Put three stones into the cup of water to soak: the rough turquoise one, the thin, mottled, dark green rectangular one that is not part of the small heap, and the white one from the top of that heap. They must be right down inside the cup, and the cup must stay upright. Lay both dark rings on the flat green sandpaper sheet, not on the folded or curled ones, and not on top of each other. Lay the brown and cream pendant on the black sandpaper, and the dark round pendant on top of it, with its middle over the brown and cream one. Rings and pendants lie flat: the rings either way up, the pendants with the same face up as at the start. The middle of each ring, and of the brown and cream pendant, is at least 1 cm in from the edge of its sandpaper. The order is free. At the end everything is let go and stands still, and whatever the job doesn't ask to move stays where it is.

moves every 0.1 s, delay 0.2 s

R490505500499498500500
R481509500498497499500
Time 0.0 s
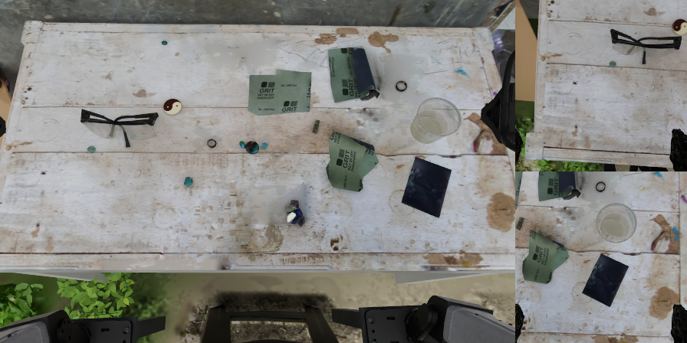C571 R588603305500587548600499501094 L410604301498589545600500505094

R462518500497493498483
R450521500497492497483
R440525500498492497474
R436525501499493496482
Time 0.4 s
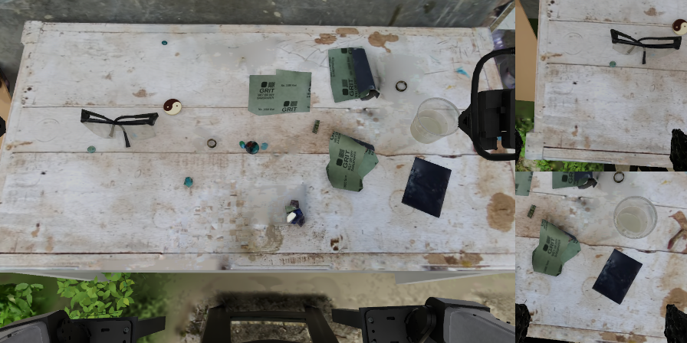C571 R579609305496590543599500510082 L410604301498589545600500505094

R433526503499494496474
R432528506499494496483
R431533509497495496491
R430537509496495496500
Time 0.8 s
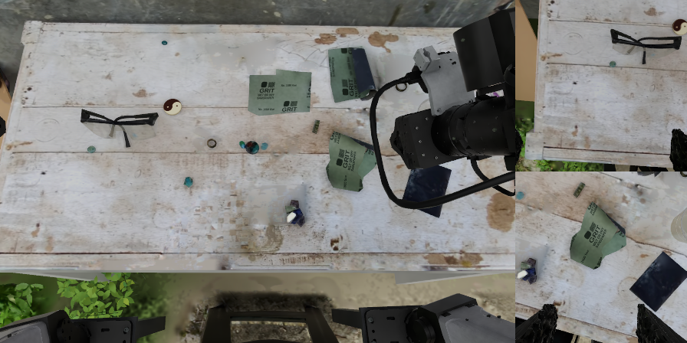C571 R554618303491593535596498529048 L410604301498589545600500505094

R429536509497494496500
R428534508497493497500
R425530509498492498500
R422526511499491499500
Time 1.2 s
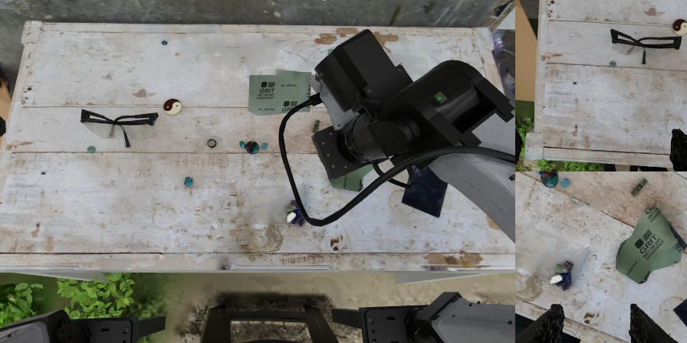C571 R530633303492597524591497542044 L410604301498589545600500505094

R420525510499490500500
R420527507498490500500
R420529504496489499500
R420531501494488499500
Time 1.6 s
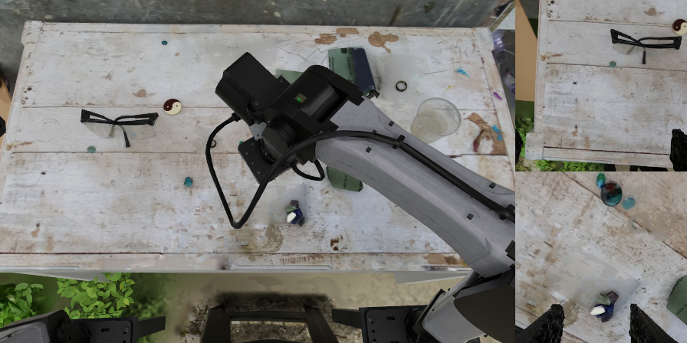C571 R509643304493598519585496552044 L410604301498589545600500505094

R425534497493488498500
R434539492491488496500
R459545488491490494500
R481551486492492493500
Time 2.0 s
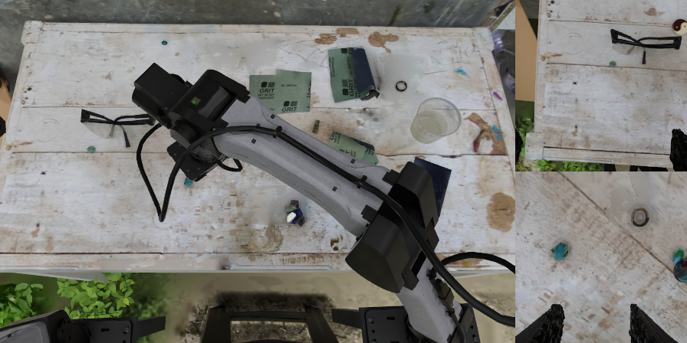C571 R477656310489598516577499563044 L410604301498589545600500505094

R503546484493495492500
R505538489495497495500
R501529492497497498500
R496516496
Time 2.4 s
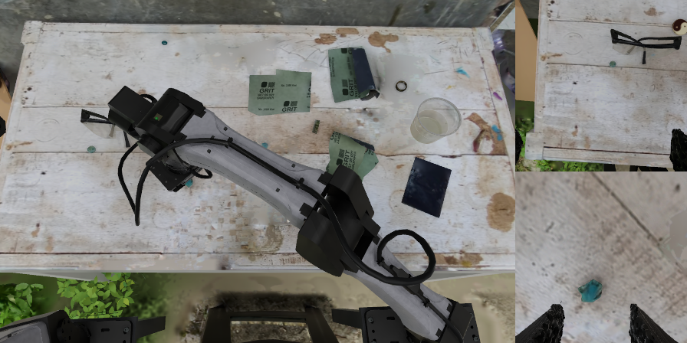C571 R470670308493599509573499568044 L410604301498589545600500505094

R494507497500497502500
R495504497
R497504496
R498503495
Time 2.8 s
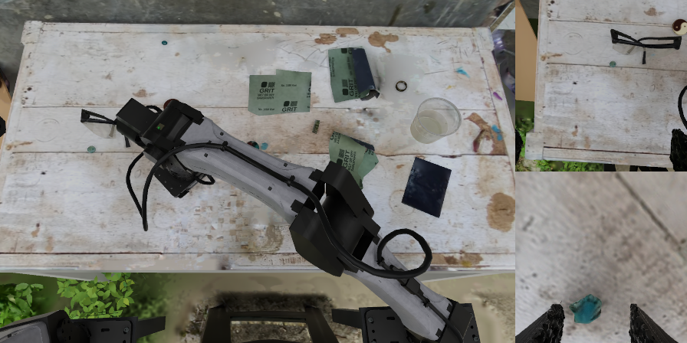C571 R470677307494600508573499568044 L410604301498589545600500505094

R498502495
R499502494
R500501494
R500501494
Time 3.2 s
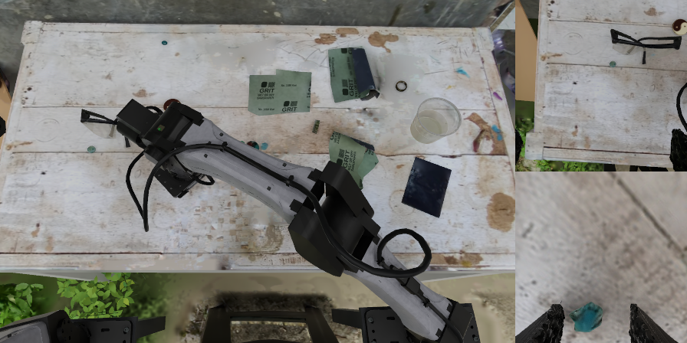C571 R470678308493599509573499568044 L410604301498589545600500505094

R500501494
R500500494
R500500494
R500500495
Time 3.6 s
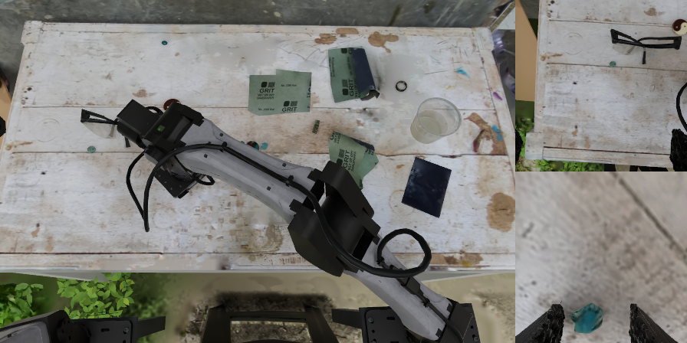C571 R469678307493599508572499569044 L410604301498589545600500505094

R501500496
R500500496
R500500498
hold
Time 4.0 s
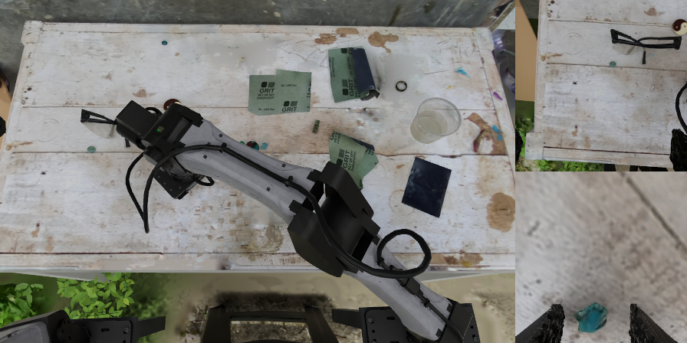C571 R469678307493599508572500570044 L410604301498589545600500505094

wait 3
R501501500
R501503500
R501503500500501500466
R501503500500501500466
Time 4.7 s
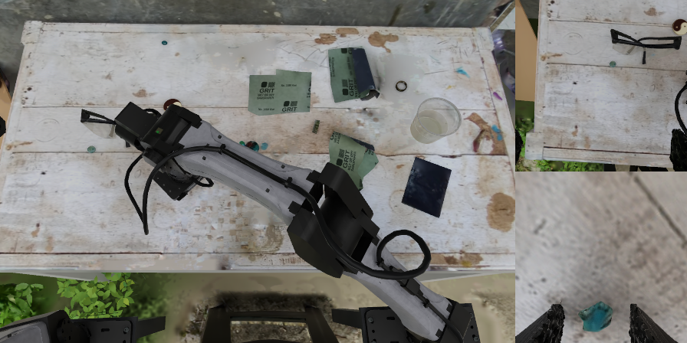C571 R469678306493599508571500570044 L410604301498589545600500505094

R501503500500501500483
R501503500500501500492
R501503500500501500492
R501503500500501500492
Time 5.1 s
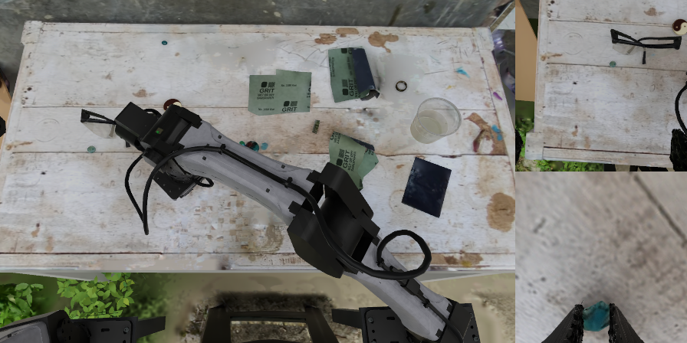C571 R469678306493599508571500570019 L410604301498589545600500505094

R501491500
R501479500
R501468500
R499459502
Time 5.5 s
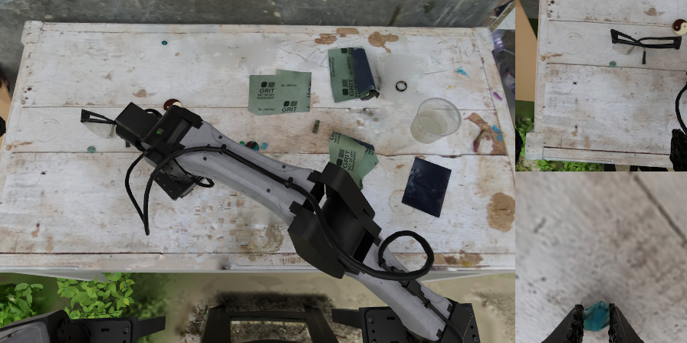C571 R469678306493599508571500570019 L410604301498589545600500505094

R499470502
R503487500
R508504497498501495490
R506507498498501495490
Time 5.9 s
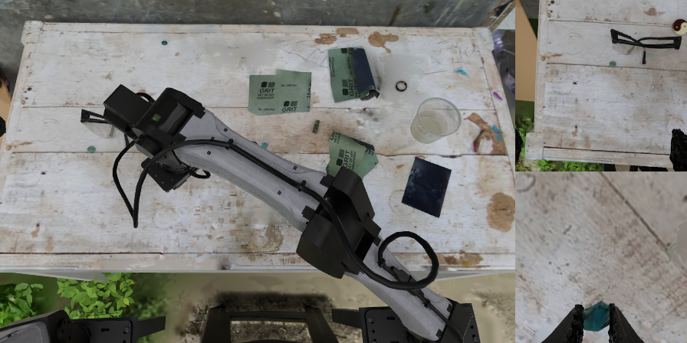C571 R467666307489599510571501570019 L410604301498589545600500505094

R503505500499501497490
R502504501
R501501501
R500499502
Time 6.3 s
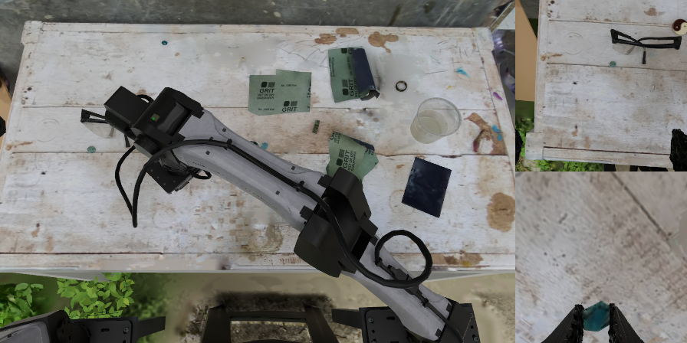C571 R469667306492599508571500570019 L410604301498589545600500505094

R499498502
R499499502
hold
hold
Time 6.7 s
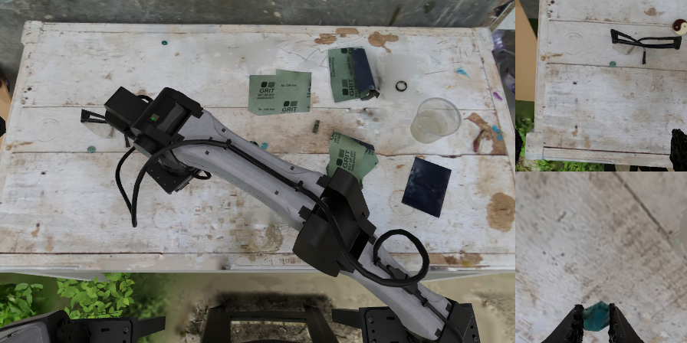C571 R469667306493599507571500570019 L410604301498589545600500505094

hold
R509495503500502500490
R517490505500504500490
R536482509499509500490
R546463516501513503490
R560450528504518507490
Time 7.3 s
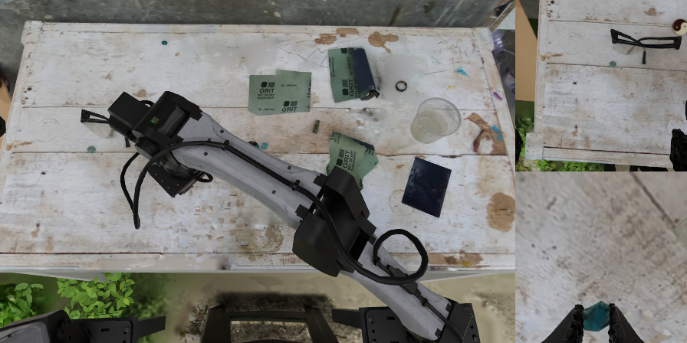C571 R472671304498600504572499569019 L410604301498589545600500505094

R567450534506521510490
R574462532505523509490
R575472530504522507490
R573478528504522506490
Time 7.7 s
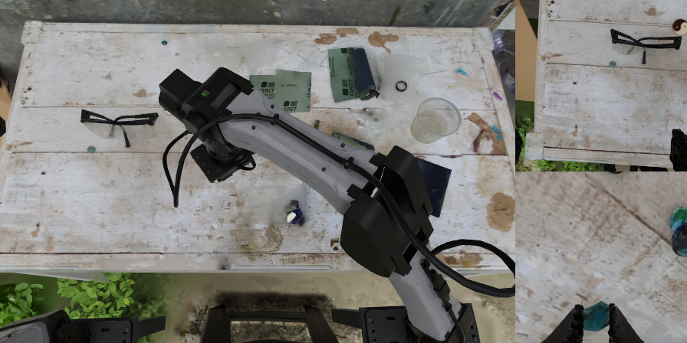C571 R494664309501600502583498555019 L410604301498589545600500505094

R573480526504521506490
R575478524504521506490
R576477524504521505490
R577477523504520505490
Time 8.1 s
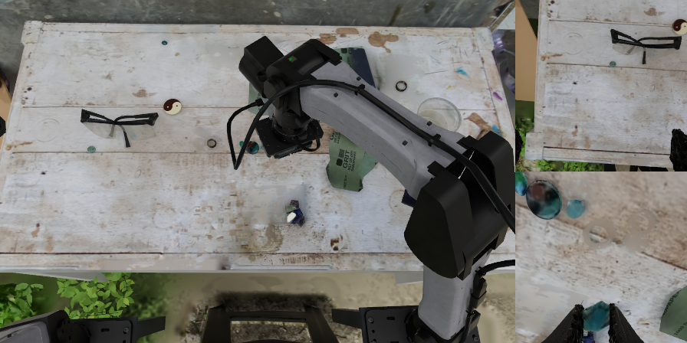C571 R521661317502600500595498533019 L410604301498589545600500505094

R578479521504519504490
R579481517502518503490
R579481515502517502490
R580481513501516502490
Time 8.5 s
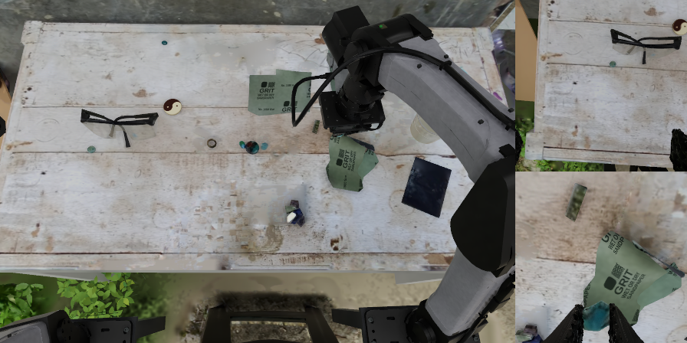C571 R547657326501600501600499506019 L410604301498589545600500505094

R579479514501516502490
R579480517501516501490
R578488516499516501490
R564510510496513501490
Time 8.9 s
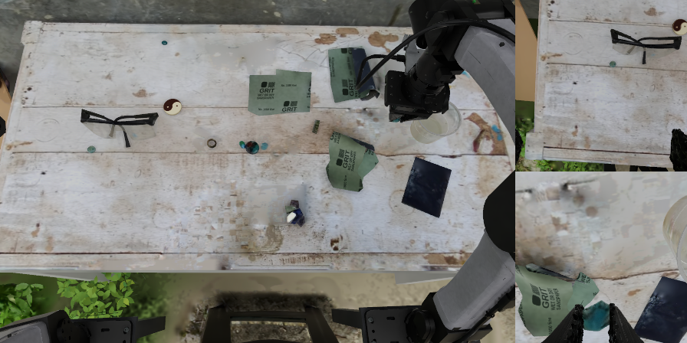C571 R574653332501600502598500481019 L410604301498589545600500505094

R551525504495509501490
R527534498497504501490
R511536500
R502534501502497500490
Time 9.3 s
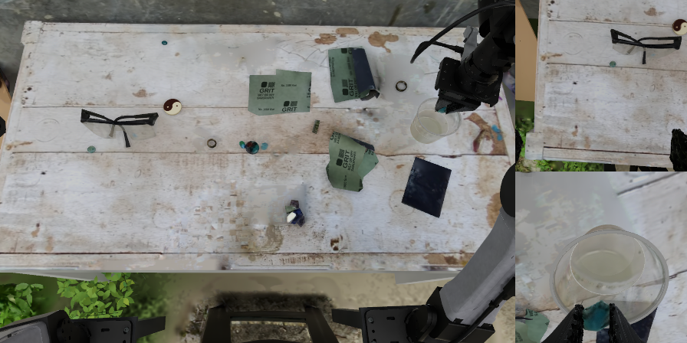C571 R596657336501600499593499463019 L410604301498589545600500505094

R500530504503497500490
R500524507504497500490
R499522506504497500490
R499515504503497500490
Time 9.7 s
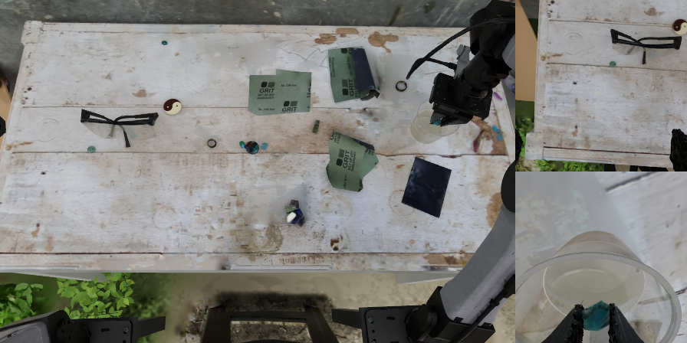C571 R597665335500600496592498462019 L410604301498589545600500505094

R498510503503497500490
R498506503502497500490
R498505501502497501490
R498504500501497501490
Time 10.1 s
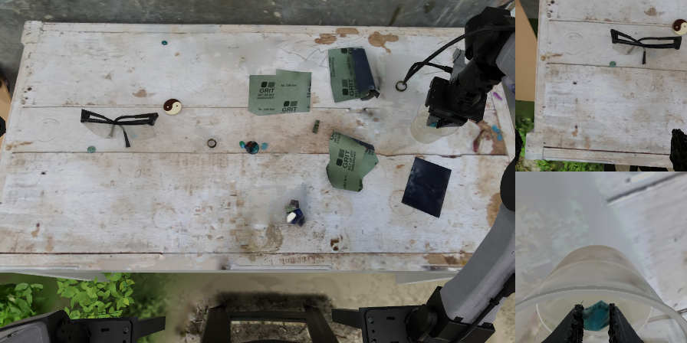C571 R597670336501600498592499462019 L410604301498589545600500505094

R498504500501497501490
R498503500
R498501500
hold
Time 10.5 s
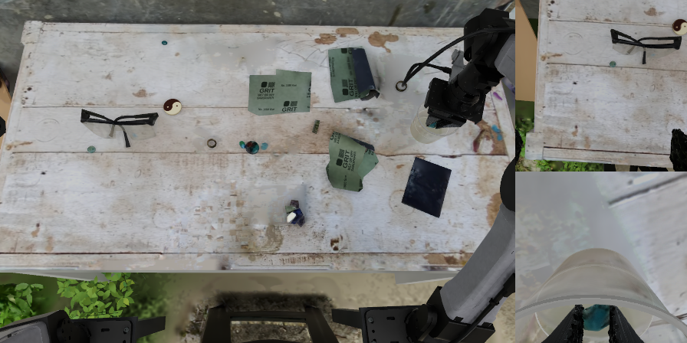C571 R597671336501600499593499463019 L410604301498589545600500505094

R499498500
R499498500
R499498500
R500497500
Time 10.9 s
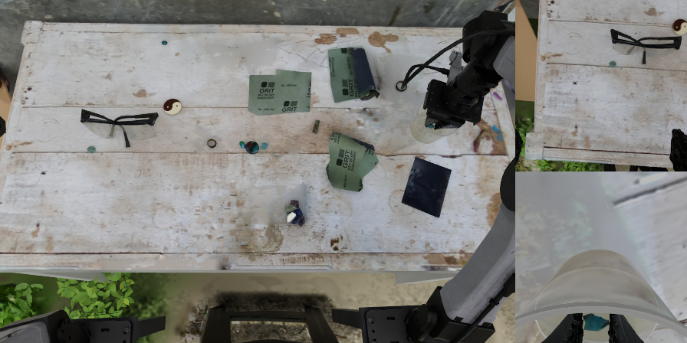C571 R597671336500600499593500464019 L410604301498589545600500505094

R500497500
R500497500
R500497500
R500497500501501500514
R500497500501500500507
R500497500
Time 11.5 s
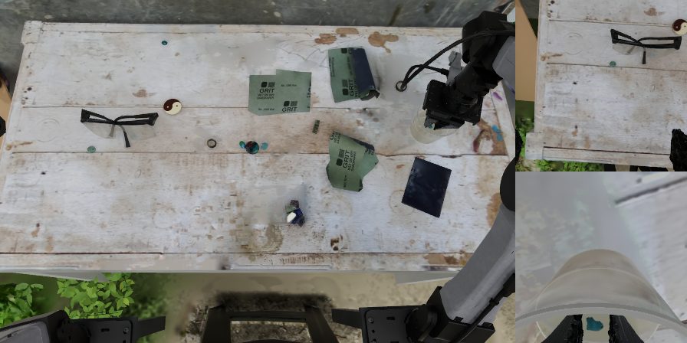C571 R597672336500600499594500465020 L410604301498589545600500505094

R501496501
R501496502
R501496502
R501496502
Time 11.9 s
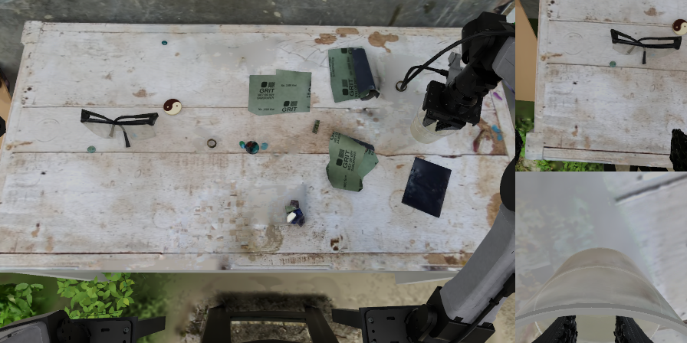C571 R596672336500600499594500465026 L410604301498589545600500505094

R501487502
R501479502
R500461501
R500445501
R478444498499500500510
R456451494497499500510
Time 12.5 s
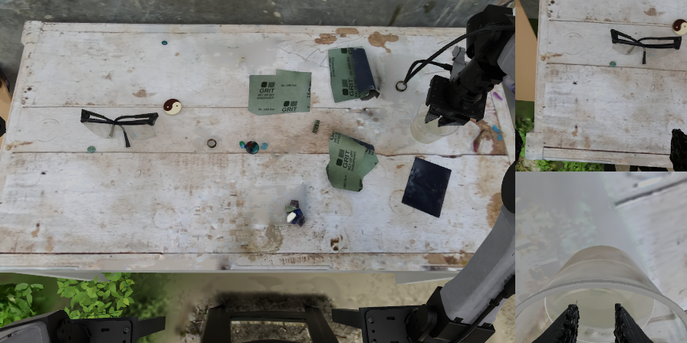C571 R597666337500600501594500465026 L410604301498589545600500505094

R432475488494499500506
R423493489493500500500
R424506490494503500500
R429512493495505499500
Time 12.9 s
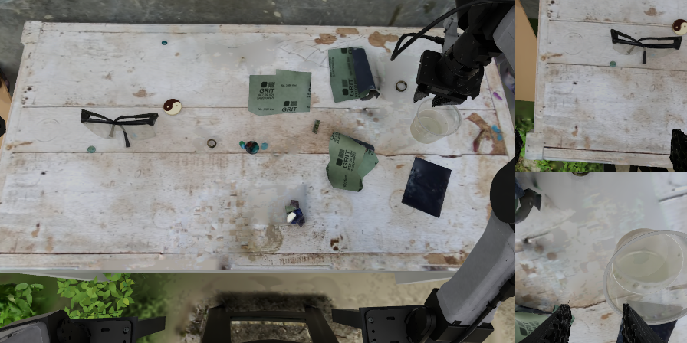C571 R581653339500600504596501471035 L410604301498589545600500505094

R431517496496506499500
R430522500496506499500
R435533504496507499500
R441542505496507498500
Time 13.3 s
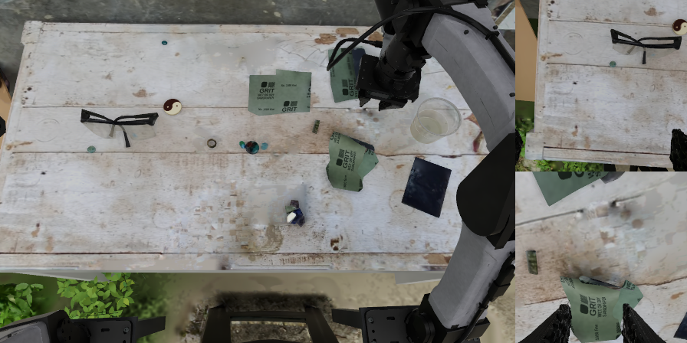C571 R555653337499600503597502475035 L410604301498589545600500505094

R463552505496507498500
R481556507498507498500
R495552508499507499500
R501552505498506498500
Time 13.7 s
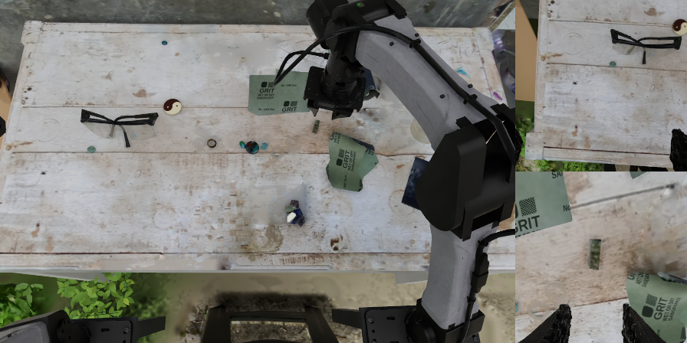C571 R536661336499600501597501475035 L410604301498589545600500505094

R503543506497505498500
R504537506497504498500
R505531504497504498500
R505529501496504498500
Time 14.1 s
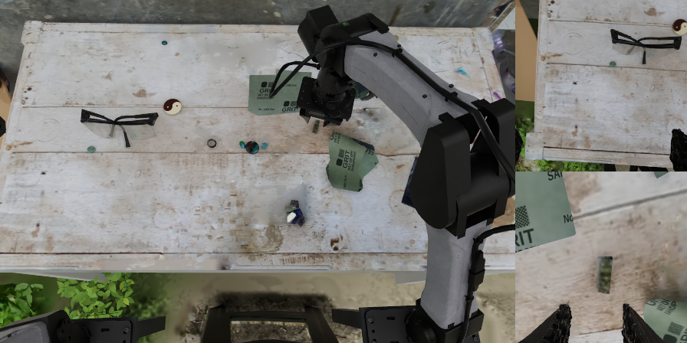C571 R535669337499600502596502473035 L410604301498589545600500505094

R506528499496504497500
R506528498495504497500
R507527497495504497500
R507526498495504497500
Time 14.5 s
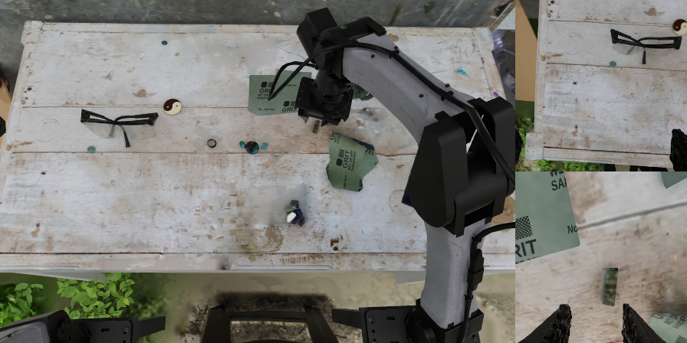C571 R535671338498600503596503473035 L410604301498589545600500505094

R507525498495504497500
R507524498495503497500
R507524497495503497500
R507524497494503497500
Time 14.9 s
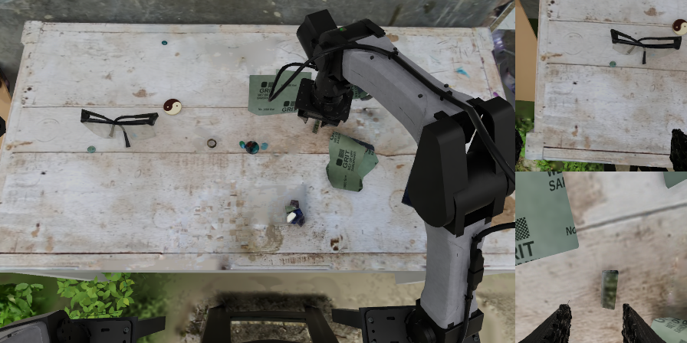C571 R535672338498600504596503473035 L410604301498589545600500505094

R506521496495503497500
R504514498496503498500
R503504500
R500500500500500500500
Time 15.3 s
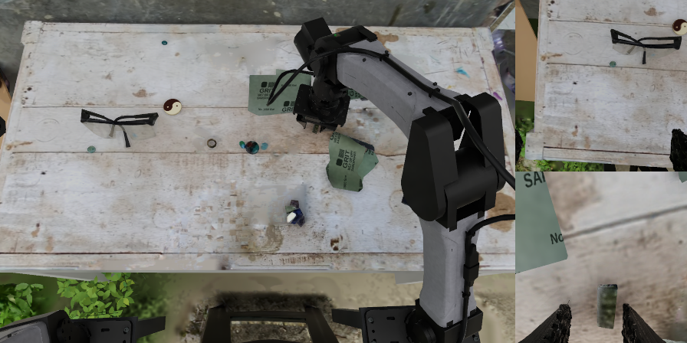C571 R535678337499600500596500472035 L410604301498589545600500505094

hold
hold
hold
hold
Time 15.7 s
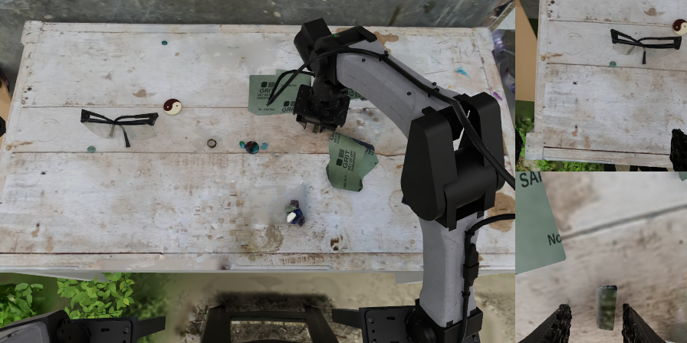C571 R535678337500600500596500471035 L410604301498589545600500505094

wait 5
R503501501
R506502502
R506502502500500500472
R505502502500500500472
R504502501500500500486
R502502500
R502502500
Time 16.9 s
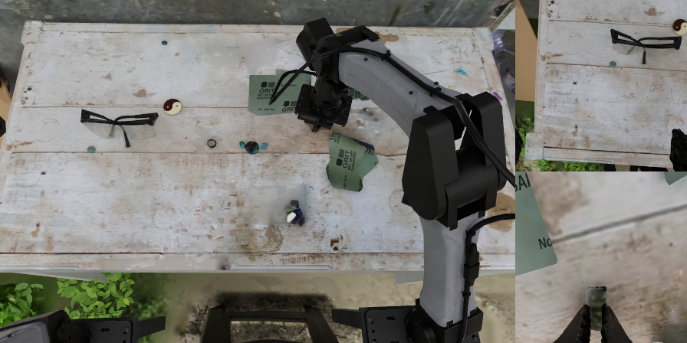C571 R536678337500600500595500470010 L410604301498589545600500505094

R502502500
R502490500
R502478500
R502468501
R501458502
R501461502
R501470499
R503478496
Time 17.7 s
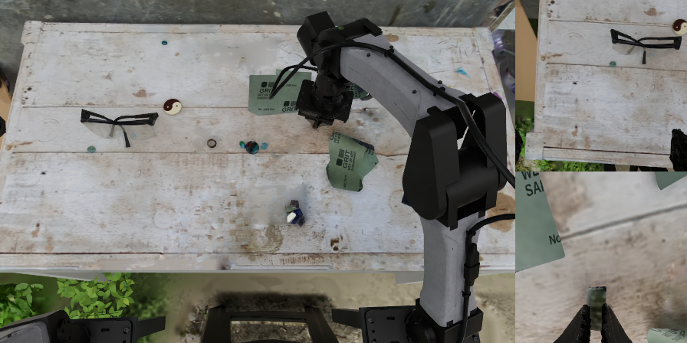C571 R536675338500600500596500470010 L410604301498589545600500505094

R502479498
R501479500
R501479500
R501480501
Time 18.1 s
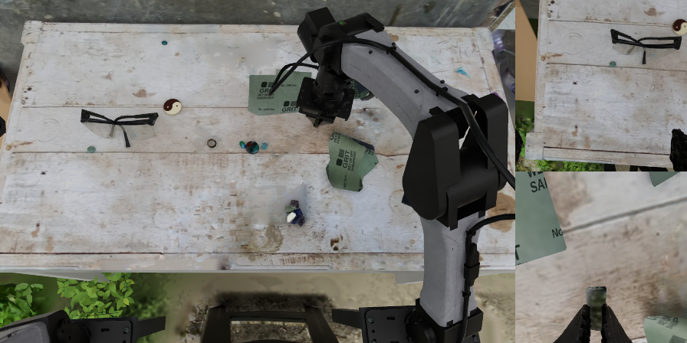C571 R536673338500600499596499470010 L410604301498589545600500505094

R500484501
R500486501
R499489501
R499492502
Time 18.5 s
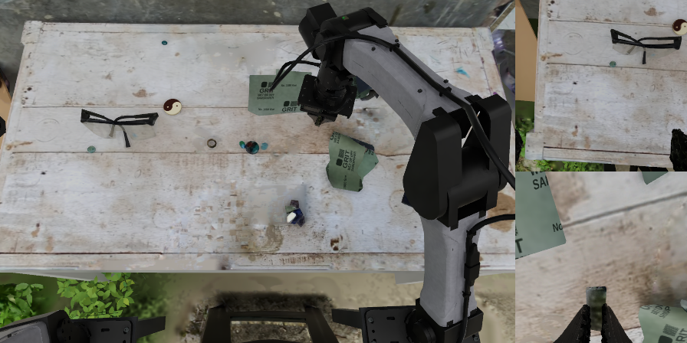C571 R537670338501600498596499471010 L410604301498589545600500505094

R499497502
hold
R500502500
R500502500
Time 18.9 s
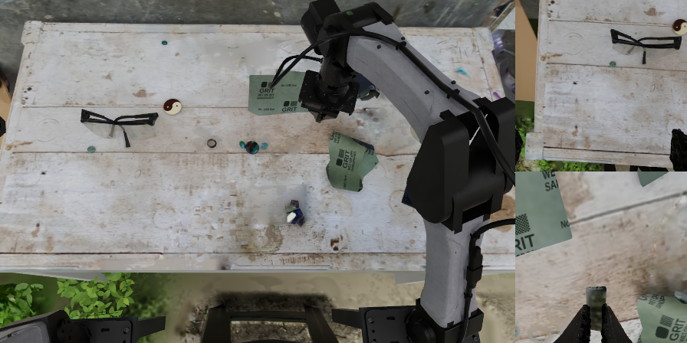C571 R536667338500600500596500471010 L410604301498589545600500505094

R500503500
R500502500
R500502500
R500502500
R500502500
R500502500
R500502500
R508497500
R516491500500499500500
R535482499500498500500
R549473497499497500500
R566470493498495499500
R575472490497494499500
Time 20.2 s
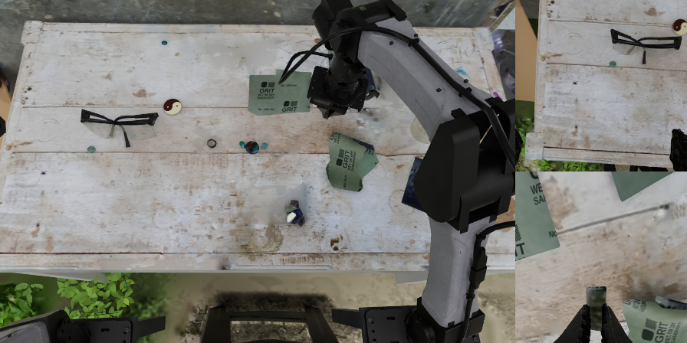C571 R542664340499600501596501471010 L410604301498589545600500505094

R579478486496492498500
R579483485495491498500
R578490485495490498500
R578494486495489499500
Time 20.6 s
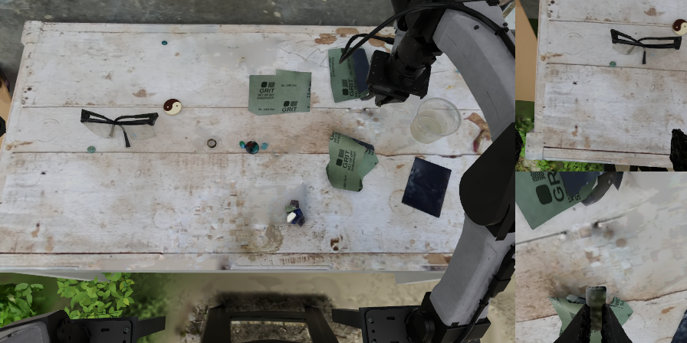C571 R568654340499600504596502471010 L410604301498589545600500505094

R564509489496489499500
R550521492497490499500
R524534496498491499500
R507544499498492499500
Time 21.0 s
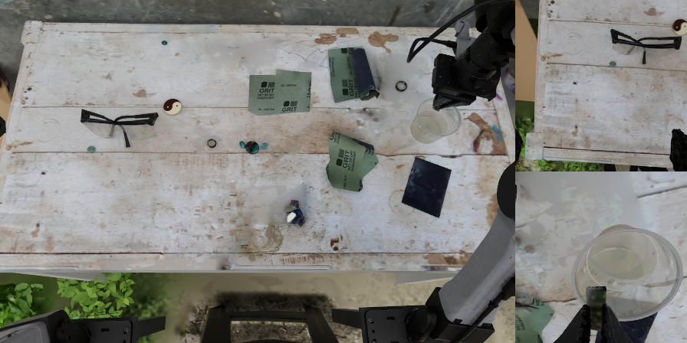C571 R594653337499600501597501474010 L410604301498589545600500505094

R498543504500494499500
R497538508502496499500
R497532509502497499500
R496529508
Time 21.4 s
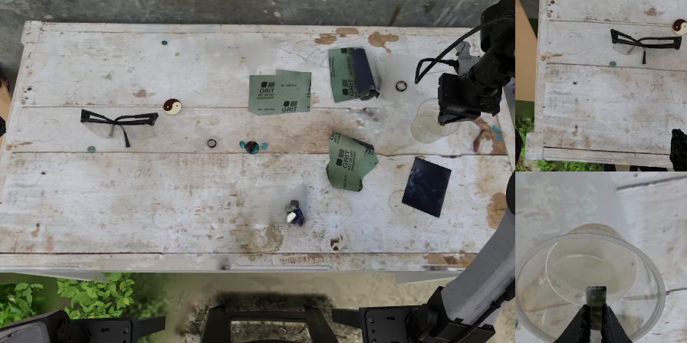C571 R598663334499600498598501479010 L410604301498589545600500505094

R495523507
R495519504
R495517503
R494517501497499500500
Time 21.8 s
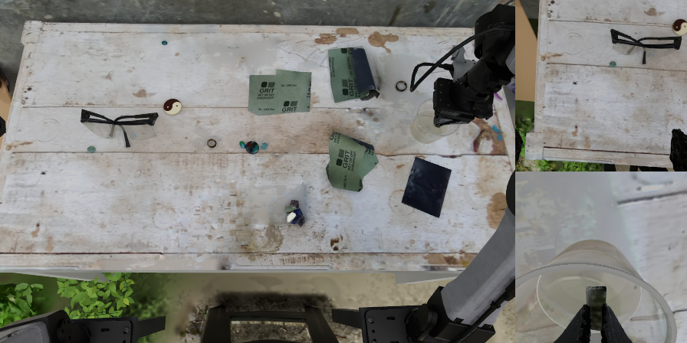C571 R598667336499600501598501480010 L410604301498589545600500505094

R494517500497499500500
R494517500497498500500
R495517499497499500500
R497513499497499500500
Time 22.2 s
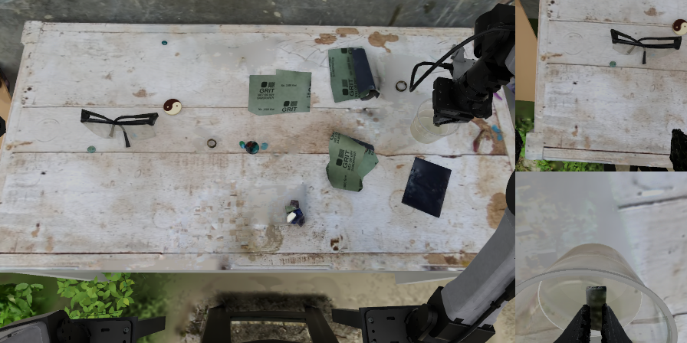C571 R598667336499600502598501480010 L410604301498589545600500505094

R499507499
hold
hold
hold
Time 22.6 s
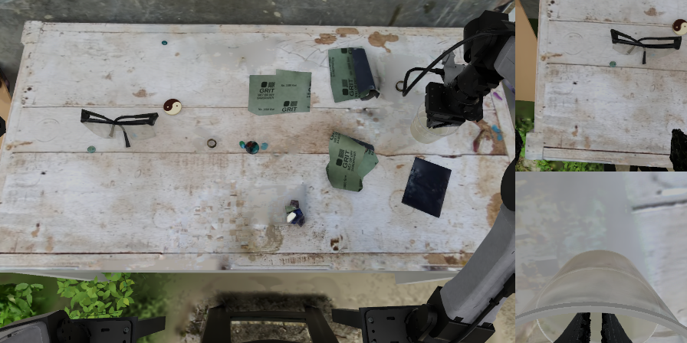C571 R597671336499600499598501481010 L410604301498589545600500505094

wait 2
R500499499500500499508
R501499499500500499508
R501499499500500499506
R501498500
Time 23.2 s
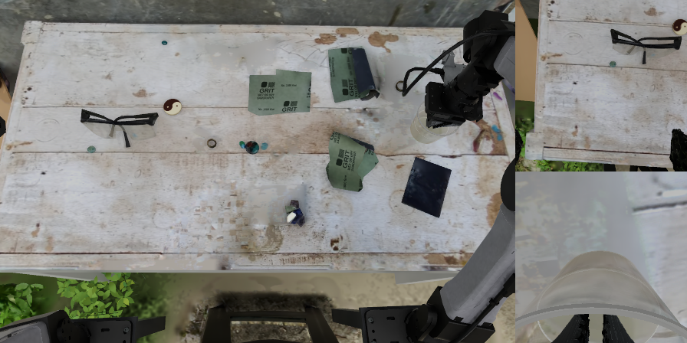C571 R596671336499600500598501482014 L410604301498589545600500505094

R502498500
R501498500
R501488500
R501478500
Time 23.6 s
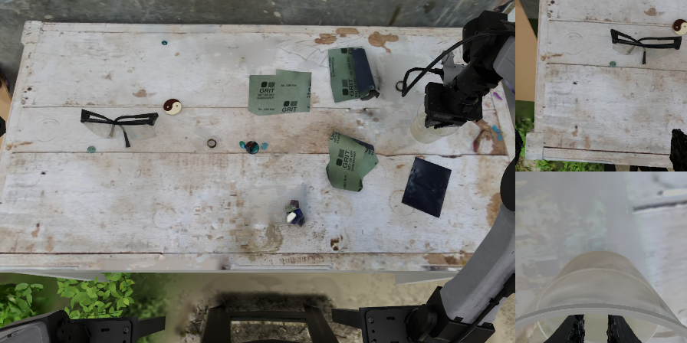C571 R597671336499600499598500482017 L410604301498589545600500505094

R500456502
R499434505
R490437529506498500517
R480454545507495500517
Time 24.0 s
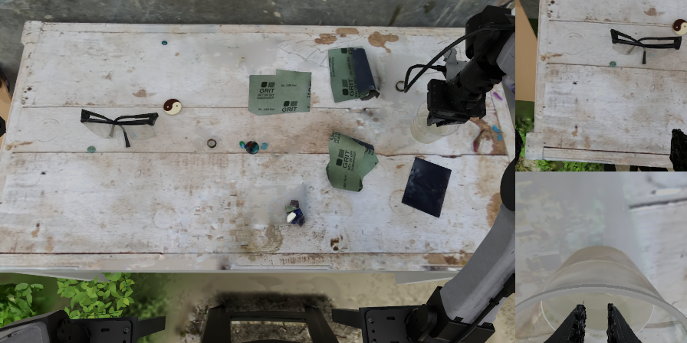C571 R597669336500600499598500482017 L410604301498589545600500505094

R472487555506494500525
R470515558503494500517
R480537536500497500509
R491545519
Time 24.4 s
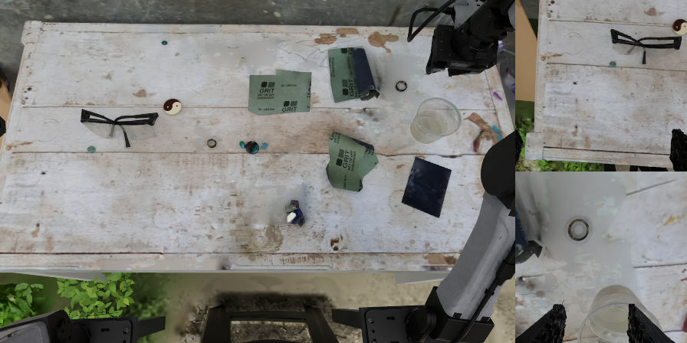C571 R593649354502599516599500488042 L410604301498589545600500505094

R500546504
R504542510504503500500
R504534514507503500500
R503524516509502500500
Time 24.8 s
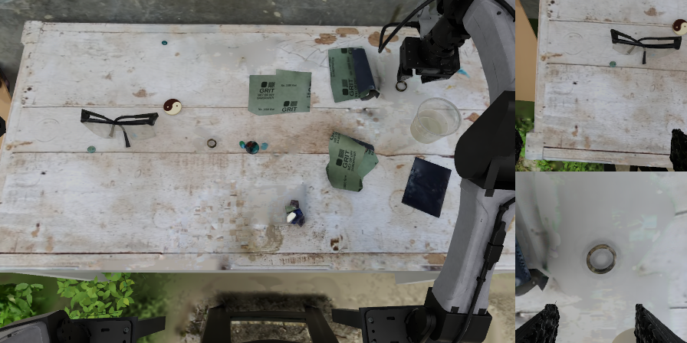C571 R587665360501600509600500493050 L410604301498589545600500505094

R503510518510502500500
R503503516509502500500
R503499515507502500500
R502501513506502500500
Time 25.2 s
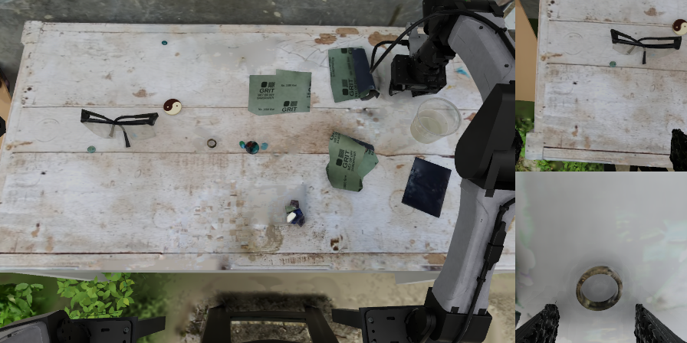C571 R587678360501600509600500492050 L410604301498589545600500505094

R502502511505502501500
R502504507503502501500
R502503505503502501500
R502504505503502501500
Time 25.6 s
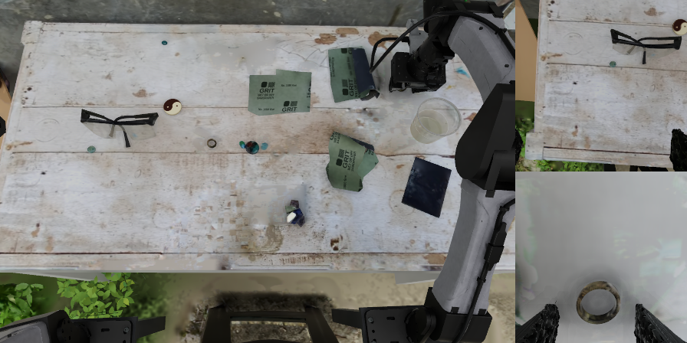C571 R587678362502599513600499492050 L410604301498589545600500505094

R502503505503502501500
R502504505502502501500
R502504505
R502504505
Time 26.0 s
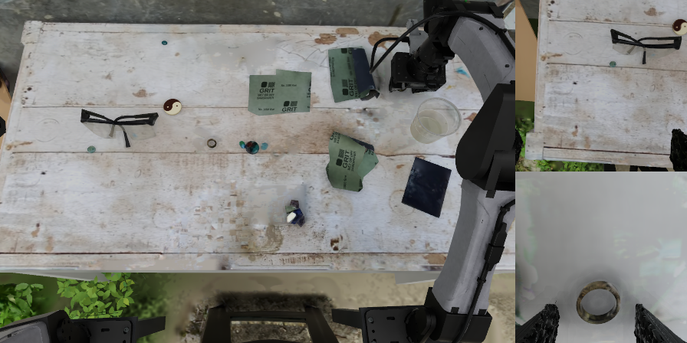C571 R587678362502599513600499492050 L410604301498589545600500505094

R501504505
R501503505
R501503505
R501503504
R501503504
R501503504
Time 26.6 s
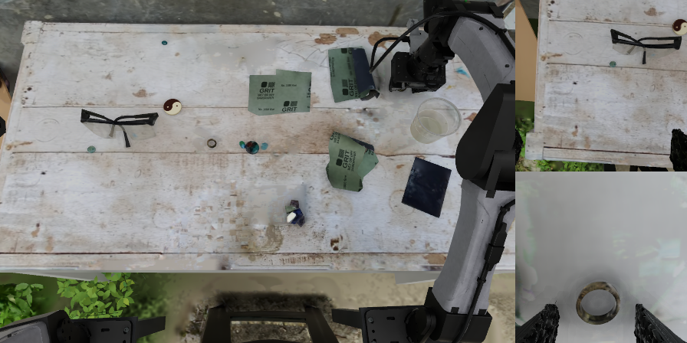C571 R587678362502599514600500491050 L410604301498589545600500505094

R501504503
R501504503
R501503503
R500503502
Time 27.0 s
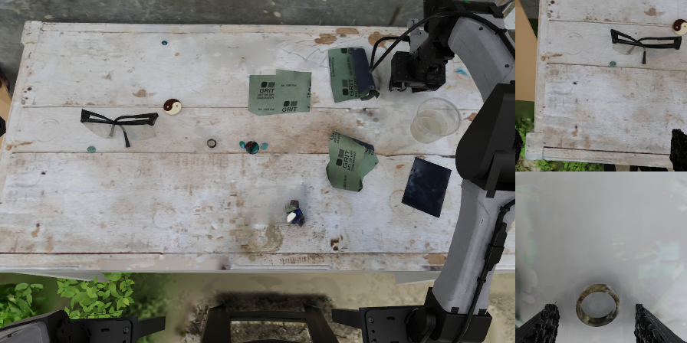C571 R587678362502599514600500490050 L410604301498589545600500505094

R500503502
R500503502
R500503502
R499503501
R499503500
R499503500
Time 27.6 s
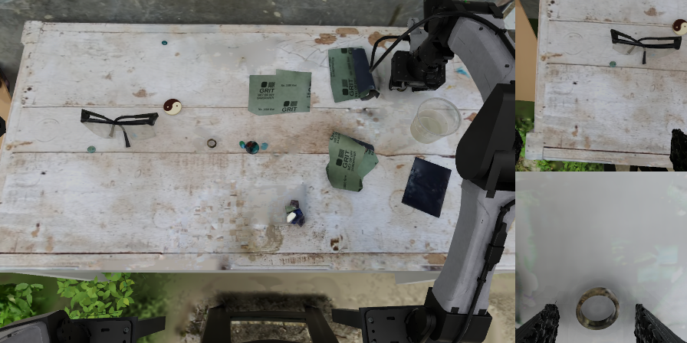C571 R587678363502599515600500490050 L410604301498589545600500505094

R500503500
R500503500
R500503500
R500503501
R500503503
R499503503500500500469
R499503503500500500469
R500503501499500501483
R500503497498500501494
R500503497497500501495
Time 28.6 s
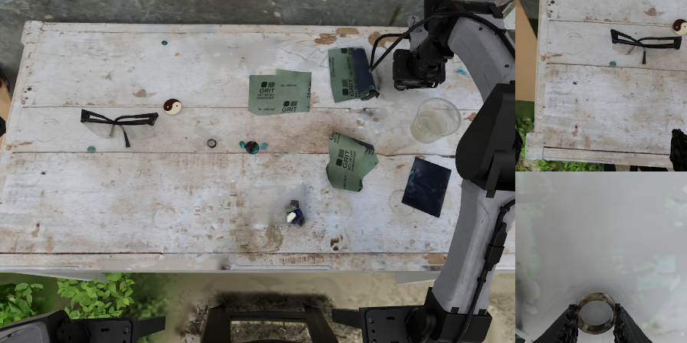C571 R587677364502598517600500490025 L410604301498589545600500505094

R499503497497500501495
R499491497497500500504
R499479495
R499469495
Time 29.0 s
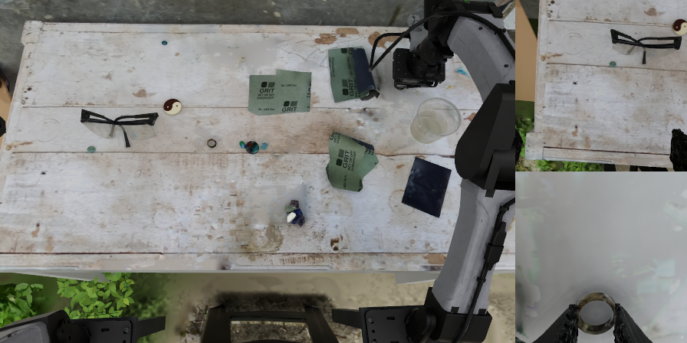C571 R587677365502598518600500490025 L410604301498589545600500505094

R500459495
R500465495
R500477493
R500488490
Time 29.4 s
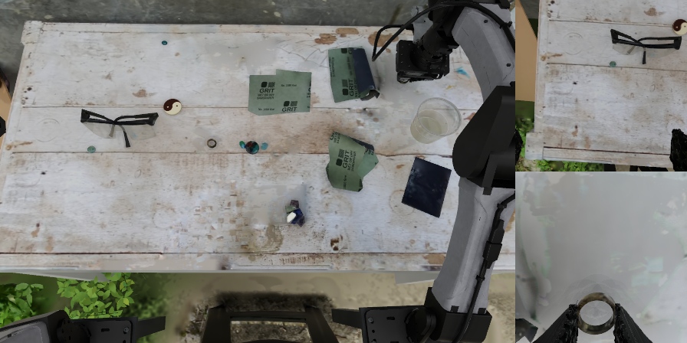C571 R587671366502598518600500490025 L410604301498589545600500505094

R500489492
R500489495
R500489497
R500489498
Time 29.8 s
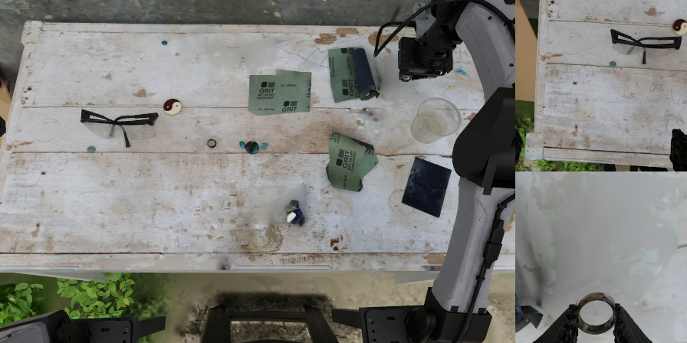C571 R587670365502599515600500490025 L410604301498589545600500505094

R500489500
R500491500
R500491501
R500492501
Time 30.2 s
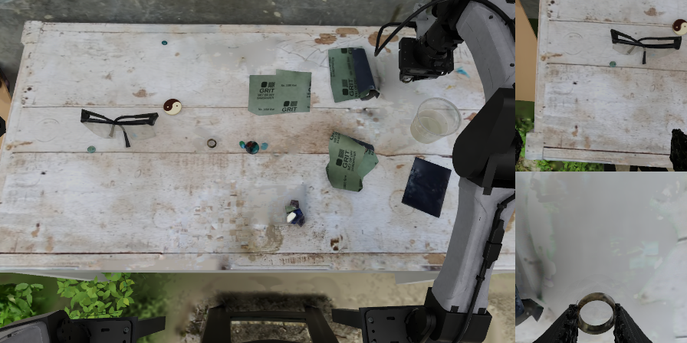C571 R587669364502599514600500490025 L410604301498589545600500505094

R500492502
R500493502
R500493502
R500494501
R500494501
R501494501
R500495501
R500497501
hold
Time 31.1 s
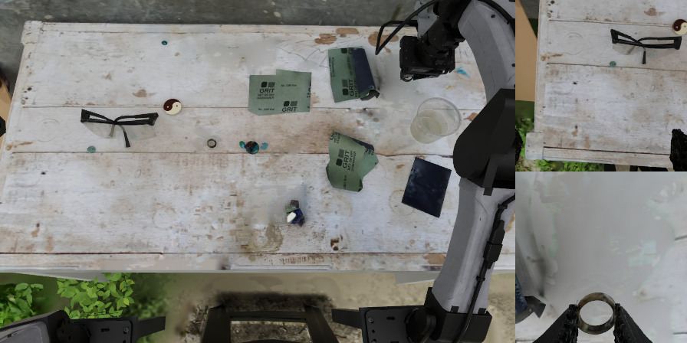C571 R587668364502599515600500491025 L410604301498589545600500505094

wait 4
R500502500
hold
hold
hold
R493497499500498500500
R485493498500496500500
R470487497500493500500
R453480495500489500500
R433480493500484500500
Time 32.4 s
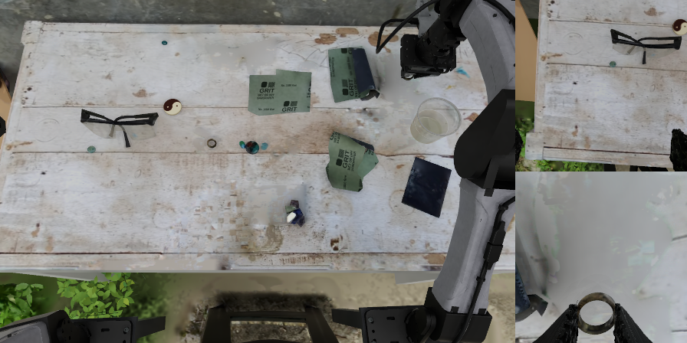C571 R586667364501599515600500491025 L410604301498589545600500505094

R422481492501482500500
R419487490501481500500
R420492489500481500500
R423494490500481500500
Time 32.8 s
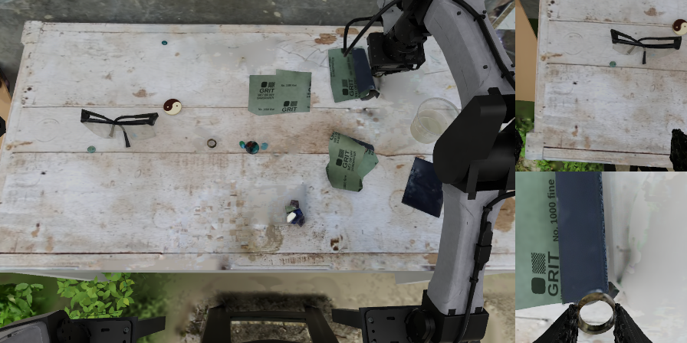C571 R569664364499599516600500504025 L410604301498589545600500505094

R424497491499481500500
R429515490498482500500
R434538486494483498500
R457561483490488496500
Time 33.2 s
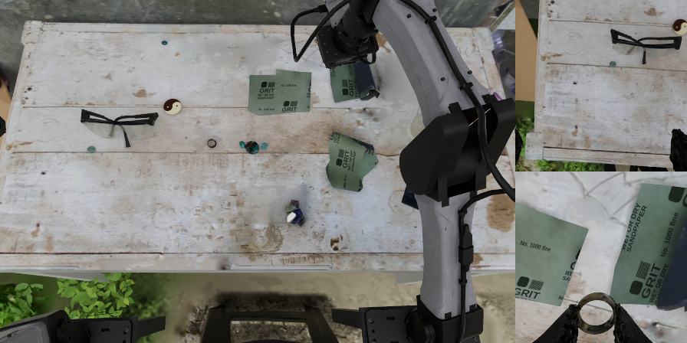C571 R539654363493597524596500527025 L410604301498589545600500505094

R475569490490492496500
R492562495492495497500
R497556501495497498500
R498548502497497499500
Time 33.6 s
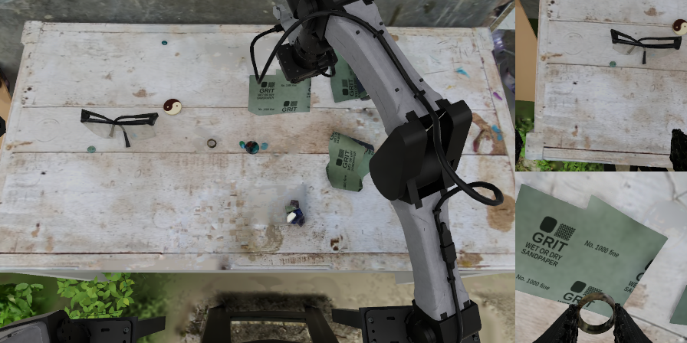C571 R524662358493598517593500538025 L410604301498589545600500505094

R498542503498497499500
R498534503498497499500
R498527503499497499500
R499525501498497499500
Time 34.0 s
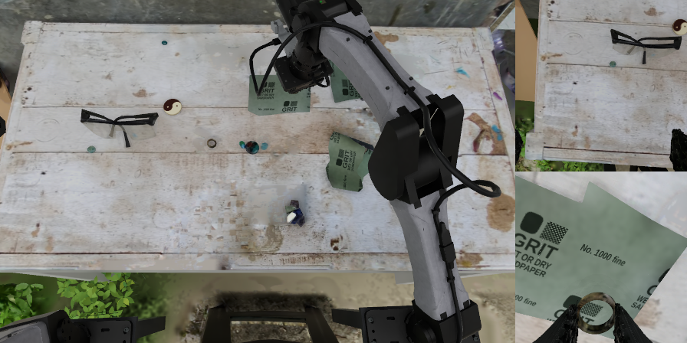C571 R525670357494599515593500538025 L410604301498589545600500505094

R499526500497497499500
R500525499497497499500
R500525498497497499500
R500525498496497498500
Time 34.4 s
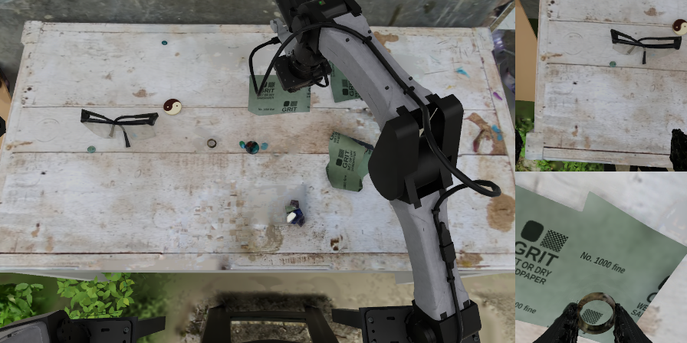C571 R524670359493598517593500538025 L410604301498589545600500505094

R500520497496498499500
R500512499
R499499501
R499498501
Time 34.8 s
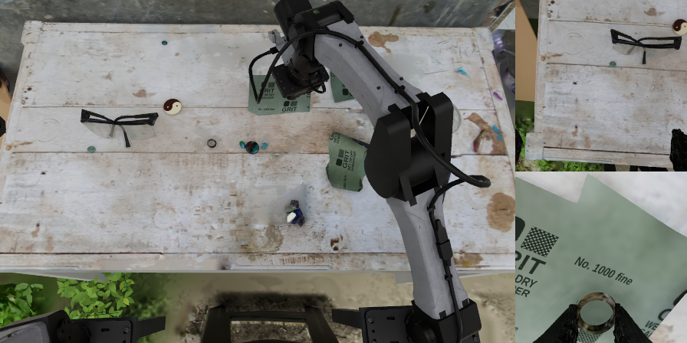C571 R524677358495599513592500540025 L410604301498589545600500505094

R499498501
R499498501
R499498501
R499498501
R499498501
R499498501
hold
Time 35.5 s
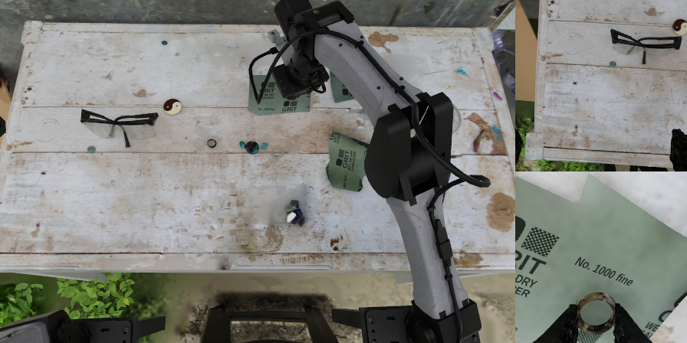C571 R524677358494599513591500540025 L410604301498589545600500505094

hold
hold
hold
hold
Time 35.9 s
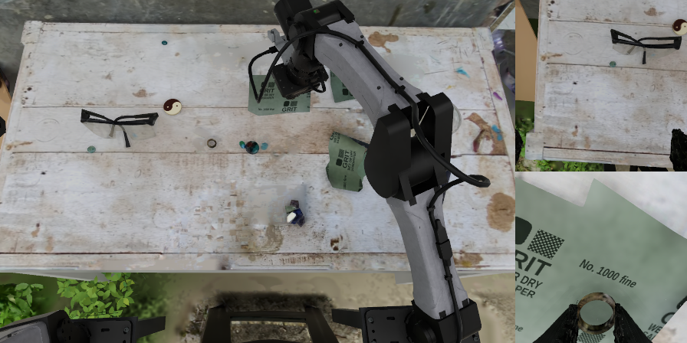C571 R524677358493599513591501541025 L410604301498589545600500505094

R501500500501501499514
R501500500500501499511
R502500500500501499507
hold
hold
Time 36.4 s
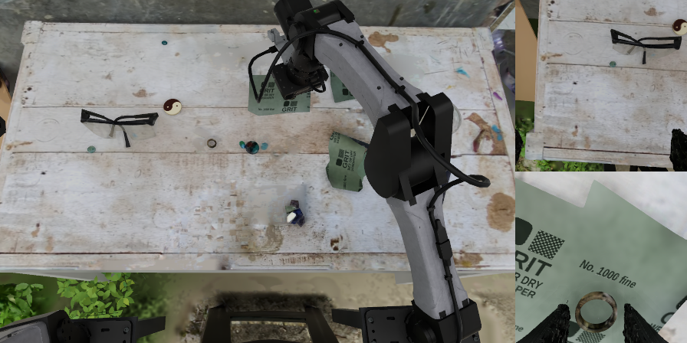C571 R524677358493599514591501541036 L410604301498589545600500505094

hold
R501490499
R501480499
R495461495502499500508
R490450487502497500508
R470462467500492499505
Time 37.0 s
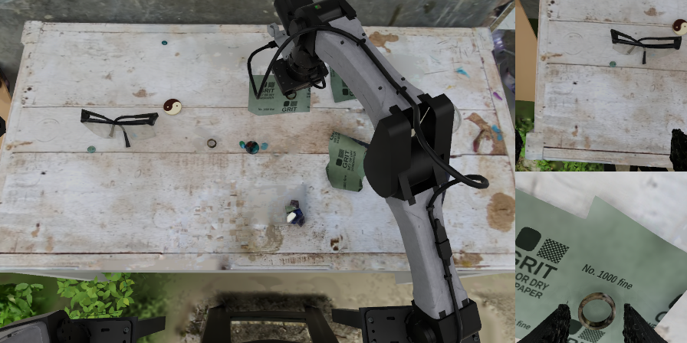C571 R523673360492598516591501541038 L410604301498589545600500505094

R450469453500487499500
R430476441501483500500
R423476437504482502500
R426476443506483504500
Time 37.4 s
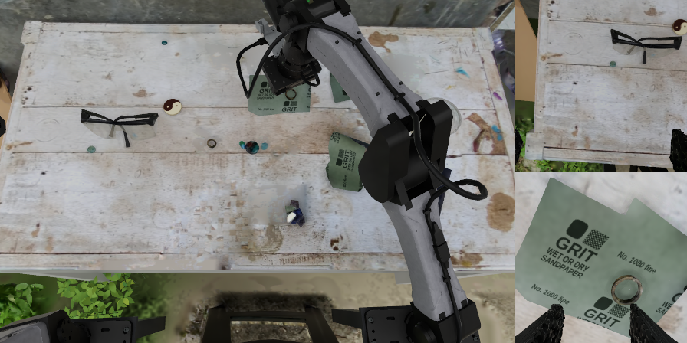C571 R518668356491598516589501545044 L410604301498589545600500505094

R430475452509485506500
R440487465509488507500
R451502471508491506500
R471511484507495505500
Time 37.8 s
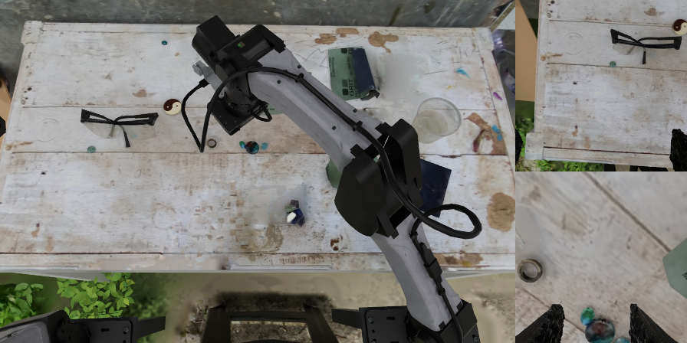C571 R490668333488599512576501565044 L410604301498589545600500505094

R484513496507499505500
R491504505507501505500
R490493508508501506500
R492492507507501505500
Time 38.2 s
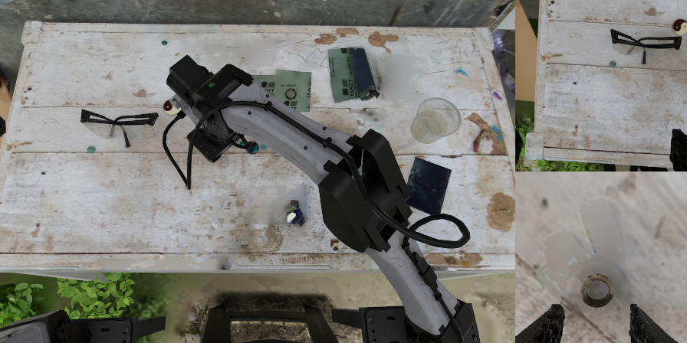C571 R483677325487598511571501571044 L410604301498589545600500505094

R496494504505501504500
R497496503504501503500
R498497502504501502500
R497499501503501502500
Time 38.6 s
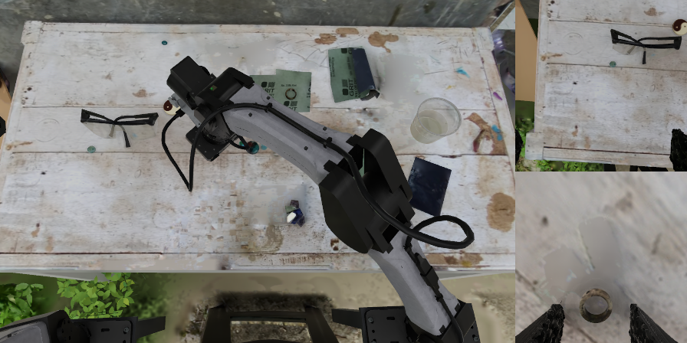C571 R481678327484598515571501571044 L410604301498589545600500505094

R498500501503501501500
R499501500
R500502500
R501502500
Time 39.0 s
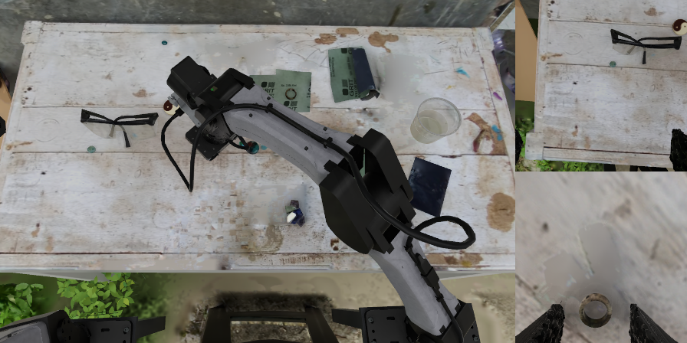C571 R481678328483597516571501571044 L410604301498589545600500505094

R501502499
R501502499
R501502499
R501502499
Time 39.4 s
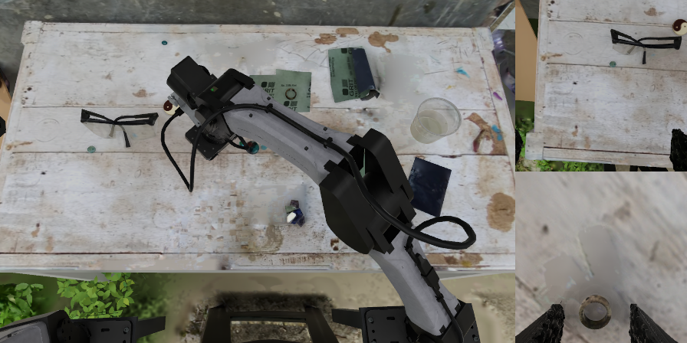C571 R480678328482597516571501571044 L410604301498589545600500505094

R501502499
R501502499
R501502499
R501502499
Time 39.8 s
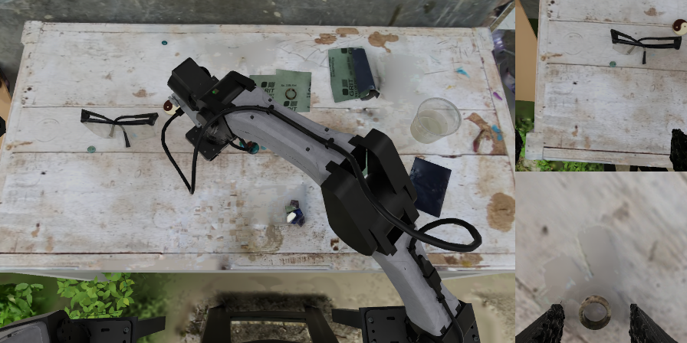C571 R480678328482597518571501570044 L410604301498589545600500505094

R501502499
R501502499
R501502499
R501502499
R501502499
R501502499
R501502499
R501502499
R501502499
R501502499499500500469
R501502499499500500469
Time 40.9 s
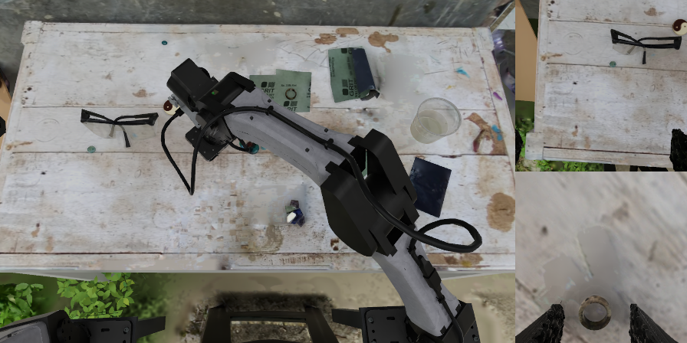C571 R480678328482597518572500570044 L410604301498589545600500505094

R502501499499500499483
R503501498499500499494
R503501498499500499494
R503501499499500499494
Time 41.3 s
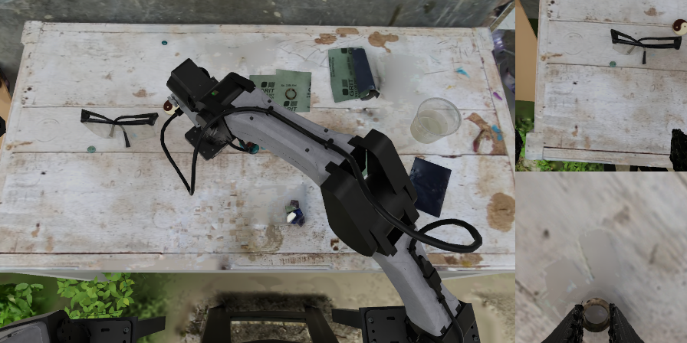C571 R480678328481596519572500570019 L410604301498589545600500505094

R503489498499500499504
R503477498
R503467499
R501456500
R499460502
R499470501
R502481499
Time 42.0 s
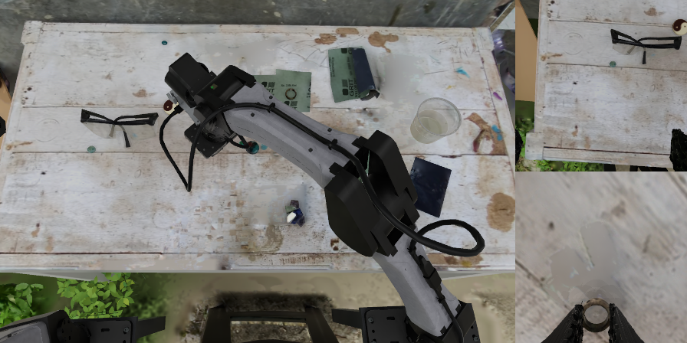C571 R480673328483597518572500570019 L410604301498589545600500505094

R501481500
R498481501
R497480502
R497482502
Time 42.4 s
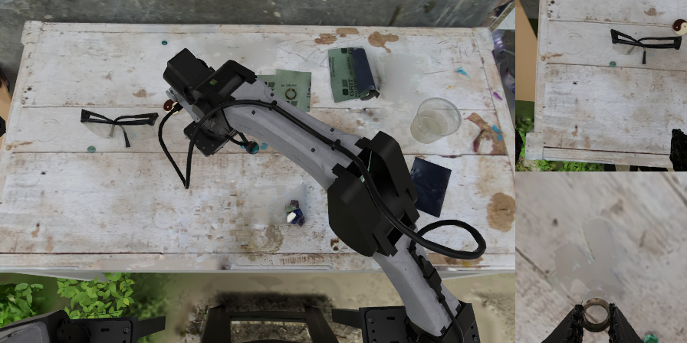C571 R481671327484597517572500570019 L410604301498589545600500505094

R498486502
R499491500
R499492500
R498492501
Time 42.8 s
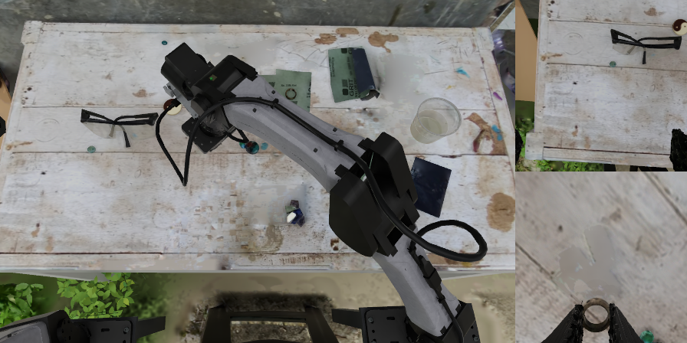C571 R481669328483597518572500570019 L410604301498589545600500505094

R498492501
R498493501
R498495500
R499496500
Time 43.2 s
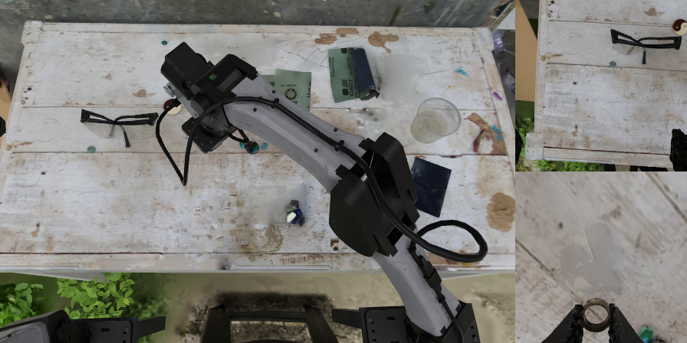C571 R481668327483597517572500570019 L410604301498589545600500505094

R499498500
hold
hold
hold
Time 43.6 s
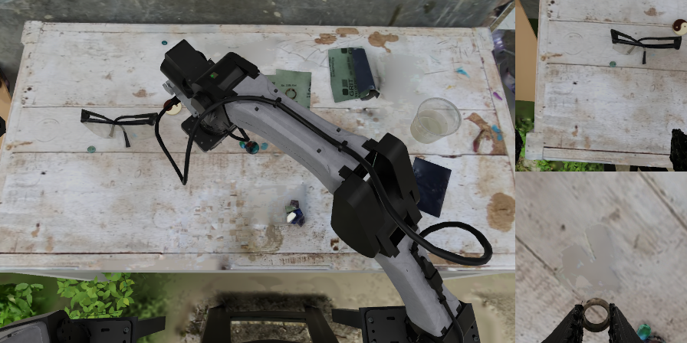C571 R481667328483597518572500570019 L410604301498589545600500505094

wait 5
R505497506500501500500
R511492513500503500500
R524486526500506500500
R538482539499509499500
R553491551498513498500
R561503555496514497500
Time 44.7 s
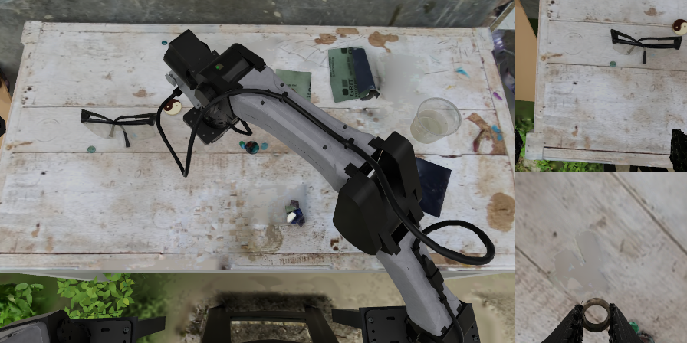C571 R483662332481596521574500567019 L410604301498589545600500505094

R563526552494514496500
R561543548492512495500
R545562531490508494500
R527571519490504494500
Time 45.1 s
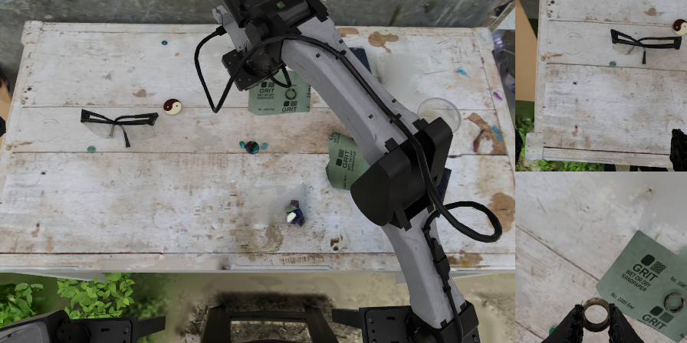C571 R501652353482594530585500552019 L410604301498589545600500505094

R511569505491500495500
R500566499493498497500
R498558498494498498500
R496546500496498499500
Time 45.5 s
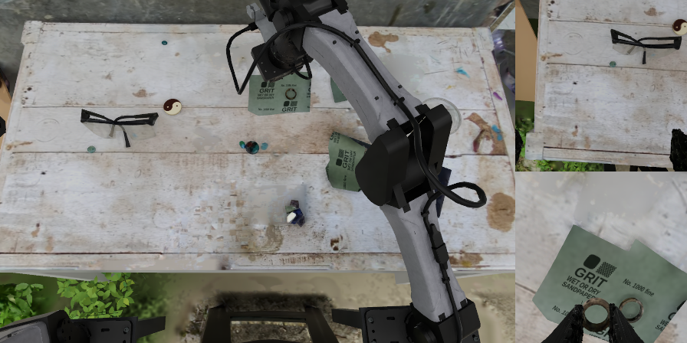C571 R513663361487596526589499545019 L410604301498589545600500505094

R494532503
R496531501498498499500
R498532498496498499500
R498533496496498498500
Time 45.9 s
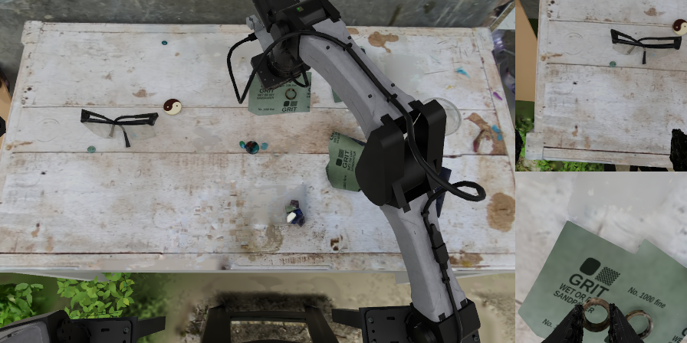C571 R512668361488596526589499545019 L410604301498589545600500505094

R498531496496498498500
R499530496496498498500
R498526496496498498500
R498522496496498499500
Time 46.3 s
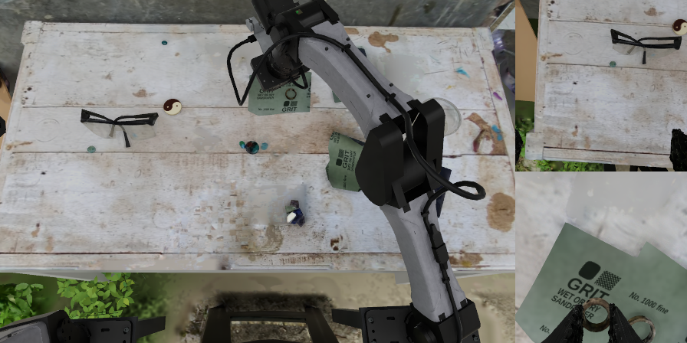C571 R512670361488596526589499545019 L410604301498589545600500505094

R499515496497499499500
R498506497
R498499499
R498497499
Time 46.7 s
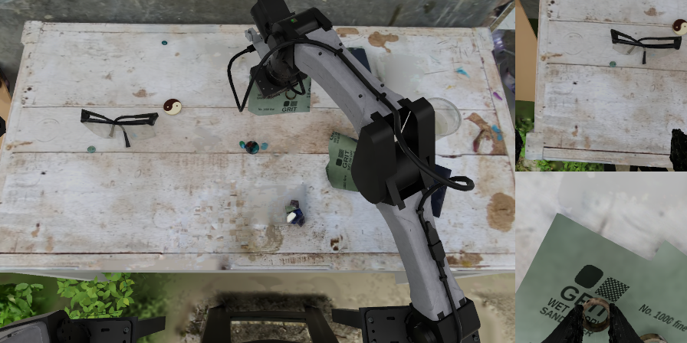C571 R512677360489597522589500546019 L410604301498589545600500505094

R499498499
R499498499
R500498500
R500498500
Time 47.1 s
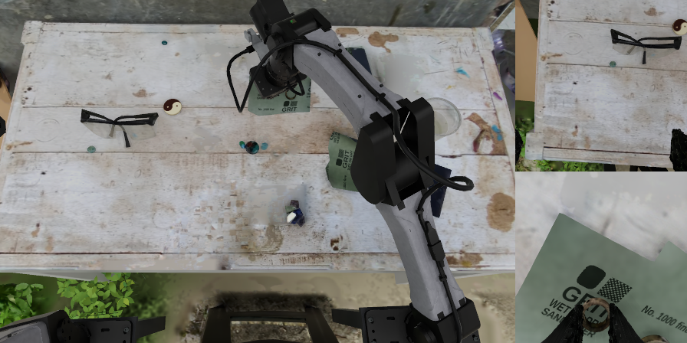C571 R512677360489597522588500547019 L410604301498589545600500505094

R500498500
R500498500
R500498500
R500498500
R500498500500500500514
R500498500500500500511
R500498500500500500507
R501498500
R501498500
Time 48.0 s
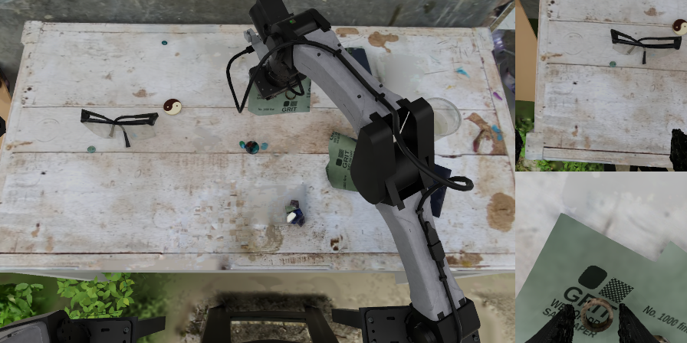C571 R512677360489597522588500547031 L410604301498589545600500505094

R501498500
R501488500
R501478500
R493460499503497502515
R487451496504494504515
R462466487505483507524
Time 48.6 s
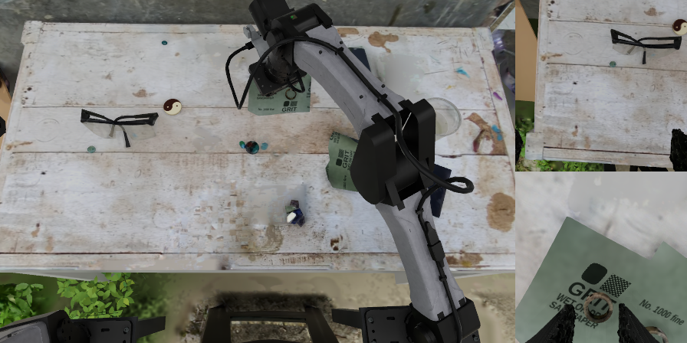C571 R511672361488596524588500547033 L410604301498589545600500505094

R438476481507473510516
R420486478511465513508
R409487481515462518500
R408487486518461521500
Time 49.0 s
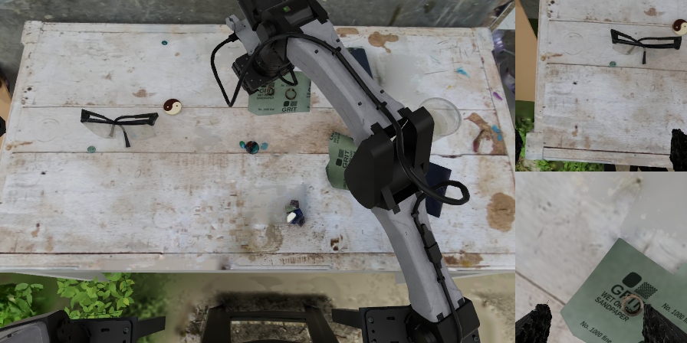C571 R503665359481595525583502556060 L410604301498589545600500505094

R408480493520462523500
R420487500520467522500
R430505501517471519500
R455522502511480513500
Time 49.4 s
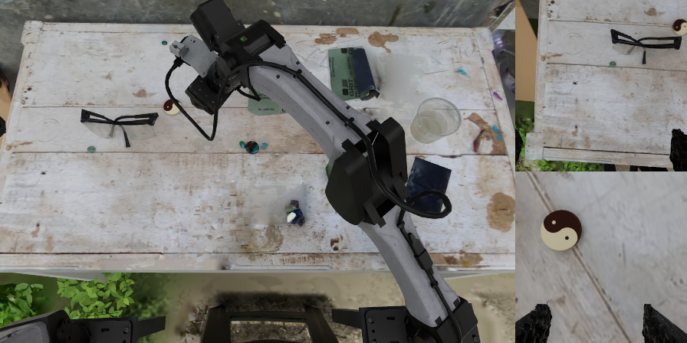C571 R473664350454586522551505586060 L410604301498589545600500505094

R473527505507488509500
R486514508506494506500
R491505508505496505500
R493502507504498505500
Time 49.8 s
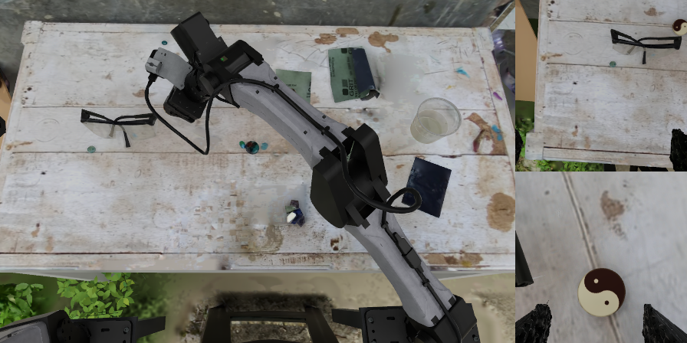C571 R460669348441579519533502594060 L410604301498589545600500505094

R494503506503498504500
R496504505502499503500
R496502505502499503500
R497502505502499502500
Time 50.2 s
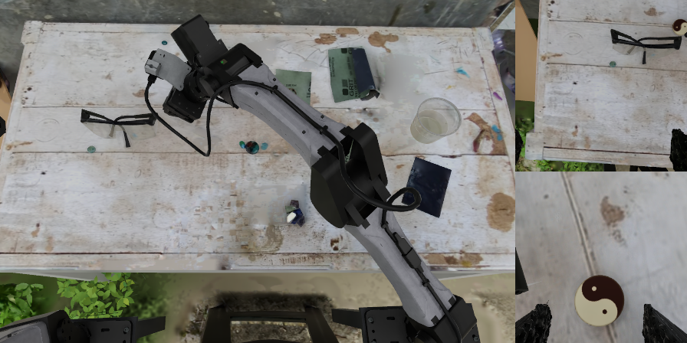C571 R459670349439577520532501595060 L410604301498589545600500505094

R499504503
R501506502
R502507501
R502506500
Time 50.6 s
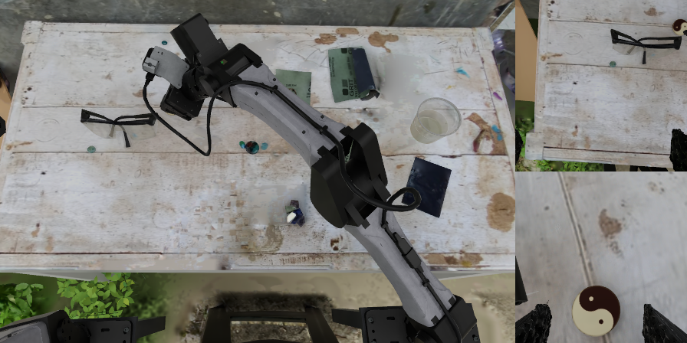C571 R458669350437575521530499595060 L410604301498589545600500505094

R502505500
R501503500
hold
hold
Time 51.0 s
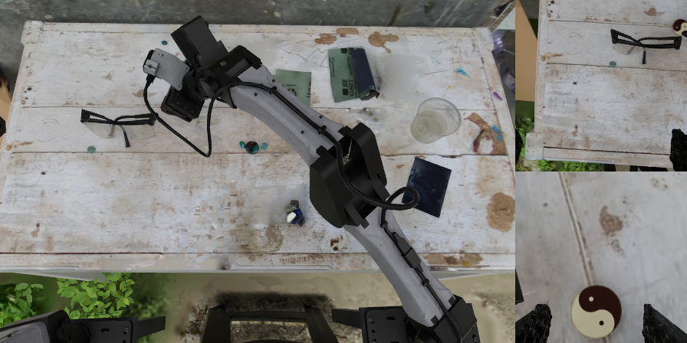C571 R458670350437575520530499595060 L410604301498589545600500505094

R501498500
R501497500
R500498500
R500498500
R500498500
R500498500
R500498500
R500504500
R500510500498500499500
R500516500
R500521500497500498500
R500518499
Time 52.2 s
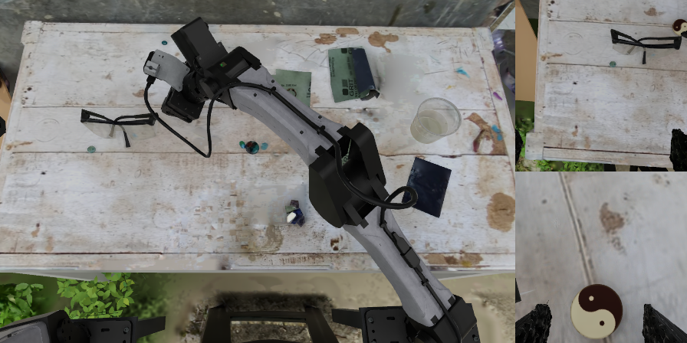C571 R458672350438575520530500595060 L410604301498589545600500505094

R500513500
R500504499
R500503499
R500503499
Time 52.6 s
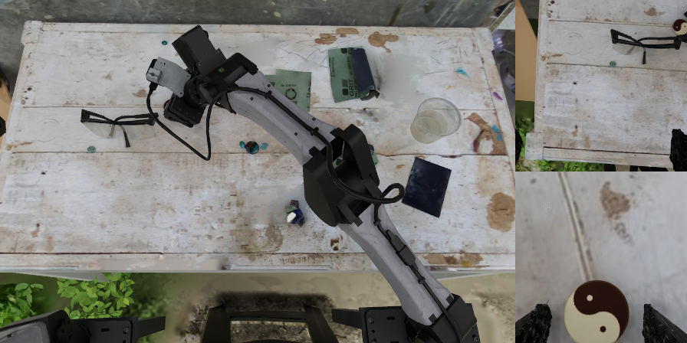C571 R458677350439577518530501595060 L410604301498589545600500505094

R500503499
R500503499
R500503499
R500503499
R500503499
R500503499
R501503499
R501503499
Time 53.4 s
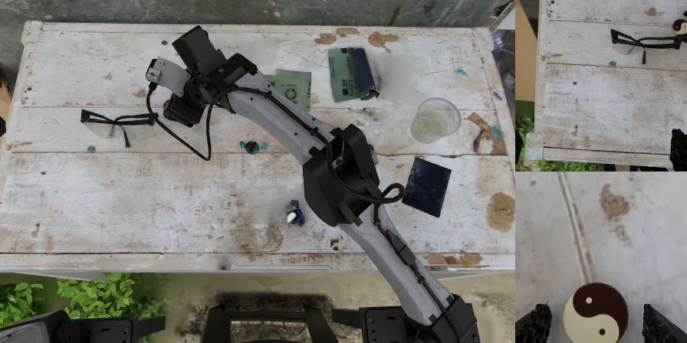C571 R457677350438576519530501595060 L410604301498589545600500505094

R501503499
R501502499
R501502499
R501502498
R501502499499500499471
R501502499499500499471
R501502499499500499485
R501502499500501499494
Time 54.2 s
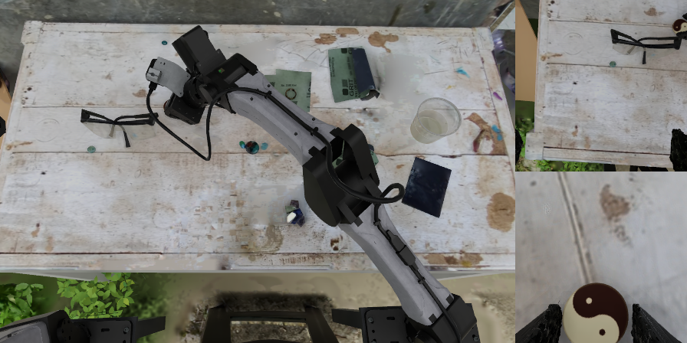C571 R457677350438576519530501595042 L410604301498589545600500505094

R501502499500500499494
R502502500500501499494
R502490500500501499504
R502478500
R502468500
R500459502502501502500
R500465503503501502500
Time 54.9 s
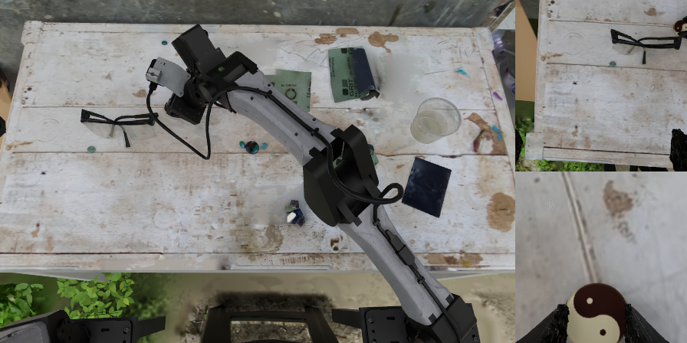C571 R458676349439578517530502595037 L410604301498589545600500505094

R500476502
R498475503504500503500
R496477506504500503500
R496478506504500503500
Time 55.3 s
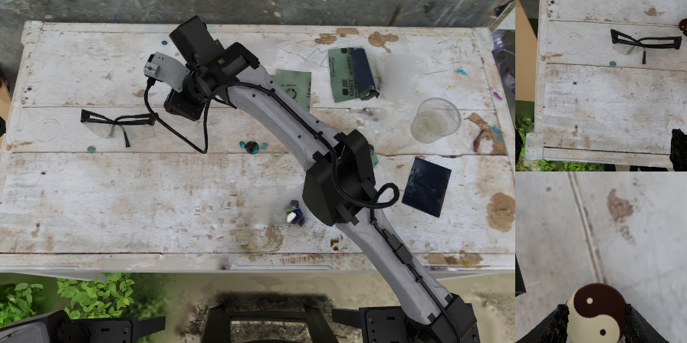C571 R459672348440579516530504595037 L410604301498589545600500505094

R495478506505500504500
R498486503503500502500
R499492501
R499492502
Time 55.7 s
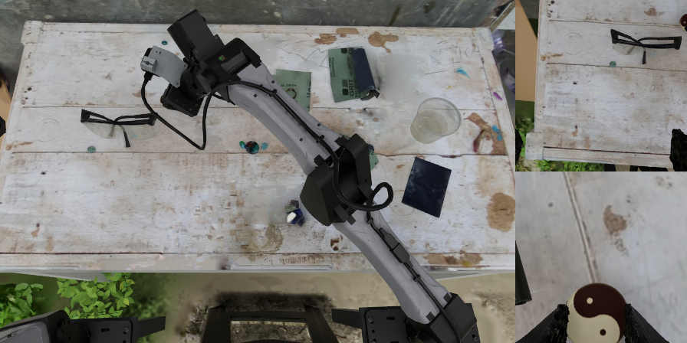C571 R458669349439577517530502596037 L410604301498589545600500505094

R499490502
R499487503503501502500
R498487503503501502500
R498485504503501503500
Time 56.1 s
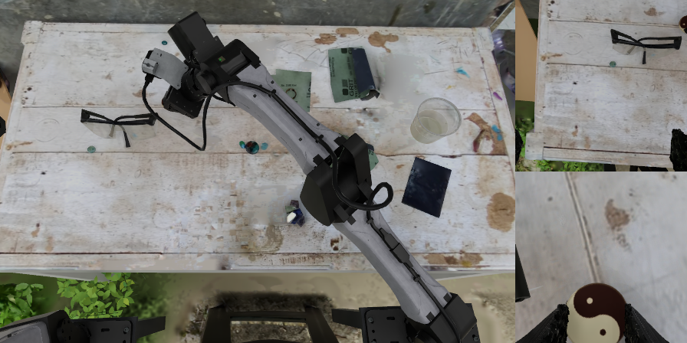C571 R458671349440578516530503595037 L410604301498589545600500505094

R495479507505501504500
R496482506504500503500
R498490503
R500496502
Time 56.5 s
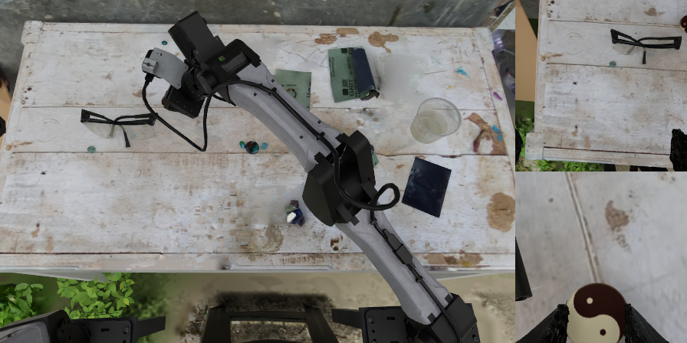C571 R458669349439577517530502596037 L410604301498589545600500505094

R502509498
R504515497497500497500
R503514497497500497500
R503516497497500497500
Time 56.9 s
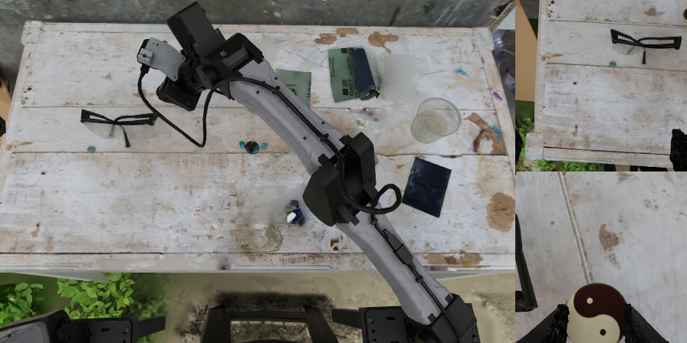C571 R457663351436574520530499596037 L410604301498589545600500505094

R502516498498500497500
R502517499498500498500
R502516499498500498500
R501513499
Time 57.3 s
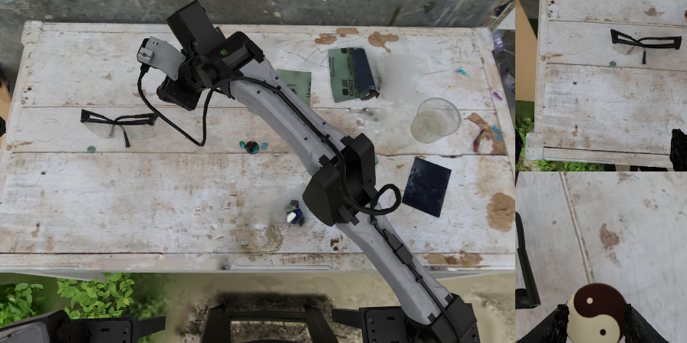C571 R457663350437575520530500595037 L410604301498589545600500505094

R500510499
R499504500
hold
R499499502
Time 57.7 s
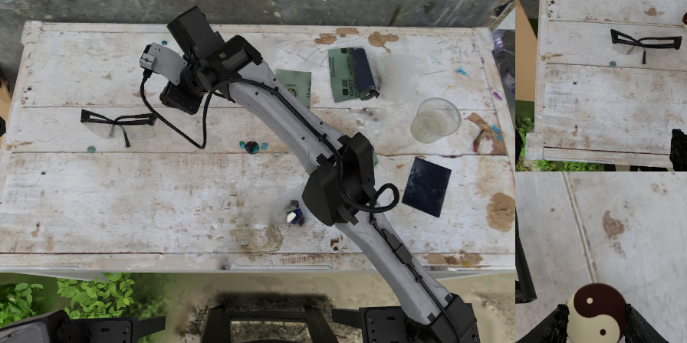C571 R458667349439577518530501595037 L410604301498589545600500505094

R498494502
R498491502
R498488502
R497482503503500502500
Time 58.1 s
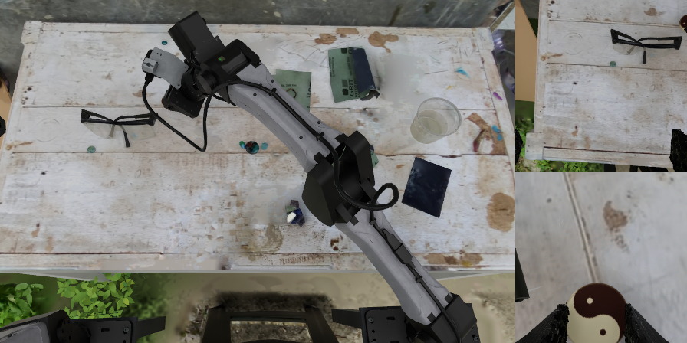C571 R458671349440578517530502595037 L410604301498589545600500505094

R497481502503500503500
R498485501
R502495499
R501494499
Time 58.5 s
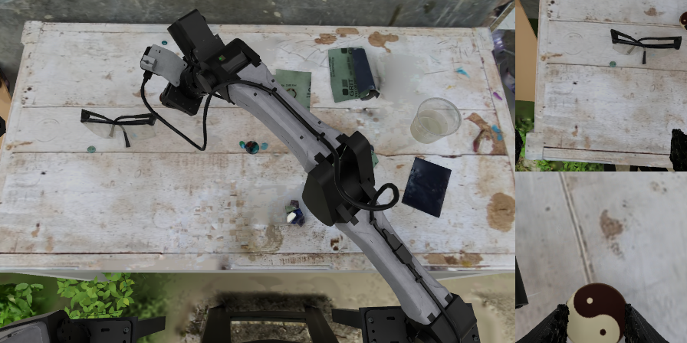C571 R457669350438576519530501595037 L410604301498589545600500505094

R500490500
R499490500
R499493500
R499498500
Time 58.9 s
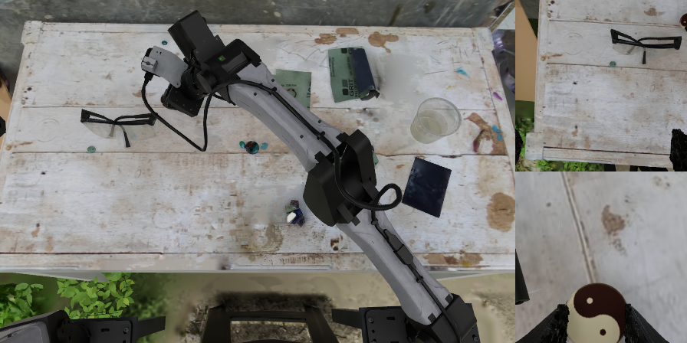C571 R458668350439577518530501595037 L410604301498589545600500505094

hold
R500502499
R500502499
R500502499
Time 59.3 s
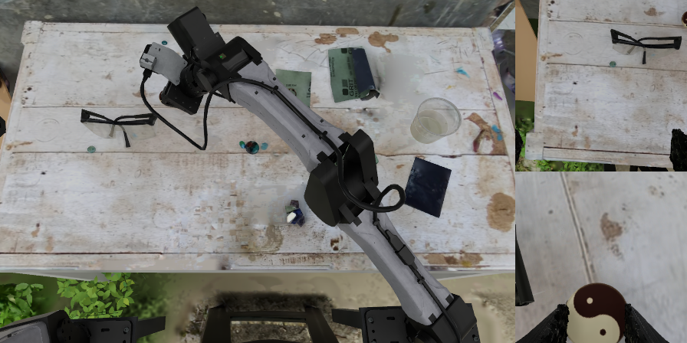C571 R458667350438576519530500595037 L410604301498589545600500505094

hold
hold
R508496497500503500500
R517491495500505500500
R535483490500511500500
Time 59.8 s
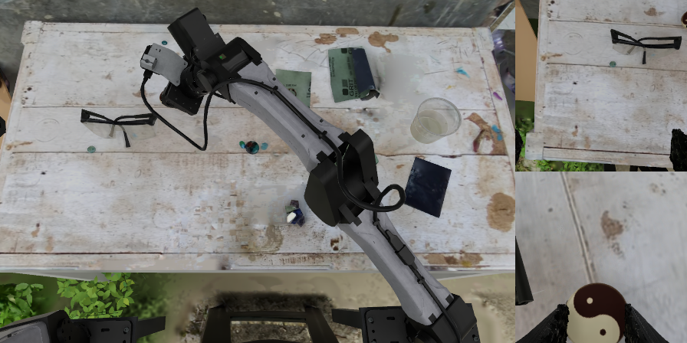C571 R458668350438576519530501595037 L410604301498589545600500505094

R543469495505517503500
R559473494506523504500
R568479497507528505500
R574489497506530504500
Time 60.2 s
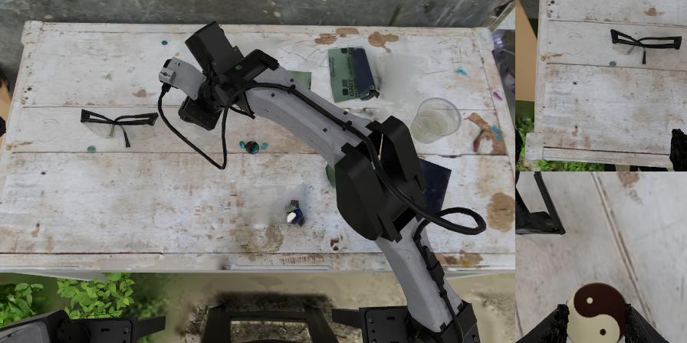C571 R470666340443580519537504593037 L410604301498589545600500505094

R575495497505531503500
R575496496505532502500
R577496493505532502500
R578496492504532502500
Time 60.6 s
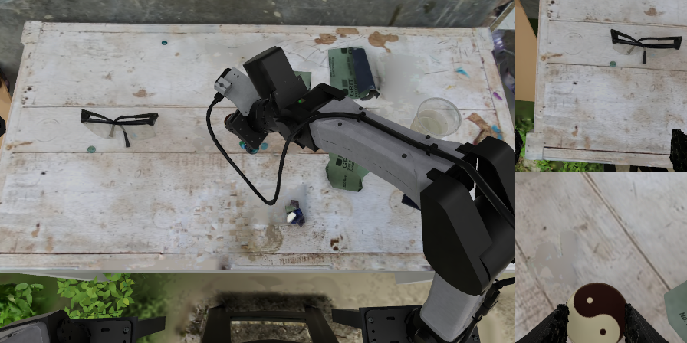C571 R492662333448579533557503582037 L410604301498589545600500505094

R580497491504532501500
R581498490503532500500
R582500487502532500500
R584501485501532499500
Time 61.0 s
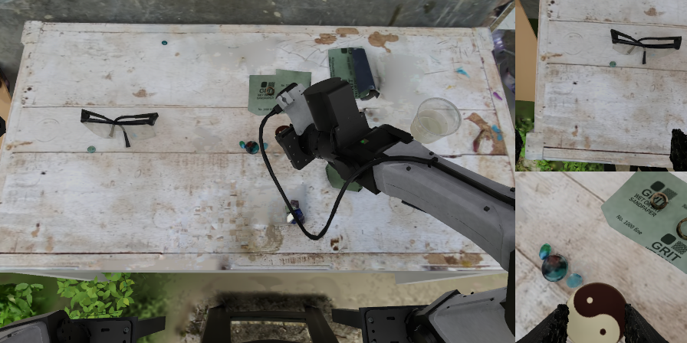C571 R521661325461577550580501559037 L410604301498589545600500505094

R585503483500531499500
R586505481499531498500
R586509477497530498500
R587512472495530497500
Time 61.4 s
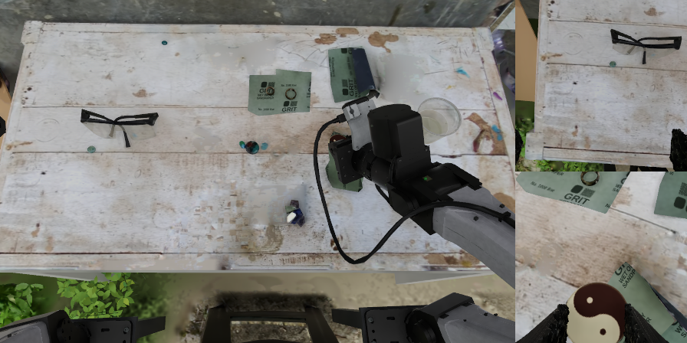C571 R546658319477574563595502533037 L410604301498589545600500505094

R586514469493529497500
R583518468492528498500
R579523467491526498500
R554540472491517499500
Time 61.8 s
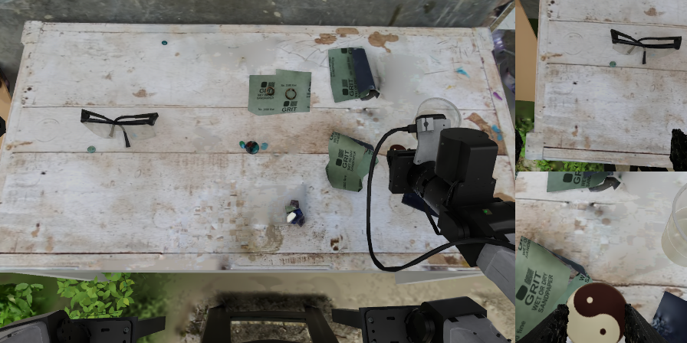C571 R574656312498572570600502500037 L410604301498589545600500505094

R530552480491508500500
R508550490494500500500
R501538501498498500500
R501522507
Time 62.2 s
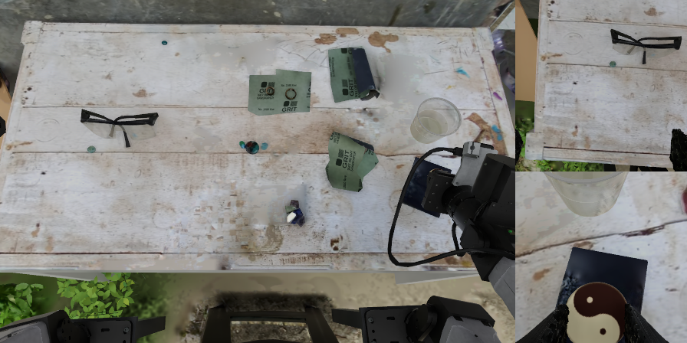C571 R592667303514576563597500477037 L410604301498589545600500505094

R502513509502498499500
R501509507
R500507504
R500508501
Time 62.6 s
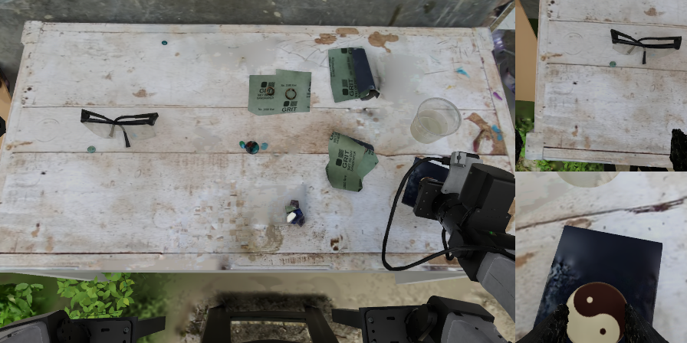C571 R592674303514576563598500478037 L410604301498589545600500505094

R500509499497499501500
R499510498497499501500
R499511497496499501500
R500509497497499500500
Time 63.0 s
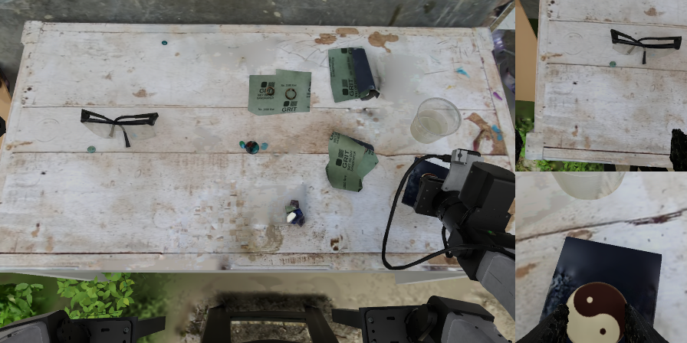C571 R593673304514575565598500478037 L410604301498589545600500505094

R500505498
R500502499
hold
hold
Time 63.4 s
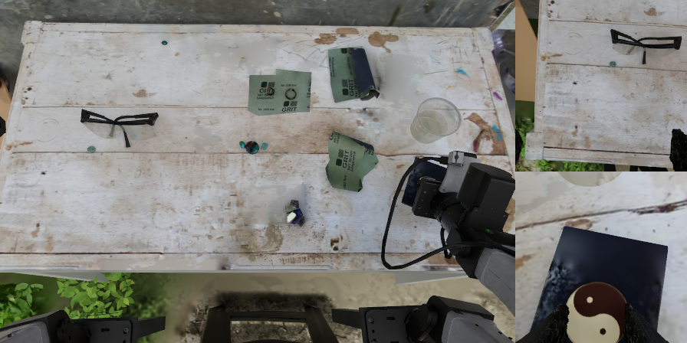C571 R592676304513577563598500479037 L410604301498589545600500505094

R500501500499500500514
R500501500500500500513
R500500500500500500509
hold
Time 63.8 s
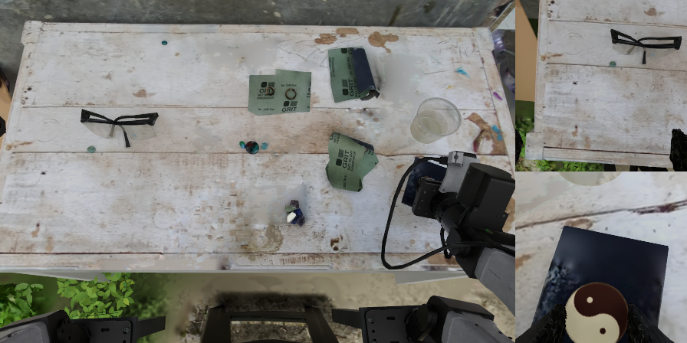C571 R592676304513577563598500479045 L410604301498589545600500505094

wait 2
R500490500
R500481500
R496463501499498500500
R493446504498497500500
R468452509493487497500
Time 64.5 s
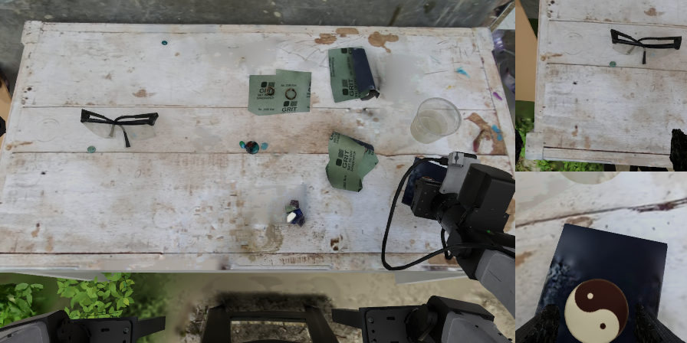C571 R592674303513577563598500479049 L410604301498589545600500505094

R443471507485478494500
R424495503477471491500
R428506501475472488500
R434505504477473486500
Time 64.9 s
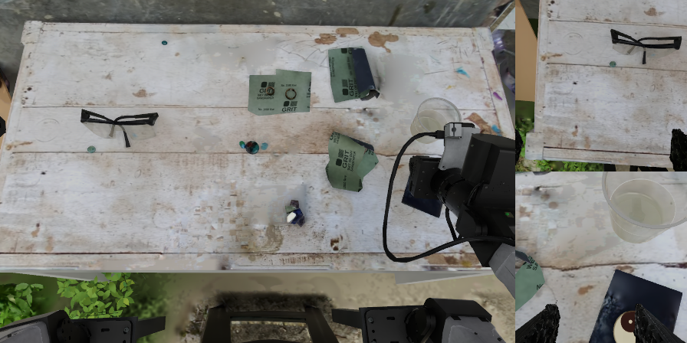C571 R579659310503577564600498498049 L410604301498589545600500505094

R435500507480473485500
R433497509481471485500
R433498509481470485500
R434499507480469484500
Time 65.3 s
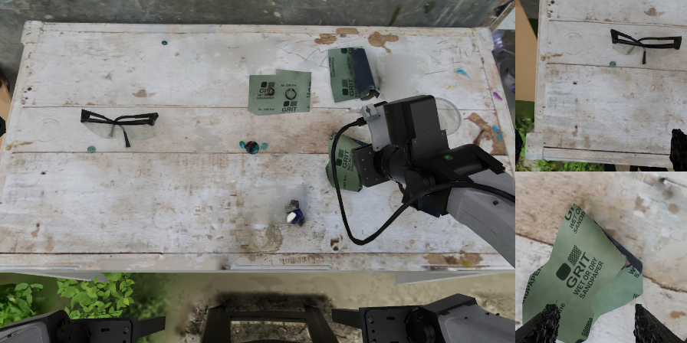C571 R556661314492588546596493529049 L410604301498589545600500505094

R434501504479468484500
R433502500478467484500
R434503496477467484500
R439510491477468485500
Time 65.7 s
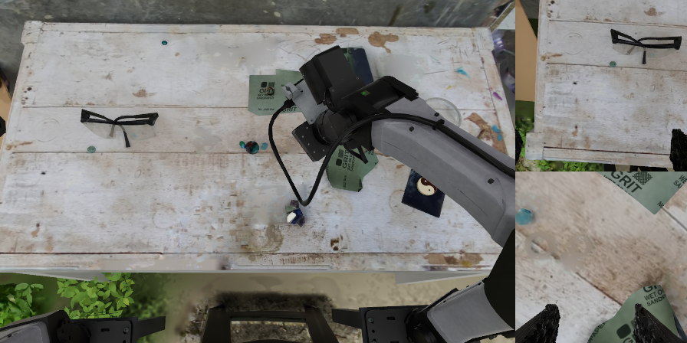C571 R528660325490595529577490563049 L410604301498589545600500505094

R445516487476469485500
R469531479479477486500
R490543474482484487500
R509542470485491488500
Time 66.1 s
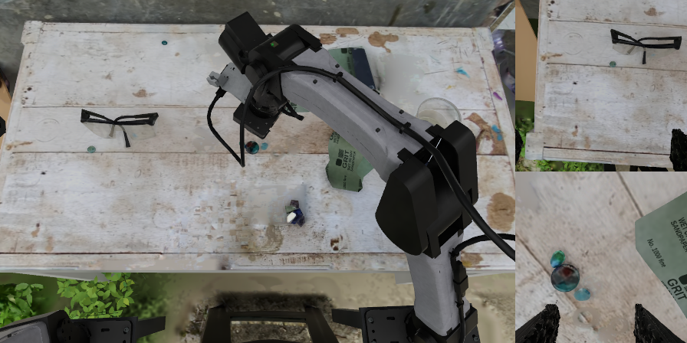C571 R504661332490598516556492582049 L410604301498589545600500505094

R510536477489495492500
R508529481491497494500
R505524484493498495500
R501518489495498496500
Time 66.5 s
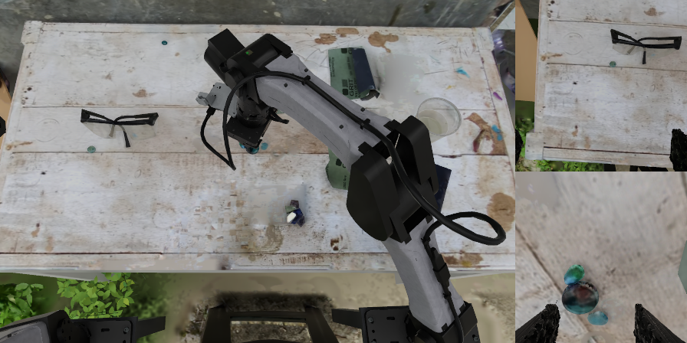C571 R501672329497600504545497589050 L410604301498589545600500505094

R502517489495498496500
R503518487495498496500
R504518487494499496500
R504516486494499495500
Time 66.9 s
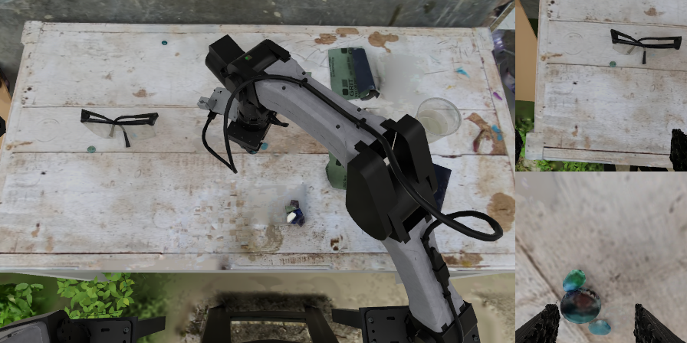C571 R501674329497600504545498590050 L410604301498589545600500505094

R502511488495499496500
R503511488495499496500
R503511487495499496500
R503511487494499496500
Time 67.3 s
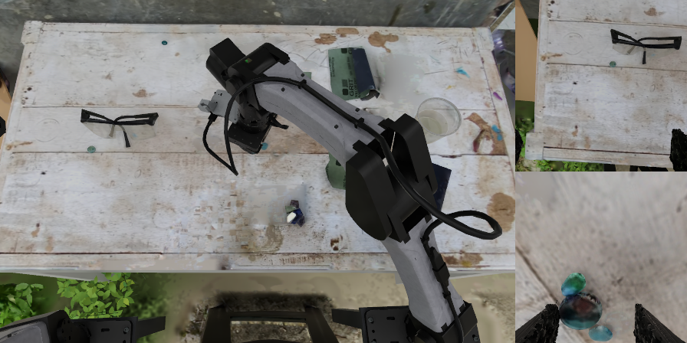C571 R501676329497600504544498590050 L410604301498589545600500505094

R503511487495499496500
R502508489496499497500
R502503491497499497500
R502502492497499498500
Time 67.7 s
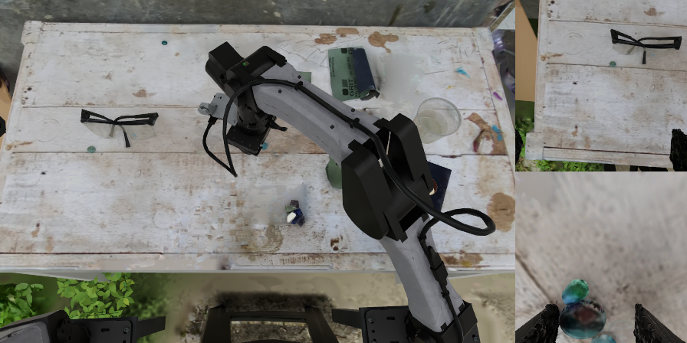C571 R501678328498600503544499590050 L410604301498589545600500505094

R502502492497499498500
R502502492497499498500
R502502492497499498500
R502502492497500498500
R502502494498500498500
R503501498
R503501500
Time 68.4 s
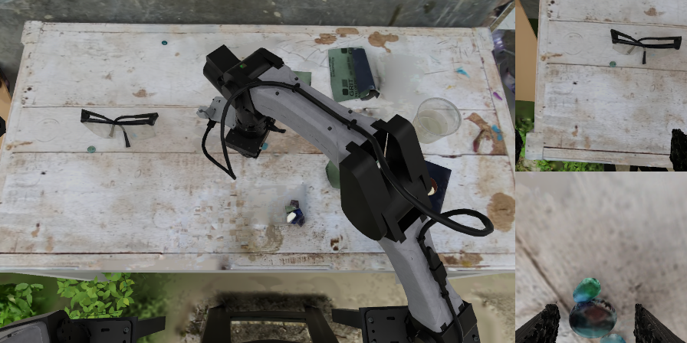C571 R501678326499600501543499590050 L410604301498589545600500505094

R503501500
R503501500
R503501500
R503501500
R503501500
R503501500
R503501500
R503501500
R503501500
R503501500
R503501500
R502501500
R502501500
R502501499499500499472
R502501499499500499472
R500501500500500500485
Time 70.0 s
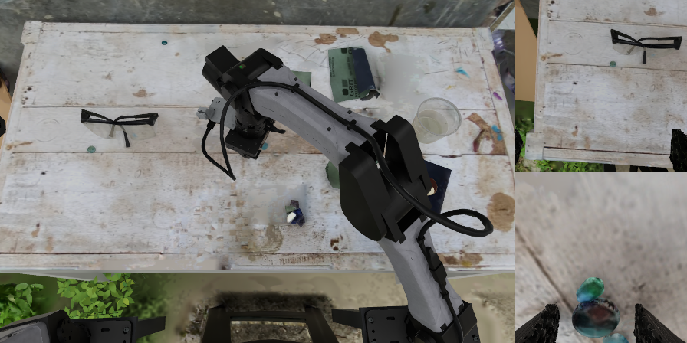C571 R501678326499600501543500590050 L410604301498589545600500505094

R499501501500500501494
R498501502501500501494
R498501502501500501494
R497489502501500501504
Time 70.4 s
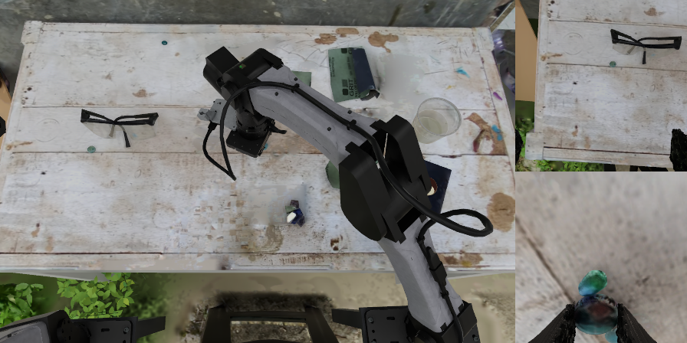C571 R502678325501600499543500590028 L410604301498589545600500505094

R498477502
R498467502
R495457505502500502500
R492460509504500504500
R493469508505500505500
R495480506504500504500
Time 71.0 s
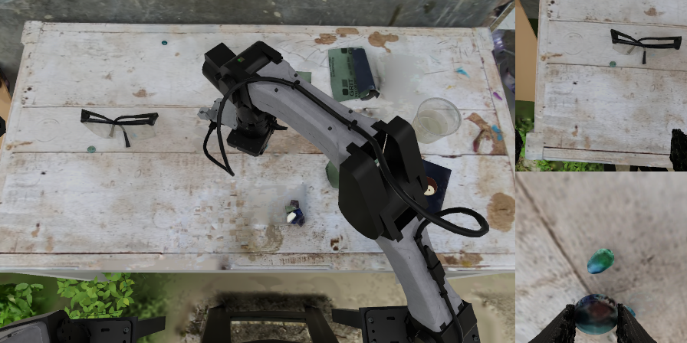C571 R503673324504600496543502590028 L410604301498589545600500505094

R494483506504500504500
R493483507504500504500
R493483508505500505500
R492484508505500505500
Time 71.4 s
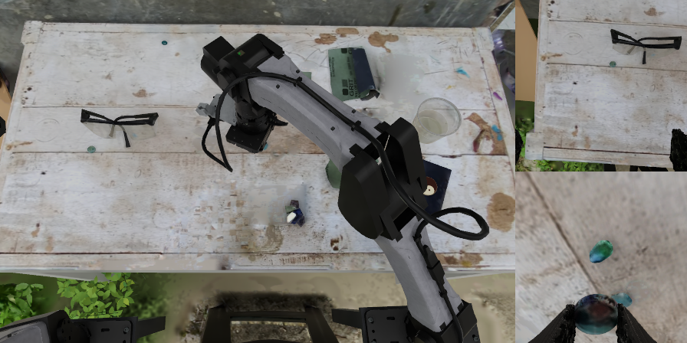C571 R503671324504600495543502590028 L410604301498589545600500505094

R492486507505500504500
R493486507505500504500
R494487507504500504500
R496490505503500503500
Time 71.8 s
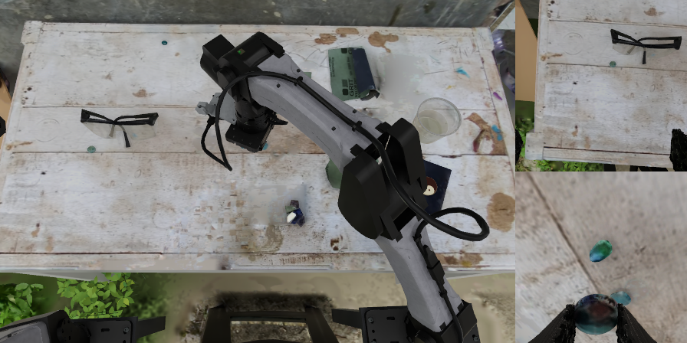C571 R502670324503600496543502590028 L410604301498589545600500505094

R496491504503500503500
R497493503503500502500
R498493503
R499495502
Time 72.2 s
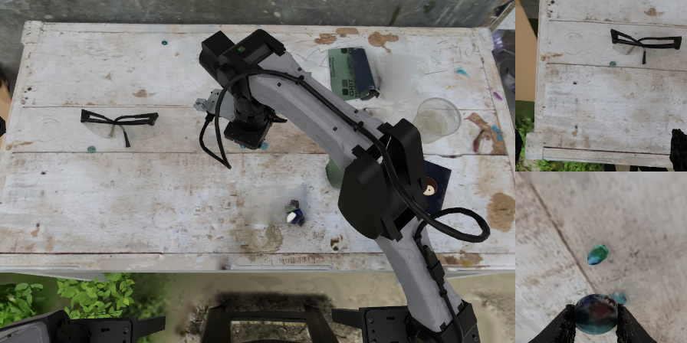C571 R502669325502600497543501590028 L410604301498589545600500505094

R500498501
hold
R502503499
R502503499
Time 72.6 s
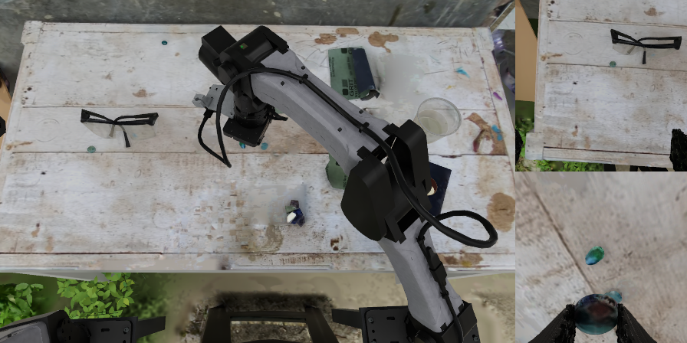C571 R501667326500600500543500590028 L410604301498589545600500505094

R502503499
R502503498
R502503498
R502503499
hold
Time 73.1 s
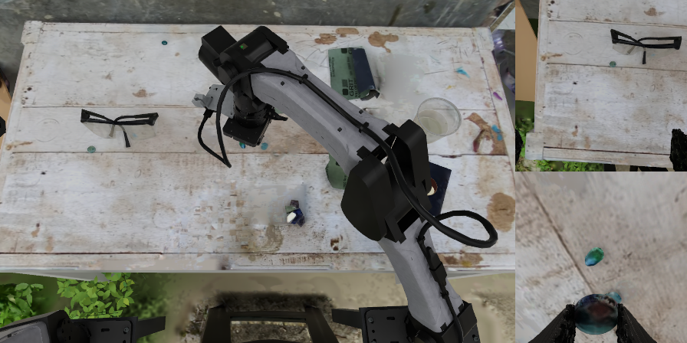C571 R501667326500600500543500590028 L410604301498589545600500505094

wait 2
R508496498
R516491496
R533483493500501500500
R545475494
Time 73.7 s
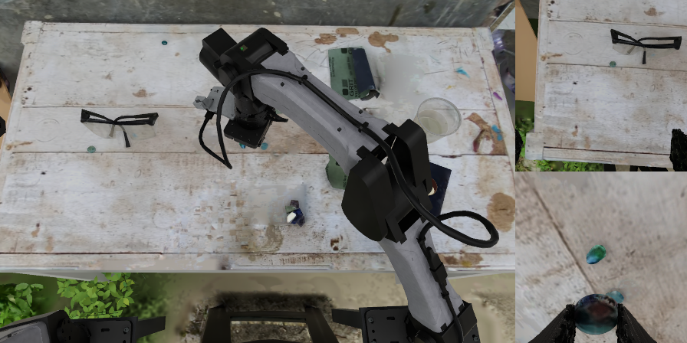C571 R502668325501600499543501590028 L410604301498589545600500505094

R562478494502502502500
R570486493502501502500
R574495490
R573501490502498502500
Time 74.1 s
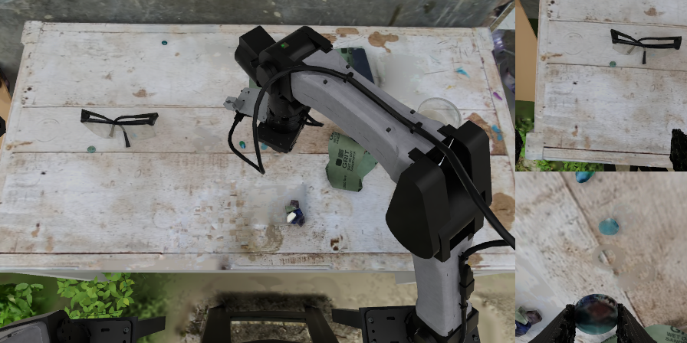C571 R518661320502600498548501588028 L410604301498589545600500505094

R571502491502497502500
R571501491503497502500
R571500491503496502500
R573501489502496501500
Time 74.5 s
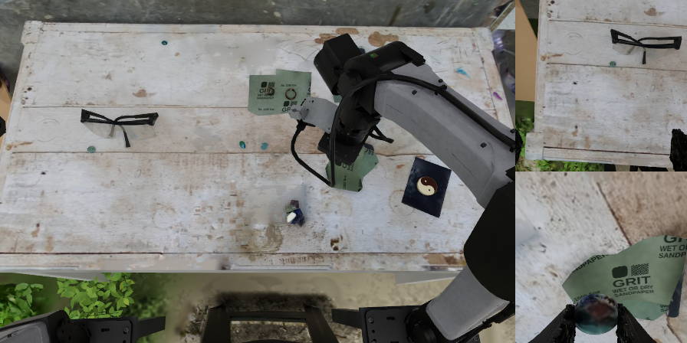C571 R545660314501600497553502585028 L410604301498589545600500505094

R573501489501495501500
R574502488501494501500
R570508487500493500500
R566513486500493500500
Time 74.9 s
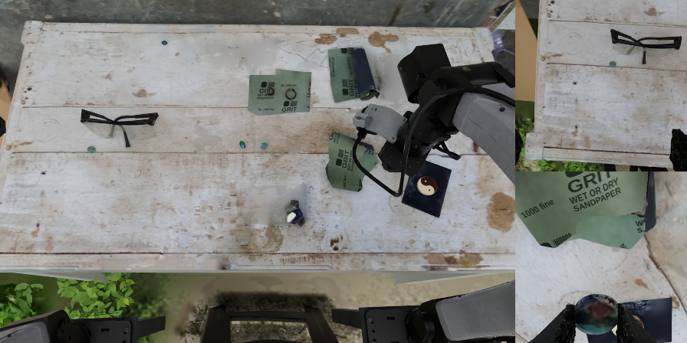C571 R570660309500600499557500582028 L410604301498589545600500505094

R544527491500491500500
R526539496500491500500
R509539501500491500500
R503534506500493500500
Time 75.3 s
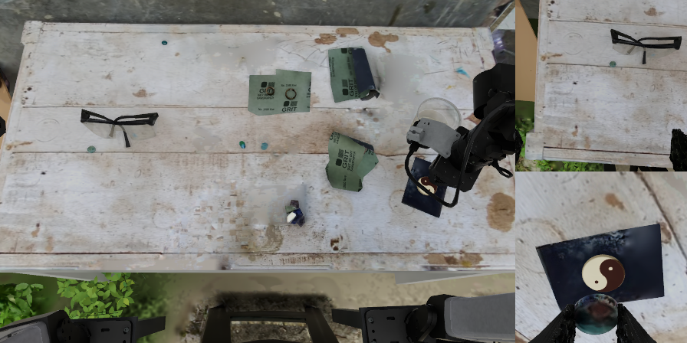C571 R591664304500600499559501581028 L410604301498589545600500505094

R502528508500494501500
R501525505499496501500
R500519502498496501500
R500515500497497501500
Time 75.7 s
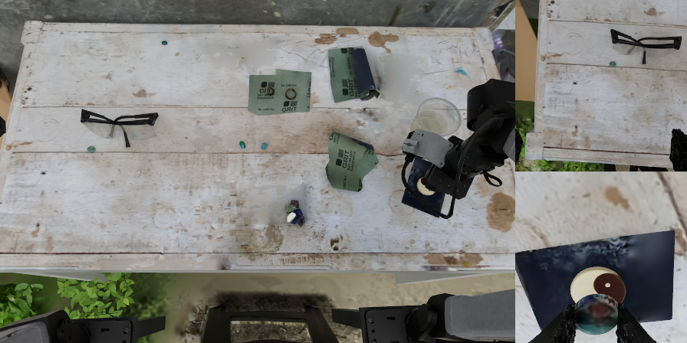C571 R592672304500600502555498583028 L410604301498589545600500505094

R499512499497497501500
R499512498496497501500
R499512497495497502500
R499511497495497502500
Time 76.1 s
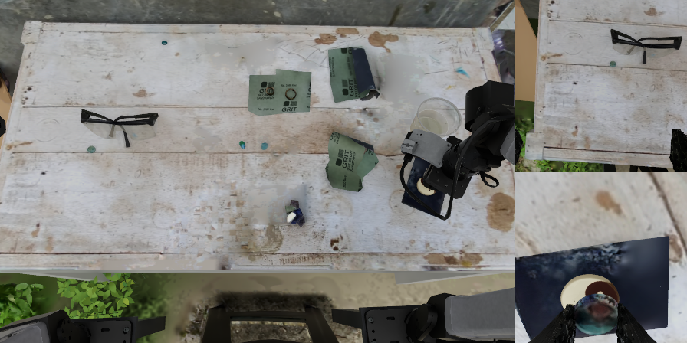C571 R592673305501600504555496583028 L410604301498589545600500505094

R499509497496497501500
R499504499
hold
hold
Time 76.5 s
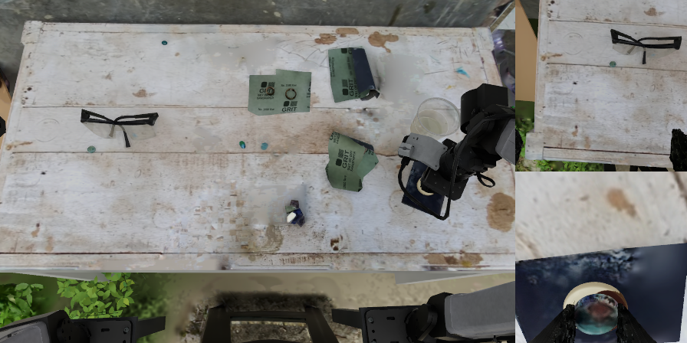C571 R592676304500600500553500585028 L410604301498589545600500505094

R500500500500500501514
R500500500500500501511
R500500501500500501507
hold
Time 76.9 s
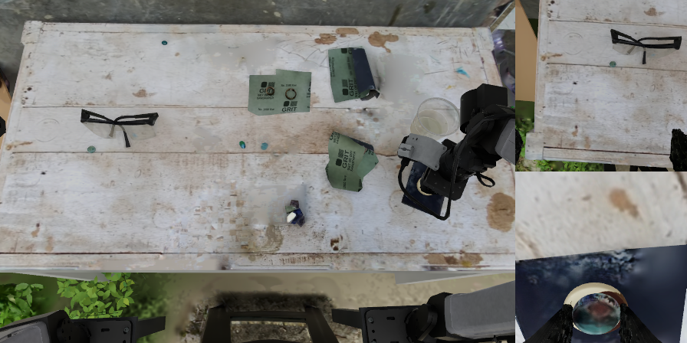C571 R592676304500600500552500585036 L410604301498589545600500505094

hold
hold
R500490501
R500480501
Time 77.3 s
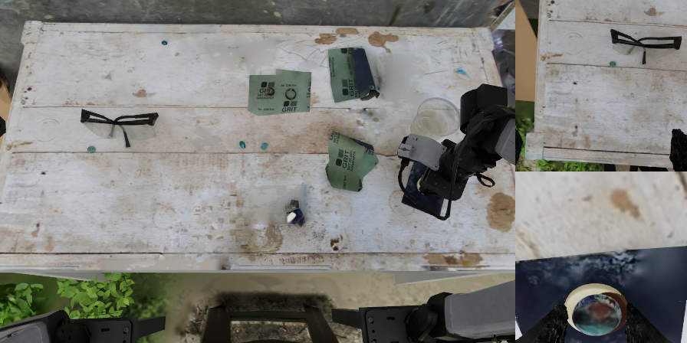C571 R592676304499600500552501585039 L410604301498589545600500505094

R495461500500498500493
R491445497500496500493
R465449487501484500500
R441460478501472500500
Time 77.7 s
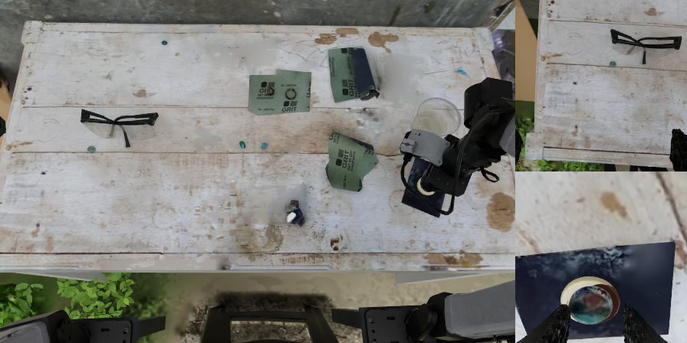C571 R592672306499600500552501585035 L410604301498589545600500505094

R420478469499462500500
R418491465498460500500
R422498463497461499500
R425498466499462499500
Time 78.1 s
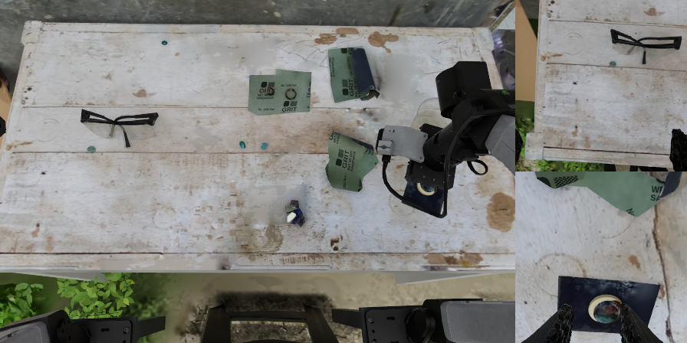C571 R574661304499600504525496597033 L410604301498589545600500505094

R425496470501462500500
R426496472502462500500
R426497476502462500500
R424498481503462501500
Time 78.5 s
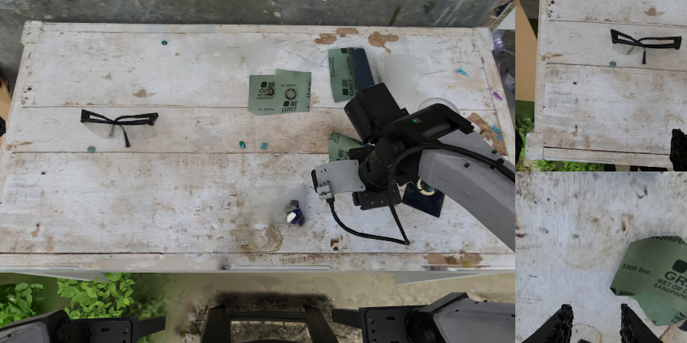C571 R547661295498600502481498598033 L410604301498589545600500505094

R439511488503469501500
R454524492503477502500
R475527499503487502500
R486526502503493502500
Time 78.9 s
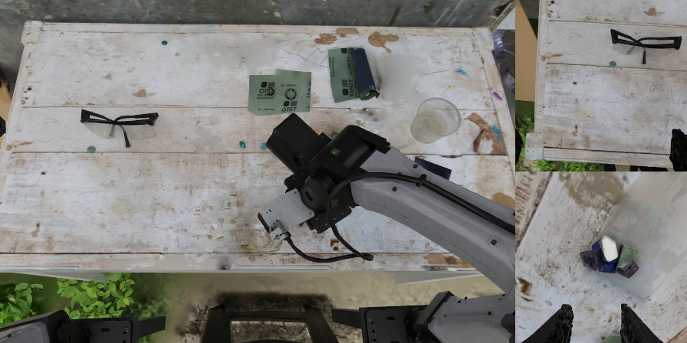C571 R525664288497600501445498584033 L410604301498589545600500505094

R493517499502496501500
R495509498502497501500
R495504498502498501500
R497503496
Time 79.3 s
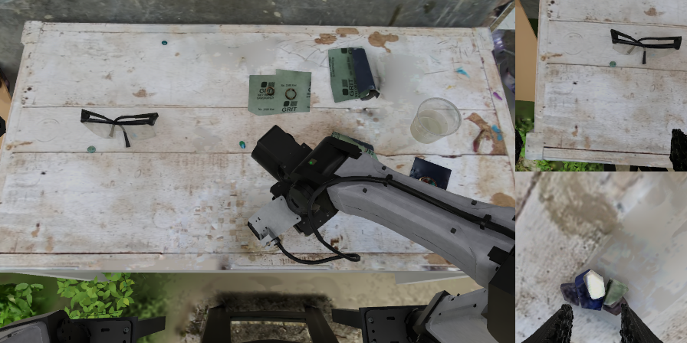C571 R521670288496600502440496580033 L410604301498589545600500505094

R498503495
R499503494
R500502495
hold
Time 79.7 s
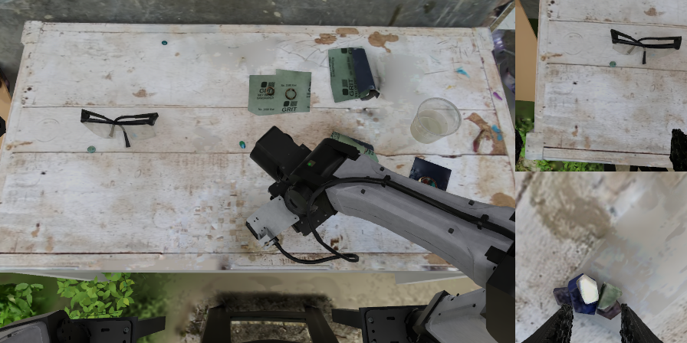C571 R520671288495600503439495579033 L410604301498589545600500505094

hold
R500498501
R500498501
R500498501
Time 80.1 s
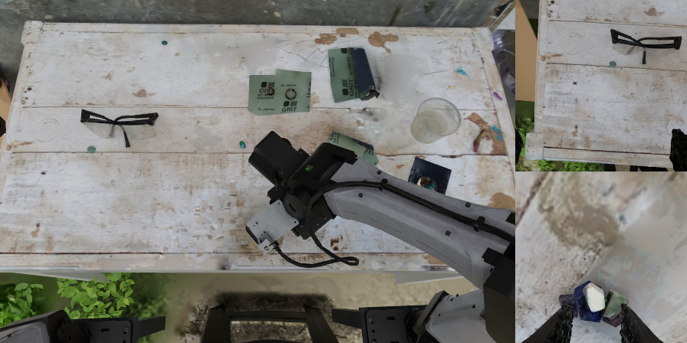C571 R520672287496600502438495579033 L410604301498589545600500505094

R501498501
R501498501
R501498501
R501498501
R501498501
R500501501500497499494
R499504500499495498494
R499507500498494497500
R499510500497494497500
R499513501497495496500
R499514501496496496500
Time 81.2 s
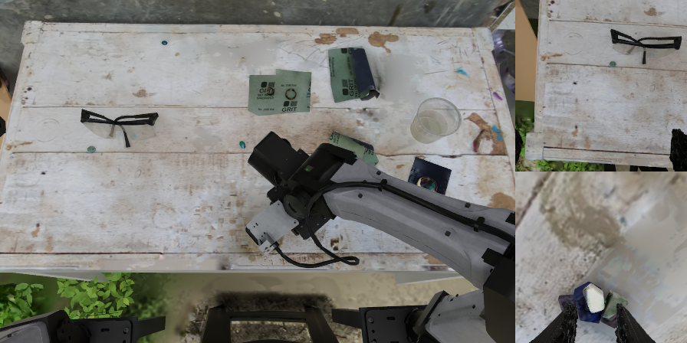C571 R520672287496600502436495577027 L410604301498589545600500505094

R499511501497497496500
R498507502498498498500
R497505503
R497504503
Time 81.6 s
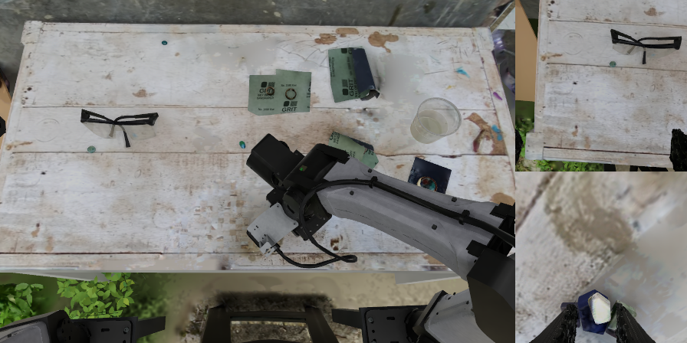C571 R521675287498600500435499576027 L410604301498589545600500505094

R497504503
R497504503
R497503503
R497501503
R499500502
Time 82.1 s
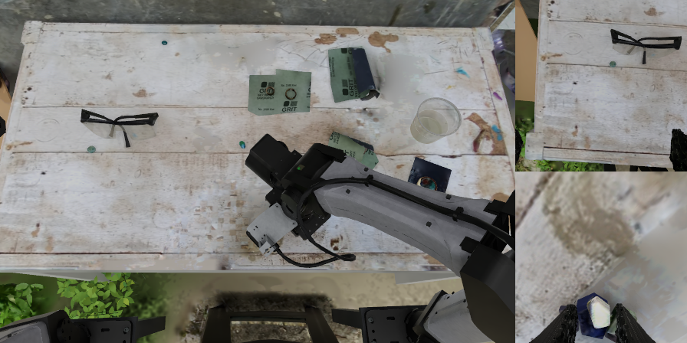C571 R520676287499600499434500575027 L410604301498589545600500505094

hold
hold
hold
hold
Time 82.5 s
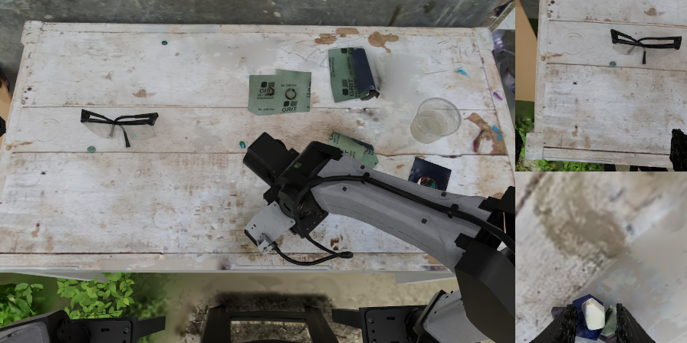C571 R520676287499600499433500575027 L410604301498589545600500505094

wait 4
R500500499500500499480
R500500499500500499480
R501500499500500499491
hold
hold
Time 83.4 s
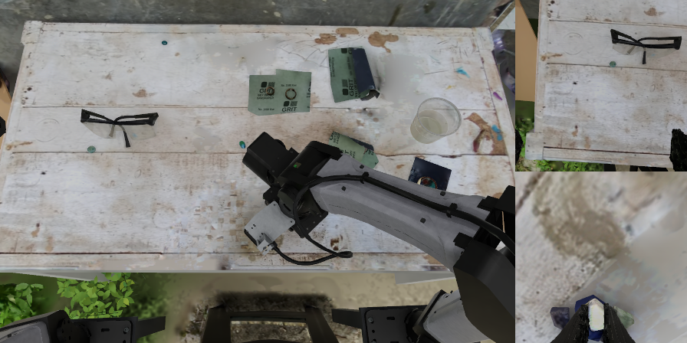C571 R520676288499600499433500574012 L410604301498589545600500505094

hold
R501488499
R501476499
R500467499
R501462498
R504470497
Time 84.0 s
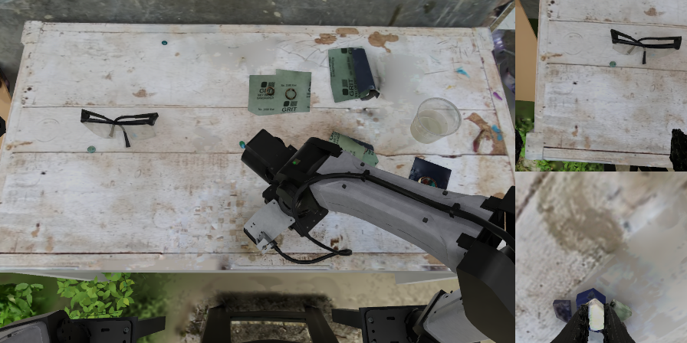C571 R519673288500600499433501574012 L410604301498589545600500505094

R504478496
R504486496
R502489498
R501489499502500502490
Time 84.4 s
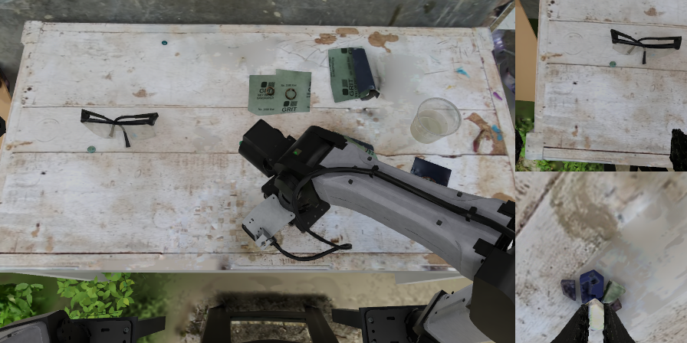C571 R519667288501600497433503574012 L410604301498589545600500505094

R500489500502500503490
R500490500502500503504
R500493500
R500498500
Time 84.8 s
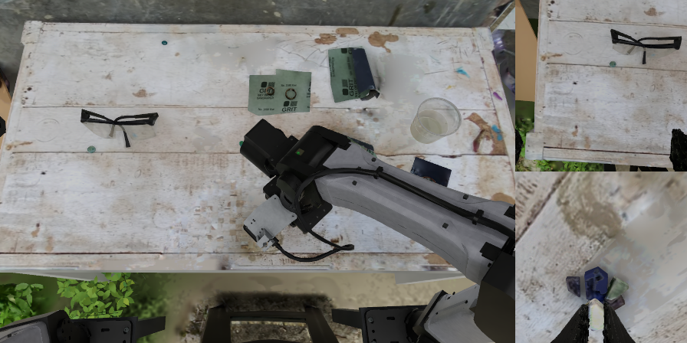C571 R520666287501600498433502574012 L410604301498589545600500505094

R501501499499500500490
hold
R501502500499500500504
hold
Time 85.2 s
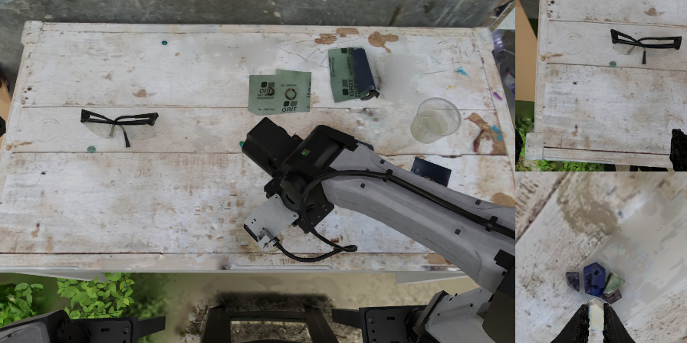C571 R520664287499600499433500574012 L410604301498589545600500505094

hold
R500502499500500499490
hold
R500502500500500499504
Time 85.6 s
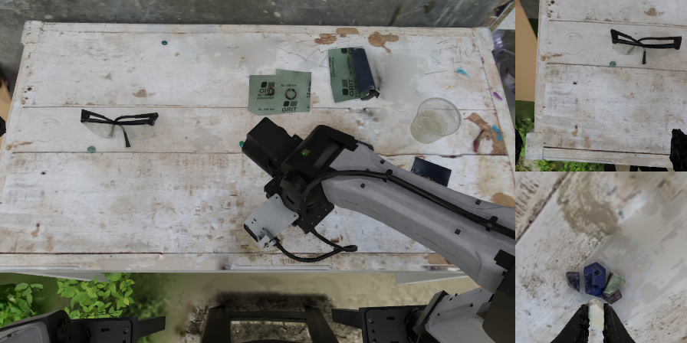C571 R520664287499600499433500574012 L410604301498589545600500505094

hold
R508498505500503500500
R516494510499507500490
R532488520499513500490
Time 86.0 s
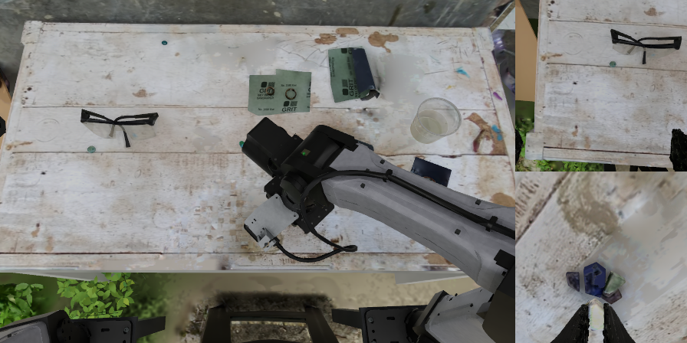C571 R520664287499600499433500574012 L410604301498589545600500505094

R546482529500518500504
R558478537501523501500
R564477540502525501500
R567479543502526501490
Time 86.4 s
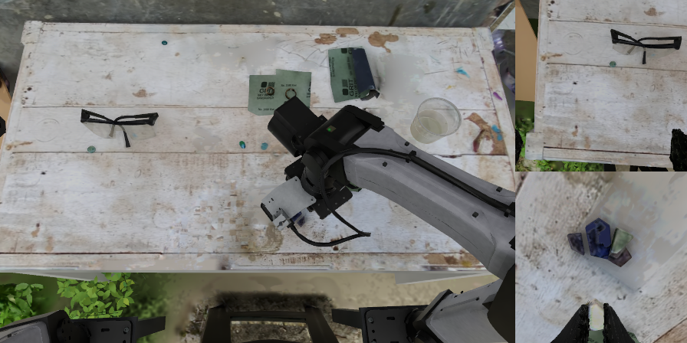C571 R530663294501600498446502584012 L410604301498589545600500505094

R567480544501526500490
R566481544501526500504
R566485544500525500500
R567492542497526500500
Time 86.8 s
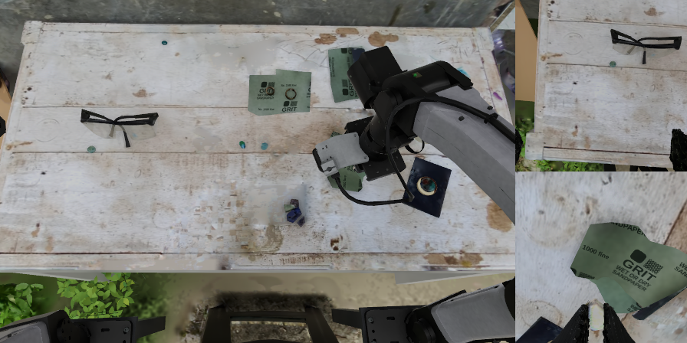C571 R553656309499600500476499597012 L410604301498589545600500505094

R568496541496526500490
R568498542496527500490
R568500541497528500504
R556515533496525500500
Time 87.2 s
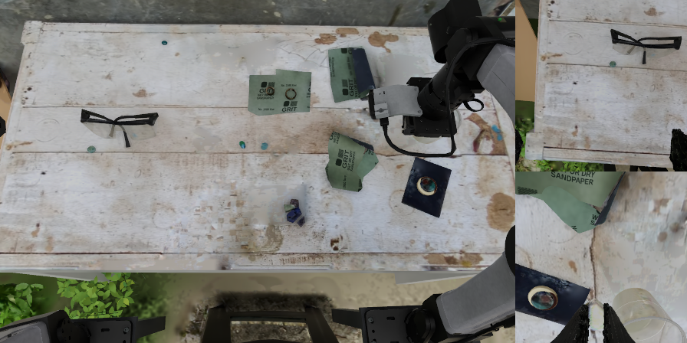C571 R577651325499600502506498600012 L410604301498589545600500505094

R545528524496521501500
R523541510495514501490
R510545506497508501490
R502542506500505500504
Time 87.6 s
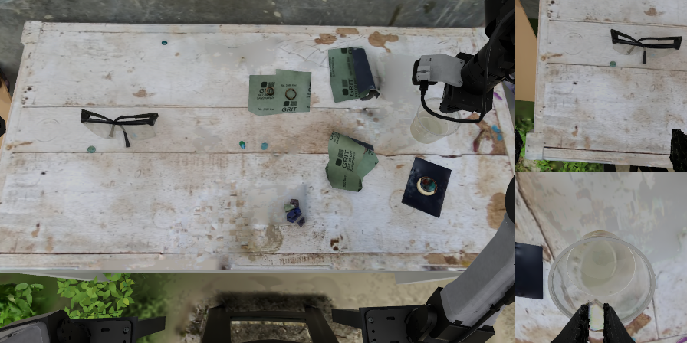C571 R596655336499600501530500596012 L410604301498589545600500505094

R501541506501504499500
R500536507502503499500
R500532508502503499490
R500525508502503500490
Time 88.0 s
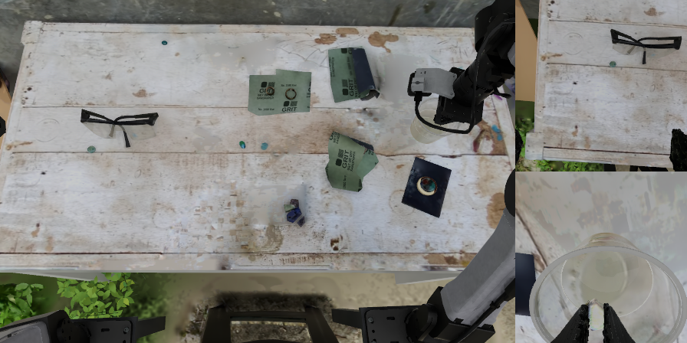C571 R597663334498600498533502594012 L410604301498589545600500505094

R500519508501502500504
R500516506
R500515504
R499515504500502500490
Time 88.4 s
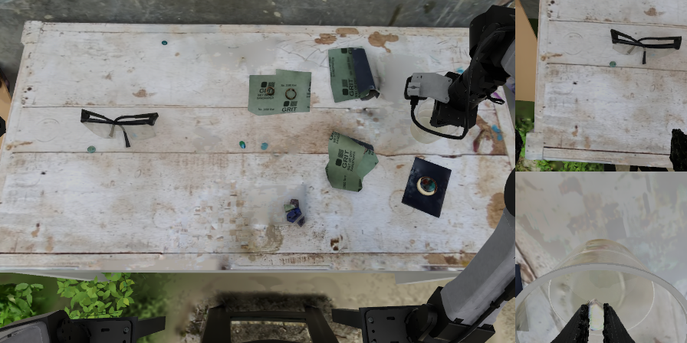C571 R597667335499600500533500594012 L410604301498589545600500505094

R500514504
R499513502499502500504
R499508501
R499504500
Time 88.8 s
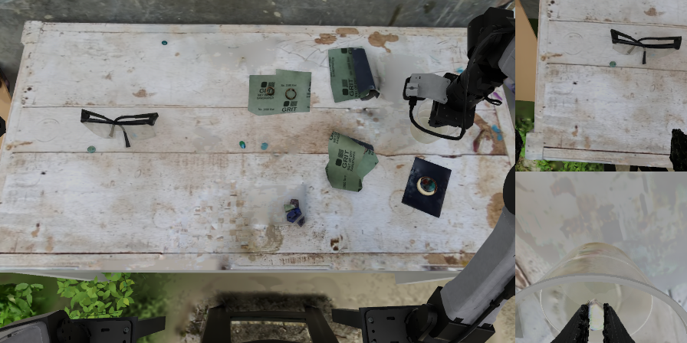C571 R597670336499600500534500594012 L410604301498589545600500505094

R499500500500500500490
hold
R499499500500500500504
hold
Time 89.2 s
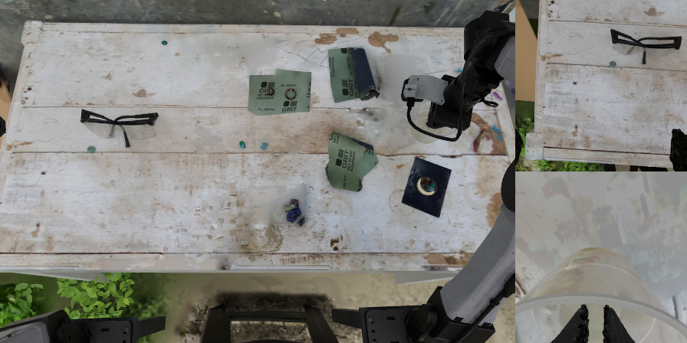C571 R597671336499600499535501593012 L410604301498589545600500505094

hold
R499499500500500500514
R499499500500500500507
hold
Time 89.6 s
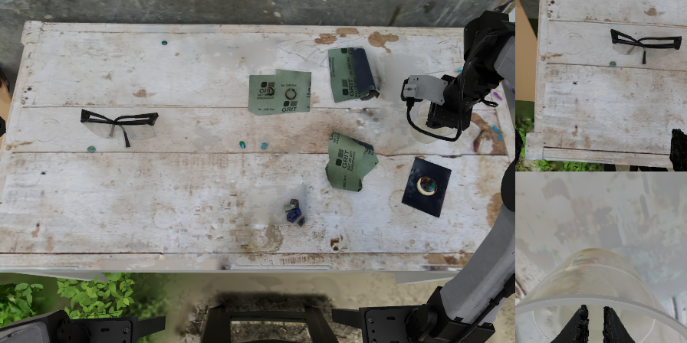C571 R597671336499600499536501593014 L410604301498589545600500505094

hold
hold
hold
hold
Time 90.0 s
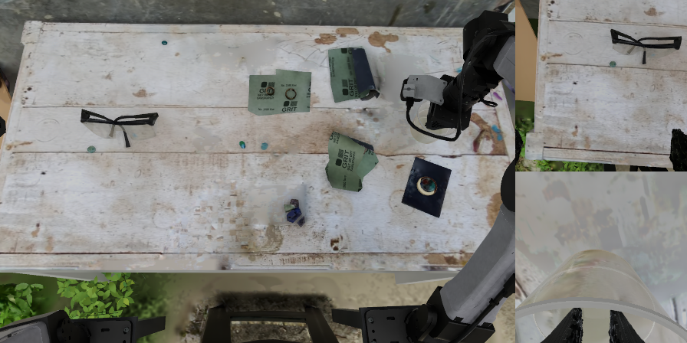C571 R597671336499600499536501593019 L410604301498589545600500505094

R500489500
R500479499
R500458498500501500500
R500437498501502500500
R501431486503516501515
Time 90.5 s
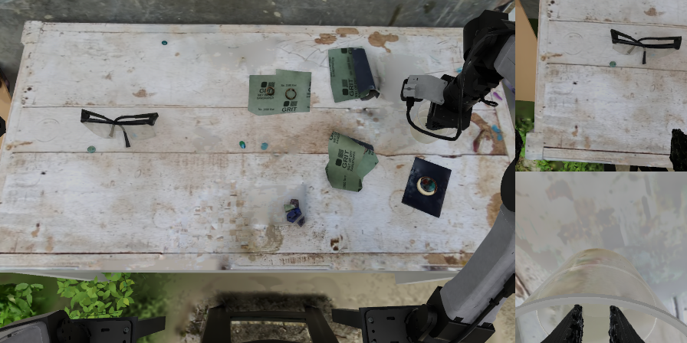C571 R597670336499600499536502593019 L410604301498589545600500505094

R500434469504529502515
R500445455504541503523
R500454452505546504515
R502464453506550505523
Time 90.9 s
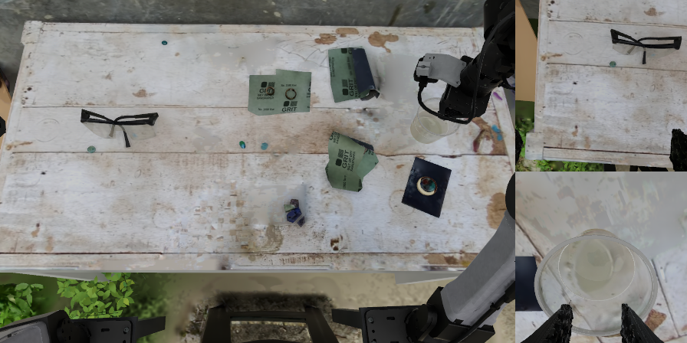C571 R596654335499600503549498587037 L410604301498589545600500505094

R503470456507552506516
R502471459508552506523
R501469463510552506515
R501469465511552506523
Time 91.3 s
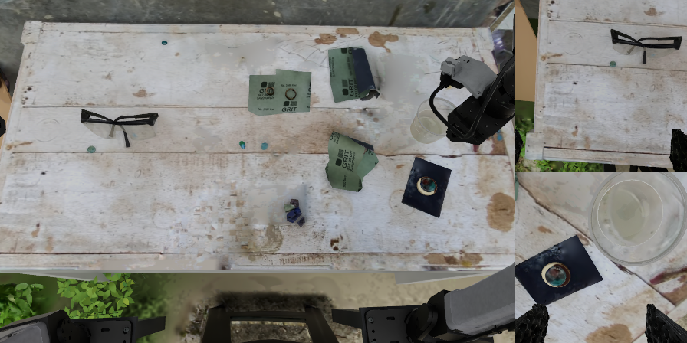C571 R596645320501600507582496557067 L410604301498589545600500505094

R501470464511553506516
R501474466509548506508
R501477468508544506500
R501482475506535505500
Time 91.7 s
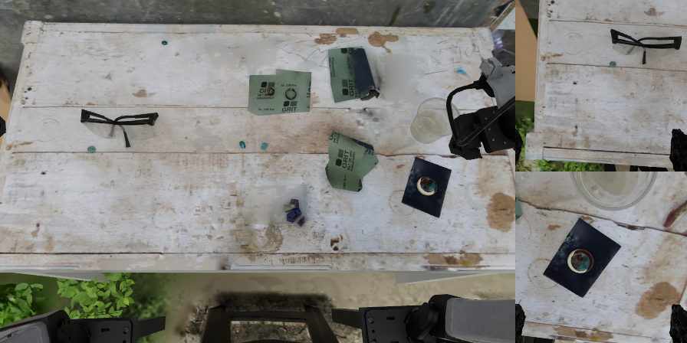C571 R597638310503599514598495517093 L410604301498589545600500505094

R501487480504527503500
R502490487503518502500
R502493490502511501500
R503494493502506500500
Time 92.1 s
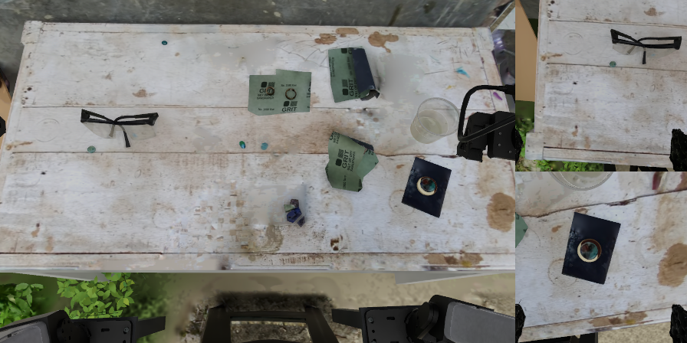C571 R596633303505598518598499479093 L410604301498589545600500505094

R503494493503504500500
R503494494503503500500
R503493494503502499500
R503493496503502499500
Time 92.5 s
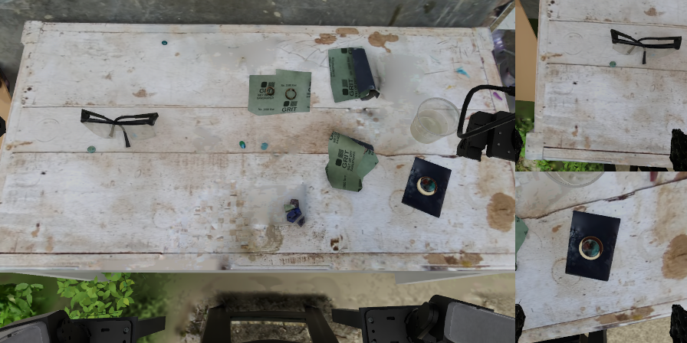C571 R596633302505598517597500474093 L410604301498589545600500505094

R501496498
hold
hold
hold
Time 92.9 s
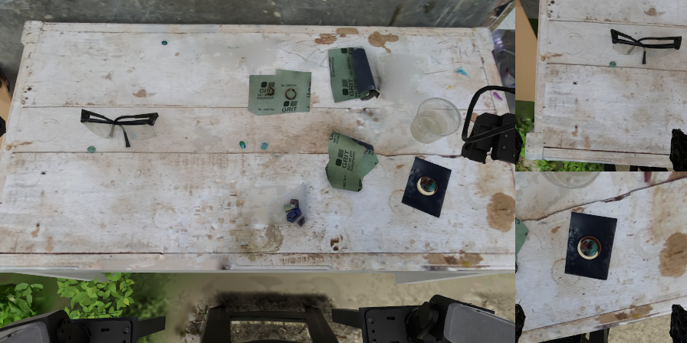C571 R596631301506598520596500472093 L410604301498589545600500505094

hold
hold
hold
hold
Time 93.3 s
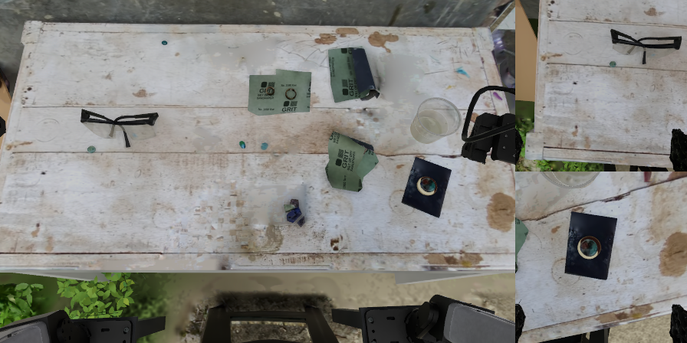C571 R596631301506598520596500472093 L410604301498589545600500505094

hold
hold
hold
hold
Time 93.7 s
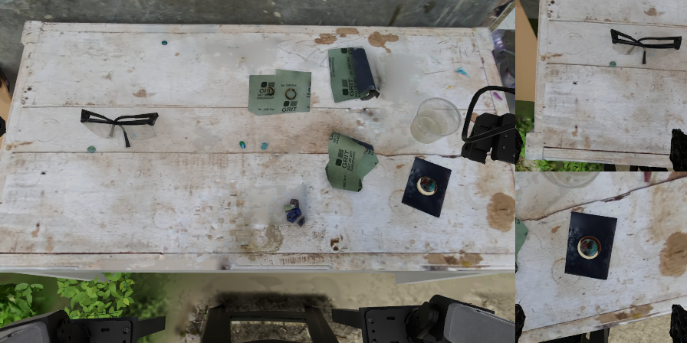C571 R596631301506598520596500472093 L410604301498589545600500505094

hold
hold
hold
hold
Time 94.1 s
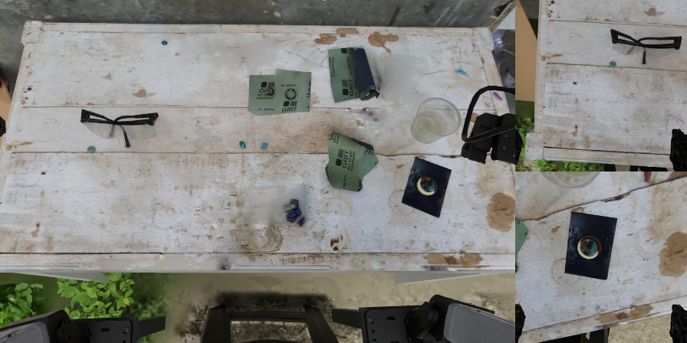C571 R596631301506598520596500472093 L410604301498589545600500505094

done
